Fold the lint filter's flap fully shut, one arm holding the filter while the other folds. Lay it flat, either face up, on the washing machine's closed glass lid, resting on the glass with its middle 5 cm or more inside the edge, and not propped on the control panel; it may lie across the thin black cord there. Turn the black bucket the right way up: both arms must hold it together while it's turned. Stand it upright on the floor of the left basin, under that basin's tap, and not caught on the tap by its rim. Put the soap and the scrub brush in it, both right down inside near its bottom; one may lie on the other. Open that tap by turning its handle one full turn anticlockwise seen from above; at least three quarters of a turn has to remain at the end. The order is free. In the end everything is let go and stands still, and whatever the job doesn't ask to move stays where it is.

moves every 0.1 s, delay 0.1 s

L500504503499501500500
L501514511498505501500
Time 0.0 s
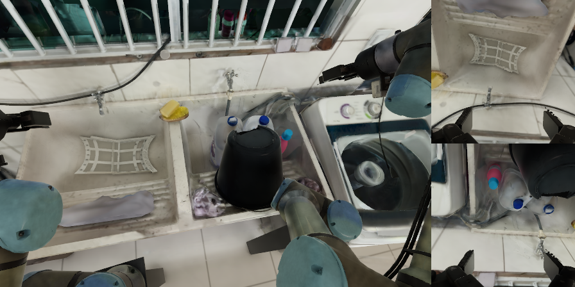C561 R595621375484588545404497473087 L399619319485587548404500471088

L502529521495510503500
L503546530493515504500
L504560535491519505500
L503573535491522505500
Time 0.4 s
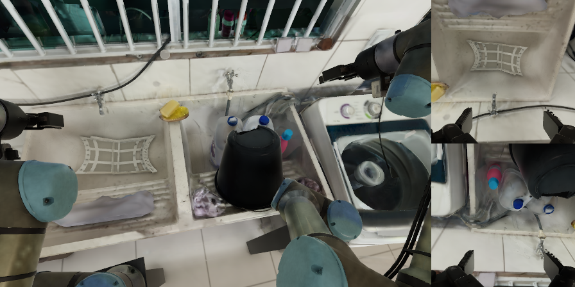C561 R595621375484588545404497473087 L400631327488589544401495485088

L503581532490524505500
L501587526490526504500
L502589519491527503500
L501588511492526502500
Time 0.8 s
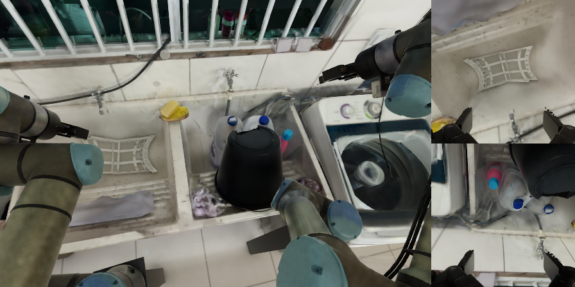C561 R595621375484588545404497473087 L401660338496594535402489517088

L502582503493524501500
L501573497494522501500
L502561493496519500500
L501546493497514500500
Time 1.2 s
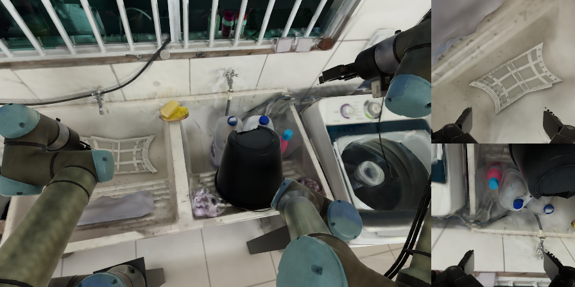C561 R595621375484588545404497473087 L402689339504596527412490546088

L501528495498508499500
L500512498499503500500
L500503499
hold
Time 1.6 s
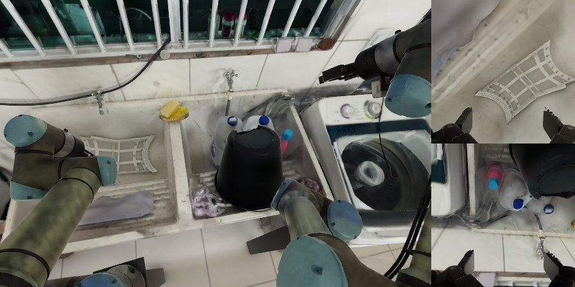C561 R595621375484588545404497473087 L402699338507597524417492555088

hold
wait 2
L500502503500502500500
L500510508498505501500
L499523517497510502500
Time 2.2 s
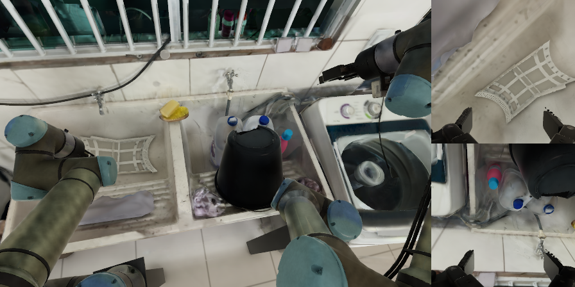C561 R595621375484588545404497473087 L402700338507597524418492556088

L499537525495514504500
L500550530494519505500
L501562532493522505500
L501574531492525505500
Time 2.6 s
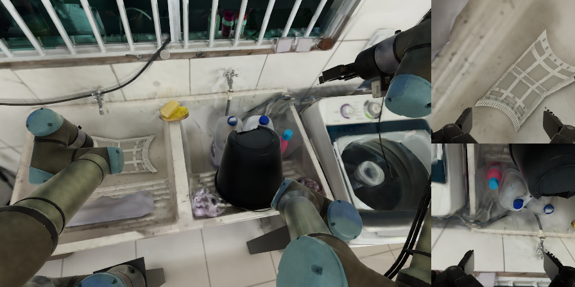C561 R595621375484588545404497473087 L402714347506598516430492571088

L502583528491526504500
L503589522491527504500
L504591515491526503500
L504589508492525502500
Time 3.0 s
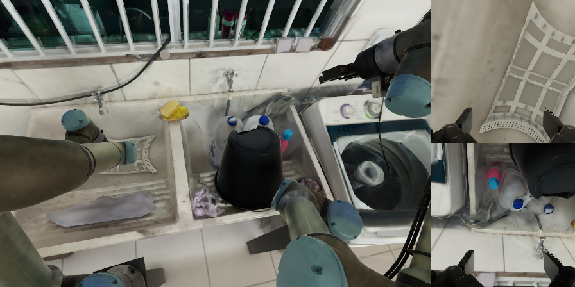C561 R595621375484588545404497473087 L403744356504600504458498591088

L504582502492522501500
L503571497493519501500
L503555496495514501500
L502535497497509501500
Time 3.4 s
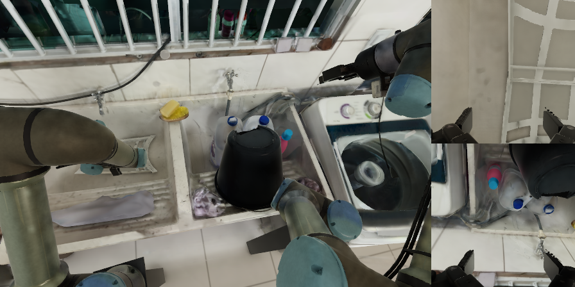C561 R595621375484588545404497473087 L404773357502600494483507598088

L501516499499504500500
L500504500
hold
hold
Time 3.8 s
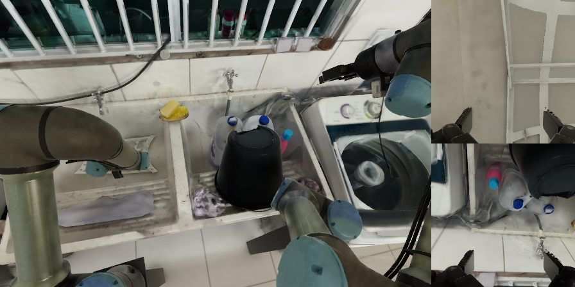C561 R595621375484588545404497473087 L405779356501600492489508599088

hold
L499505500500500500460
L500509500500500500460
L500511500500500500460
L500509500500500500460
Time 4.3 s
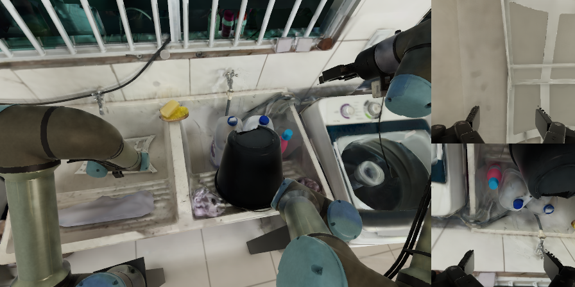C561 R595621375484588545404497473087 L404781356501600492489508599065

L500507500500500500469
L500507500500500500480
L501506500500499500494
L501507500
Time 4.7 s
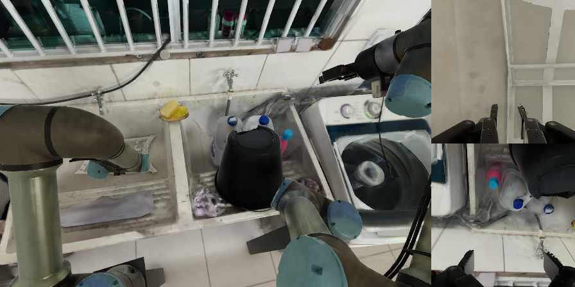C561 R595621375484588545404497473087 L404784356501600492489508599026

L501506501
L501506501
L501505501
L501505500
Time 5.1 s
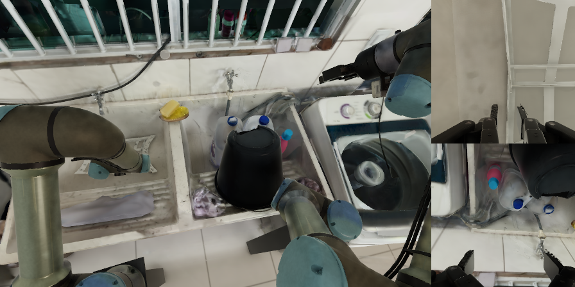C561 R595621375484588545404497473087 L405786356501600492488508599026

L501504500
L501504500
L501503501
L500503501
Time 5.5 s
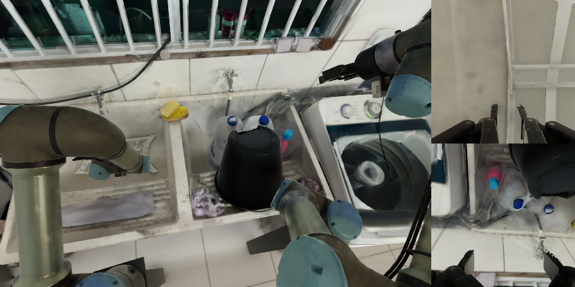C561 R595621375484588545404497473087 L405787356501600492488508599026

L500503501
L500504500
L501503500
L501503500
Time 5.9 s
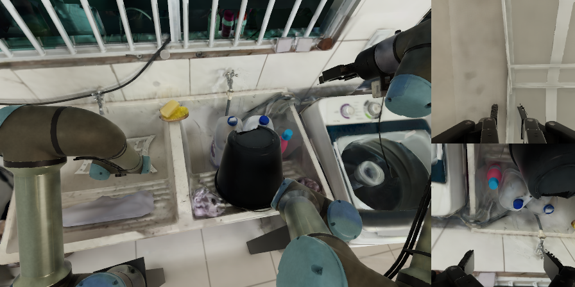C561 R595621375484588545404497473087 L405788356501600492488508599026

L501503500
L501504500
L501503501
L501503501
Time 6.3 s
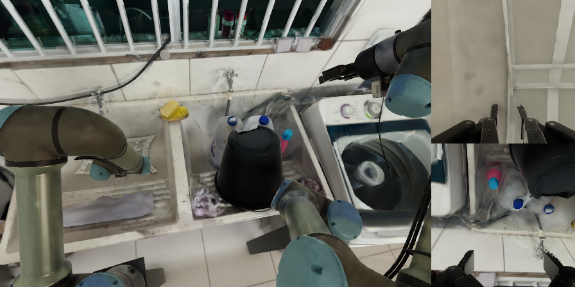C561 R595621375484588545404497473087 L405789356501600492488508599026

L500502501
hold
hold
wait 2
L500501500500500500474
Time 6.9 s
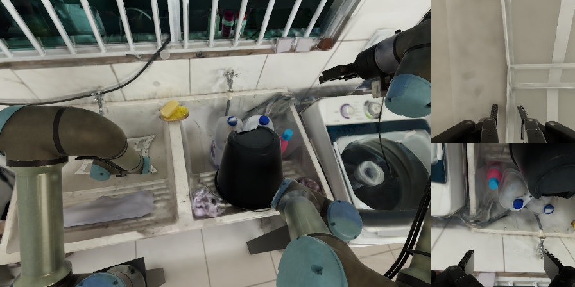C561 R595621375484588545404497473087 L405790356501600492488508599026

L500500500500500500474
L500500500500500500476
L500500500500500500490
hold
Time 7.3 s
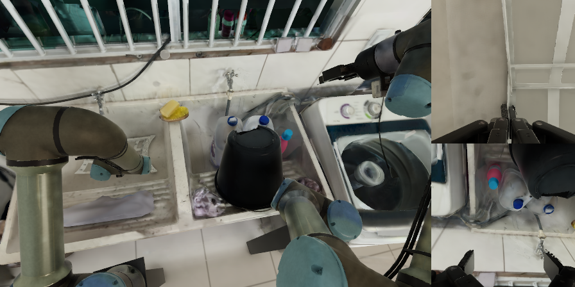C561 R595621375484588545404497473087 L405790356501600492488508599003

hold
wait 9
L502487495
L504473491
L507454484
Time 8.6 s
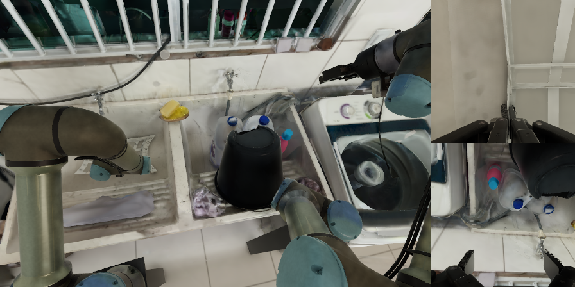C561 R595621375484588545404497473087 L405788355501600492488508599003

L508445482
L508439480
L508440480
L508440479
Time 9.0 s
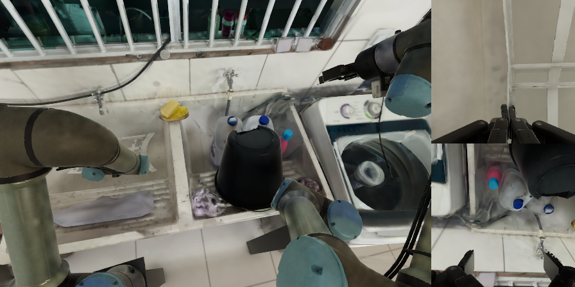C561 R595621375484588545404497473087 L407768348501600492488508599003

L509440479
L508439480
L508440480
L508440479
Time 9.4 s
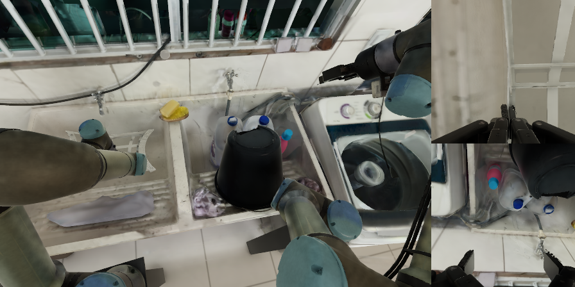C561 R595621375484588545404497473087 L410746341501600492488508599003

L509440479
L509440479
L509440480
L511440482500500498498
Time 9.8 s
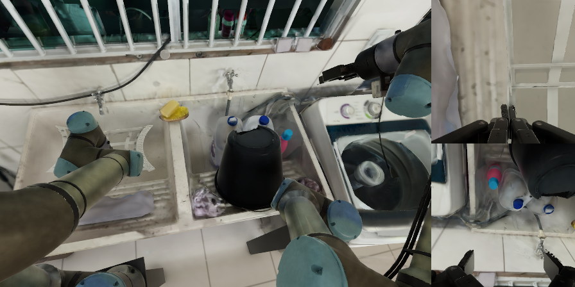C561 R595621375484588545404497473087 L413724333501600492488508599003

L513439485
L516439491500499495498
L519439494500499495498
L523440500500498492498
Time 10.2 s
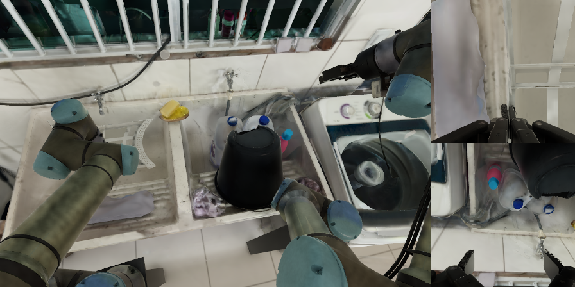C561 R595621375484588545404497473087 L418702328505599491488509599003

L526441503500498491498
L529443509500498488498
L530444512500498488498
L533447517500498487498
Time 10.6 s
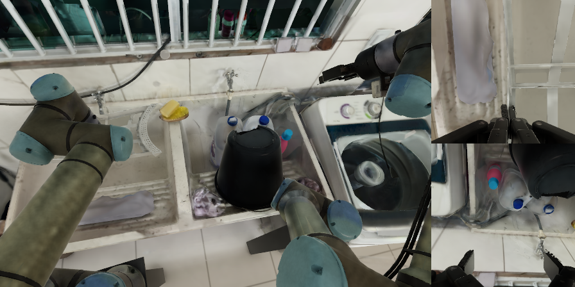C561 R595621375484588545404497473087 L428680329518598491487511599003

L534448519499498486498
L535450521499498485498
L535450521499497485498
L534450521500497485498
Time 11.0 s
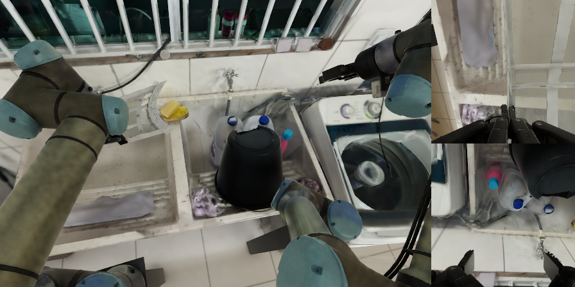C561 R595621375484588545404497473087 L441661336535593491487515598003

L535450521499497485498
L535450521499498485498
L535450521499498485498
L522468513500499490498
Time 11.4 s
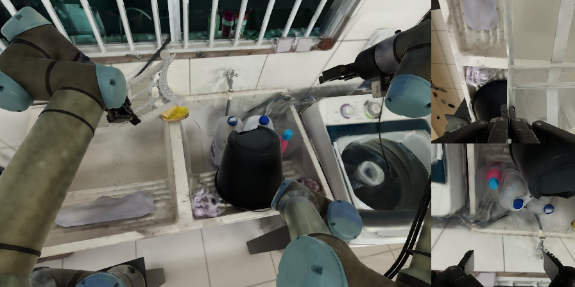C561 R595621375484588545404497473087 L453643344553584492487518597003

L509487506500499496498
hold
hold
hold
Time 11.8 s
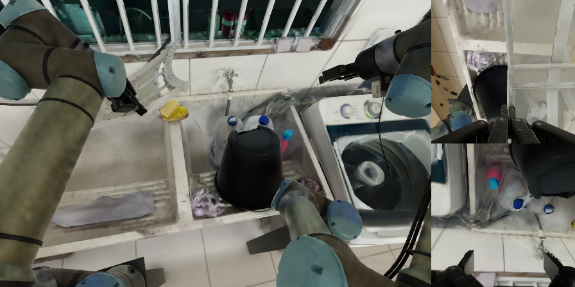C561 R595621375484588545404497473087 L457637347558581492487519597003

hold
R496499503500500502500
R483497510499499506500
R463494519497498512500
R441491527494496518500
R422490530490496523500
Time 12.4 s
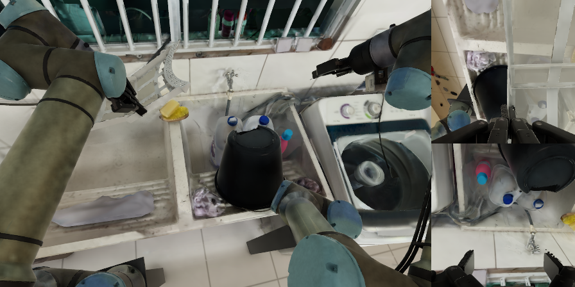C561 R586620379475587542405487471087 L457637347558581492487519597003

R405491530486495526500
R391493525481495526500
R380496518477494525500
R373499507473494523500
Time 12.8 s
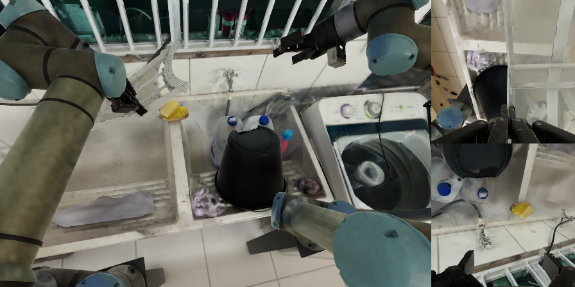C561 R551617389446581524417452472087 L457637347558581492487519597003

R372502496471494520500
R377505486471494516500
R389508479472495512500
R406509475475495508500
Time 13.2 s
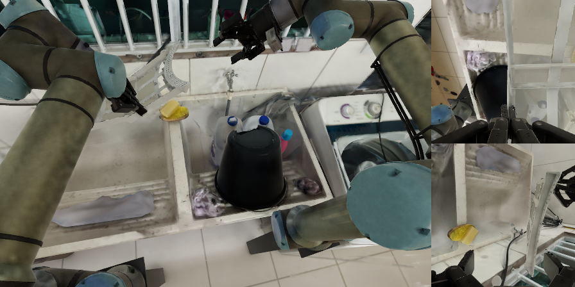C561 R505618387427567492433426489087 L457637347558581492487519597003

R428508477480496505500
R455505484488497502500
R481503492495499501500
R496500498
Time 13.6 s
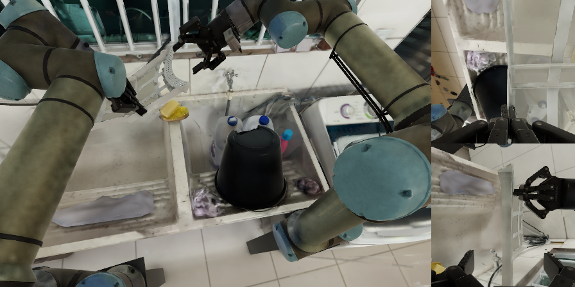C561 R481620380424559474438421503087 L457637347558581492487519597003

hold
hold
hold
R491506498
R476517493
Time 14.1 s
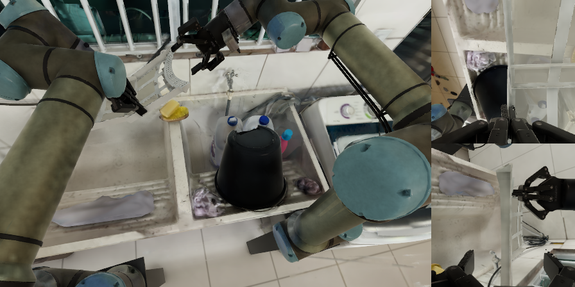C561 R480621380423559474438421503087 L457637347558581492487519597003

R469524489
R481516492
R494506497
hold
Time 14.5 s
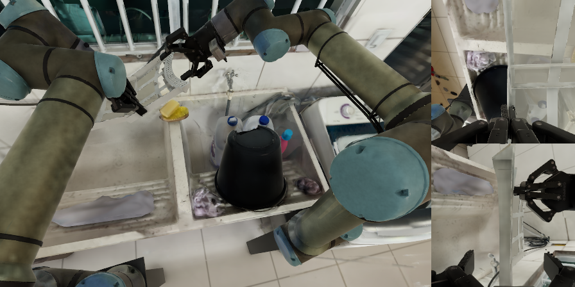C561 R472626377423559474439421503087 L457637347558581492487519597003

hold
hold
R500501500500500500460
R500501500500500500460
R500501500500500500460
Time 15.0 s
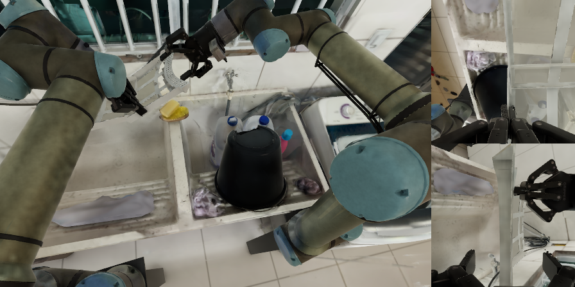C561 R472626377423559474439421503078 L457637347558581492487519597003

R500501500500500500460
R500501500500500500460
R500500500500500500460
R500500500500500500471
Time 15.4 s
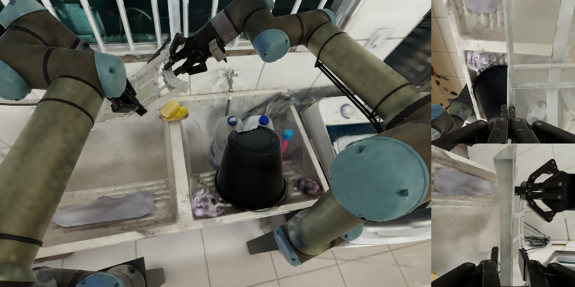C561 R472627377423559474439421503021 L457637347558581492487519597003

R500500500500500500486
R500500500500500500488
R500500500500500500488
R500500500500500500488
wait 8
L500500500500500500522
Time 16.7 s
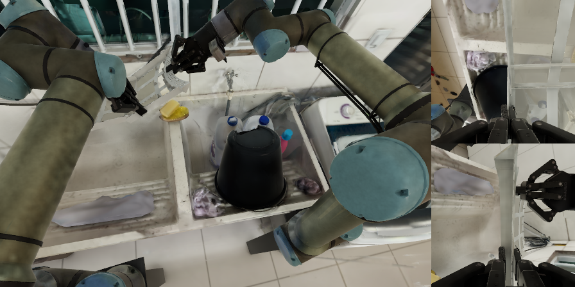C561 R472627377423559474439421503012 L457637347558581492487519597003

L500500500500500500522
L500500500500500500521
L500499500500500500510
L493492500502496501500
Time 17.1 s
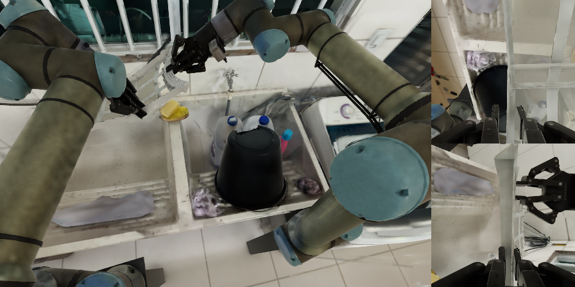C561 R472627377423559474439421503012 L457637347558581492487519597024

L486486500505492501500
L482489497508489502500
L485498493510490503500
L488502489510491504500
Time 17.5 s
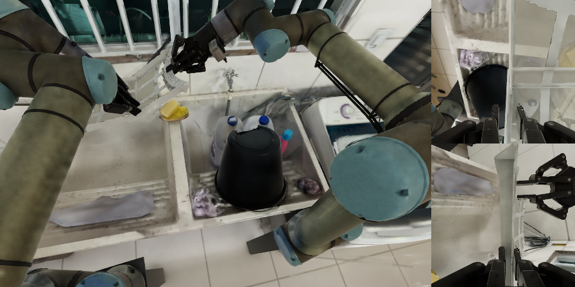C561 R472627377423559474439421503012 L453634346557582503477512597024

L491501492508494503500
L492503492507495502500
L492506491508494502500
L491507488509493503500
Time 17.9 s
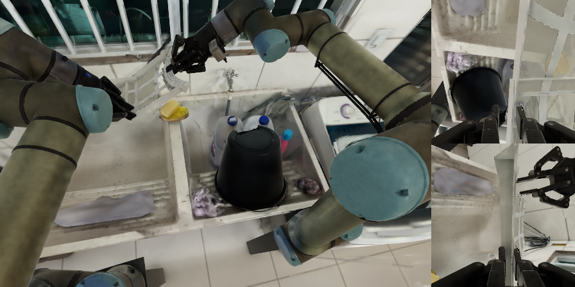C561 R472627377423559474439421503012 L450634343553583517469500595024

L492506489509494503500
L492506490508494503500
L492507490509494503500
L491508490509493503500
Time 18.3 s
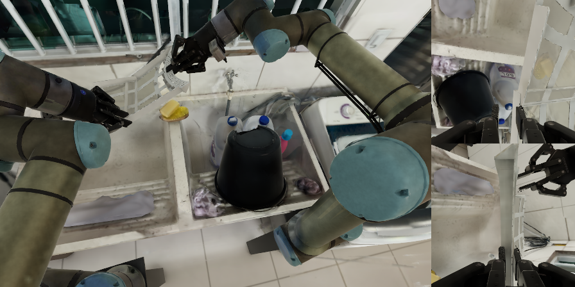C561 R472627377423559474439421503012 L447637339548582530462489592024

L492508490509494503500
L492510492508494503500
L493511493508494503500
L492513494508494503500
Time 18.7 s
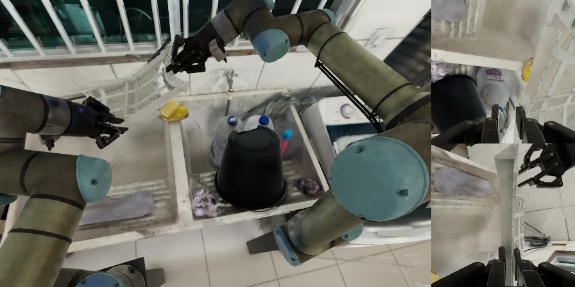C561 R472627377423559474439421503012 L444640335542580543455477586024

L492512494508494502500
L493510495506496502500
L494511496506496502500
L494512497506496502500
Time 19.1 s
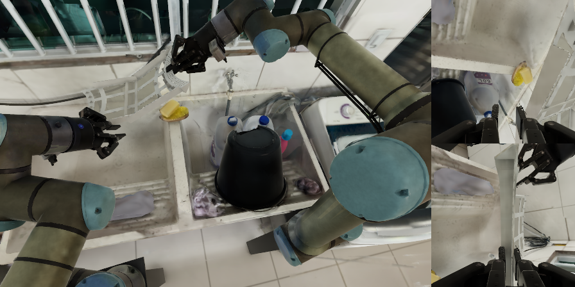C561 R472627377423559474439421503012 L441644333537577553451468581024

L493515497506495502500
L493514497506495502500
L493515497506495502500
L495511498505496502500
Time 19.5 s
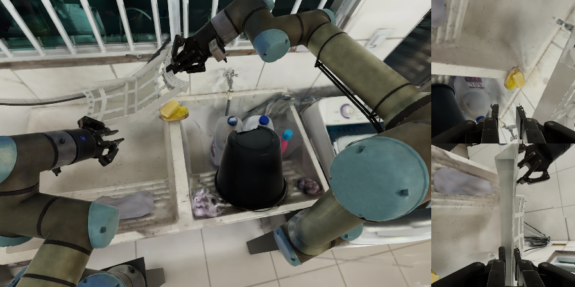C561 R472627377423559474439421503012 L439649332531573561447460575024

L494511499505496502500
L493512501506496502500
L491515501507495502500
L492514502507495502500
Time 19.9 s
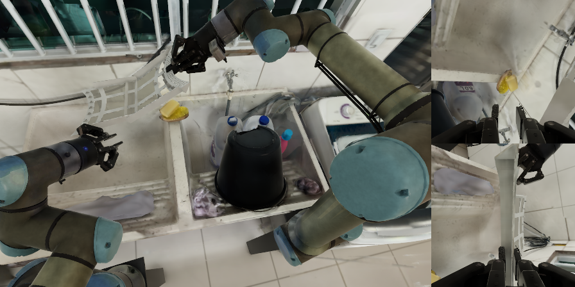C561 R472627377423559474439421503012 L436654332526569568444454569024

L492514501507495502500
L494511501505497502500
L494505505503498502500
L493500511
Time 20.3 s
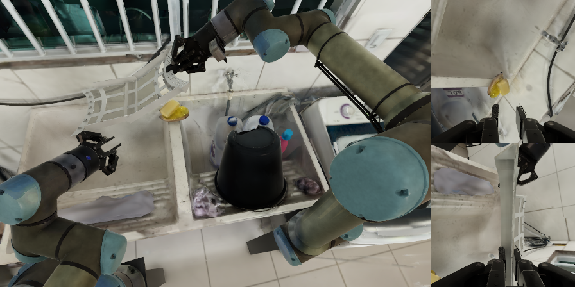C561 R472627377423559474439421503012 L434658332521564574442447562024

L491499515502498501500
L491498515
L491497514503498501500
L491497514
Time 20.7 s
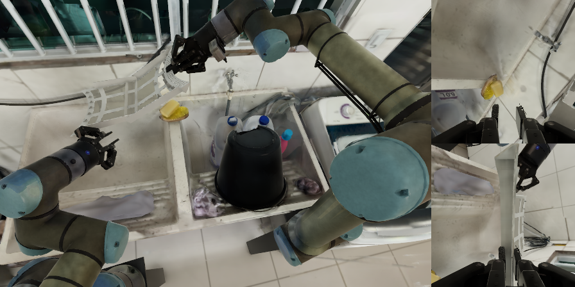C561 R472627377423559474439421503012 L431658337519563576442445560024

L491498514502498501500
L488476512
L484453510
L493435511
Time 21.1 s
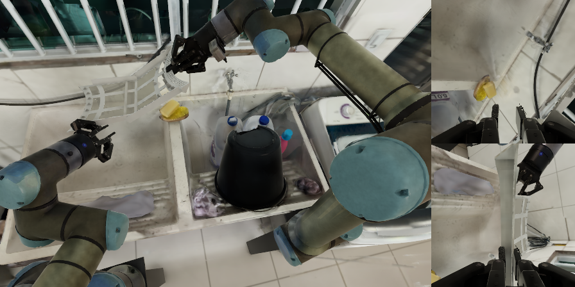C561 R472627377423559474439421503012 L428653342517561577441444558024

L504437513
L524445519
L534451523
L532471519
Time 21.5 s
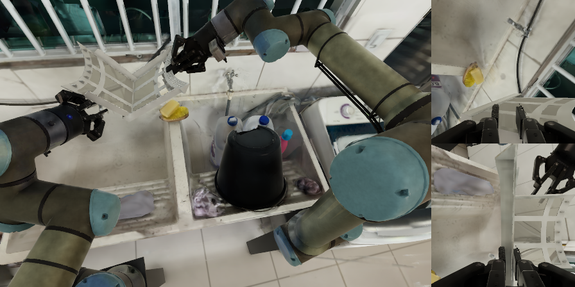C561 R472627377423559474439421503012 L431631347517561577441443558024

L520486512
L513497508
L514496508
L514496509
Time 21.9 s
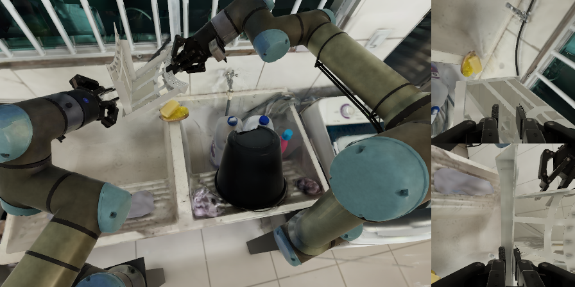C561 R472627377423559474439421503012 L439625352517561577441443558024

L513496508
L513495509
L514496508
L514499507
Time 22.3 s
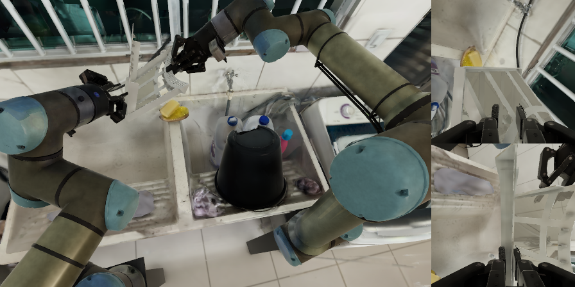C561 R472627377423559474439421503012 L444624355517561577441443558024

L515503504
L515505503
L515506503
L515506503
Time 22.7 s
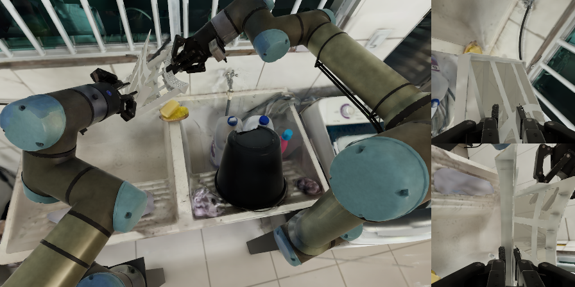C561 R472627377423559474439421503012 L450625356517561577441443558024

L515506503
L515506503
L514506504
L509505502
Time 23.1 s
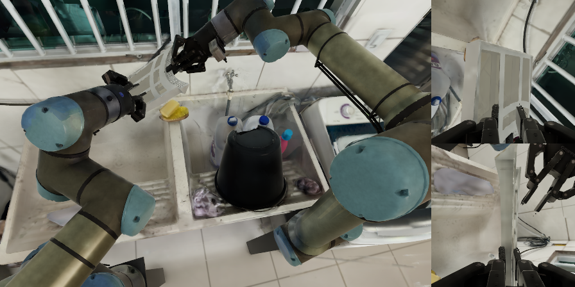C561 R472627377423559474439421503012 L455626357517561577441443558024

L496495499
L485486496
L473474493
L468469491
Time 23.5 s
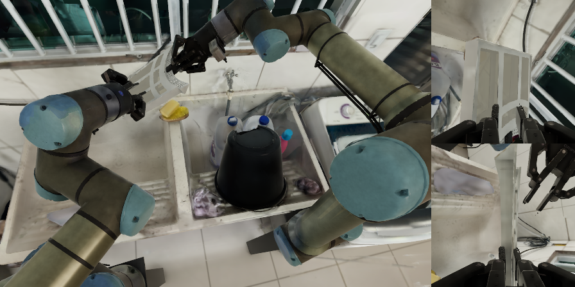C561 R472627377423559474439421503012 L454624357517561577441443558024

L464465490
L464465490
L477478494
L490490498
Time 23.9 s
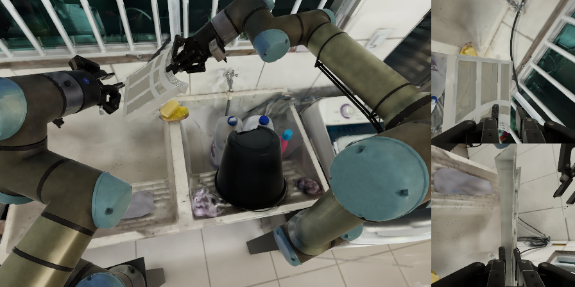C561 R472627377423559474439421503012 L441612353517561577441443558024

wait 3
R503500502
R513500509500502499490
R529501519501504499490
R547501529502506498490
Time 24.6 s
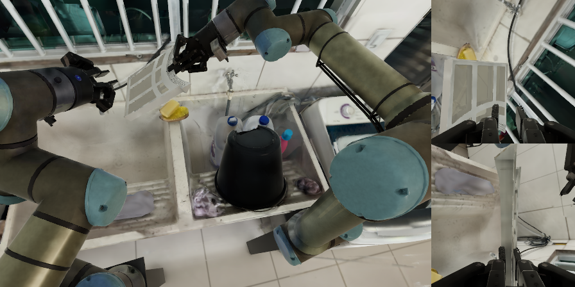C561 R475627379423559475438421504012 L440611353517561577441443558024

R562502534502506498490
R576502537502508497490
R589503536502509497490
R600503532502510497490
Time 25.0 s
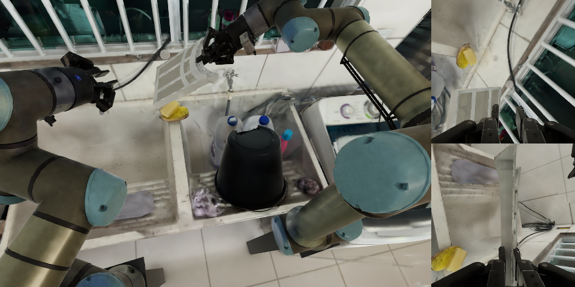C561 R499627391423562483437423508012 L440611353517561577441443558024

R607502525502510497490
R612502516502511498490
R614502505502511498490
R613502494501512499490
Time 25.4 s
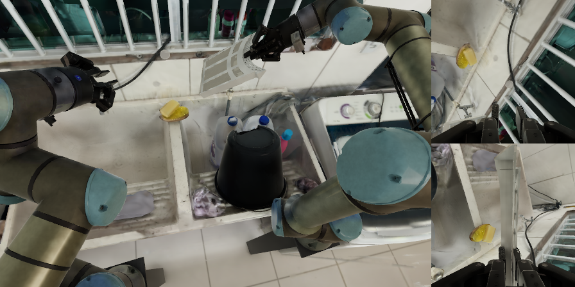C561 R538628400424564495436425515012 L440611353517561577441443558024

R608500483501511499490
R601499473501511501490
R592498465502511502490
R581497459502511503490
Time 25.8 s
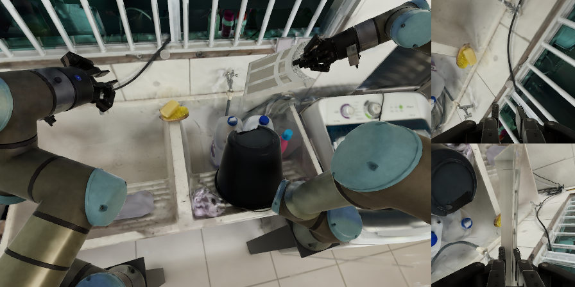C561 R577628393424564507438425523012 L440611353517561577441443558024

R569496455503511503490
R557495454503510504490
R547494455504510504490
R537493458505510504490
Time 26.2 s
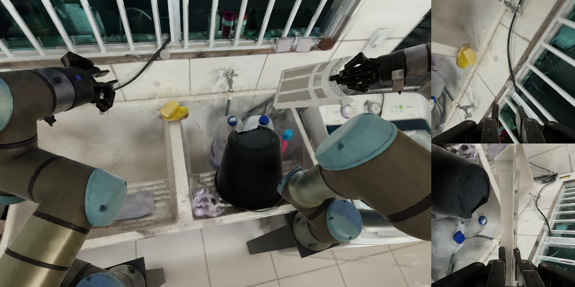C561 R602626377423560520445421528012 L440611353517561577441443558024

R528493461505509504490
R520493466505508504490
R514493472505507504490
R510494477505507503490
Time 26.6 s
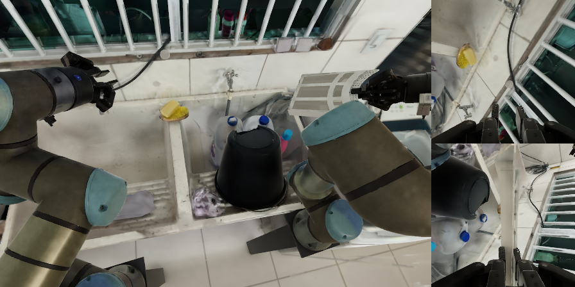C561 R612624364423555532453417529012 L440611353517561577441443558024

R507495483505506503490
R504496487503504502490
R502498493502502501490
R501499496
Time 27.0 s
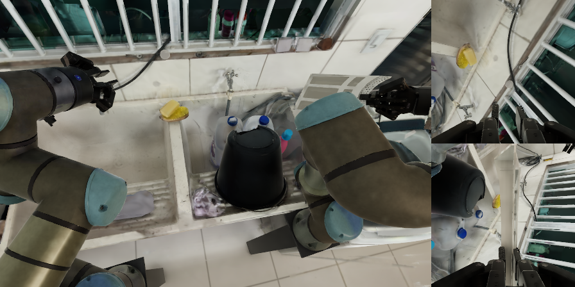C561 R615622358424550540457414527012 L440611353517561577441443558024

R500500499
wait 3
R506501502
R522502506501503501490
R546504511501506501490
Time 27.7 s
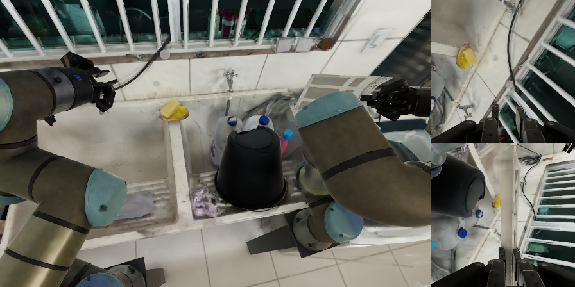C561 R616622357424550541458413527012 L440611353517561577441443558024

R571508515502510502490
R593515517503512502490
R611523515504514502490
R625532509504515502490
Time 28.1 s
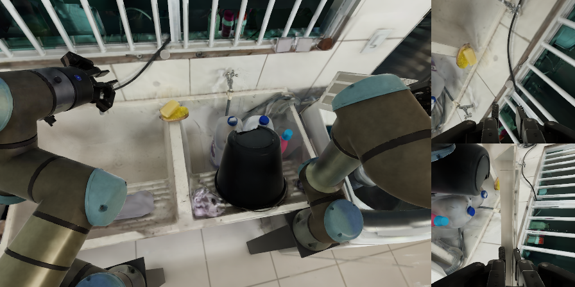C561 R643626363428547552463412529012 L440611353517561577441443558024

R634543501504517503490
R639555491504518503490
R638566482504518503490
R633575472504518502490
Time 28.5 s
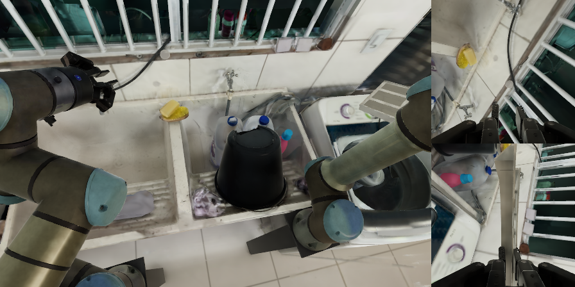C561 R692642362440542568473409531012 L440611353517561577441443558024

R623582465505518502490
R609584459504517502490
R593583458504515502490
R576577460503514501490
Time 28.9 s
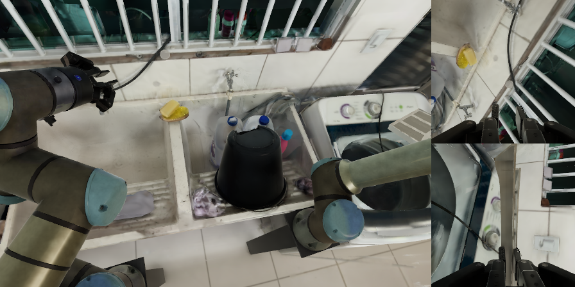C561 R736672350456536582482407531012 L440611353517561577441443558024

R559567465503512501490
R541551472502509501490
R525532482501505501490
R511514492
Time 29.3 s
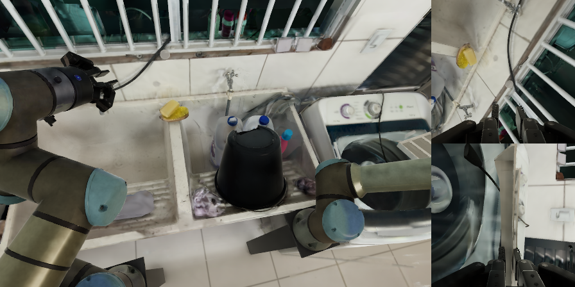C561 R756695338467533588487406530012 L440611353517561577441443558024

R503504498
hold
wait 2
R500505500
R500508500
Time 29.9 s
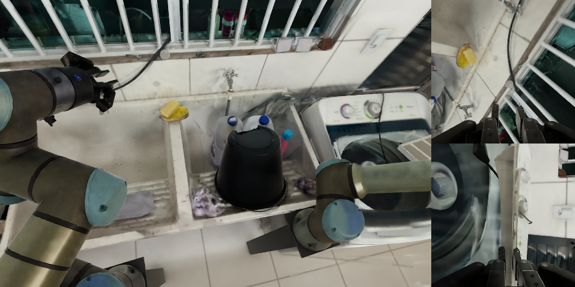C561 R758697337468533589488406531012 L440611353517561577441443558024

R500511500
R500510501
R500508501
R500506501
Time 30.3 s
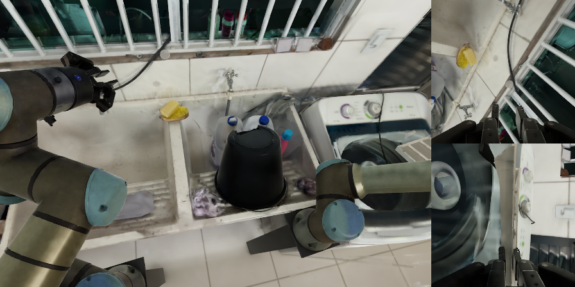C561 R758700337468533589488406531012 L440611353517561577441443558024

R499506501
R499507501
R499507501
R500506501
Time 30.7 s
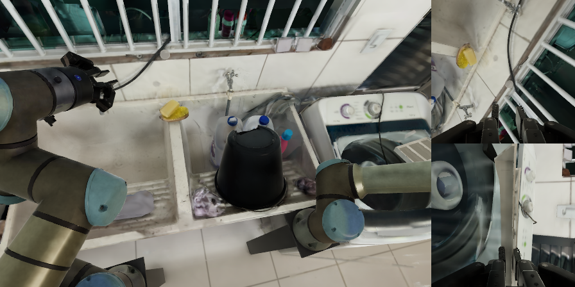C561 R758703337468533589488406531012 L440611353517561577441443558024

R500505501
R500505501
R500504501
R499504501
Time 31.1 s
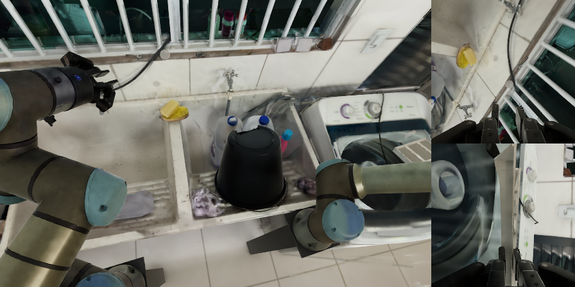C561 R758704337468533589488406531012 L440611353517561577441443558024

R499504501
R499504501
R500504501
R500503501
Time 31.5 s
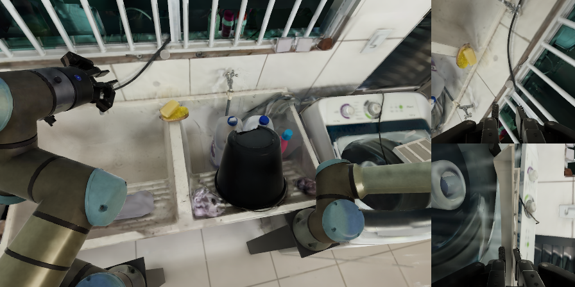C561 R758705337468533589488406531012 L440611353517561577441443558024

R500503501
R499503501
R499504501
R499504501
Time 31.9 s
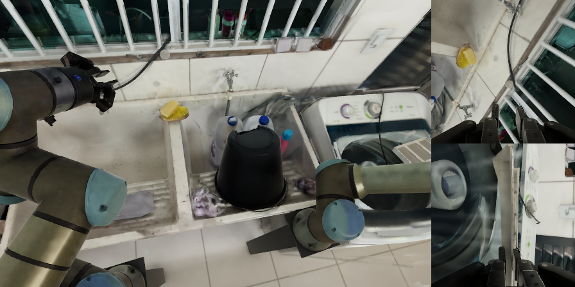C561 R758706337468533589488406531012 L440611353517561577441443558024

R500504501
R500503501
R500503501
hold
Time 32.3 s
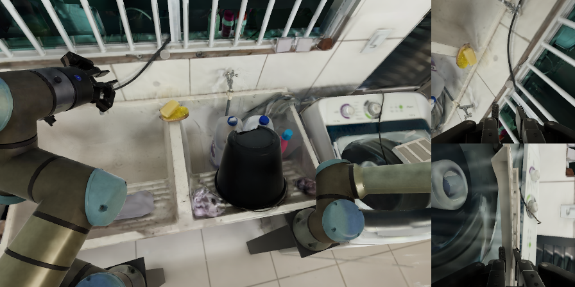C561 R758707337468533589488406531012 L440611353517561577441443558024

hold
hold
hold
R500502501496500498540
R500504500491500496540
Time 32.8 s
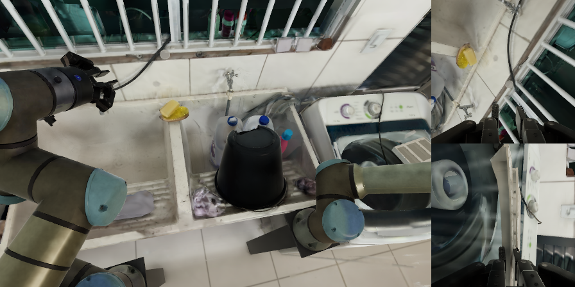C561 R758708337468533589488406531011 L440611353517561577441443558024

R499505500485500494540
R500506500481500493537
R500507500479500493525
R500507499479500493513
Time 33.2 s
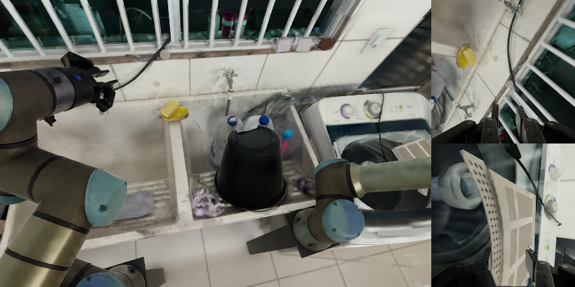C561 R758710337471552581481415548052 L440611353517561577441443558024

R500506498480500492500
R501506498480501492500
R501506496479501492500
R502505495479501493500
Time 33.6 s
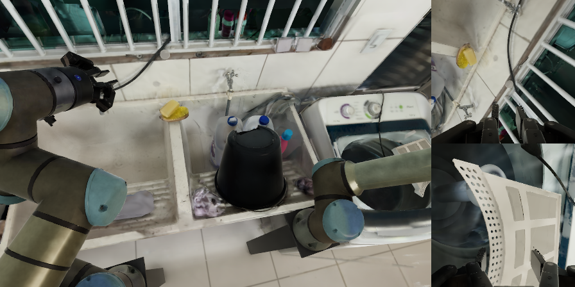C561 R758713337478574564474432569060 L440611353517561577441443558024

R502503492479500492500
R504502490479500492500
R505481484486500495500
R506461479492500497500
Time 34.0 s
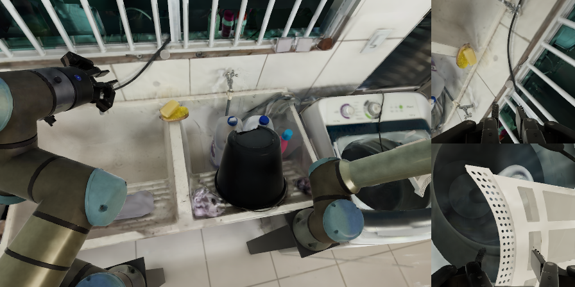C561 R759714334486589542469455584060 L440611353517561577441443558024

R500442480499500499500
R493439485
R485436492502500501500
R482437496502500501500
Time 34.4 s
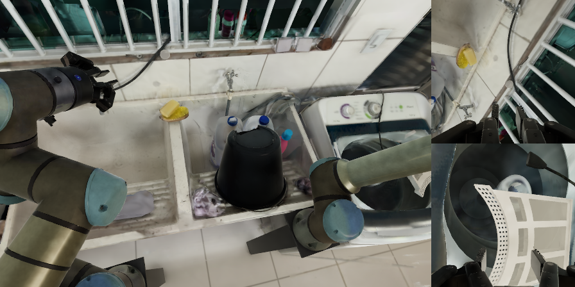C561 R758695328487591540468458585060 L440611353517561577441443558024

R479438498503500501500
R479438498503500500500
R479437498503500500500
R479437498503500500500
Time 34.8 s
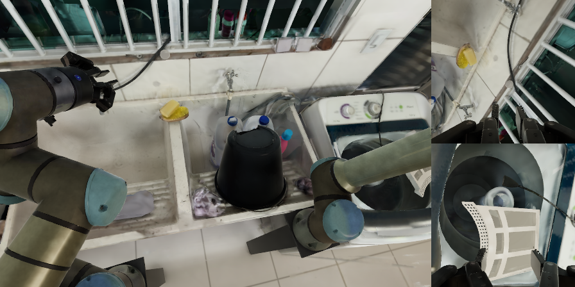C561 R750673327485589543469455584060 L440611353517561577441443558024

R479437498503500501500
R478438498
R487460499
R494483499
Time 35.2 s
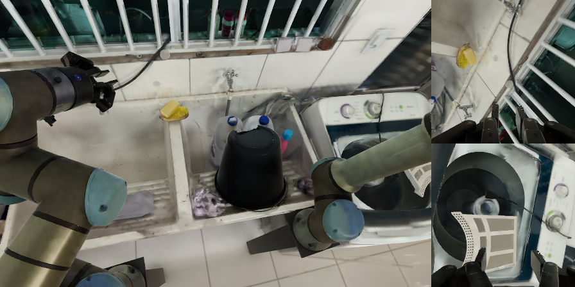C561 R743651326484588545470452582060 L440611353517561577441443558024

hold
hold
R496501504
R485503515498500502500
R467507531494500505500
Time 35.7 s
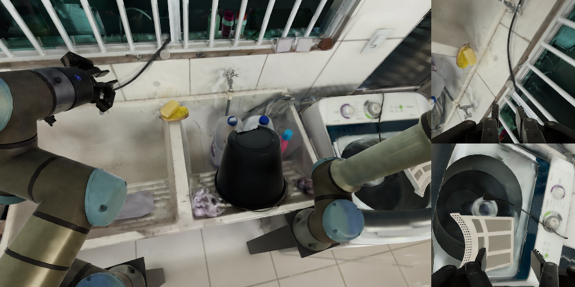C561 R741649327484588545470452582060 L440611353517561577441443558024

R448511544490500507500
R431516551487500507500
R418519553484501506500
R408521550482501504500
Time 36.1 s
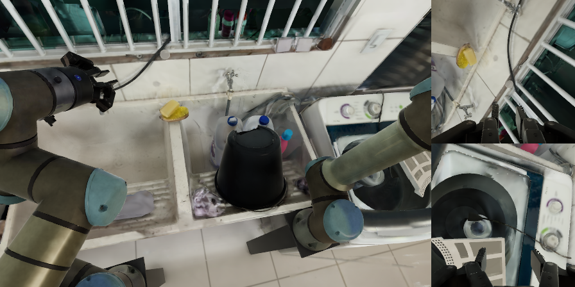C561 R722654343477591534473461588060 L440611353517561577441443558024

R402522543481502502500
R399524533481502500500
R401525522481503498500
R406525511483503495500
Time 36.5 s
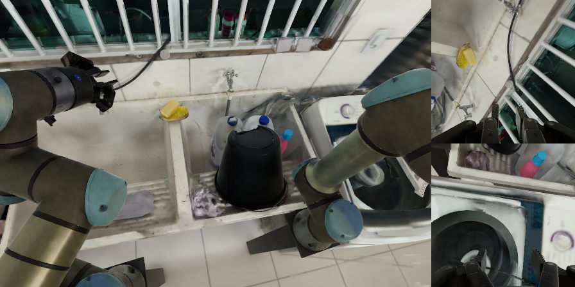C561 R686662358475596512476482596060 L440611353517561577441443558024

R416523502485503493500
R428521496488502493500
R442518493490502493500
R457514493493502494500
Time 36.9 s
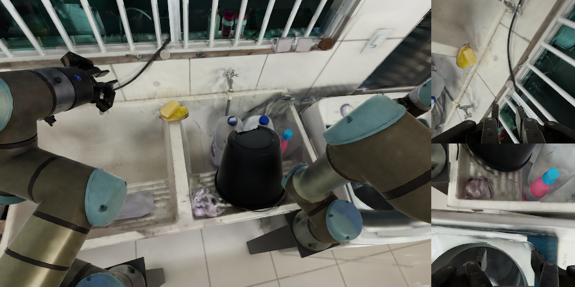C561 R656671359483598494479502598060 L440611353517561577441443558024

R475508495496501496500
R490503497
R498500499
hold
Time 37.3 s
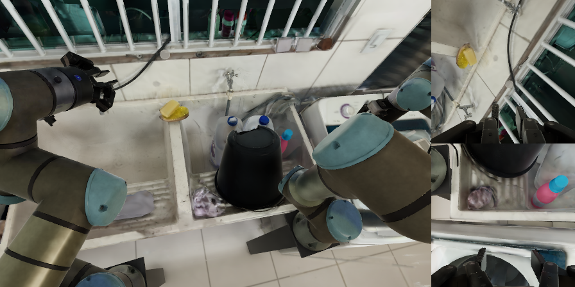C561 R647674357487599489480508598060 L440611353517561577441443558024

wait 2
R497500503
R489501512498501502500
R478503524496502504500
R465506536494502506500
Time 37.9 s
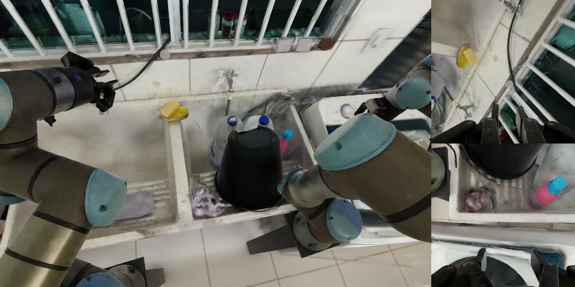C561 R645674360486598488481509598060 L440611353517561577441443558024

R451509544491502507500
R437512549488502507500
R424515549485503506500
R413519546484503504500
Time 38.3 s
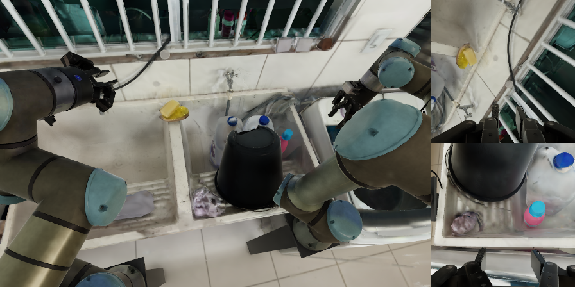C561 R626677376477594477483520596060 L440611353517561577441443558024

R403523540482503502500
R397527530480502499500
R395529519480502497500
R399530509481501494500
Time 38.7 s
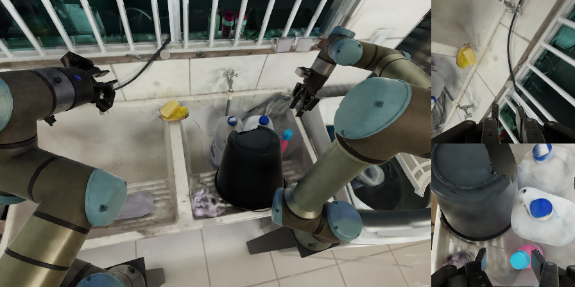C561 R590686389475586456485542590060 L440611353517561577441443558024

R409528500483501493500
R423525494486500493500
R441520492490500494500
R463513494494500496500
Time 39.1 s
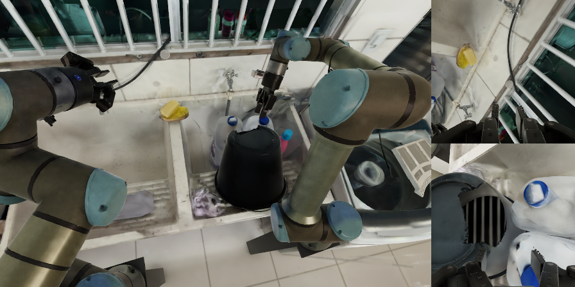C561 R558696390481577439490560579060 L440611353517561577441443558024

R484506497497500498500
R496501499
hold
hold
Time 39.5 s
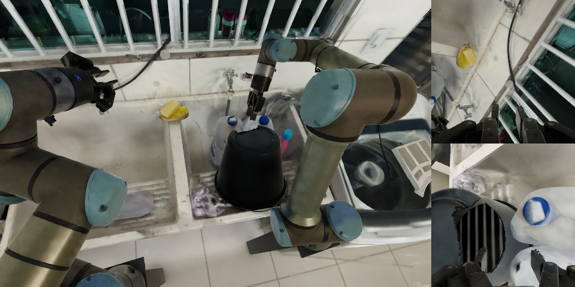C561 R552698388483575436492563577060 L440611353517561577441443558024

hold
R500502499499500500472 L503502499503501496536
R499504497499500500472 L507504498506502493536
R499507496498501500474 L510507496510504489535
R499508495498501499490 L512507496511504488523
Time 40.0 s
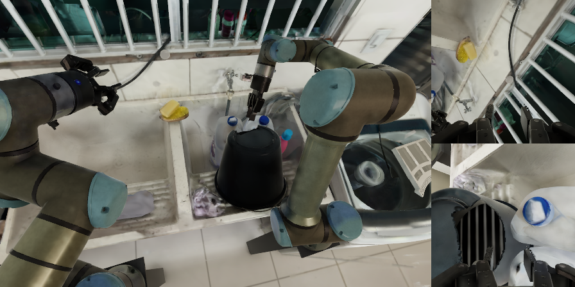C561 R551699388483575436492564576037 L442612353522556580439444556043

R499506496 L509506497508503490511
R500506496498500500500 L510506497508503490500
R499507495497500500500 L511507496509504490500
R499507496 L509507496508503491500
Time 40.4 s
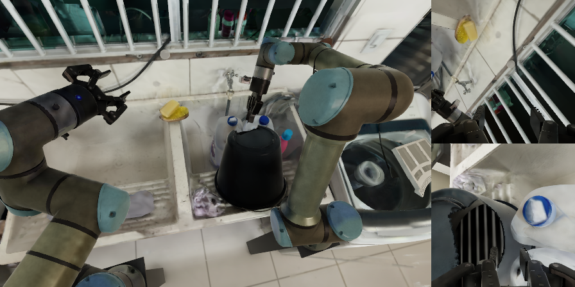C561 R551701386483573434493566575032 L446614351532543585434446552060

R499506496 L509506497508503491500
R499507495498500500500 L510506497510503489500
R499506495 L509507497508503490500
R499506495497501500500 L509506497508503490500
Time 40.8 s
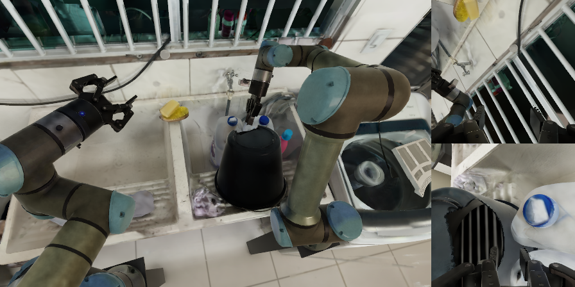C561 R551703385483572432493568573032 L450616350541527587429449549060

R499506495 L510506496509504489500
R499506496498501499500 L510507497508504491500
R500506496498500499500 L510507496508504491500
R499507495497500499500 L510506496509503490500
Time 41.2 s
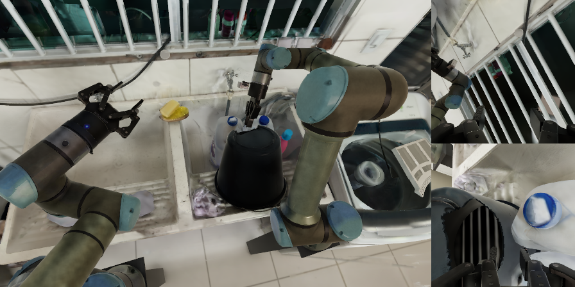C561 R550705384483570431494570572032 L453618349547513587426453547060

R499506496 L509507497508503490500
R499506495 L509506497508503491500
R499505495498501500500 L510506497508503491500
R499506495 L510507496508503490500
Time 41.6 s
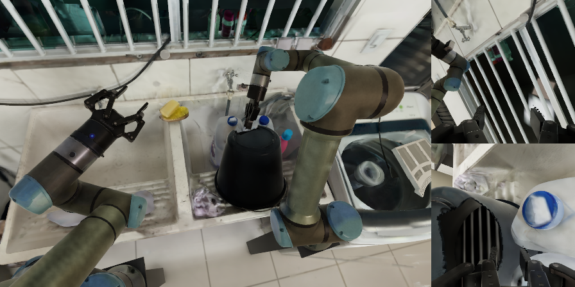C561 R550708382483568429495571570032 L457620348551497586422457545060

R499505496497500500500 L509506497507503491500
R500505496 L508506497507503492500
R499504495498500500500 L508506497507503492500
R499503496 L507504497506503493500
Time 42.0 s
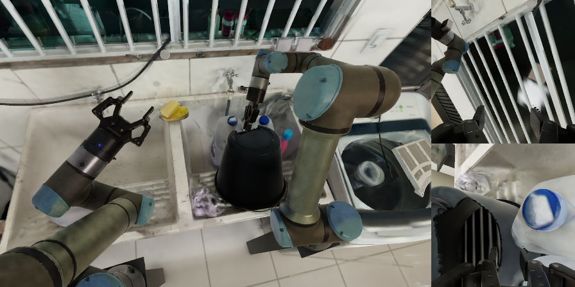C561 R550709381483566427495573568032 L460622346553483583419462544060

R499503497498500500500 L506504498505502494500
R500503497 L506503499505502494500
R500503496 L506503499505502494500
R500502497499500499500 L505502499504502495500
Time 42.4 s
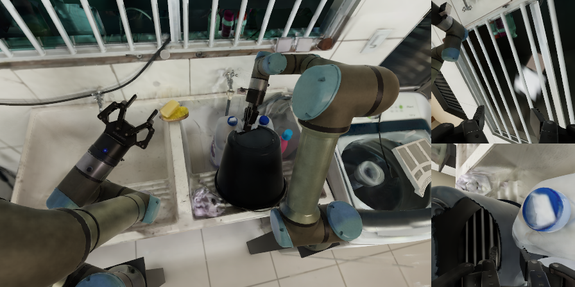C561 R549710379483565426495575566032 L462624346554473580417465544060

R499502497 L505502498504502496500
R499501498 L504502499503501496500
R500501498 L503502499503501497500
R500501498499500500500 L503501499502501497500
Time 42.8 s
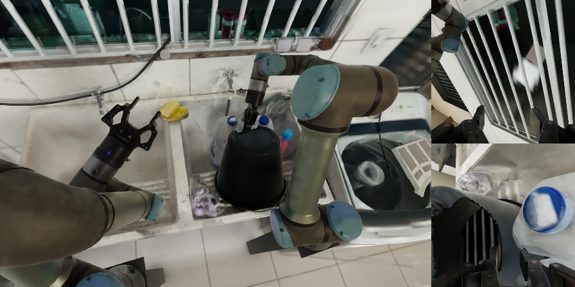C561 R549711379483564425495575566032 L464624345554466577416468544060

R500501498 L503501499502501497500
R500501498 L503501499502501497500
R499501498 L502501500502501498500
R499502498499500500500 L502501500502501498500
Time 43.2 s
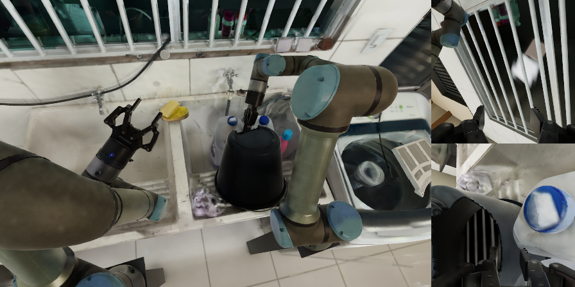C561 R549711378483564425496576565032 L465625344553462576416469544060

R499501498 L502501500502501498500
R500501499 L502502499502501498500
R500501499 L503501499502501498500
R500501498 L503501499502501497500
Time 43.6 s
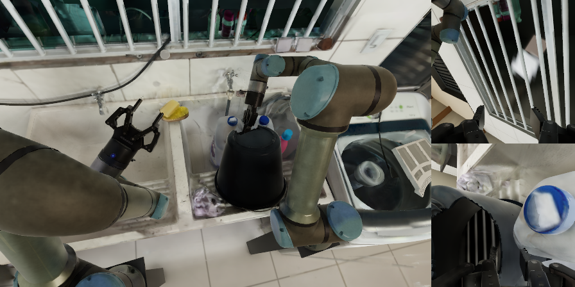C561 R549712378483563424495576565032 L465625344553459574415470544060

R500501498499501500500 L503501500502500497500
R500501498 L502502500502500497500
L503501499502501498500
R500501499 L502501499502501498500
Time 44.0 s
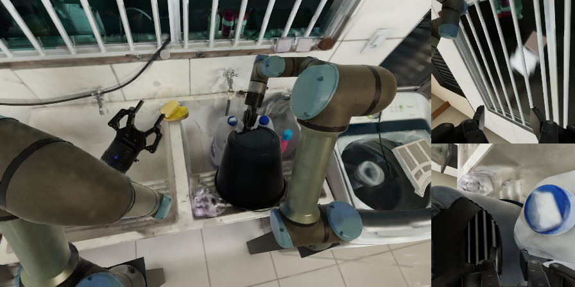C561 R549712377483563424496577564032 L466626344552455573415472544060

hold
hold
hold
hold
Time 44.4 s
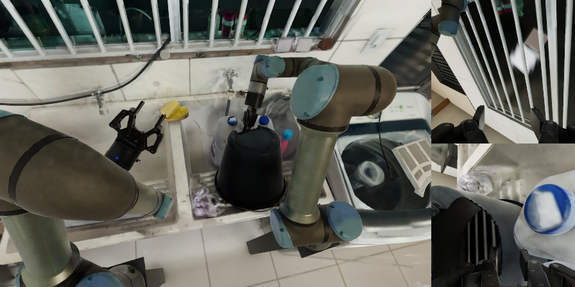C561 R549712377483563424496577564032 L466626344552454572415473544060

R500500500499500500468
R500500500499500500468
R500500500500500500470
R501501500500500500478
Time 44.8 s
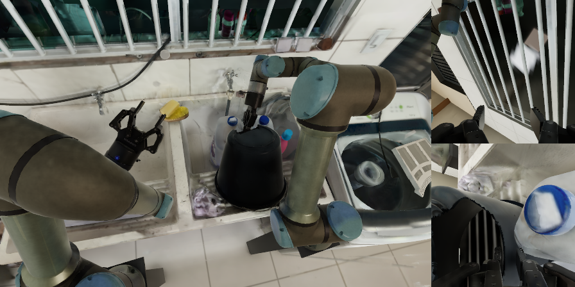C561 R549712377483562424496577563022 L466626344552454572415473544060

R501501500500499500478
R501501500500499500478
hold
hold
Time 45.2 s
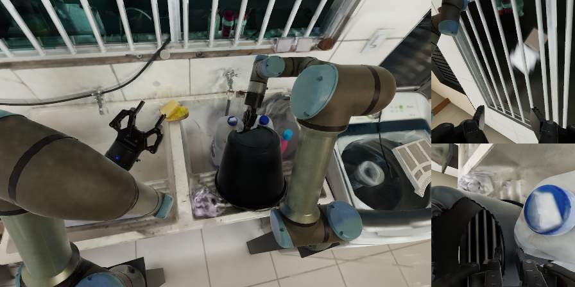C561 R549712377483562424496577564021 L466626344552454572415473544060

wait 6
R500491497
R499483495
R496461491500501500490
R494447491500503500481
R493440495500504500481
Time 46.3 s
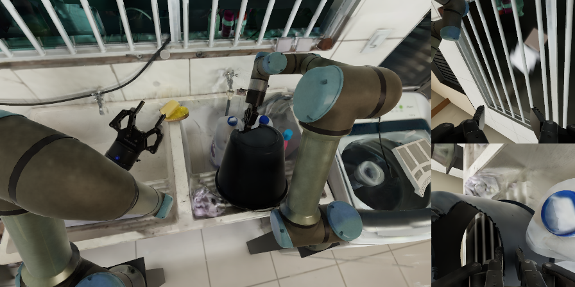C561 R548704375483562424496577564018 L466626344552454572415473544060

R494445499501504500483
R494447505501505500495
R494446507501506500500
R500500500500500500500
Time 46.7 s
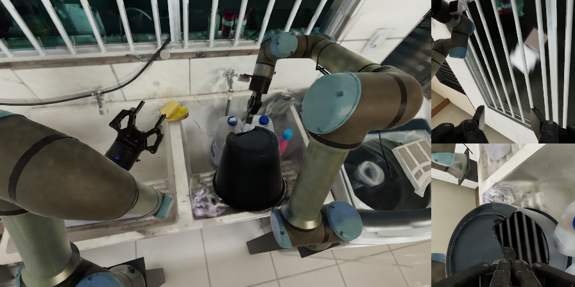C561 R546683375478562425500577564000 L466626344552454572415473544060

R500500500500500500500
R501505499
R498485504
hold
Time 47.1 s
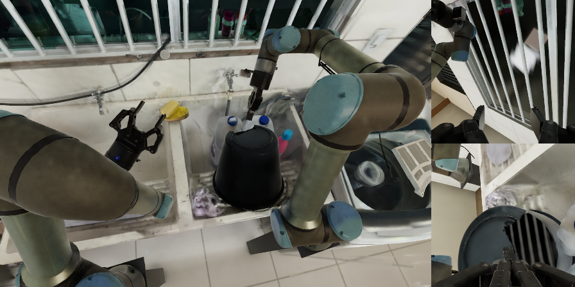C561 R545681375477562425501577564000 L466626344552454572415473544060

hold
R502513507503499497500
R504541522509497490500
R506566536515495485500
R504560534514496486500
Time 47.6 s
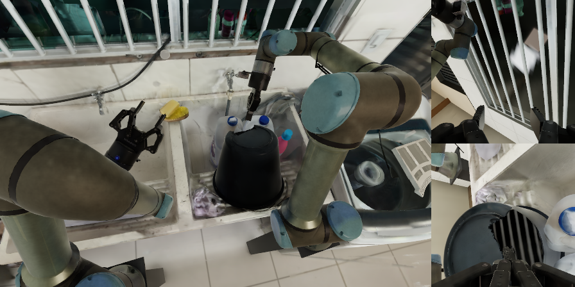C561 R546690380484569430505572569000 L466626344552454572415473544060

R502532518507498493500
R500508504
hold
hold
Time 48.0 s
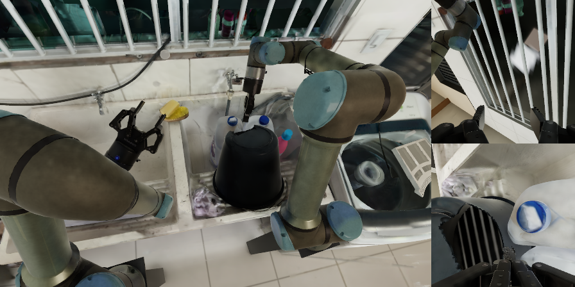C561 R547701387492576436509565576000 L466626344552454572415473544060

hold
R500504498499500499527
R501507494498500498527
R501510492497500497525
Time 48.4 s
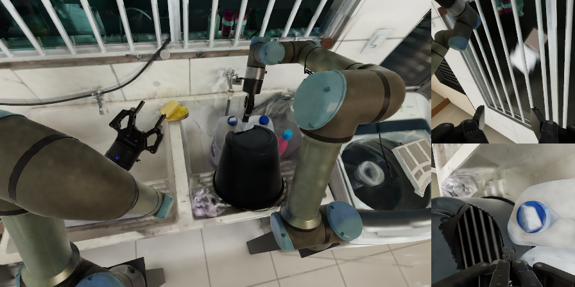C561 R547702386492576435509565575008 L466626344552454572415473544060

R501510491497500498512
R500509492497500498500
R500508493497501498500
R500507494
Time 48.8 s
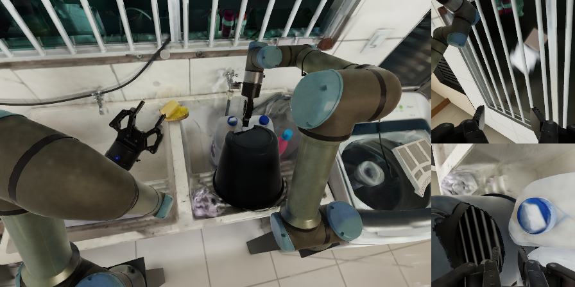C561 R547705383494573432511568573027 L466626344552454572415473544060

R500507494498500499500
R500506494
R500505495498500499500
R501505495
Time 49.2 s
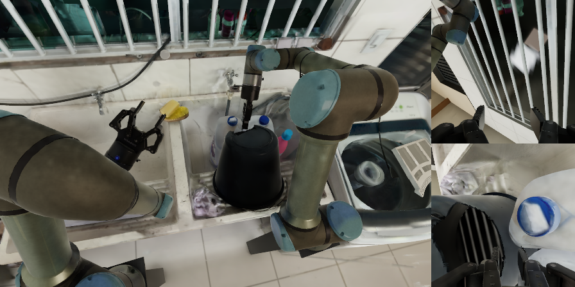C561 R547707382495572431512569571027 L466626344552454572415473544060

R500504495
R500504496499500499500
R500503497
R500503497
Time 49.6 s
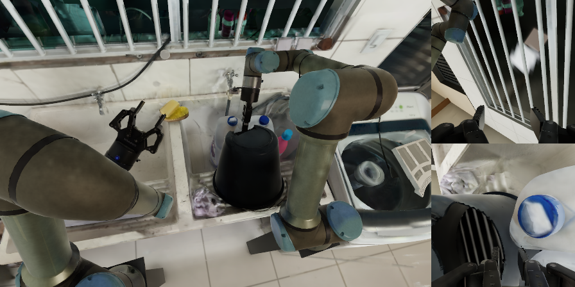C561 R547709380495571430513570570027 L466626344552454572415473544060

R500503497499500500500
R500503497
R500502497
R500502498
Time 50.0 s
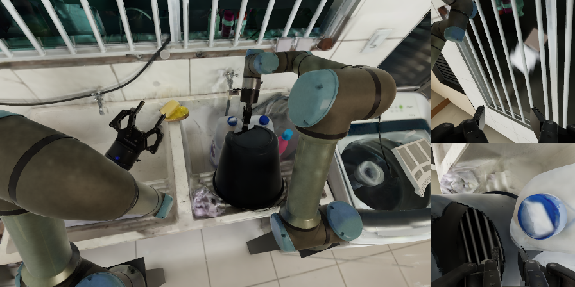C561 R547710379496571429513570570027 L466626344552454572415473544060

R500502497499500500500
R500502498
R500502497
R500503497499501500500
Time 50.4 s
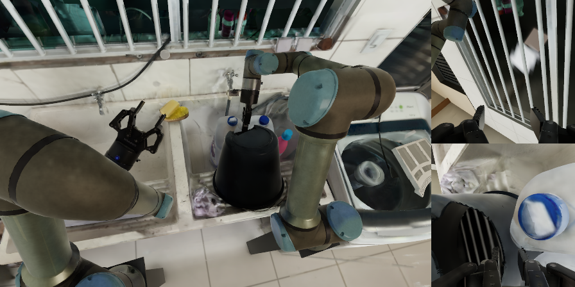C561 R547710379496570429513571569027 L466626344552454572415473544060

R499503497
R500503498
R500502498
R500502497499500500500
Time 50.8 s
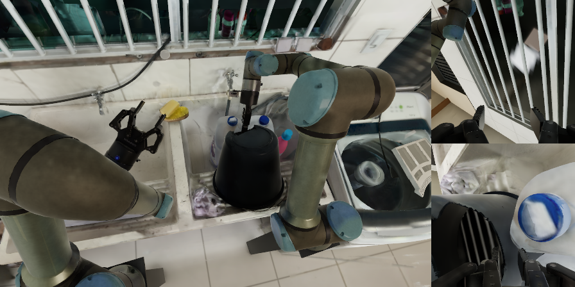C561 R547711378495570428514571569027 L466626344552454572415473544060

R500502498
hold
hold
hold
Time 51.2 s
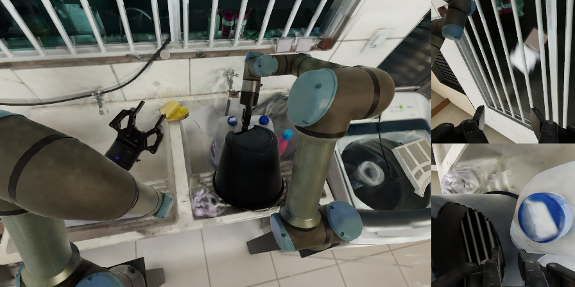C561 R547712378495569428514572568027 L466626344552454572415473544060

hold
R500500500500500500473
R500500500500500500473
R500500500500500500476
R501500500500500500483
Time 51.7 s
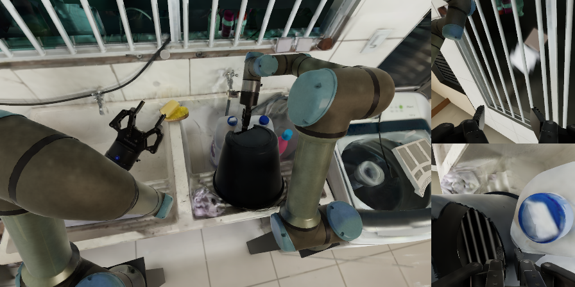C561 R547712378495569428514572568017 L466626344552454572415473544060

R501500500500500500483
R501500500500500500483
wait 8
R502497499
R503494499
R507493499500503498490
R509493499500505497490
R510495499501506497490
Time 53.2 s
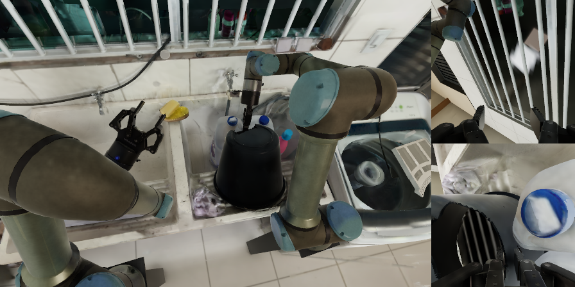C561 R548710377494569428516572568017 L466626344552454572415473544060

R508496500501504498490
R507497501501504498490
R507498501500504498490
R507498500500504498490
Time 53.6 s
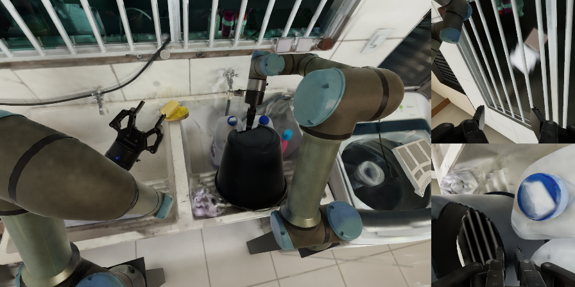C561 R551709377492570429522571567017 L466626344552454572415473544060

R507498500500504498490
R506498500501504498490
R505498500501503499490
R504498500501502499490
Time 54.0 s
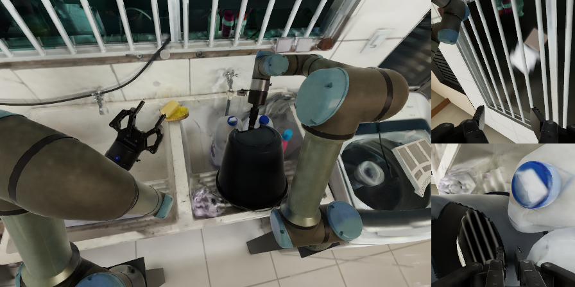C561 R554709377490570430526570566017 L466626344552454572415473544060

R504499500500502499490
R504499500500503499490
R504499500
R503499500500502499490
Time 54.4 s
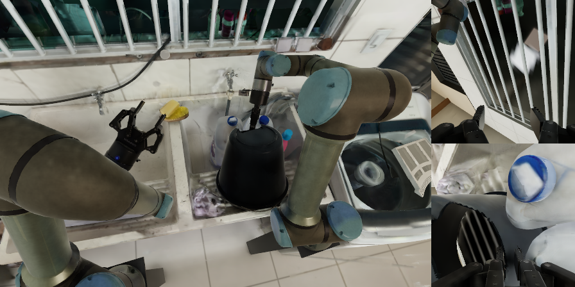C561 R555709378489571430529570566017 L466626344552454572415473544060

R503499500
R503499500501502499490
R503499500
R503499500501502499490
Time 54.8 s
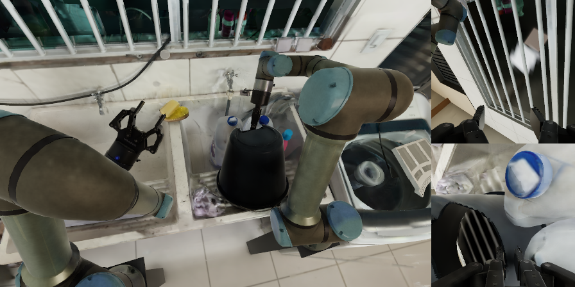C561 R556709378488571431531569565017 L466626344552454572415473544060

R503499500
R503499500500502499490
R502500500
R502501500
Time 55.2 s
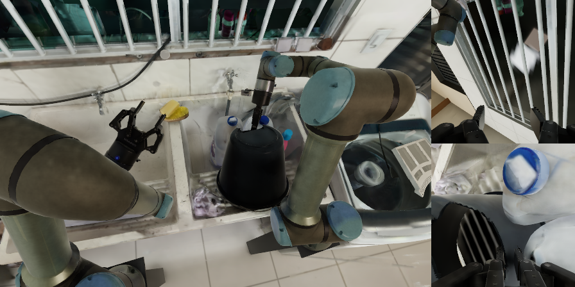C561 R557709378488571431532569565017 L466626344552454572415473544060

R502501500
R502502500500501499490
R501501500
R501501500
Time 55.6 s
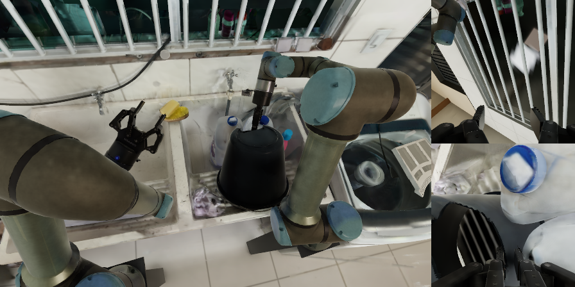C561 R557709378487571431533568565017 L466626344552454572415473544060

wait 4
R497492497500499500490
R494483494500498500490
R487463491500496500490
R483449490500495499490
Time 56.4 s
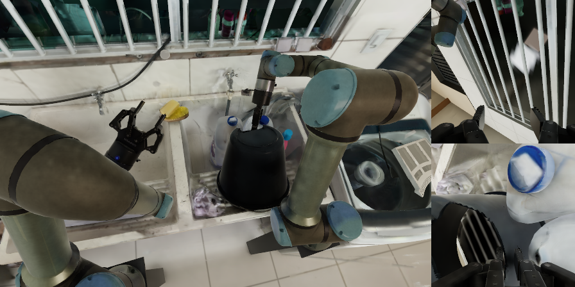C561 R556706376489571431533569565017 L466626344552454572415473544060

R482443493500496499490
R485446497
R487447503
R488446505501502501490
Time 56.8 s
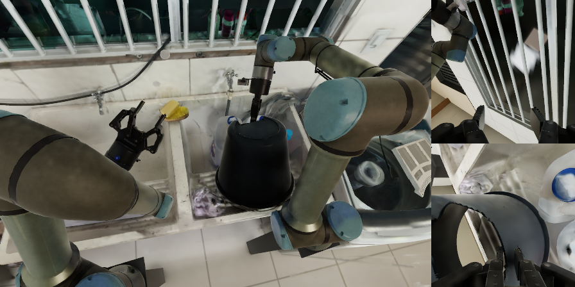C561 R551687374492571430531569566017 L466626344552454572415473544060

R489444509501505501490
R490444511501507501490
R493443514501509501490
R494443514501511502490
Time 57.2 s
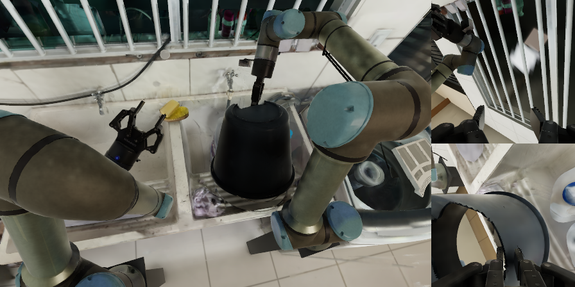C561 R547667377487571431534568564017 L466626344552454572415473544060

R496442514501513502490
R496441514501513502490
R498441511501514502490
R499441509501515502490
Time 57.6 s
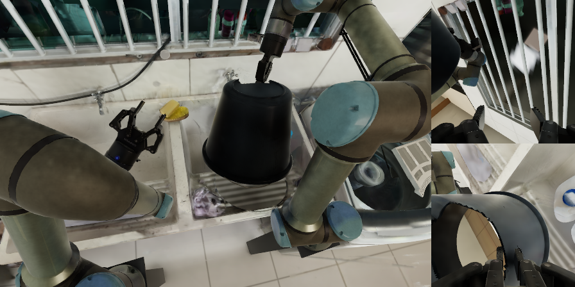C561 R545646383475572435543569559017 L466626344552454572415473544060

R500441503501516502490
R500441499501515502490
R500442492501514502490
R500443488501514502490
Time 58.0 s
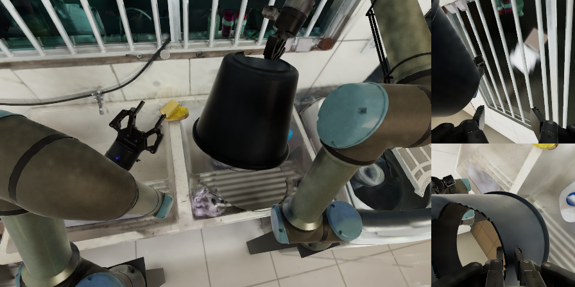C561 R545625384461571442552569550017 L466626344552454572415473544060

R500444481501513502490
R500445477501512502490
R500447471501509501490
R500450469501509501490
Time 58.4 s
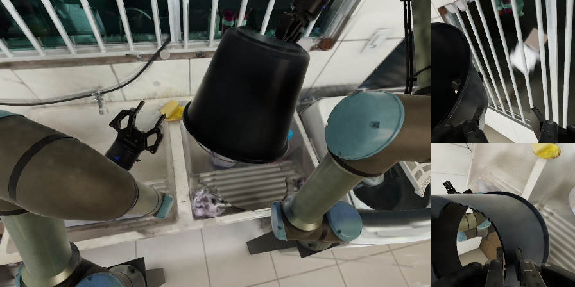C561 R546605377451571449557570542017 L466626344552454572415473544060

R499454466501507501490
R499457466501506501490
R499474478501503501490
R499489491
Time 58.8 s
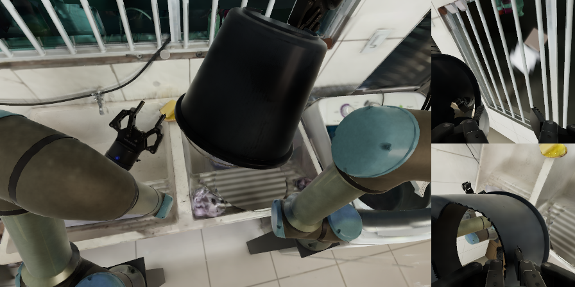C561 R545589365446571454560571538017 L466626344552454572415473544060

hold
hold
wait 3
L506498499
L511496498
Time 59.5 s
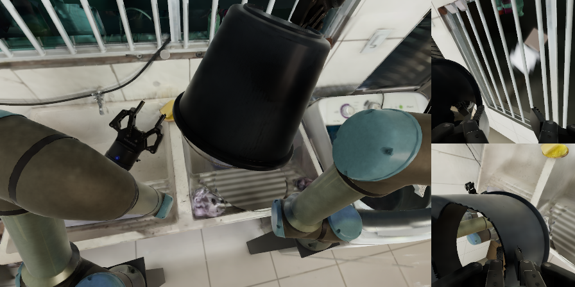C561 R545587364445570455560571537017 L467626344552454572415473544060

L515494497
L514494497
L514494496
L514494496
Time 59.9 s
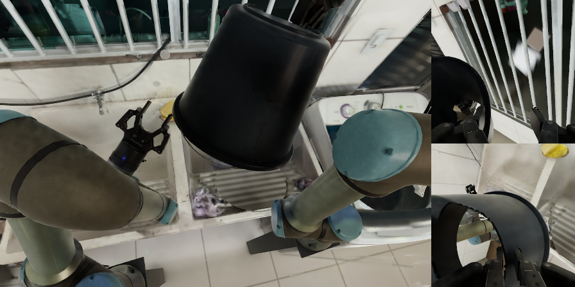C561 R545587364445570455560571537017 L472624343552454572415473544060

L515494496500500499500
L515494497
L515494497
L514494497
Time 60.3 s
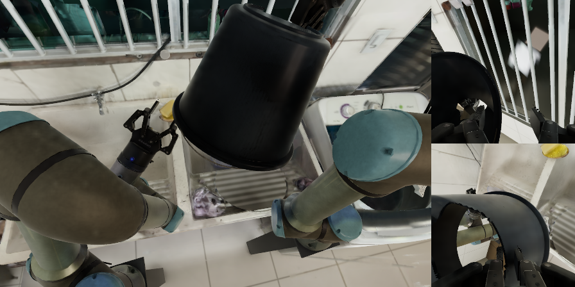C561 R545587364445570455560571537017 L477622342552453572414474544060

L512495497
L515487502500499499500
L519480506
L519473511
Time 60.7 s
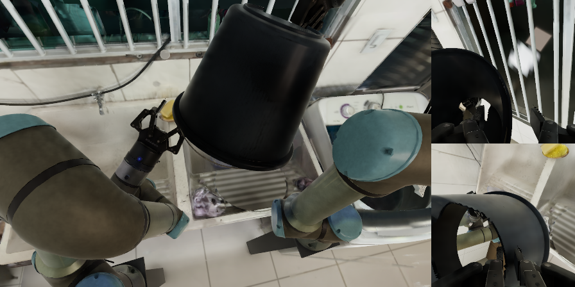C561 R545587364445570455560571537017 L483619342551453572414474544060

L514474513
L507482509
L502492504
hold
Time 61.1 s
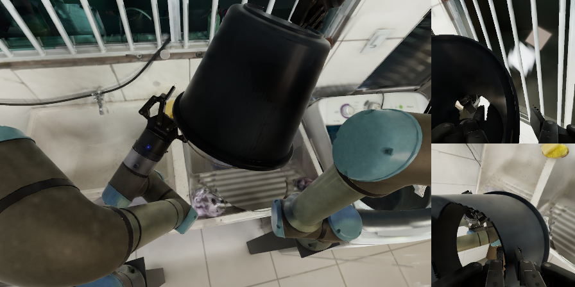C561 R545587364445570455560571537017 L488612345551453572414474544060

hold
L500499500501500500460
L500499500501500500460
L500500500500500500460
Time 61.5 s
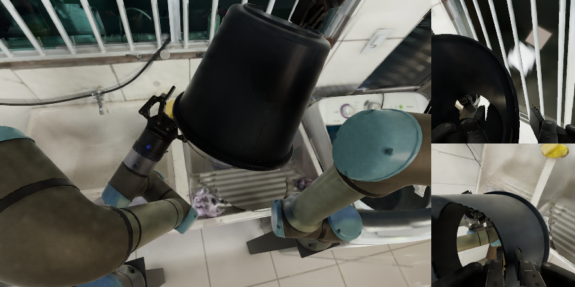C561 R545587364445570455560571537017 L488611345551453572414474544052

L499500500500500500460
L499500500500500500471
L501500499500500500482
L501500500500500500483
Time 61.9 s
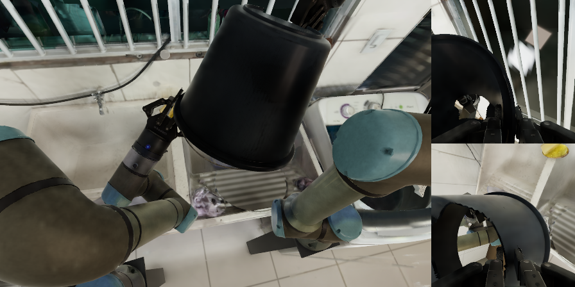C561 R545587364445570455560571537017 L487611346551453572414474544017

L501500500500500500483
hold
hold
hold
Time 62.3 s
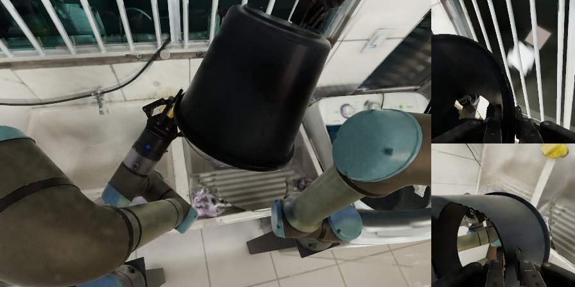C561 R545587364445571455560571538017 L487611345550453572414474543017

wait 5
R500500501497501499490 L500500501497502499490
R499500502494502498490 L500501502495503498490
R498501503490504496490 L498501503490504497490
R497502503488505496490 L498501503488505496490
R496502503484506495490 L496500502484506496490
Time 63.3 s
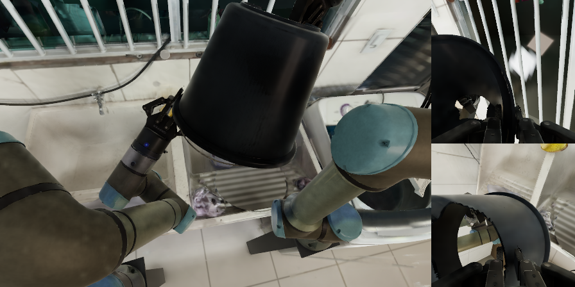C561 R545587365446568451563571530017 L487612346552457574415480548017

R496503504482507496490 L496500501483507495490
R495504503480507496490 L495499498481507496490
R495505503480506496490 L495499497481506496490
R495505502480505497490 L495497495480506497490
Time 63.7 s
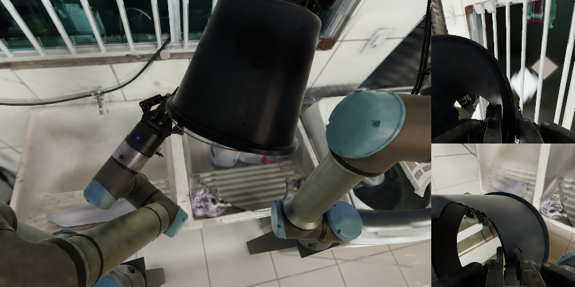C561 R544588366445559441569572508017 L485612347556471578418497558017

R495505501480505497490 L494496494480505497490
R495505499480505498490 L494494493480505497490
R495506500479504498490 L494494491480504498490
R494507499479503499490 L493493491480503498490
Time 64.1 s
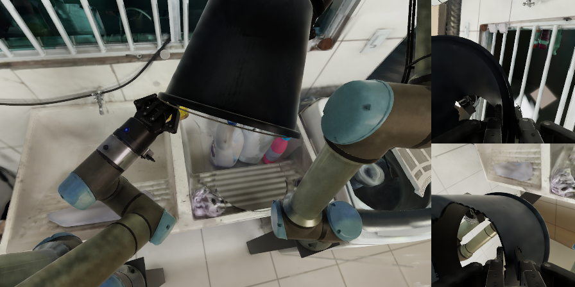C561 R542590366443545431571569486016 L483611345560490579422515561017

R494508498479503499490 L493491489480503499490
R494508497480503499490 L493490489481502499490
R494508497480502500490 L493489489481502500490
R496506499486501500490 L495492492488501500490
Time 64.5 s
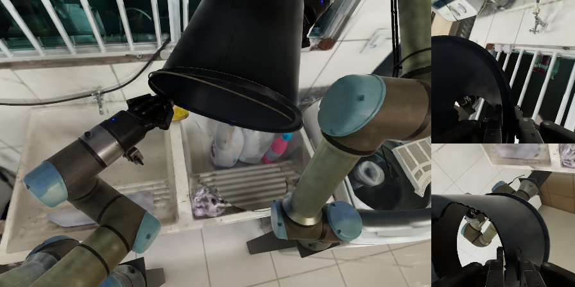C561 R540592365441527424571562466016 L481608341563510577424531558017

R496506498487500500490 L496491492488501500490
R496506498486500500490 L496491492486500500490
R495506498486500500490 L496490492487500500490
R495506498486500501490 L496491492487500500490
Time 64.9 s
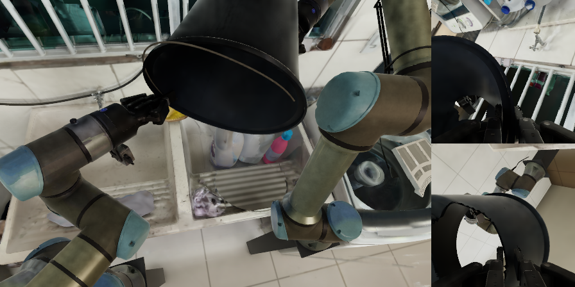C561 R538594364440513421571555455016 L479605338563523574425541551017

R495507497485499501490 L496490491486500500490
R495506497486499501490 L496489492487499500490
R495506498486499501490 L497489492487499500490
R495507498485499501490 L497488492486498501490
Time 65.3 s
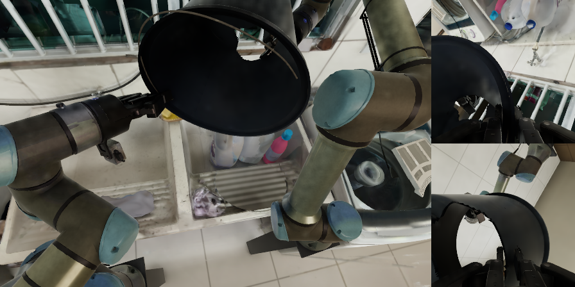C561 R537596363441498419571547447016 L477602335562536569424548543017

R495507498486499501490 L497489492487499500490
R495507498487498500490 L498489493487498501490
R494507498485498501490 L498489493485498500490
R495507498487498501490 L498489494487498501490
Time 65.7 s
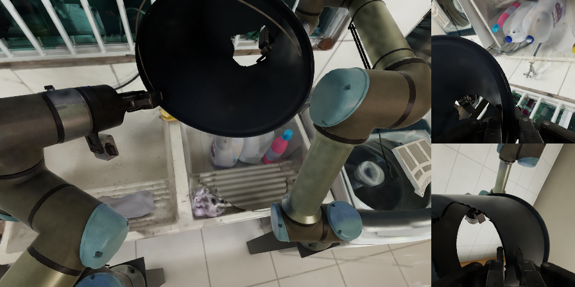C561 R535598362442484420571538441016 L476599333561548563423554533017

R495507497486497501490 L499490494487498500490
R496507498485496501490 L500489493486497501490
R496506498486497501490 L500490494487497500490
R496506498487497501490 L501490495488497500490
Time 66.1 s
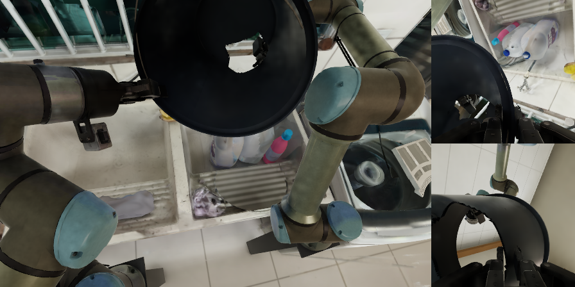C561 R533601361446469422573528438016 L476595330558560556421558520017

R496507498485496501490 L501488495486497500490
R497506498487496501490 L501489496488497500490
R497506498487496500490 L502489495488497500490
R497507497486495500490 L503489495486496500490
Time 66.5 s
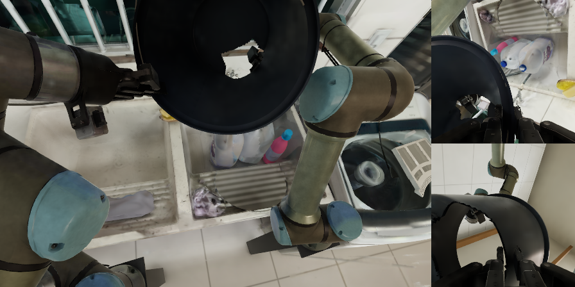C561 R532603360449456426576518437016 L476591328556568548421560507017

R497506498487496500490 L503489496488497500490
R498506498486495501490 L504490497488496500490
R497506498485494501490 L504489497486495499490
R498505499487495500490 L504490498488496500490
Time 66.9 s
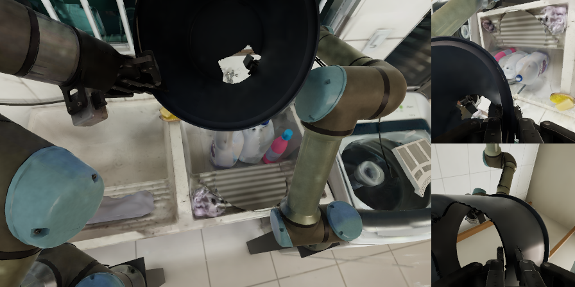C561 R531605359454444432579508439016 L477587327554575539420560494017

R498505499488495500490 L504491498488496499490
R499506499485494499490 L506490499487495499490
R499508500480491500490 L508487499482492498490
R499508501481491499490 L509488501482492498490
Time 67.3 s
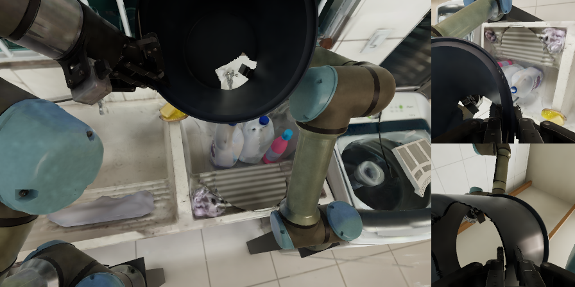C561 R530607359458432440584497445016 L479583326552580529422559478017

R499508501481490499490 L509489502483491498490
R500508501481490498490 L510489503483491497490
R501508502482490498490 L510490503484490497490
R501507503484491498490 L510492504485491497490
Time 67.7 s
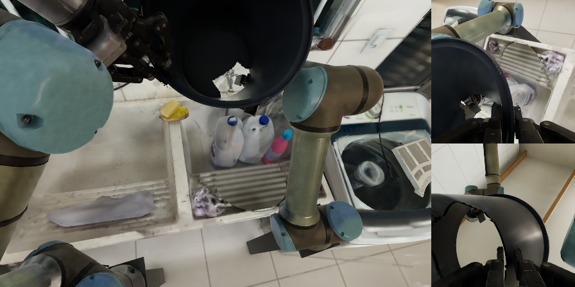C561 R530610359464420453589484458016 L482579327552584516427554457017

R501505502488493499490 L507494503489494498490
R501504502489493498490 L507495504491494498490
R502504502489493498490 L507495504491494498490
R502504503489493498490 L508495504490493497490
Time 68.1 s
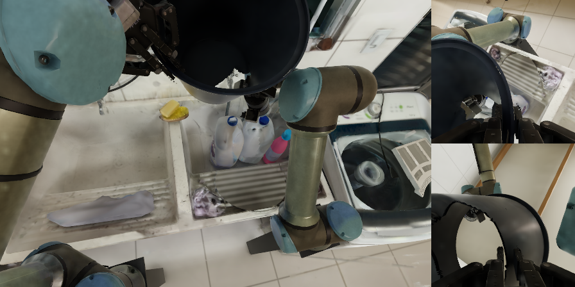C561 R530611359466414463592477470015 L485577328553584509433548443017

R501503502493496499490 L505497503493496498490
R501503502493496499490 L505497502494496498490
R501503502493495498490 L505497503494495498490
R502504502491494498490 L506497504493494498490
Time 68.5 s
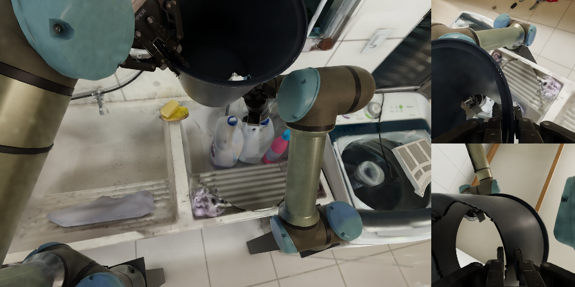C561 R531612360467411470594472480015 L487576329555583504439543433017

R502503502493495498490 L505497504493495498490
R501503502494496499490 L504498503495497498490
R501502502495496498490 L504498503495497498490
R501502502495496498490 L504498502496496498490
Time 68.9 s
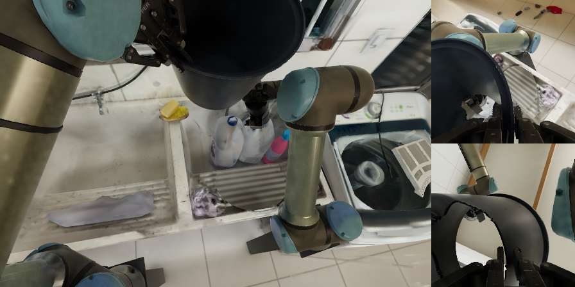C561 R532613360467409474594469487015 L488575330557582501444540428017

R502503502495496498490 L504498503495496498490
R501502502495497499490 L503498503496497498490
R502502502495497499490 L503499503496497499490
R501502502496497499490 L503499502497497499490
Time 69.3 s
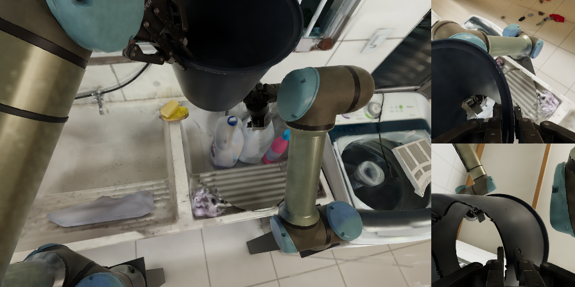C561 R532614361466409478594467493015 L490574331558581499448536423017

R501502501496497499490 L503499502497497499490
R501502501497498499490 L503499502498498499490
R501501501497499499490 L503499502
R501501502498498499490 L502499502498498499490
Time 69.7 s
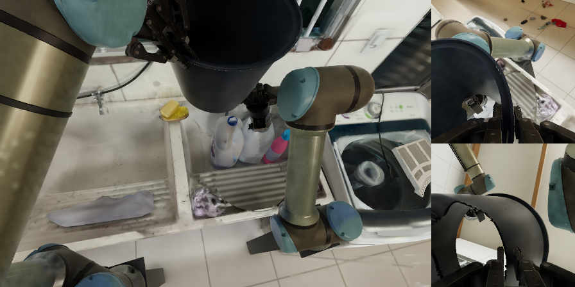C561 R532614361465408481594465497015 L490574331559581498451534420017

R501501502497498499490 L503499502497498499490
R501501501497497499490 L503498502497498498490
R501502501496498499490 L503499502497498498490
R501501501496497499490 L503499502497497498490
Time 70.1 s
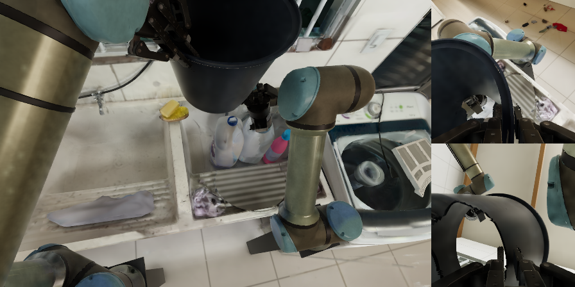C561 R533614361465408483593464501015 L491574332560580497453532418017

R502501502496497499490 L503499502497497499490
R502501502497497499490 L503499502497497499490
R501501501 L501500502
hold
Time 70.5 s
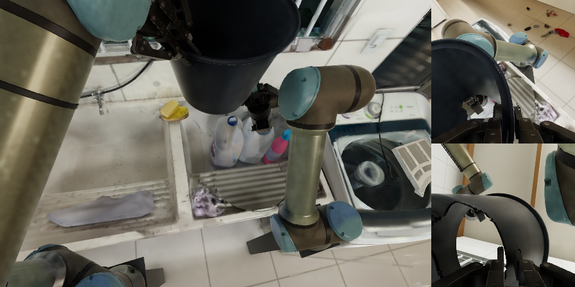C561 R533615362464408485593463505015 L492574332562579496456529415017

hold
hold
hold
R502501501500500496514
R503502501500500492509
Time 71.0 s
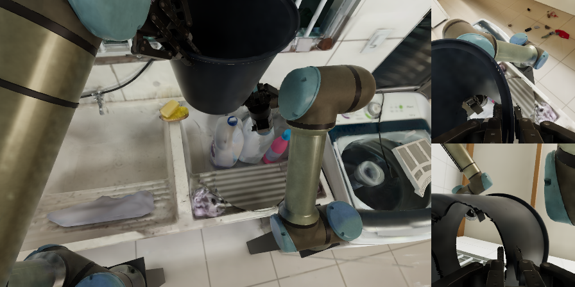C561 R533615362464408486593463506015 L492574333562578496457529415017

R505507502500500492509
R507511502500500495500
R507511502
R507510502500500498500
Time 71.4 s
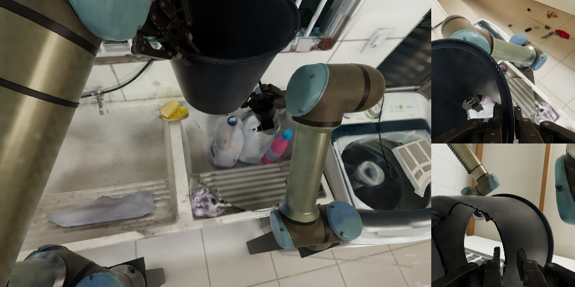C561 R535617362456411485589455506024 L492574333562578496457529415017

R507509502500500498500
R508510503500500497500
R507509503500500497500
R507508502
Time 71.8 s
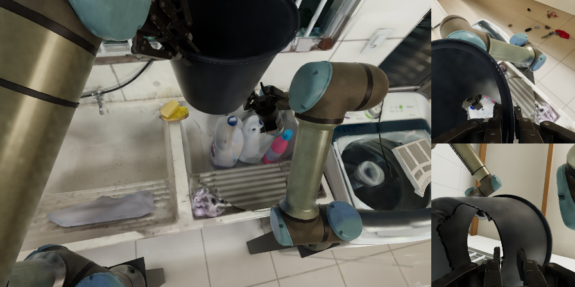C561 R537621363454413485588452505024 L492574333562578496457529415017

R506507502500500498500
R505506502
R504505502500500498500
R505504501
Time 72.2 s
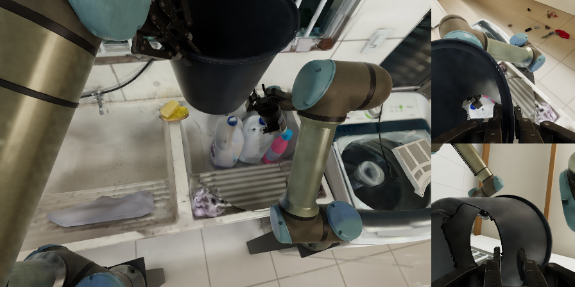C561 R539623364451414485587450505024 L492574333562578496457529415017

R505504501500500498500
R505503501
R504503501500500498500
R504502501
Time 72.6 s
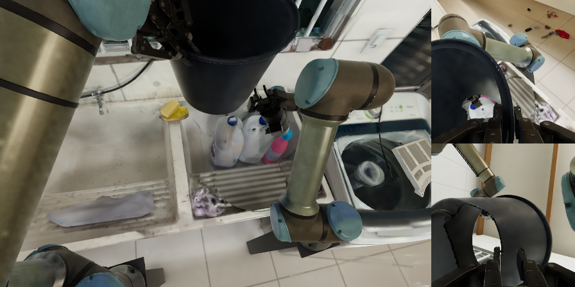C561 R541624364450415485585448505024 L492574333562578496457529415017

R504502501
R503502501500500499500
R503502501
R503502500
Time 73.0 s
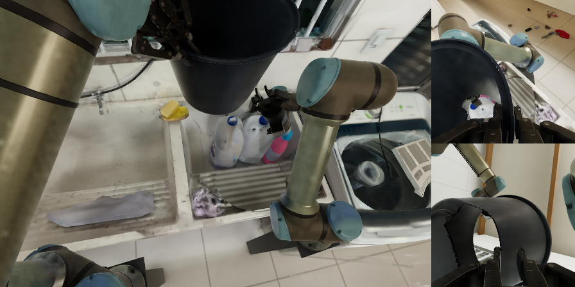C561 R542625364448416485585447505024 L492574333562578496457529415017

R503502500500500499500
R503502500
R503501501
R503501501500500499500
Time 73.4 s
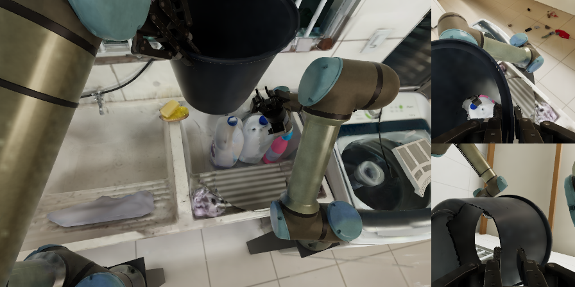C561 R542626364447416485584446505024 L492574333562578496457529415017

R503501501
R502502500
R502502500
R503502500500500499500
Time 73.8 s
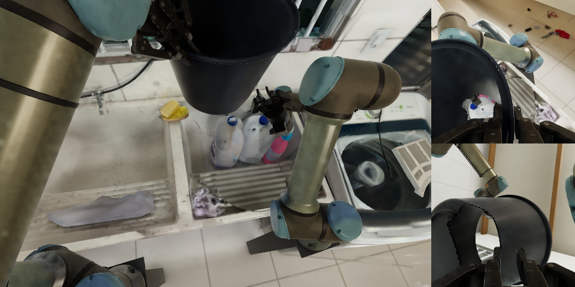C561 R543627364446417485583445505024 L492574333562578496457529415017

R503501501
R502501501
hold
hold
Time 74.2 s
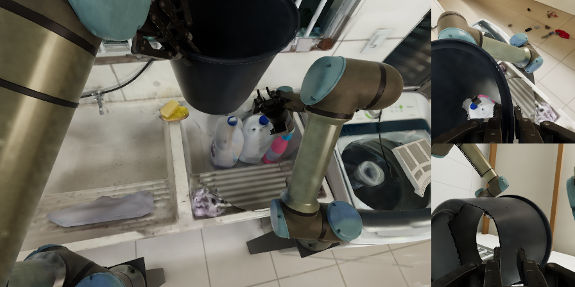C561 R544627365446417485583444505024 L492574333562578496457529415017

hold
L498502501
L490508506501500501490
L477517513501500502490
L462526519502500504490
L450535523501500505490
L438542523502501505490
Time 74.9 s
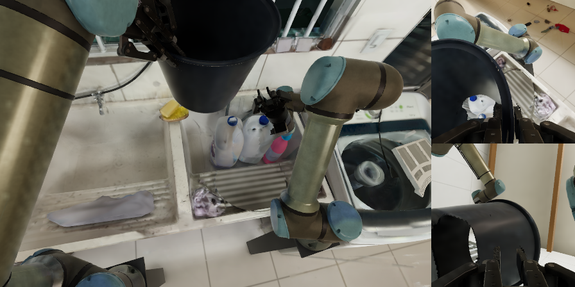C561 R544627365446417485583444505024 L482580337559580497456530415017

L427549521501501505490
L417553515501501505490
L411556508500502505490
L406557499499502504490
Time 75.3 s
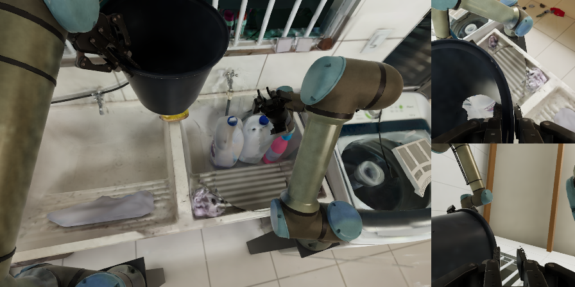C561 R544627365446417485583444505024 L455598344554584498453528416017

L404558489498503503490
L404558478498503502490
L408556468498504500490
L414553460498503498490
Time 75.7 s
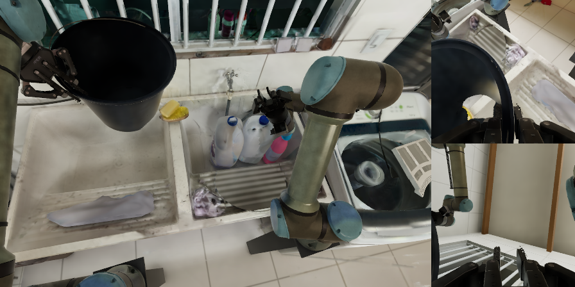C561 R544627365446417485583444505024 L420619339551586495449525418017

L423550453499503497490
L432546449499503496490
L442541447499503495490
L452535450500503494490
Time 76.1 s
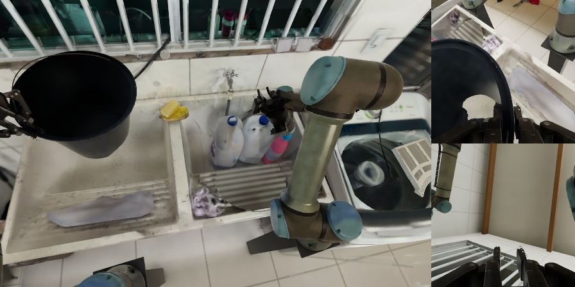C561 R544627365446417485583444505024 L392637322554584492447526420017

L463530454500502494490
L472524461501502495490
L481517470500501496490
L489510481
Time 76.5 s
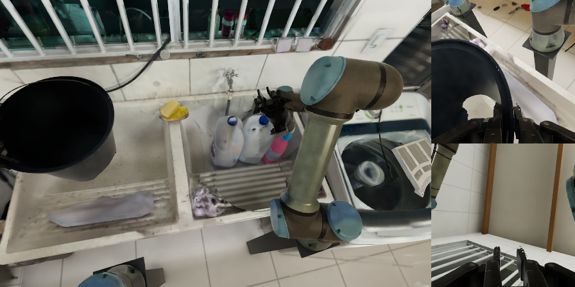C561 R544627365446417485583444505024 L378647306559580491446530421017

L496505492
L500502498
hold
hold
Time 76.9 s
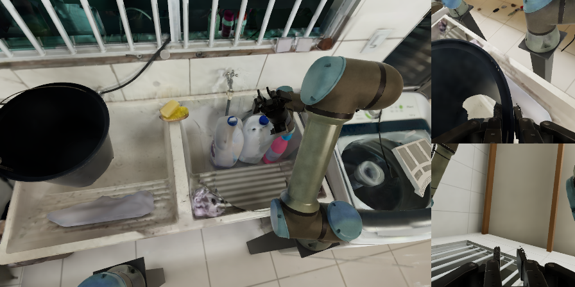C561 R544627365446417485583444505024 L376649303560580491446531421017

hold
L494511506
L477539520
L458577535501500501490
L446608540
L448621535
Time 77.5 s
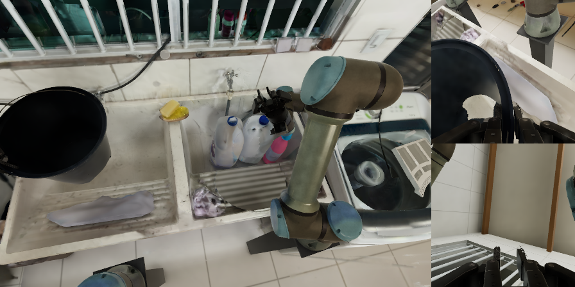C561 R544627365446417485583444505024 L367667311559580491446531422017

L458611524500500501490
L474578513
L489537504
L498510500
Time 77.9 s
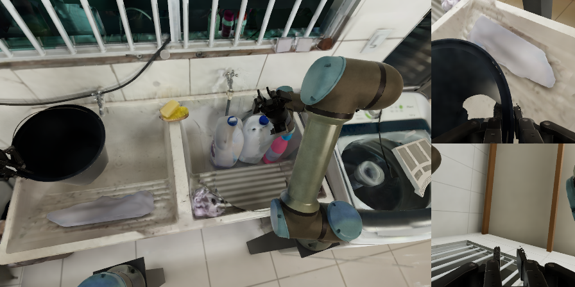C561 R544627365446417485583444505024 L353702320558581491446531422017

hold
hold
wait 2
R500499500502501497500 L497501501
R500499500504502495500 L494503502
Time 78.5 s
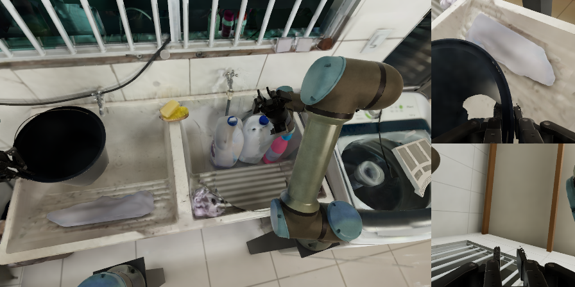C561 R544627365445418485583444505024 L353703320558581491446531422017

R501497500507503491500 L492508503
R501497500509503489500 L492511503499500500490
R501497500510504488500 L493514503
R501498501510504488500 L495514503
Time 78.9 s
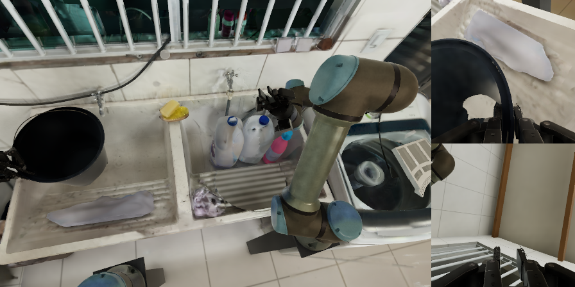C561 R544626365436426480576435497024 L350706320558581491446530422017

R501497501509504488500 L497516502
R501497501509503488500 L499516502
R501497500509503488500 L500517501
R501497501509504488500 L501517501
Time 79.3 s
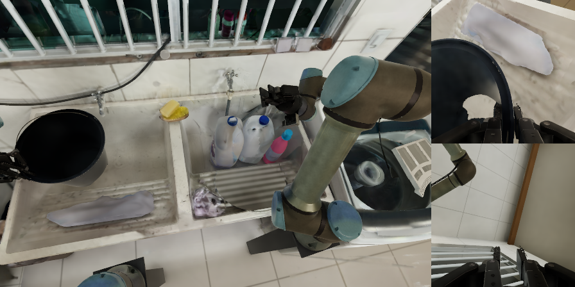C561 R545626365425439475565425485024 L349711321558581491446530422017

R501497501509504488500 L501517502
R501497501509504488500 L503517502
R501498501509503488500 L505516503
R501497501510504488500 L508515504
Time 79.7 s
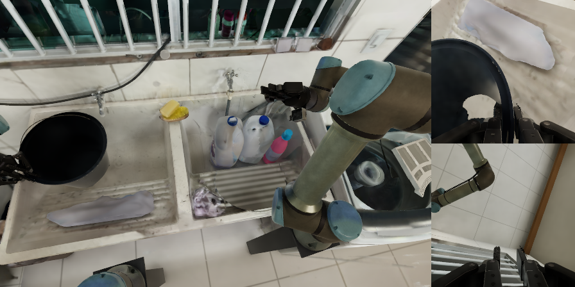C561 R545625366415454473552419474024 L349717322558581491446530422017

R501498501510504488500 L509514505
R502497501509504488500 L510513506
R502498501509503488500 L511512506
R501497501509504488500 L512511507
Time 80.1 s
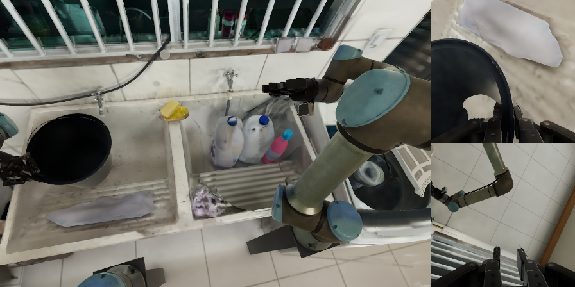C561 R546624366408471473538416462024 L352722324558581491446530422017

R501497501509504488500 L513509507
R501497501509504488500 L513508508
R502498501509503488500 L514506508
R502498501510504488500 L514505508
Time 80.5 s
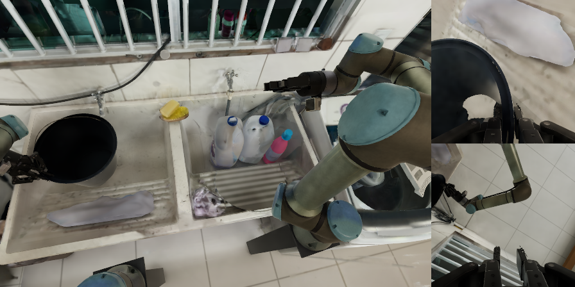C561 R546624367404489475523416451024 L357724326558581491446530422017

R502497502509504488500 L514504508
R502497502509504488500 L514503509
R502497502509503488500 L514503509
R502497501509504488500 L514503509
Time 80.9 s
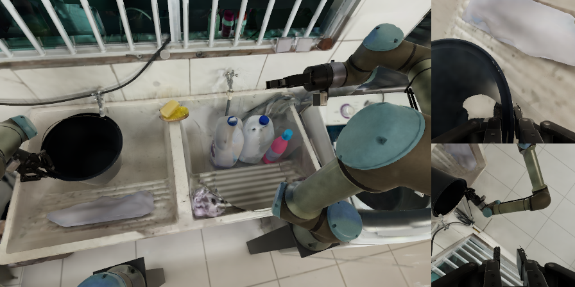C561 R547623367402506479508420440024 L362726329558581491446530422017

R501497501509504488500 L514503509
R501498501509504488500 L514502509
R502498501509503488500 L514502508
R502498501509504489500 L514503508
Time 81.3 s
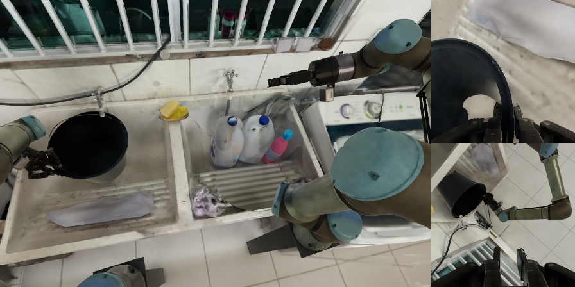C561 R548622368404524485493428431024 L366727332558581491446530422017

R502498501509504489500 L514503509
R502498501509504489500 L514503509
R501498501506502492500 L509501506
R501498500505502493500 L509502505
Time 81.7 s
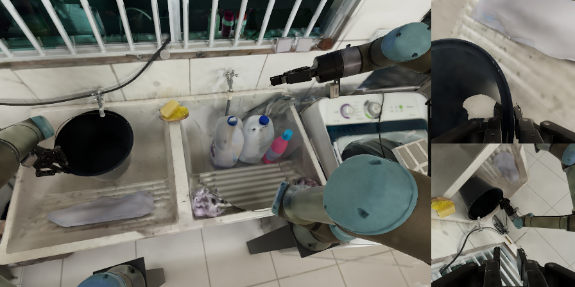C561 R549621369408538493480438424024 L371728335558581491446530422017

R500499500505502493500 L508501505
R501498500506502492500 L510502506
R500499500505502493500 L508501505
R501499500505502494500 L508501505
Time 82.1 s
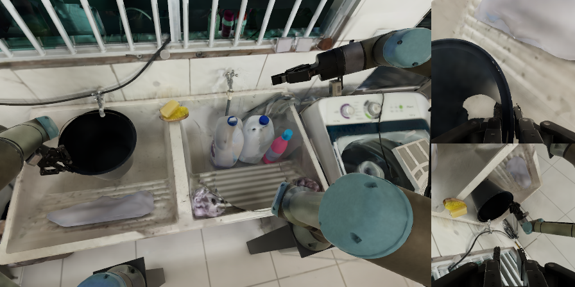C561 R549621369412547499472445421024 L374729336558581491446530422017

R500499500505502494500 L508501505
R501499500504501494500 L507501505
R500499500503501495500 L506502504
R500499500503501495500 L505503503
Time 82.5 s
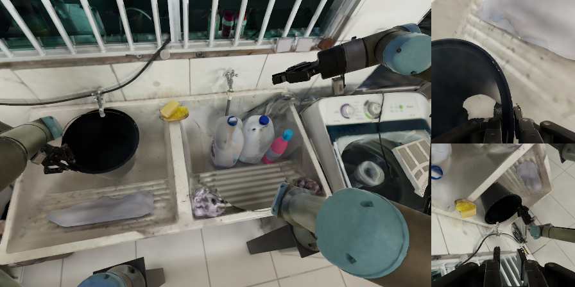C561 R550620370415553503467452419024 L376729338558581491446530422017

R500499500504501496500 L505504502
R500500499503501496500 L505504502
R500500499503501497500 L504504502
R500500500502501497500 L504504502
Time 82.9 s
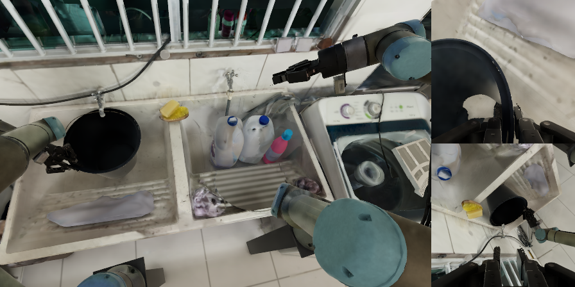C561 R550620370418557507463458417024 L378730339558581491446530422017

R500500500502501498500 L503503501
R500500499501501498500 L502503501
R500500499502501498500 L501504500
L501505500
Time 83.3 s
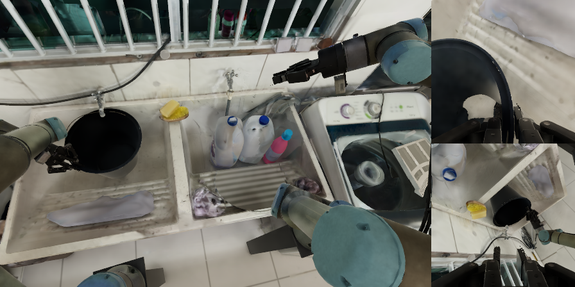C561 R550620370420560509461461417024 L378731339558581491446530422017

R499500500502500498500 L501504501
R499499499501500498500 L502504500
R500499499502500497500 L502504500
L501504500
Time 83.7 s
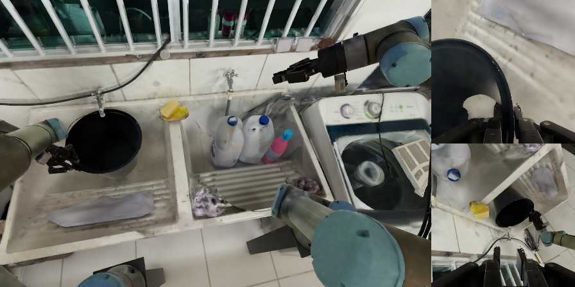C561 R550620370422561511459463416024 L378732339558581491446530422017

R500500500502501498500 L501504501
R499500500501501498500 L501504501
R499500499502501497500 L501503501
R500499499 L501503501
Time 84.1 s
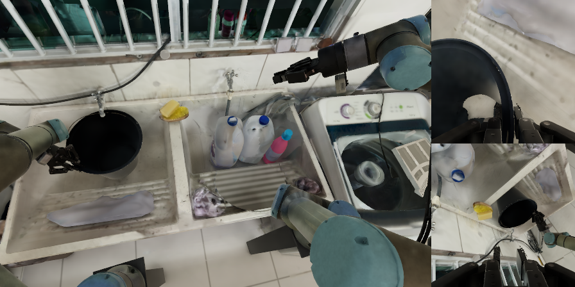C561 R551620370424563513457466416024 L379733339558581491446530422017

L501503501
L501503500
hold
hold
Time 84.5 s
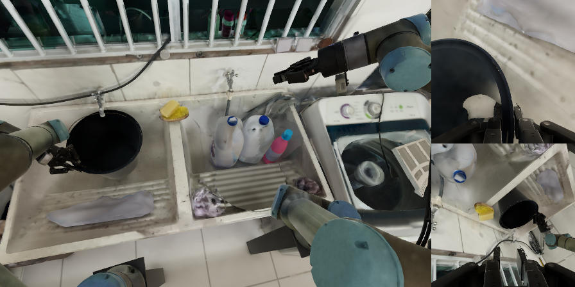C561 R551620370425564514457467416024 L379734339558581491446530422017

hold
L501501500499500500540
L501500500499500500540
L500500500499500500540
L499499501500500500540
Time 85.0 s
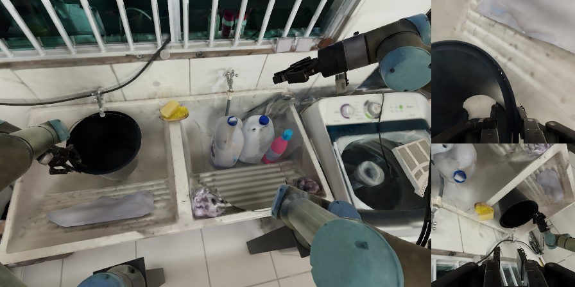C561 R551619370425564514457468416024 L379734339558581490446530421032

L492489502500500500534
L485478502500500500523
L488461507500500500511
L498452511
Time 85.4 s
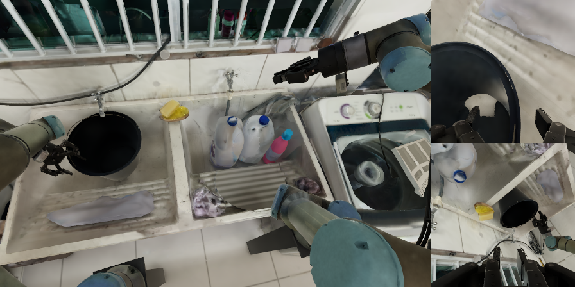C561 R551619370425564514457468416024 L376729340558581490446530421072

L515448515
L525450517
L531451517
L530451517
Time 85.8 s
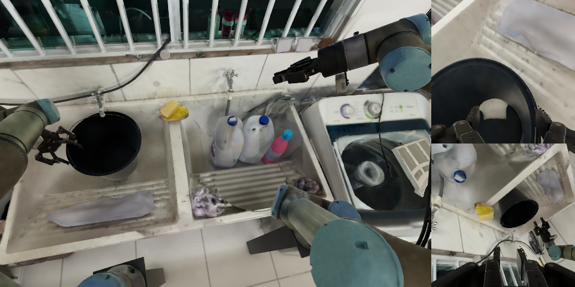C561 R551619370425564514457468416024 L381712345558581490446530421072

L530450517
L531451517
L520468511
L508486504
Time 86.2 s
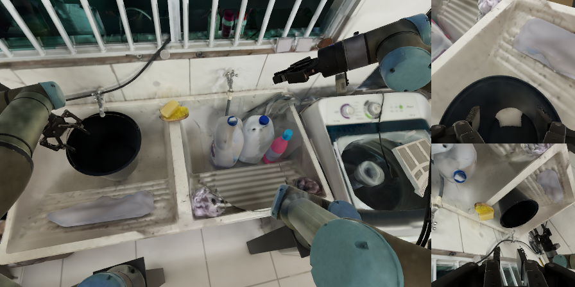C561 R551619370425564514457468416024 L392694351558581490446530421072

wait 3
L500499500
L501500502499499501500
L503501504498498502500
L505502508496496504500
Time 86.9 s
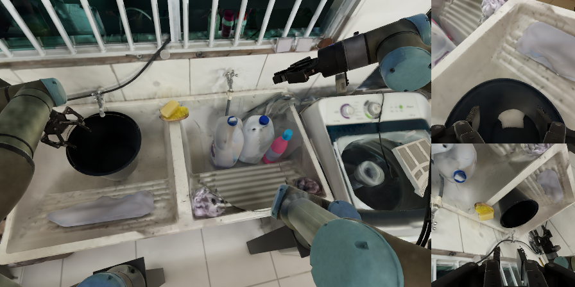C561 R551619370425564514457468416024 L393693352558581490446529421072

L507503510495495504500
L509504512493494505500
L510505513492493506500
L512506515491491507500
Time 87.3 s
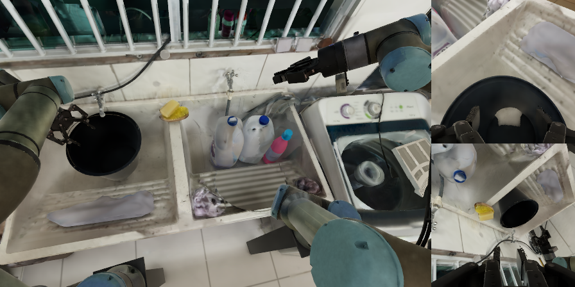C561 R551619370425564514457468416024 L396694356553584487451518415072

L513506517491490508500
L516507519491489508500
L517507521491488509500
L519507522491486510500
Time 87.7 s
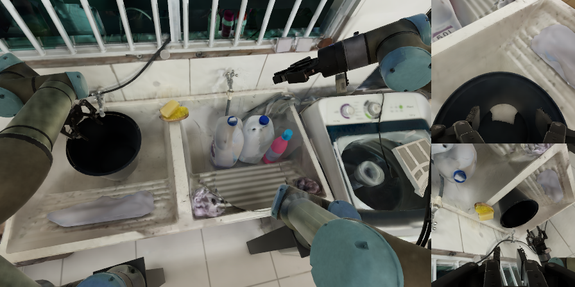C561 R551619370425564514457468416024 L401696362547587485461506408072

L520507523492485511500
L522507524492484511500
L523507525492484511500
L525507526493483512500
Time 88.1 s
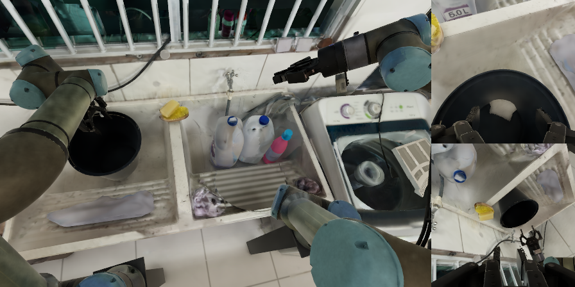C561 R551619370425564514457468416024 L408698370538591484479491403072

L527506526494482512500
L529506526495481512500
L530505527496480512500
L531505526497480512500
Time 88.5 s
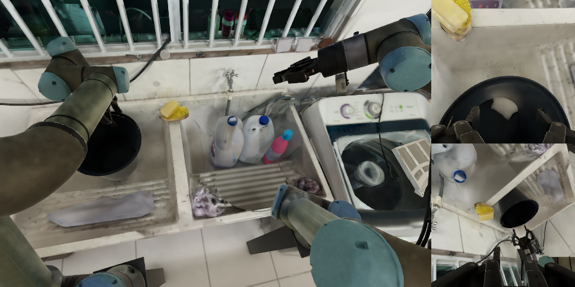C561 R551619370425564514457468416024 L418700380527595485504483402072

L532504526498480511500
L533504525499480510500
L534504525500480510500
L534503523501480509500
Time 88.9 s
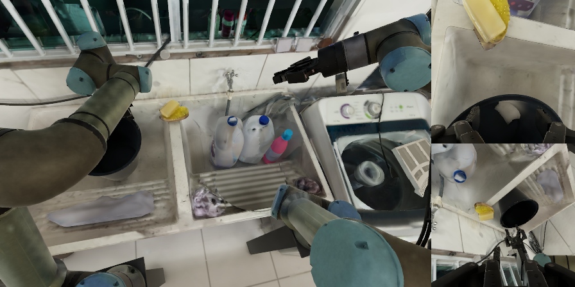C561 R551619370425564514457468416024 L429701389517598488532483407072

L535502522502480508500
L534502521502481508500
L534502520503481507500
L533501518503482506500
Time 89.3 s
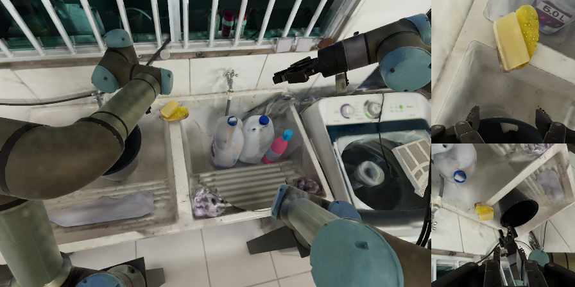C561 R551619370425564514457468416024 L442701397509599494556490418072

L532501516504483505500
L530501514503485504500
L528501513503486504500
L526500511503487503500
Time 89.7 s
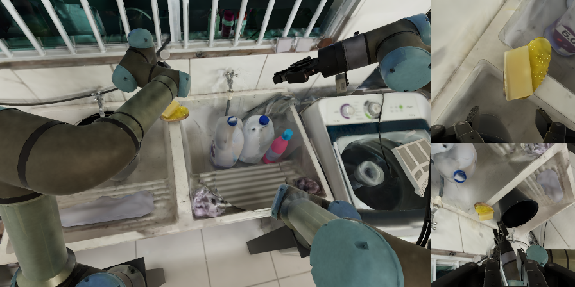C561 R551619370425564514457468416024 L453701403503600500572498431072

L523500510503489503500
L519500508503491502500
L516501506503493501500
L512501504502495501500
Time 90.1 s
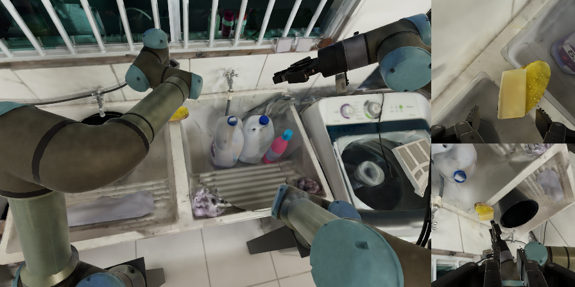C561 R551619370425564514457468416024 L460700407500600504581503442072

L508502502501497500500
L503501501
L502502500
L500502499
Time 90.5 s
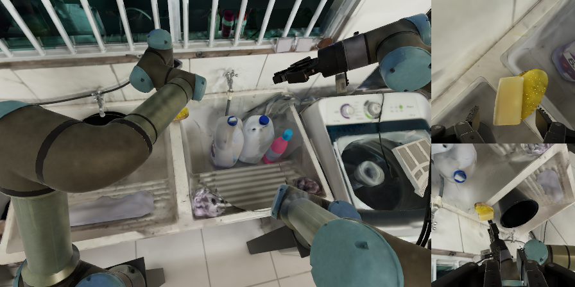C561 R551619370425564514457468416024 L463700408499600506583504445072

L500502499
L500502499
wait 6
L502514501499502500500
L504541502497505500500
L505552501496507500500
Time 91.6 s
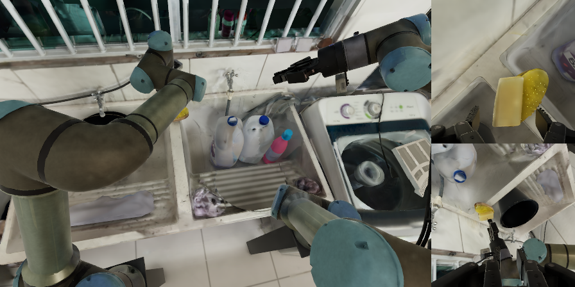C561 R551619370425564514457468416024 L463704408499600505583503444072

L503534500497505500500
L501509500
hold
hold
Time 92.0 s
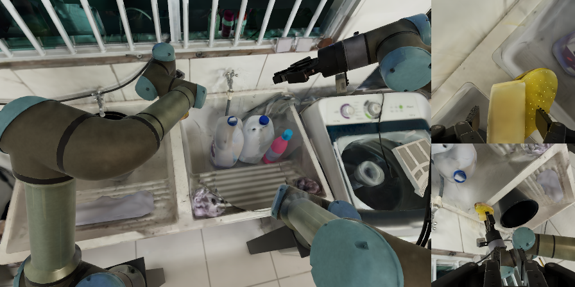C561 R551619370425564514457468416024 L464715408500600501580501439072

hold
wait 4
L500500500500500500460
L500500500500500500460
L500500500500500500460
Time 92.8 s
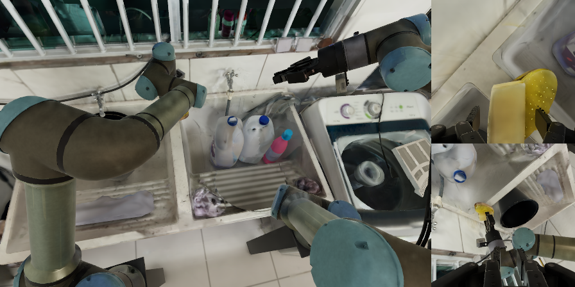C561 R551619370425564514457468416024 L464715408500600501579501439064

L500500500500500500460
L500500500500500500460
L500500500500500500460
L500500500500500500460
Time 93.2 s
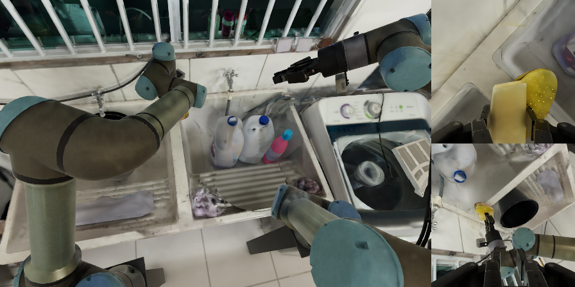C561 R551619370425564514457468416024 L464715408500600501579501439046

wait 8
L495490492
L491480485
L483464474
L480457470
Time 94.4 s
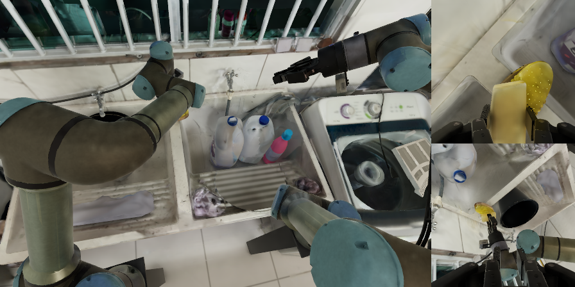C561 R551619370425564514457468416024 L462710405500600501579501439046

L485469479
L494487491
hold
hold
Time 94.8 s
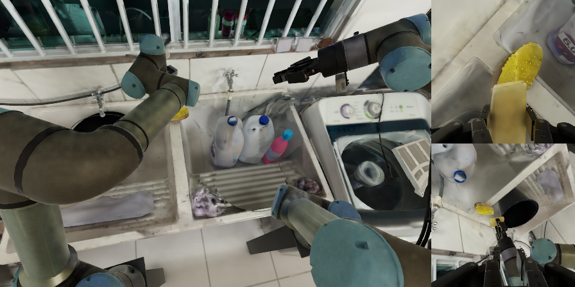C561 R551619370425564514457468416024 L458701398500600501579501439046

L499500499
L494501498500502500490
L488502496500506500490
L480502494500509500490
L475503491500512500490
L470503488500513500490
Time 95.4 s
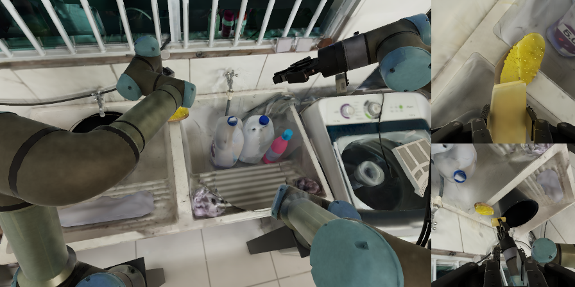C561 R551619370425564514457468416024 L453702396500600501574501433046

L466504486499516500490
L463505484499518500490
L460506481499520500490
L459506478500520500490
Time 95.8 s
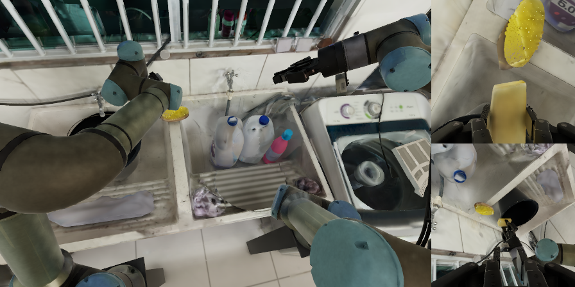C561 R551619370425564514457468416024 L441704391500600500559500419046

L458506477500521500490
L458507475500522500490
L458507473499523500490
L459507471499522500490
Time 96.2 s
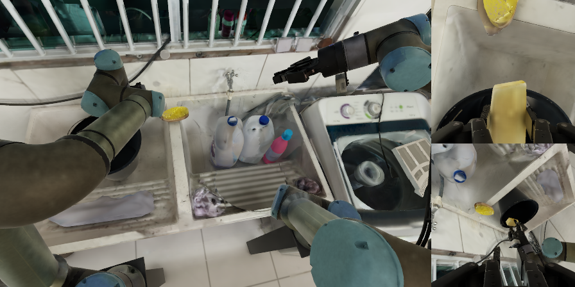C561 R551619370425564514457468416024 L425707382500600500534500406046

L461506471499522500490
L464506471500521499490
L467506472500520499490
L470506473500519499490
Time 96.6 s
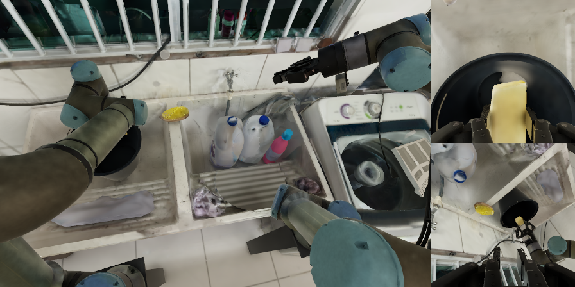C561 R551619370425564514457468416024 L411709372500600499507499400046

L473506474500518500490
L476505476500516500490
L480504479500513500490
L484503483500510500490
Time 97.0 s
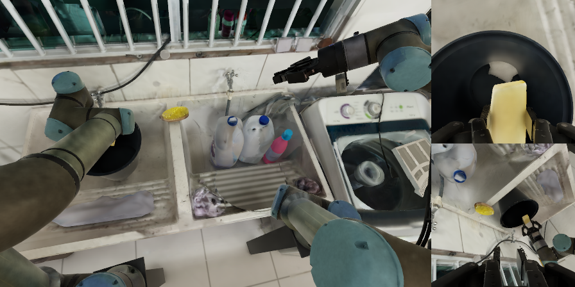C561 R551619370425564514457468416024 L402712362500600498485498401046

L489502487500508500490
L493501492500505500490
L497500497
hold
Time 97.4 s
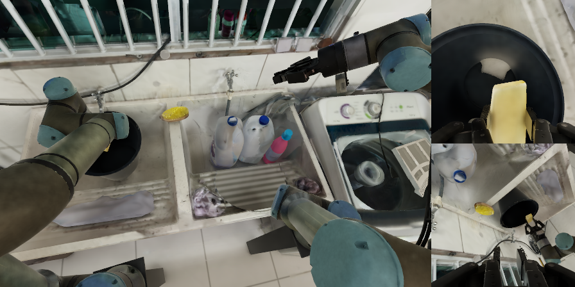C561 R551619370425564514457468416024 L398713358500600498476498403046

hold
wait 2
L499507504
L498526513
L496555525
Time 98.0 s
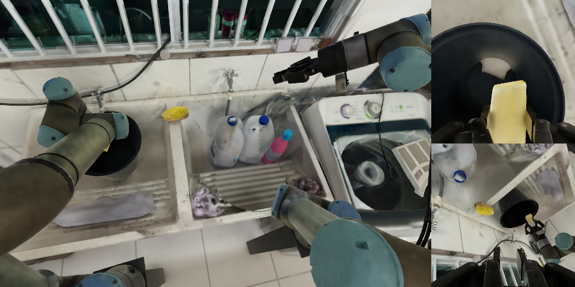C561 R551619370425564514457468416024 L398714359500600498476499403046

L495582533
L494602532
L495614525
L495617514
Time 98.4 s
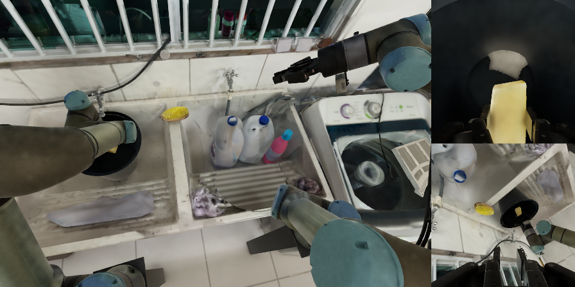C561 R551619370425564514457468416024 L396744370500600499476499403046

L496609504
L497589497
L499558495
L499526497
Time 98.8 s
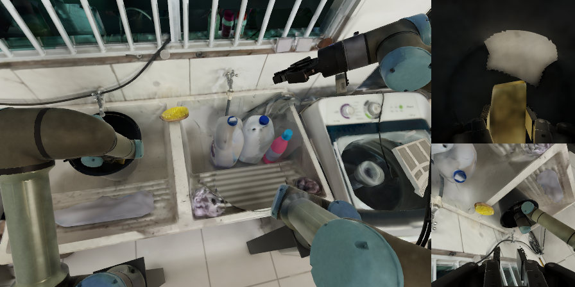C561 R551619370425564514457468416024 L395781372500600498476498403046

L499507499
hold
hold
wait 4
L500500500500500500540
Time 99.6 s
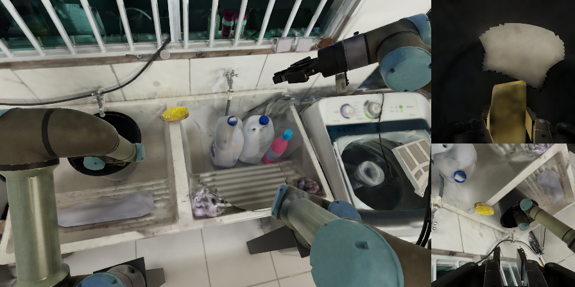C561 R551619370425564514457468416024 L395785371500600498476498403046

L500499500500500500540
L500499500500500500540
L500499500500500500534
L500498501500500500522
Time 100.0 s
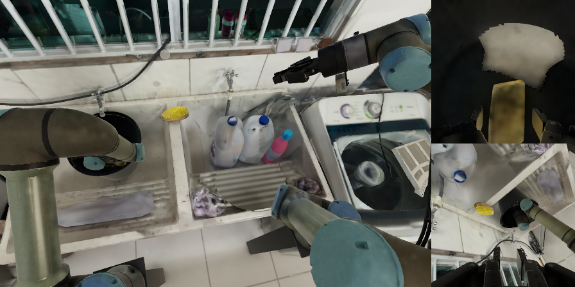C561 R551619370425564514457468416024 L395785371500600498476498403071

L500498500500500500511
L501485498
L501473495
L502456490
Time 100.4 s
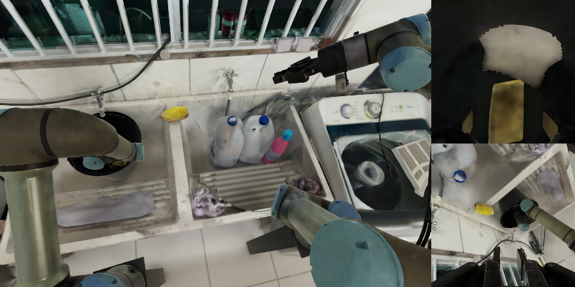C561 R551619370425564514457468416024 L395782371500600498476498403087

L503448488
L504442487
L504442487
L504443487
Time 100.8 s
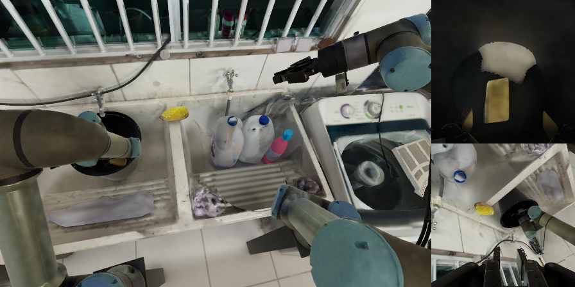C561 R551619370425564514457468416024 L395763367500600498476498403087

L504442487
L504443487
L504442487
L507443489
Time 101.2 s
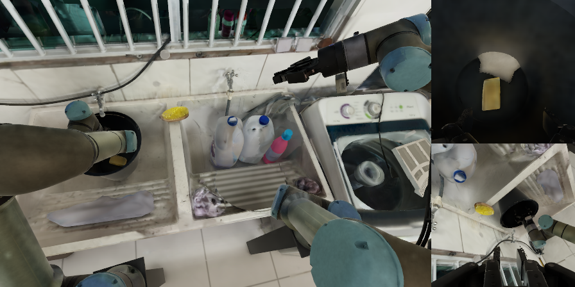C561 R551619370425564514457468416024 L397742362500600498476498403087

L511443491
L521446497
L528449503
L535452509
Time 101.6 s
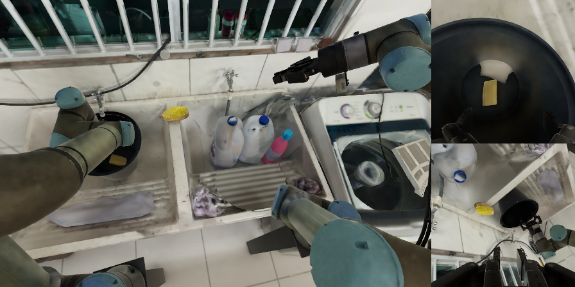C561 R551619370425564514457468416024 L401721359500600498476498403087

L536454511
L524471507
L511488503
hold
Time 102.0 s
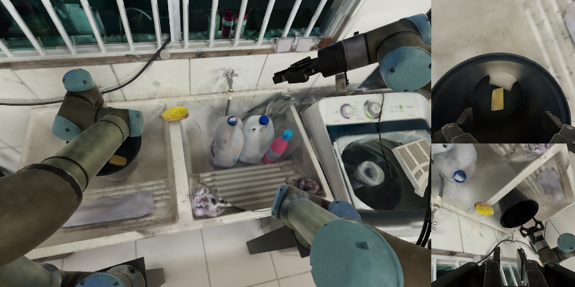C561 R551619370425564514457468416024 L412707362500600498476498403087

hold
L504500503500499500500
L512500514500496500500
L524499529500491500500
L537499542500487500500
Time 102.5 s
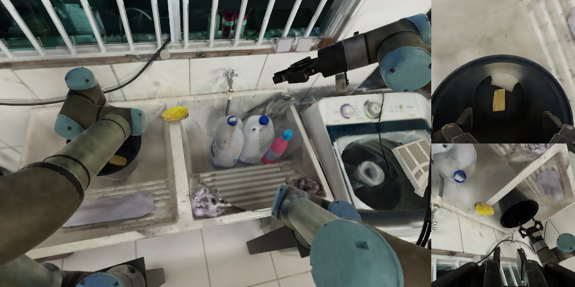C561 R551619370425564514457468416024 L414707365500600498479499402087

L549500550500484500500
L559501554500482500500
L567502555500480500500
L572503552500479501500
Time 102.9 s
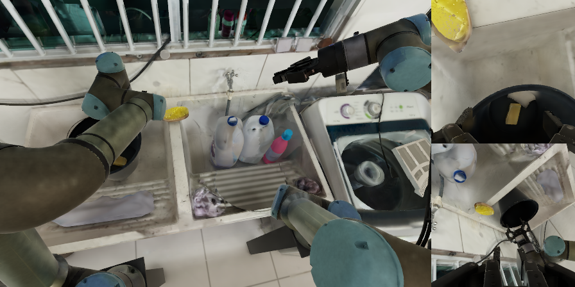C561 R551619370425564514457468416024 L432707383500600499500499400087

L573505546500480501500
L570506539501482501500
L561506531501485500500
L549506523500488500500
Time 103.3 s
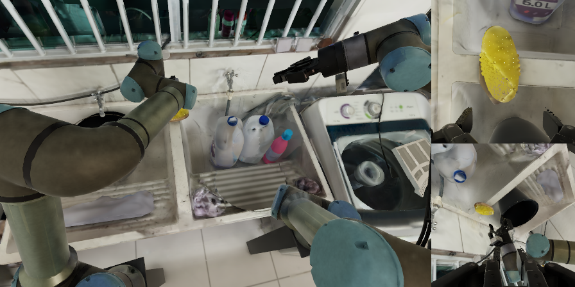C561 R551619370425564514457468416024 L458708400500600500524500403087

L531504513500492500500
L515503505500497500500
L504501501
hold
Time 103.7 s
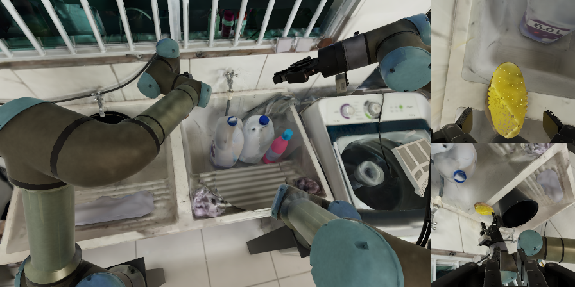C561 R551619370425564514457468416024 L469709405500600500533500406087

hold
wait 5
L500515499500498500500
L501541498500496500500
L500552496500495500500
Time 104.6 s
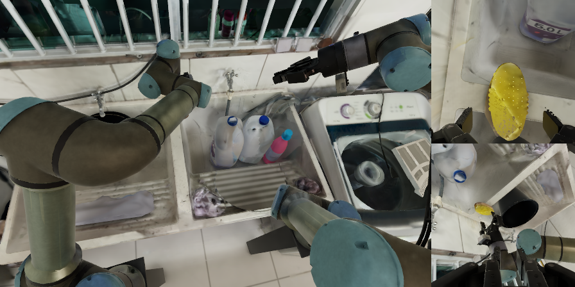C561 R551619370425564514457468416024 L469712405500600500534500406087

L500534497
L499511498
hold
hold
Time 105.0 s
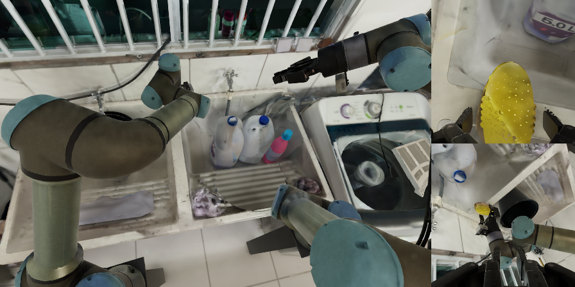C561 R551619370425564514457468416024 L469723404500600500537500407087

hold
L500500499499500500460
L500500500499500500460
L500500500500500500460
L500500501501500500460
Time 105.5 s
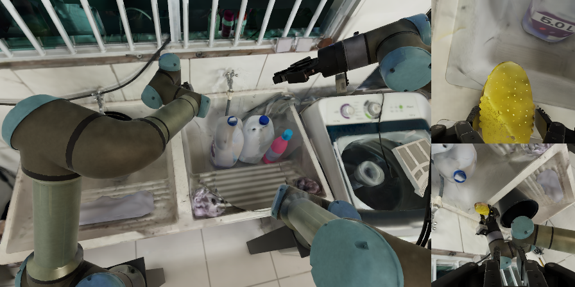C561 R551619370425564514457468416024 L469723404500600500537500407067

L499500499500500500460
L499501499499500500460
L499501499499500500460
hold
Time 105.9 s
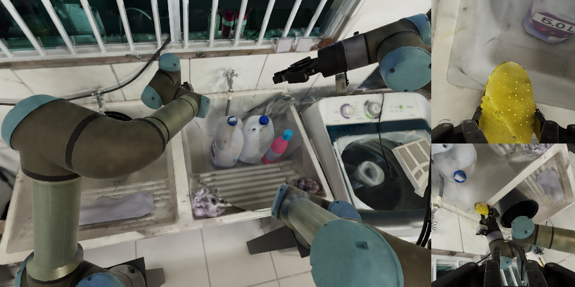C561 R551619370425564514457468416024 L469723404500600500537500407061

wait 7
L497492495
L494483491
L489469484
L487463482
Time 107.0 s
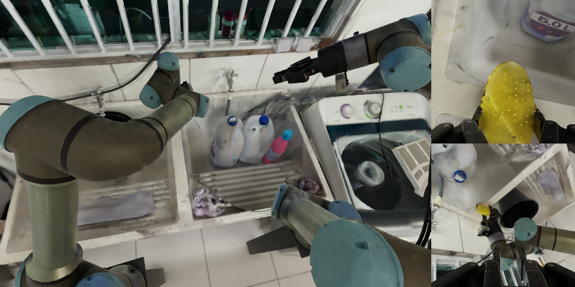C561 R551619370425564514457468416024 L468719402500600500537500407061

L486459480
L486459480
L491473487
L495488495
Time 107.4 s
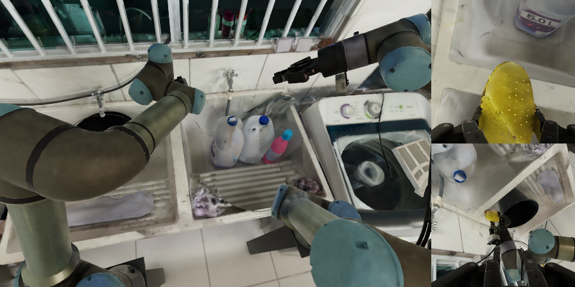C561 R551619370425564514457468416024 L463706395500600500537500407061

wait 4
L498500500
L494500498500503500490
L488501496500506500490
L480502494500509500490
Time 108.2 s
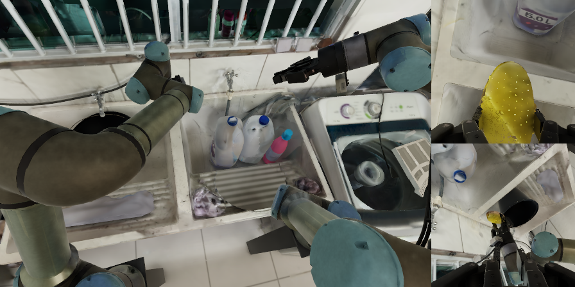C561 R551619370425564514457468416024 L461705394500600499533500406061

L474502493500511500490
L469502491500513500490
L465502488500516500490
L461503485500517500490
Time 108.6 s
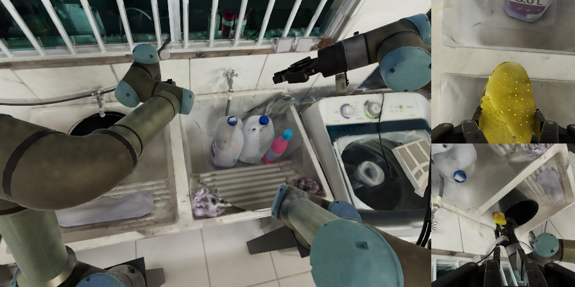C561 R551619370425564514457468416024 L452706391500600499520499402061

L458503483500519500490
L457504481501520500490
L456504479501521500490
L455505477500522500490
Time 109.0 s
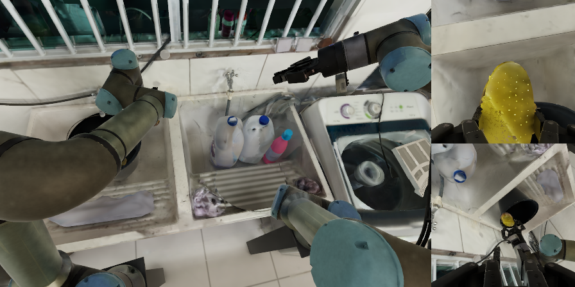C561 R551619370425564514457468416024 L436707385500600500496500400061

L455504476500522500490
L457504475500522500490
L460504473500521499490
L462505473500521500490
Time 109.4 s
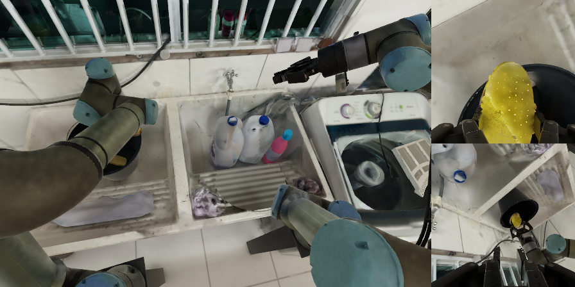C561 R551619370425564514457468416024 L420709376500600500468499405061

L464505473500520500490
L467504474501519500490
L471503475500517500490
L475503477500515500490
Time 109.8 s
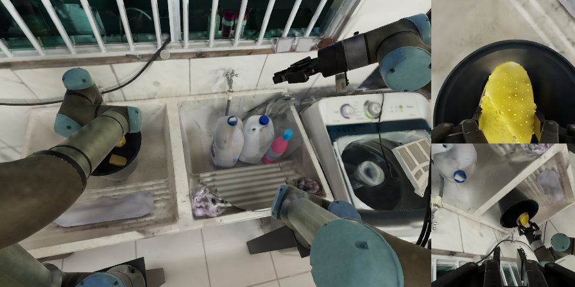C561 R551619370425564514457468416024 L407711366500600500446500416061

L479503480500513500490
L483502483501511500490
L489501488501508500490
L493500493500505500490
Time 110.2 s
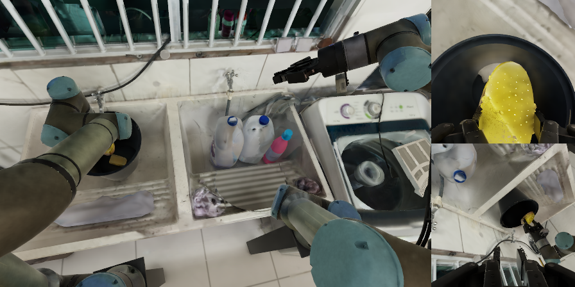C561 R551619370425564514457468416024 L400712359500600500433500426061

L497500497
hold
hold
hold
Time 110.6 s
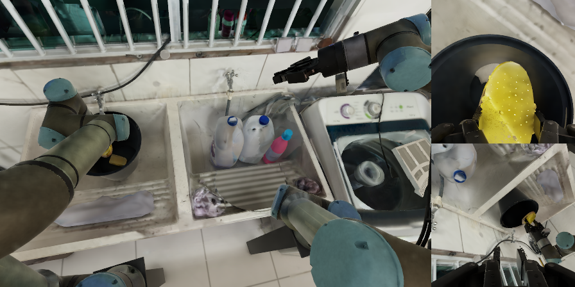C561 R551619370425564514457468416024 L398713358500600500430500428061

hold
L500506503
L498524512
L496550523
L494574530
L493592529
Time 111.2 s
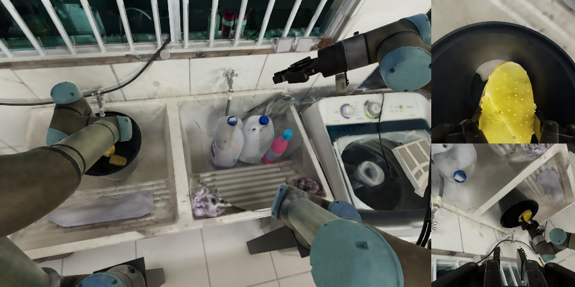C561 R551619370425564514457468416024 L398724364500600500430500428061

L493603523
L494605515
L495598507
L496580500
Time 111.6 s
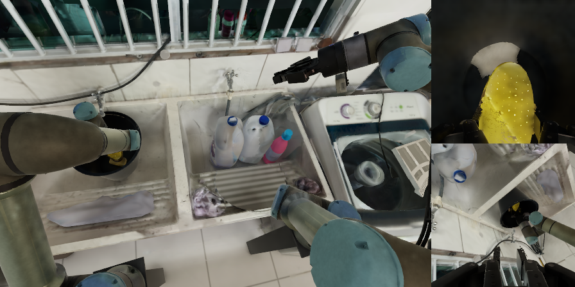C561 R551619370425564514457468416024 L395760372500600500430500428061

L498552497
L499523498
L500506500
hold
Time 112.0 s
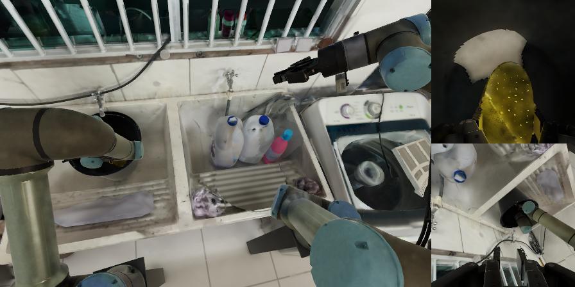C561 R551619370425564514457468416024 L395777371500600500430500428061

hold
hold
L500501499500500500516
L500500500500500500516
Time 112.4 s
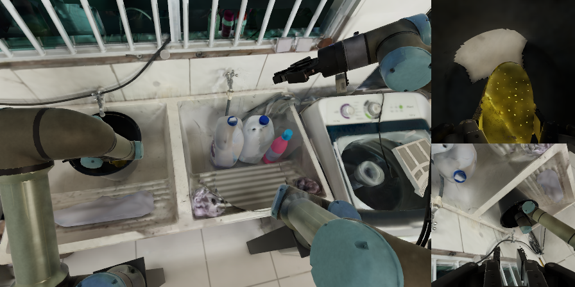C561 R551619370425564514457468416024 L395778371500600500430500428061

L500500500500500500516
L500500499500500500511
L500499500
L500498500
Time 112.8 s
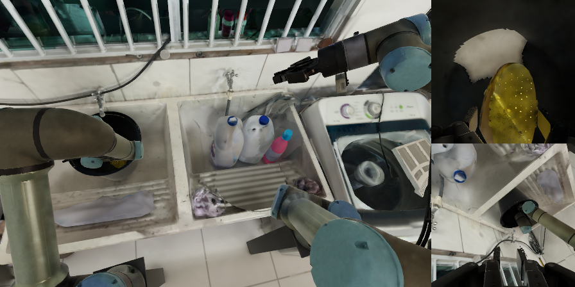C561 R551619370425564514457468416024 L395778371500600500430500428077

L500488497500504500500
L501477495501509501500
L502463492501516502500
L503456490501520503500
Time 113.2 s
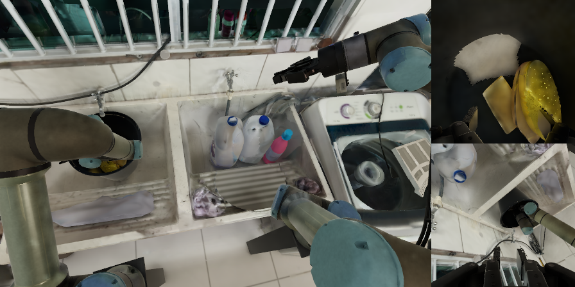C561 R551619370425564514457468416024 L395773370499600500425500433077

L503451489501522503500
L503452489502521503500
L504452490502521503500
L504452490502522503500
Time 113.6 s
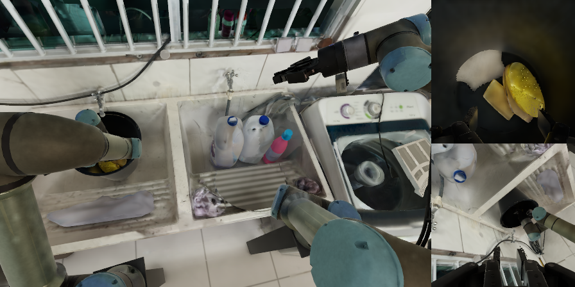C561 R551619370425564514457468416024 L396756366496600503411498455077

L504451489501522503500
L503452489501522503500
L504452490501521503500
L503452491502521502500
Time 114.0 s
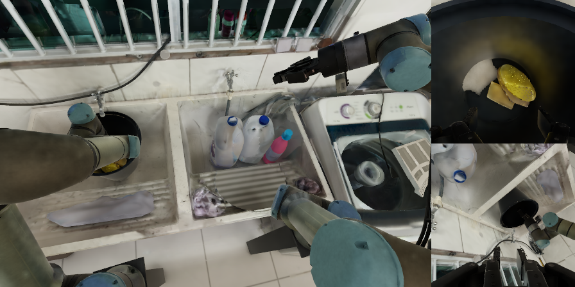C561 R551619370425564514457468416024 L397738362494600505402495482077

L503452495502521502500
L502452498501522503500
L501453504501522503500
L501452509502522503500
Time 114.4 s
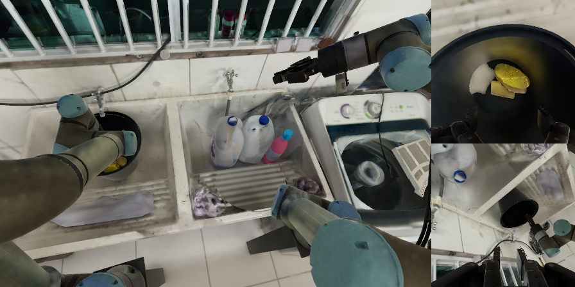C561 R551619370425564514457468416024 L398721360492599509401492509077

L500452514502521502500
L500452515502521503500
L499453517502521503500
L499454517502521503500
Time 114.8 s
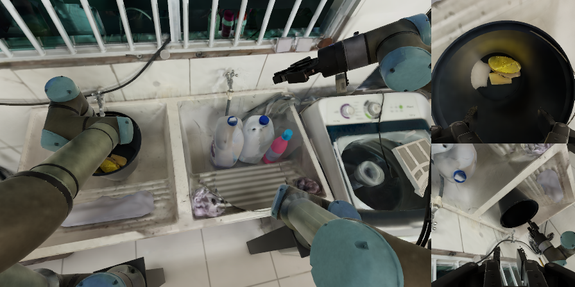C561 R551619370425564514457468416024 L398704365492599513407488535077

L499457523501522503500
L498460527501522503500
L497466534501521503500
L496470537502521502500
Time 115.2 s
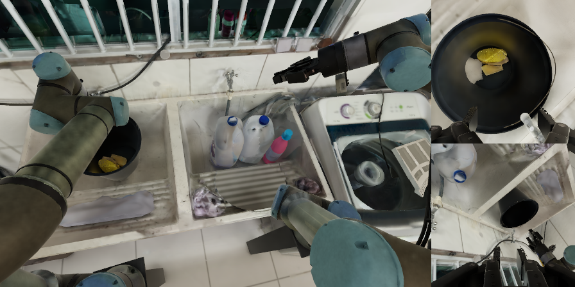C561 R551619370425564514457468416024 L398688373493598517421484559077

L496472540502521502500
L495472540501522503500
L496473540501521503500
L496473540501521503500
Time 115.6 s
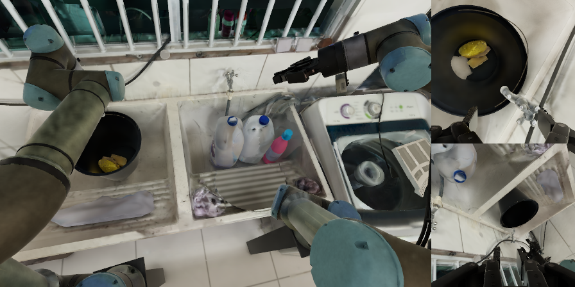C561 R551619370425564514457468416024 L396678388495598520441481578077

L497483524501513501500
L498493510500506501500
hold
hold
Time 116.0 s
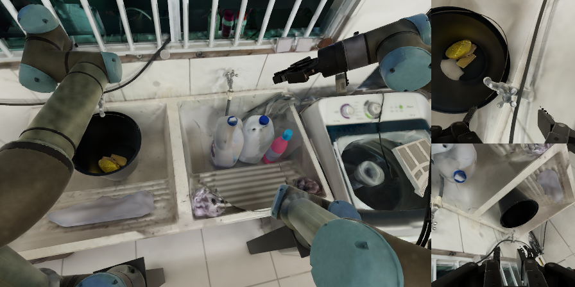C561 R551619370425564514457468416024 L395672396496598522453479586077

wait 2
L500521507
L498560518
L497576520
L498550511
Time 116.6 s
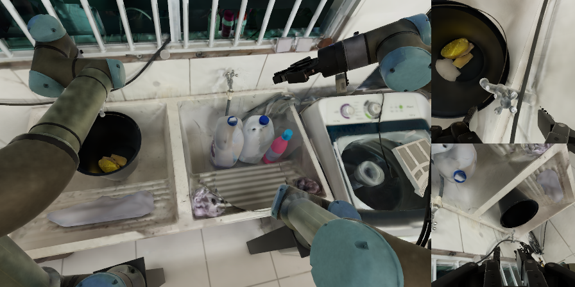C561 R551619370425564514457468416024 L395684400496598522454479586077

L499515503
hold
hold
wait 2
L499500500500499500463
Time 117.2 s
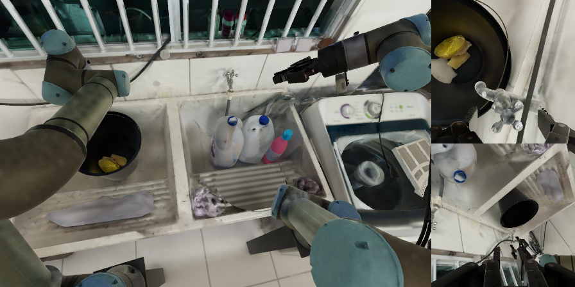C561 R551619370425564514457468416024 L395693402496598522454479586077

L499500500500499500463
L499500500500499500464
L500500500500499499479
L500500500500498499494
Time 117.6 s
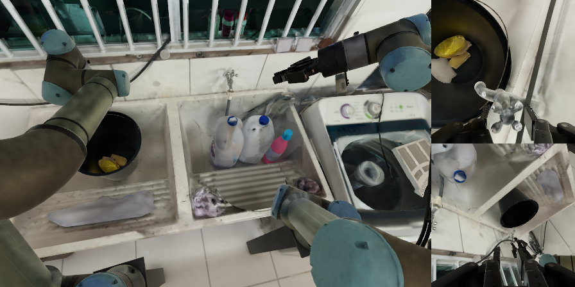C561 R551619370425564514457468416024 L394693402496598522453479586043

hold
L500500500501492499500
L500500500501486497500
L500500500502467493500
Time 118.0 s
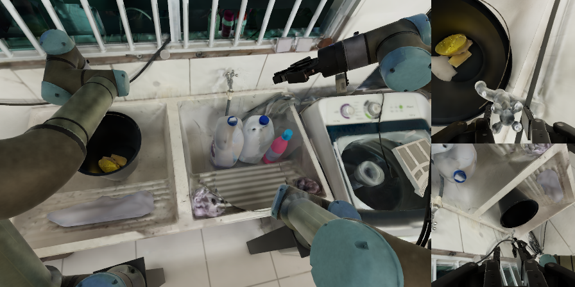C561 R551619370425564514457468416024 L394693402496598522447479583040

L501499500502452489500
L501499500503441486500
L501499500503441486500
L501499500503441486500
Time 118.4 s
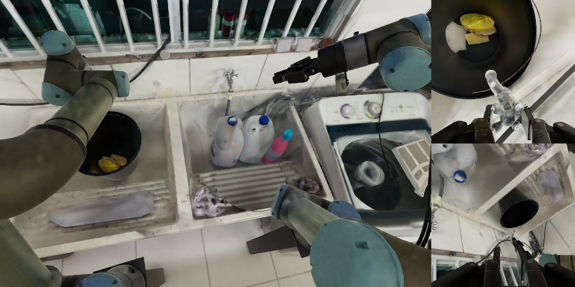C561 R551619370425564514457468416024 L394693402496598522408488537040

L500498499502441487500
L500499499502441487500
L500499499502442487500
L500499500503442487500
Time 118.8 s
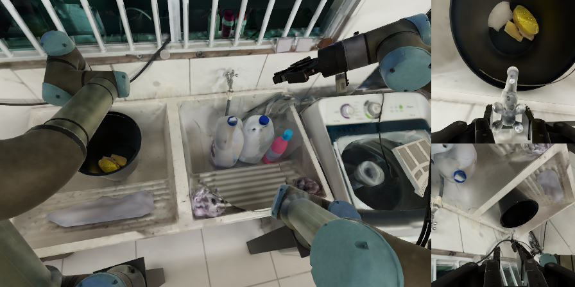C561 R551619370425564514457468416024 L394693402496598522407504464040

L500499500503441486500
L501499499503441486500
L501499499503441486500
L501499499502442487500
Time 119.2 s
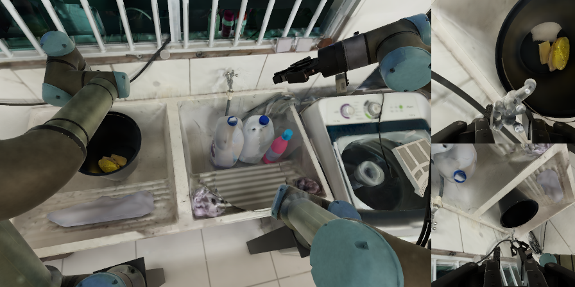C561 R551619370425564514457468416024 L394693402496597522459519411040

L501499500502442487500
L501499500502442487500
L501500500503441486500
L501500501503441486500
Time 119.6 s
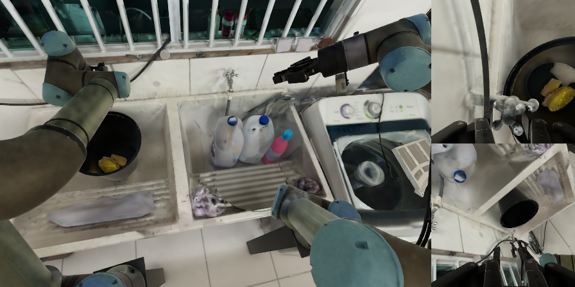C561 R551619370425564514457468416024 L394693401496598522534522408040

L501499501503441486500
L500500500502441487500
L500499500502441487500
L500499500502441487500
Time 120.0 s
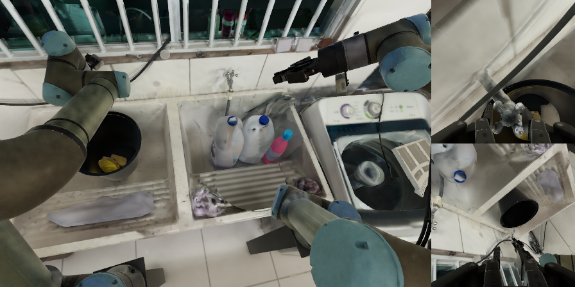C561 R551619370425564514457468416024 L394693401496598522590513459040

L501499501503441487500
L501500501503442487500
L501500501503442487500
L501500500503442486500
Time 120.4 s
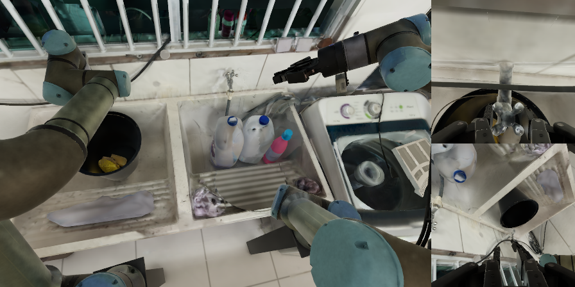C561 R551619370425564514457468416024 L394693402496597522595497532040

L500500500503441486500
L500500500502441486500
L500500500502441486500
L501500500502441486500
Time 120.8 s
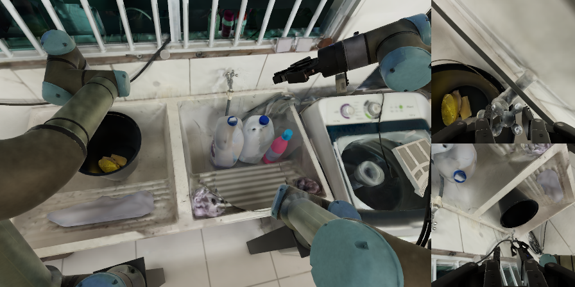C561 R551619370425564514457468416024 L394693402496597522545482587040

L501500500503441487500
L501500500503442487500
L501500500503442487500
L501499500502463491500
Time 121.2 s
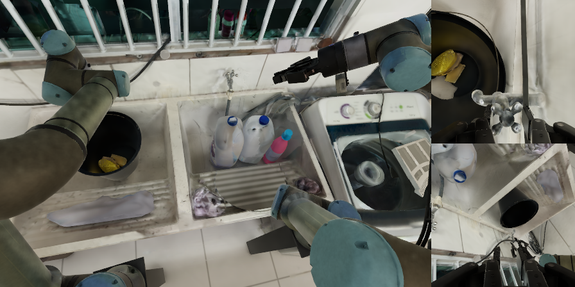C561 R551619370425564514457468416024 L394693402496597522470478593040

L501499499501484496500
hold
hold
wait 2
L500499500500500500521
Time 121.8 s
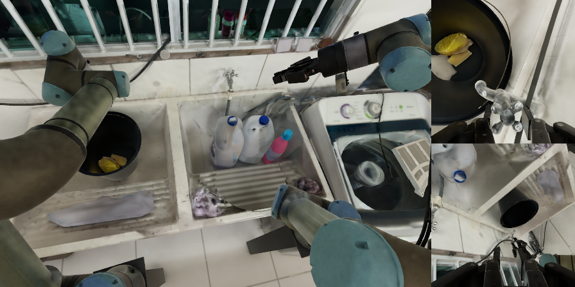C561 R551619370425564514457468416024 L394693402496597522449479583040

L500499500500500500521
L500494499500500500519
L501490498500500500508
L501482497
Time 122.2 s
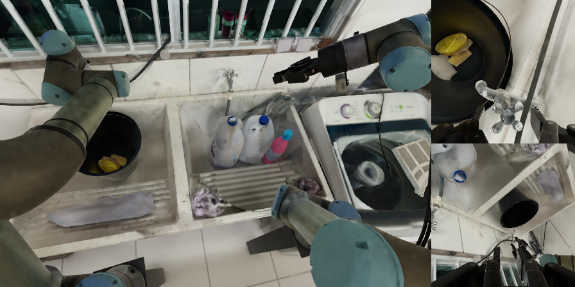C561 R551619370425564514457468416024 L394692401496597522449479583060

L501478496
L501468494
L502463492
L502458492
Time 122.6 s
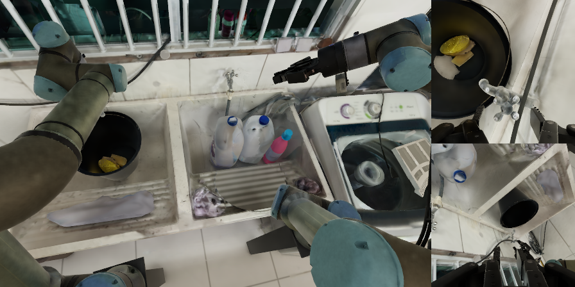C561 R551619370425564514457468416024 L395683399496597522449479583060

L503459492
L502474495
L501489498
hold
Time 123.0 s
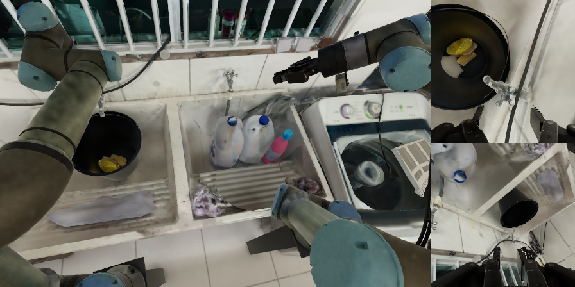C561 R551619370425564514457468416024 L395671396496597522449479583060

hold
hold
hold
hold
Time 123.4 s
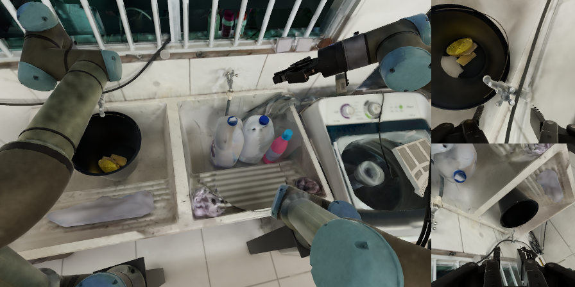C561 R551619370425564514457468416024 L395671397496597522449479583060

hold
hold
hold
hold
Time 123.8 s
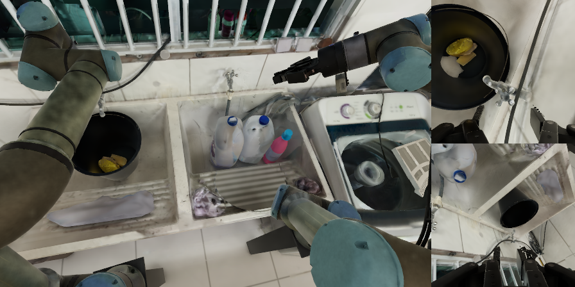C561 R551619370425564514457468416024 L395671397496597522449479583060

hold
hold
hold
hold
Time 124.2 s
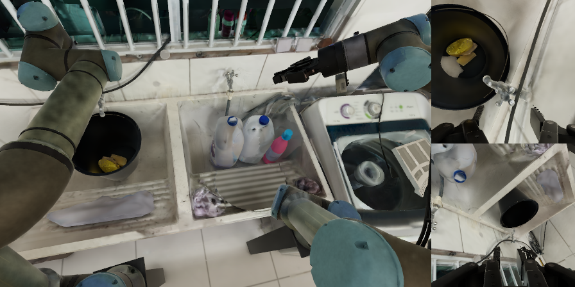C561 R551619370425564514457468416024 L395671397496597522449479583060

done
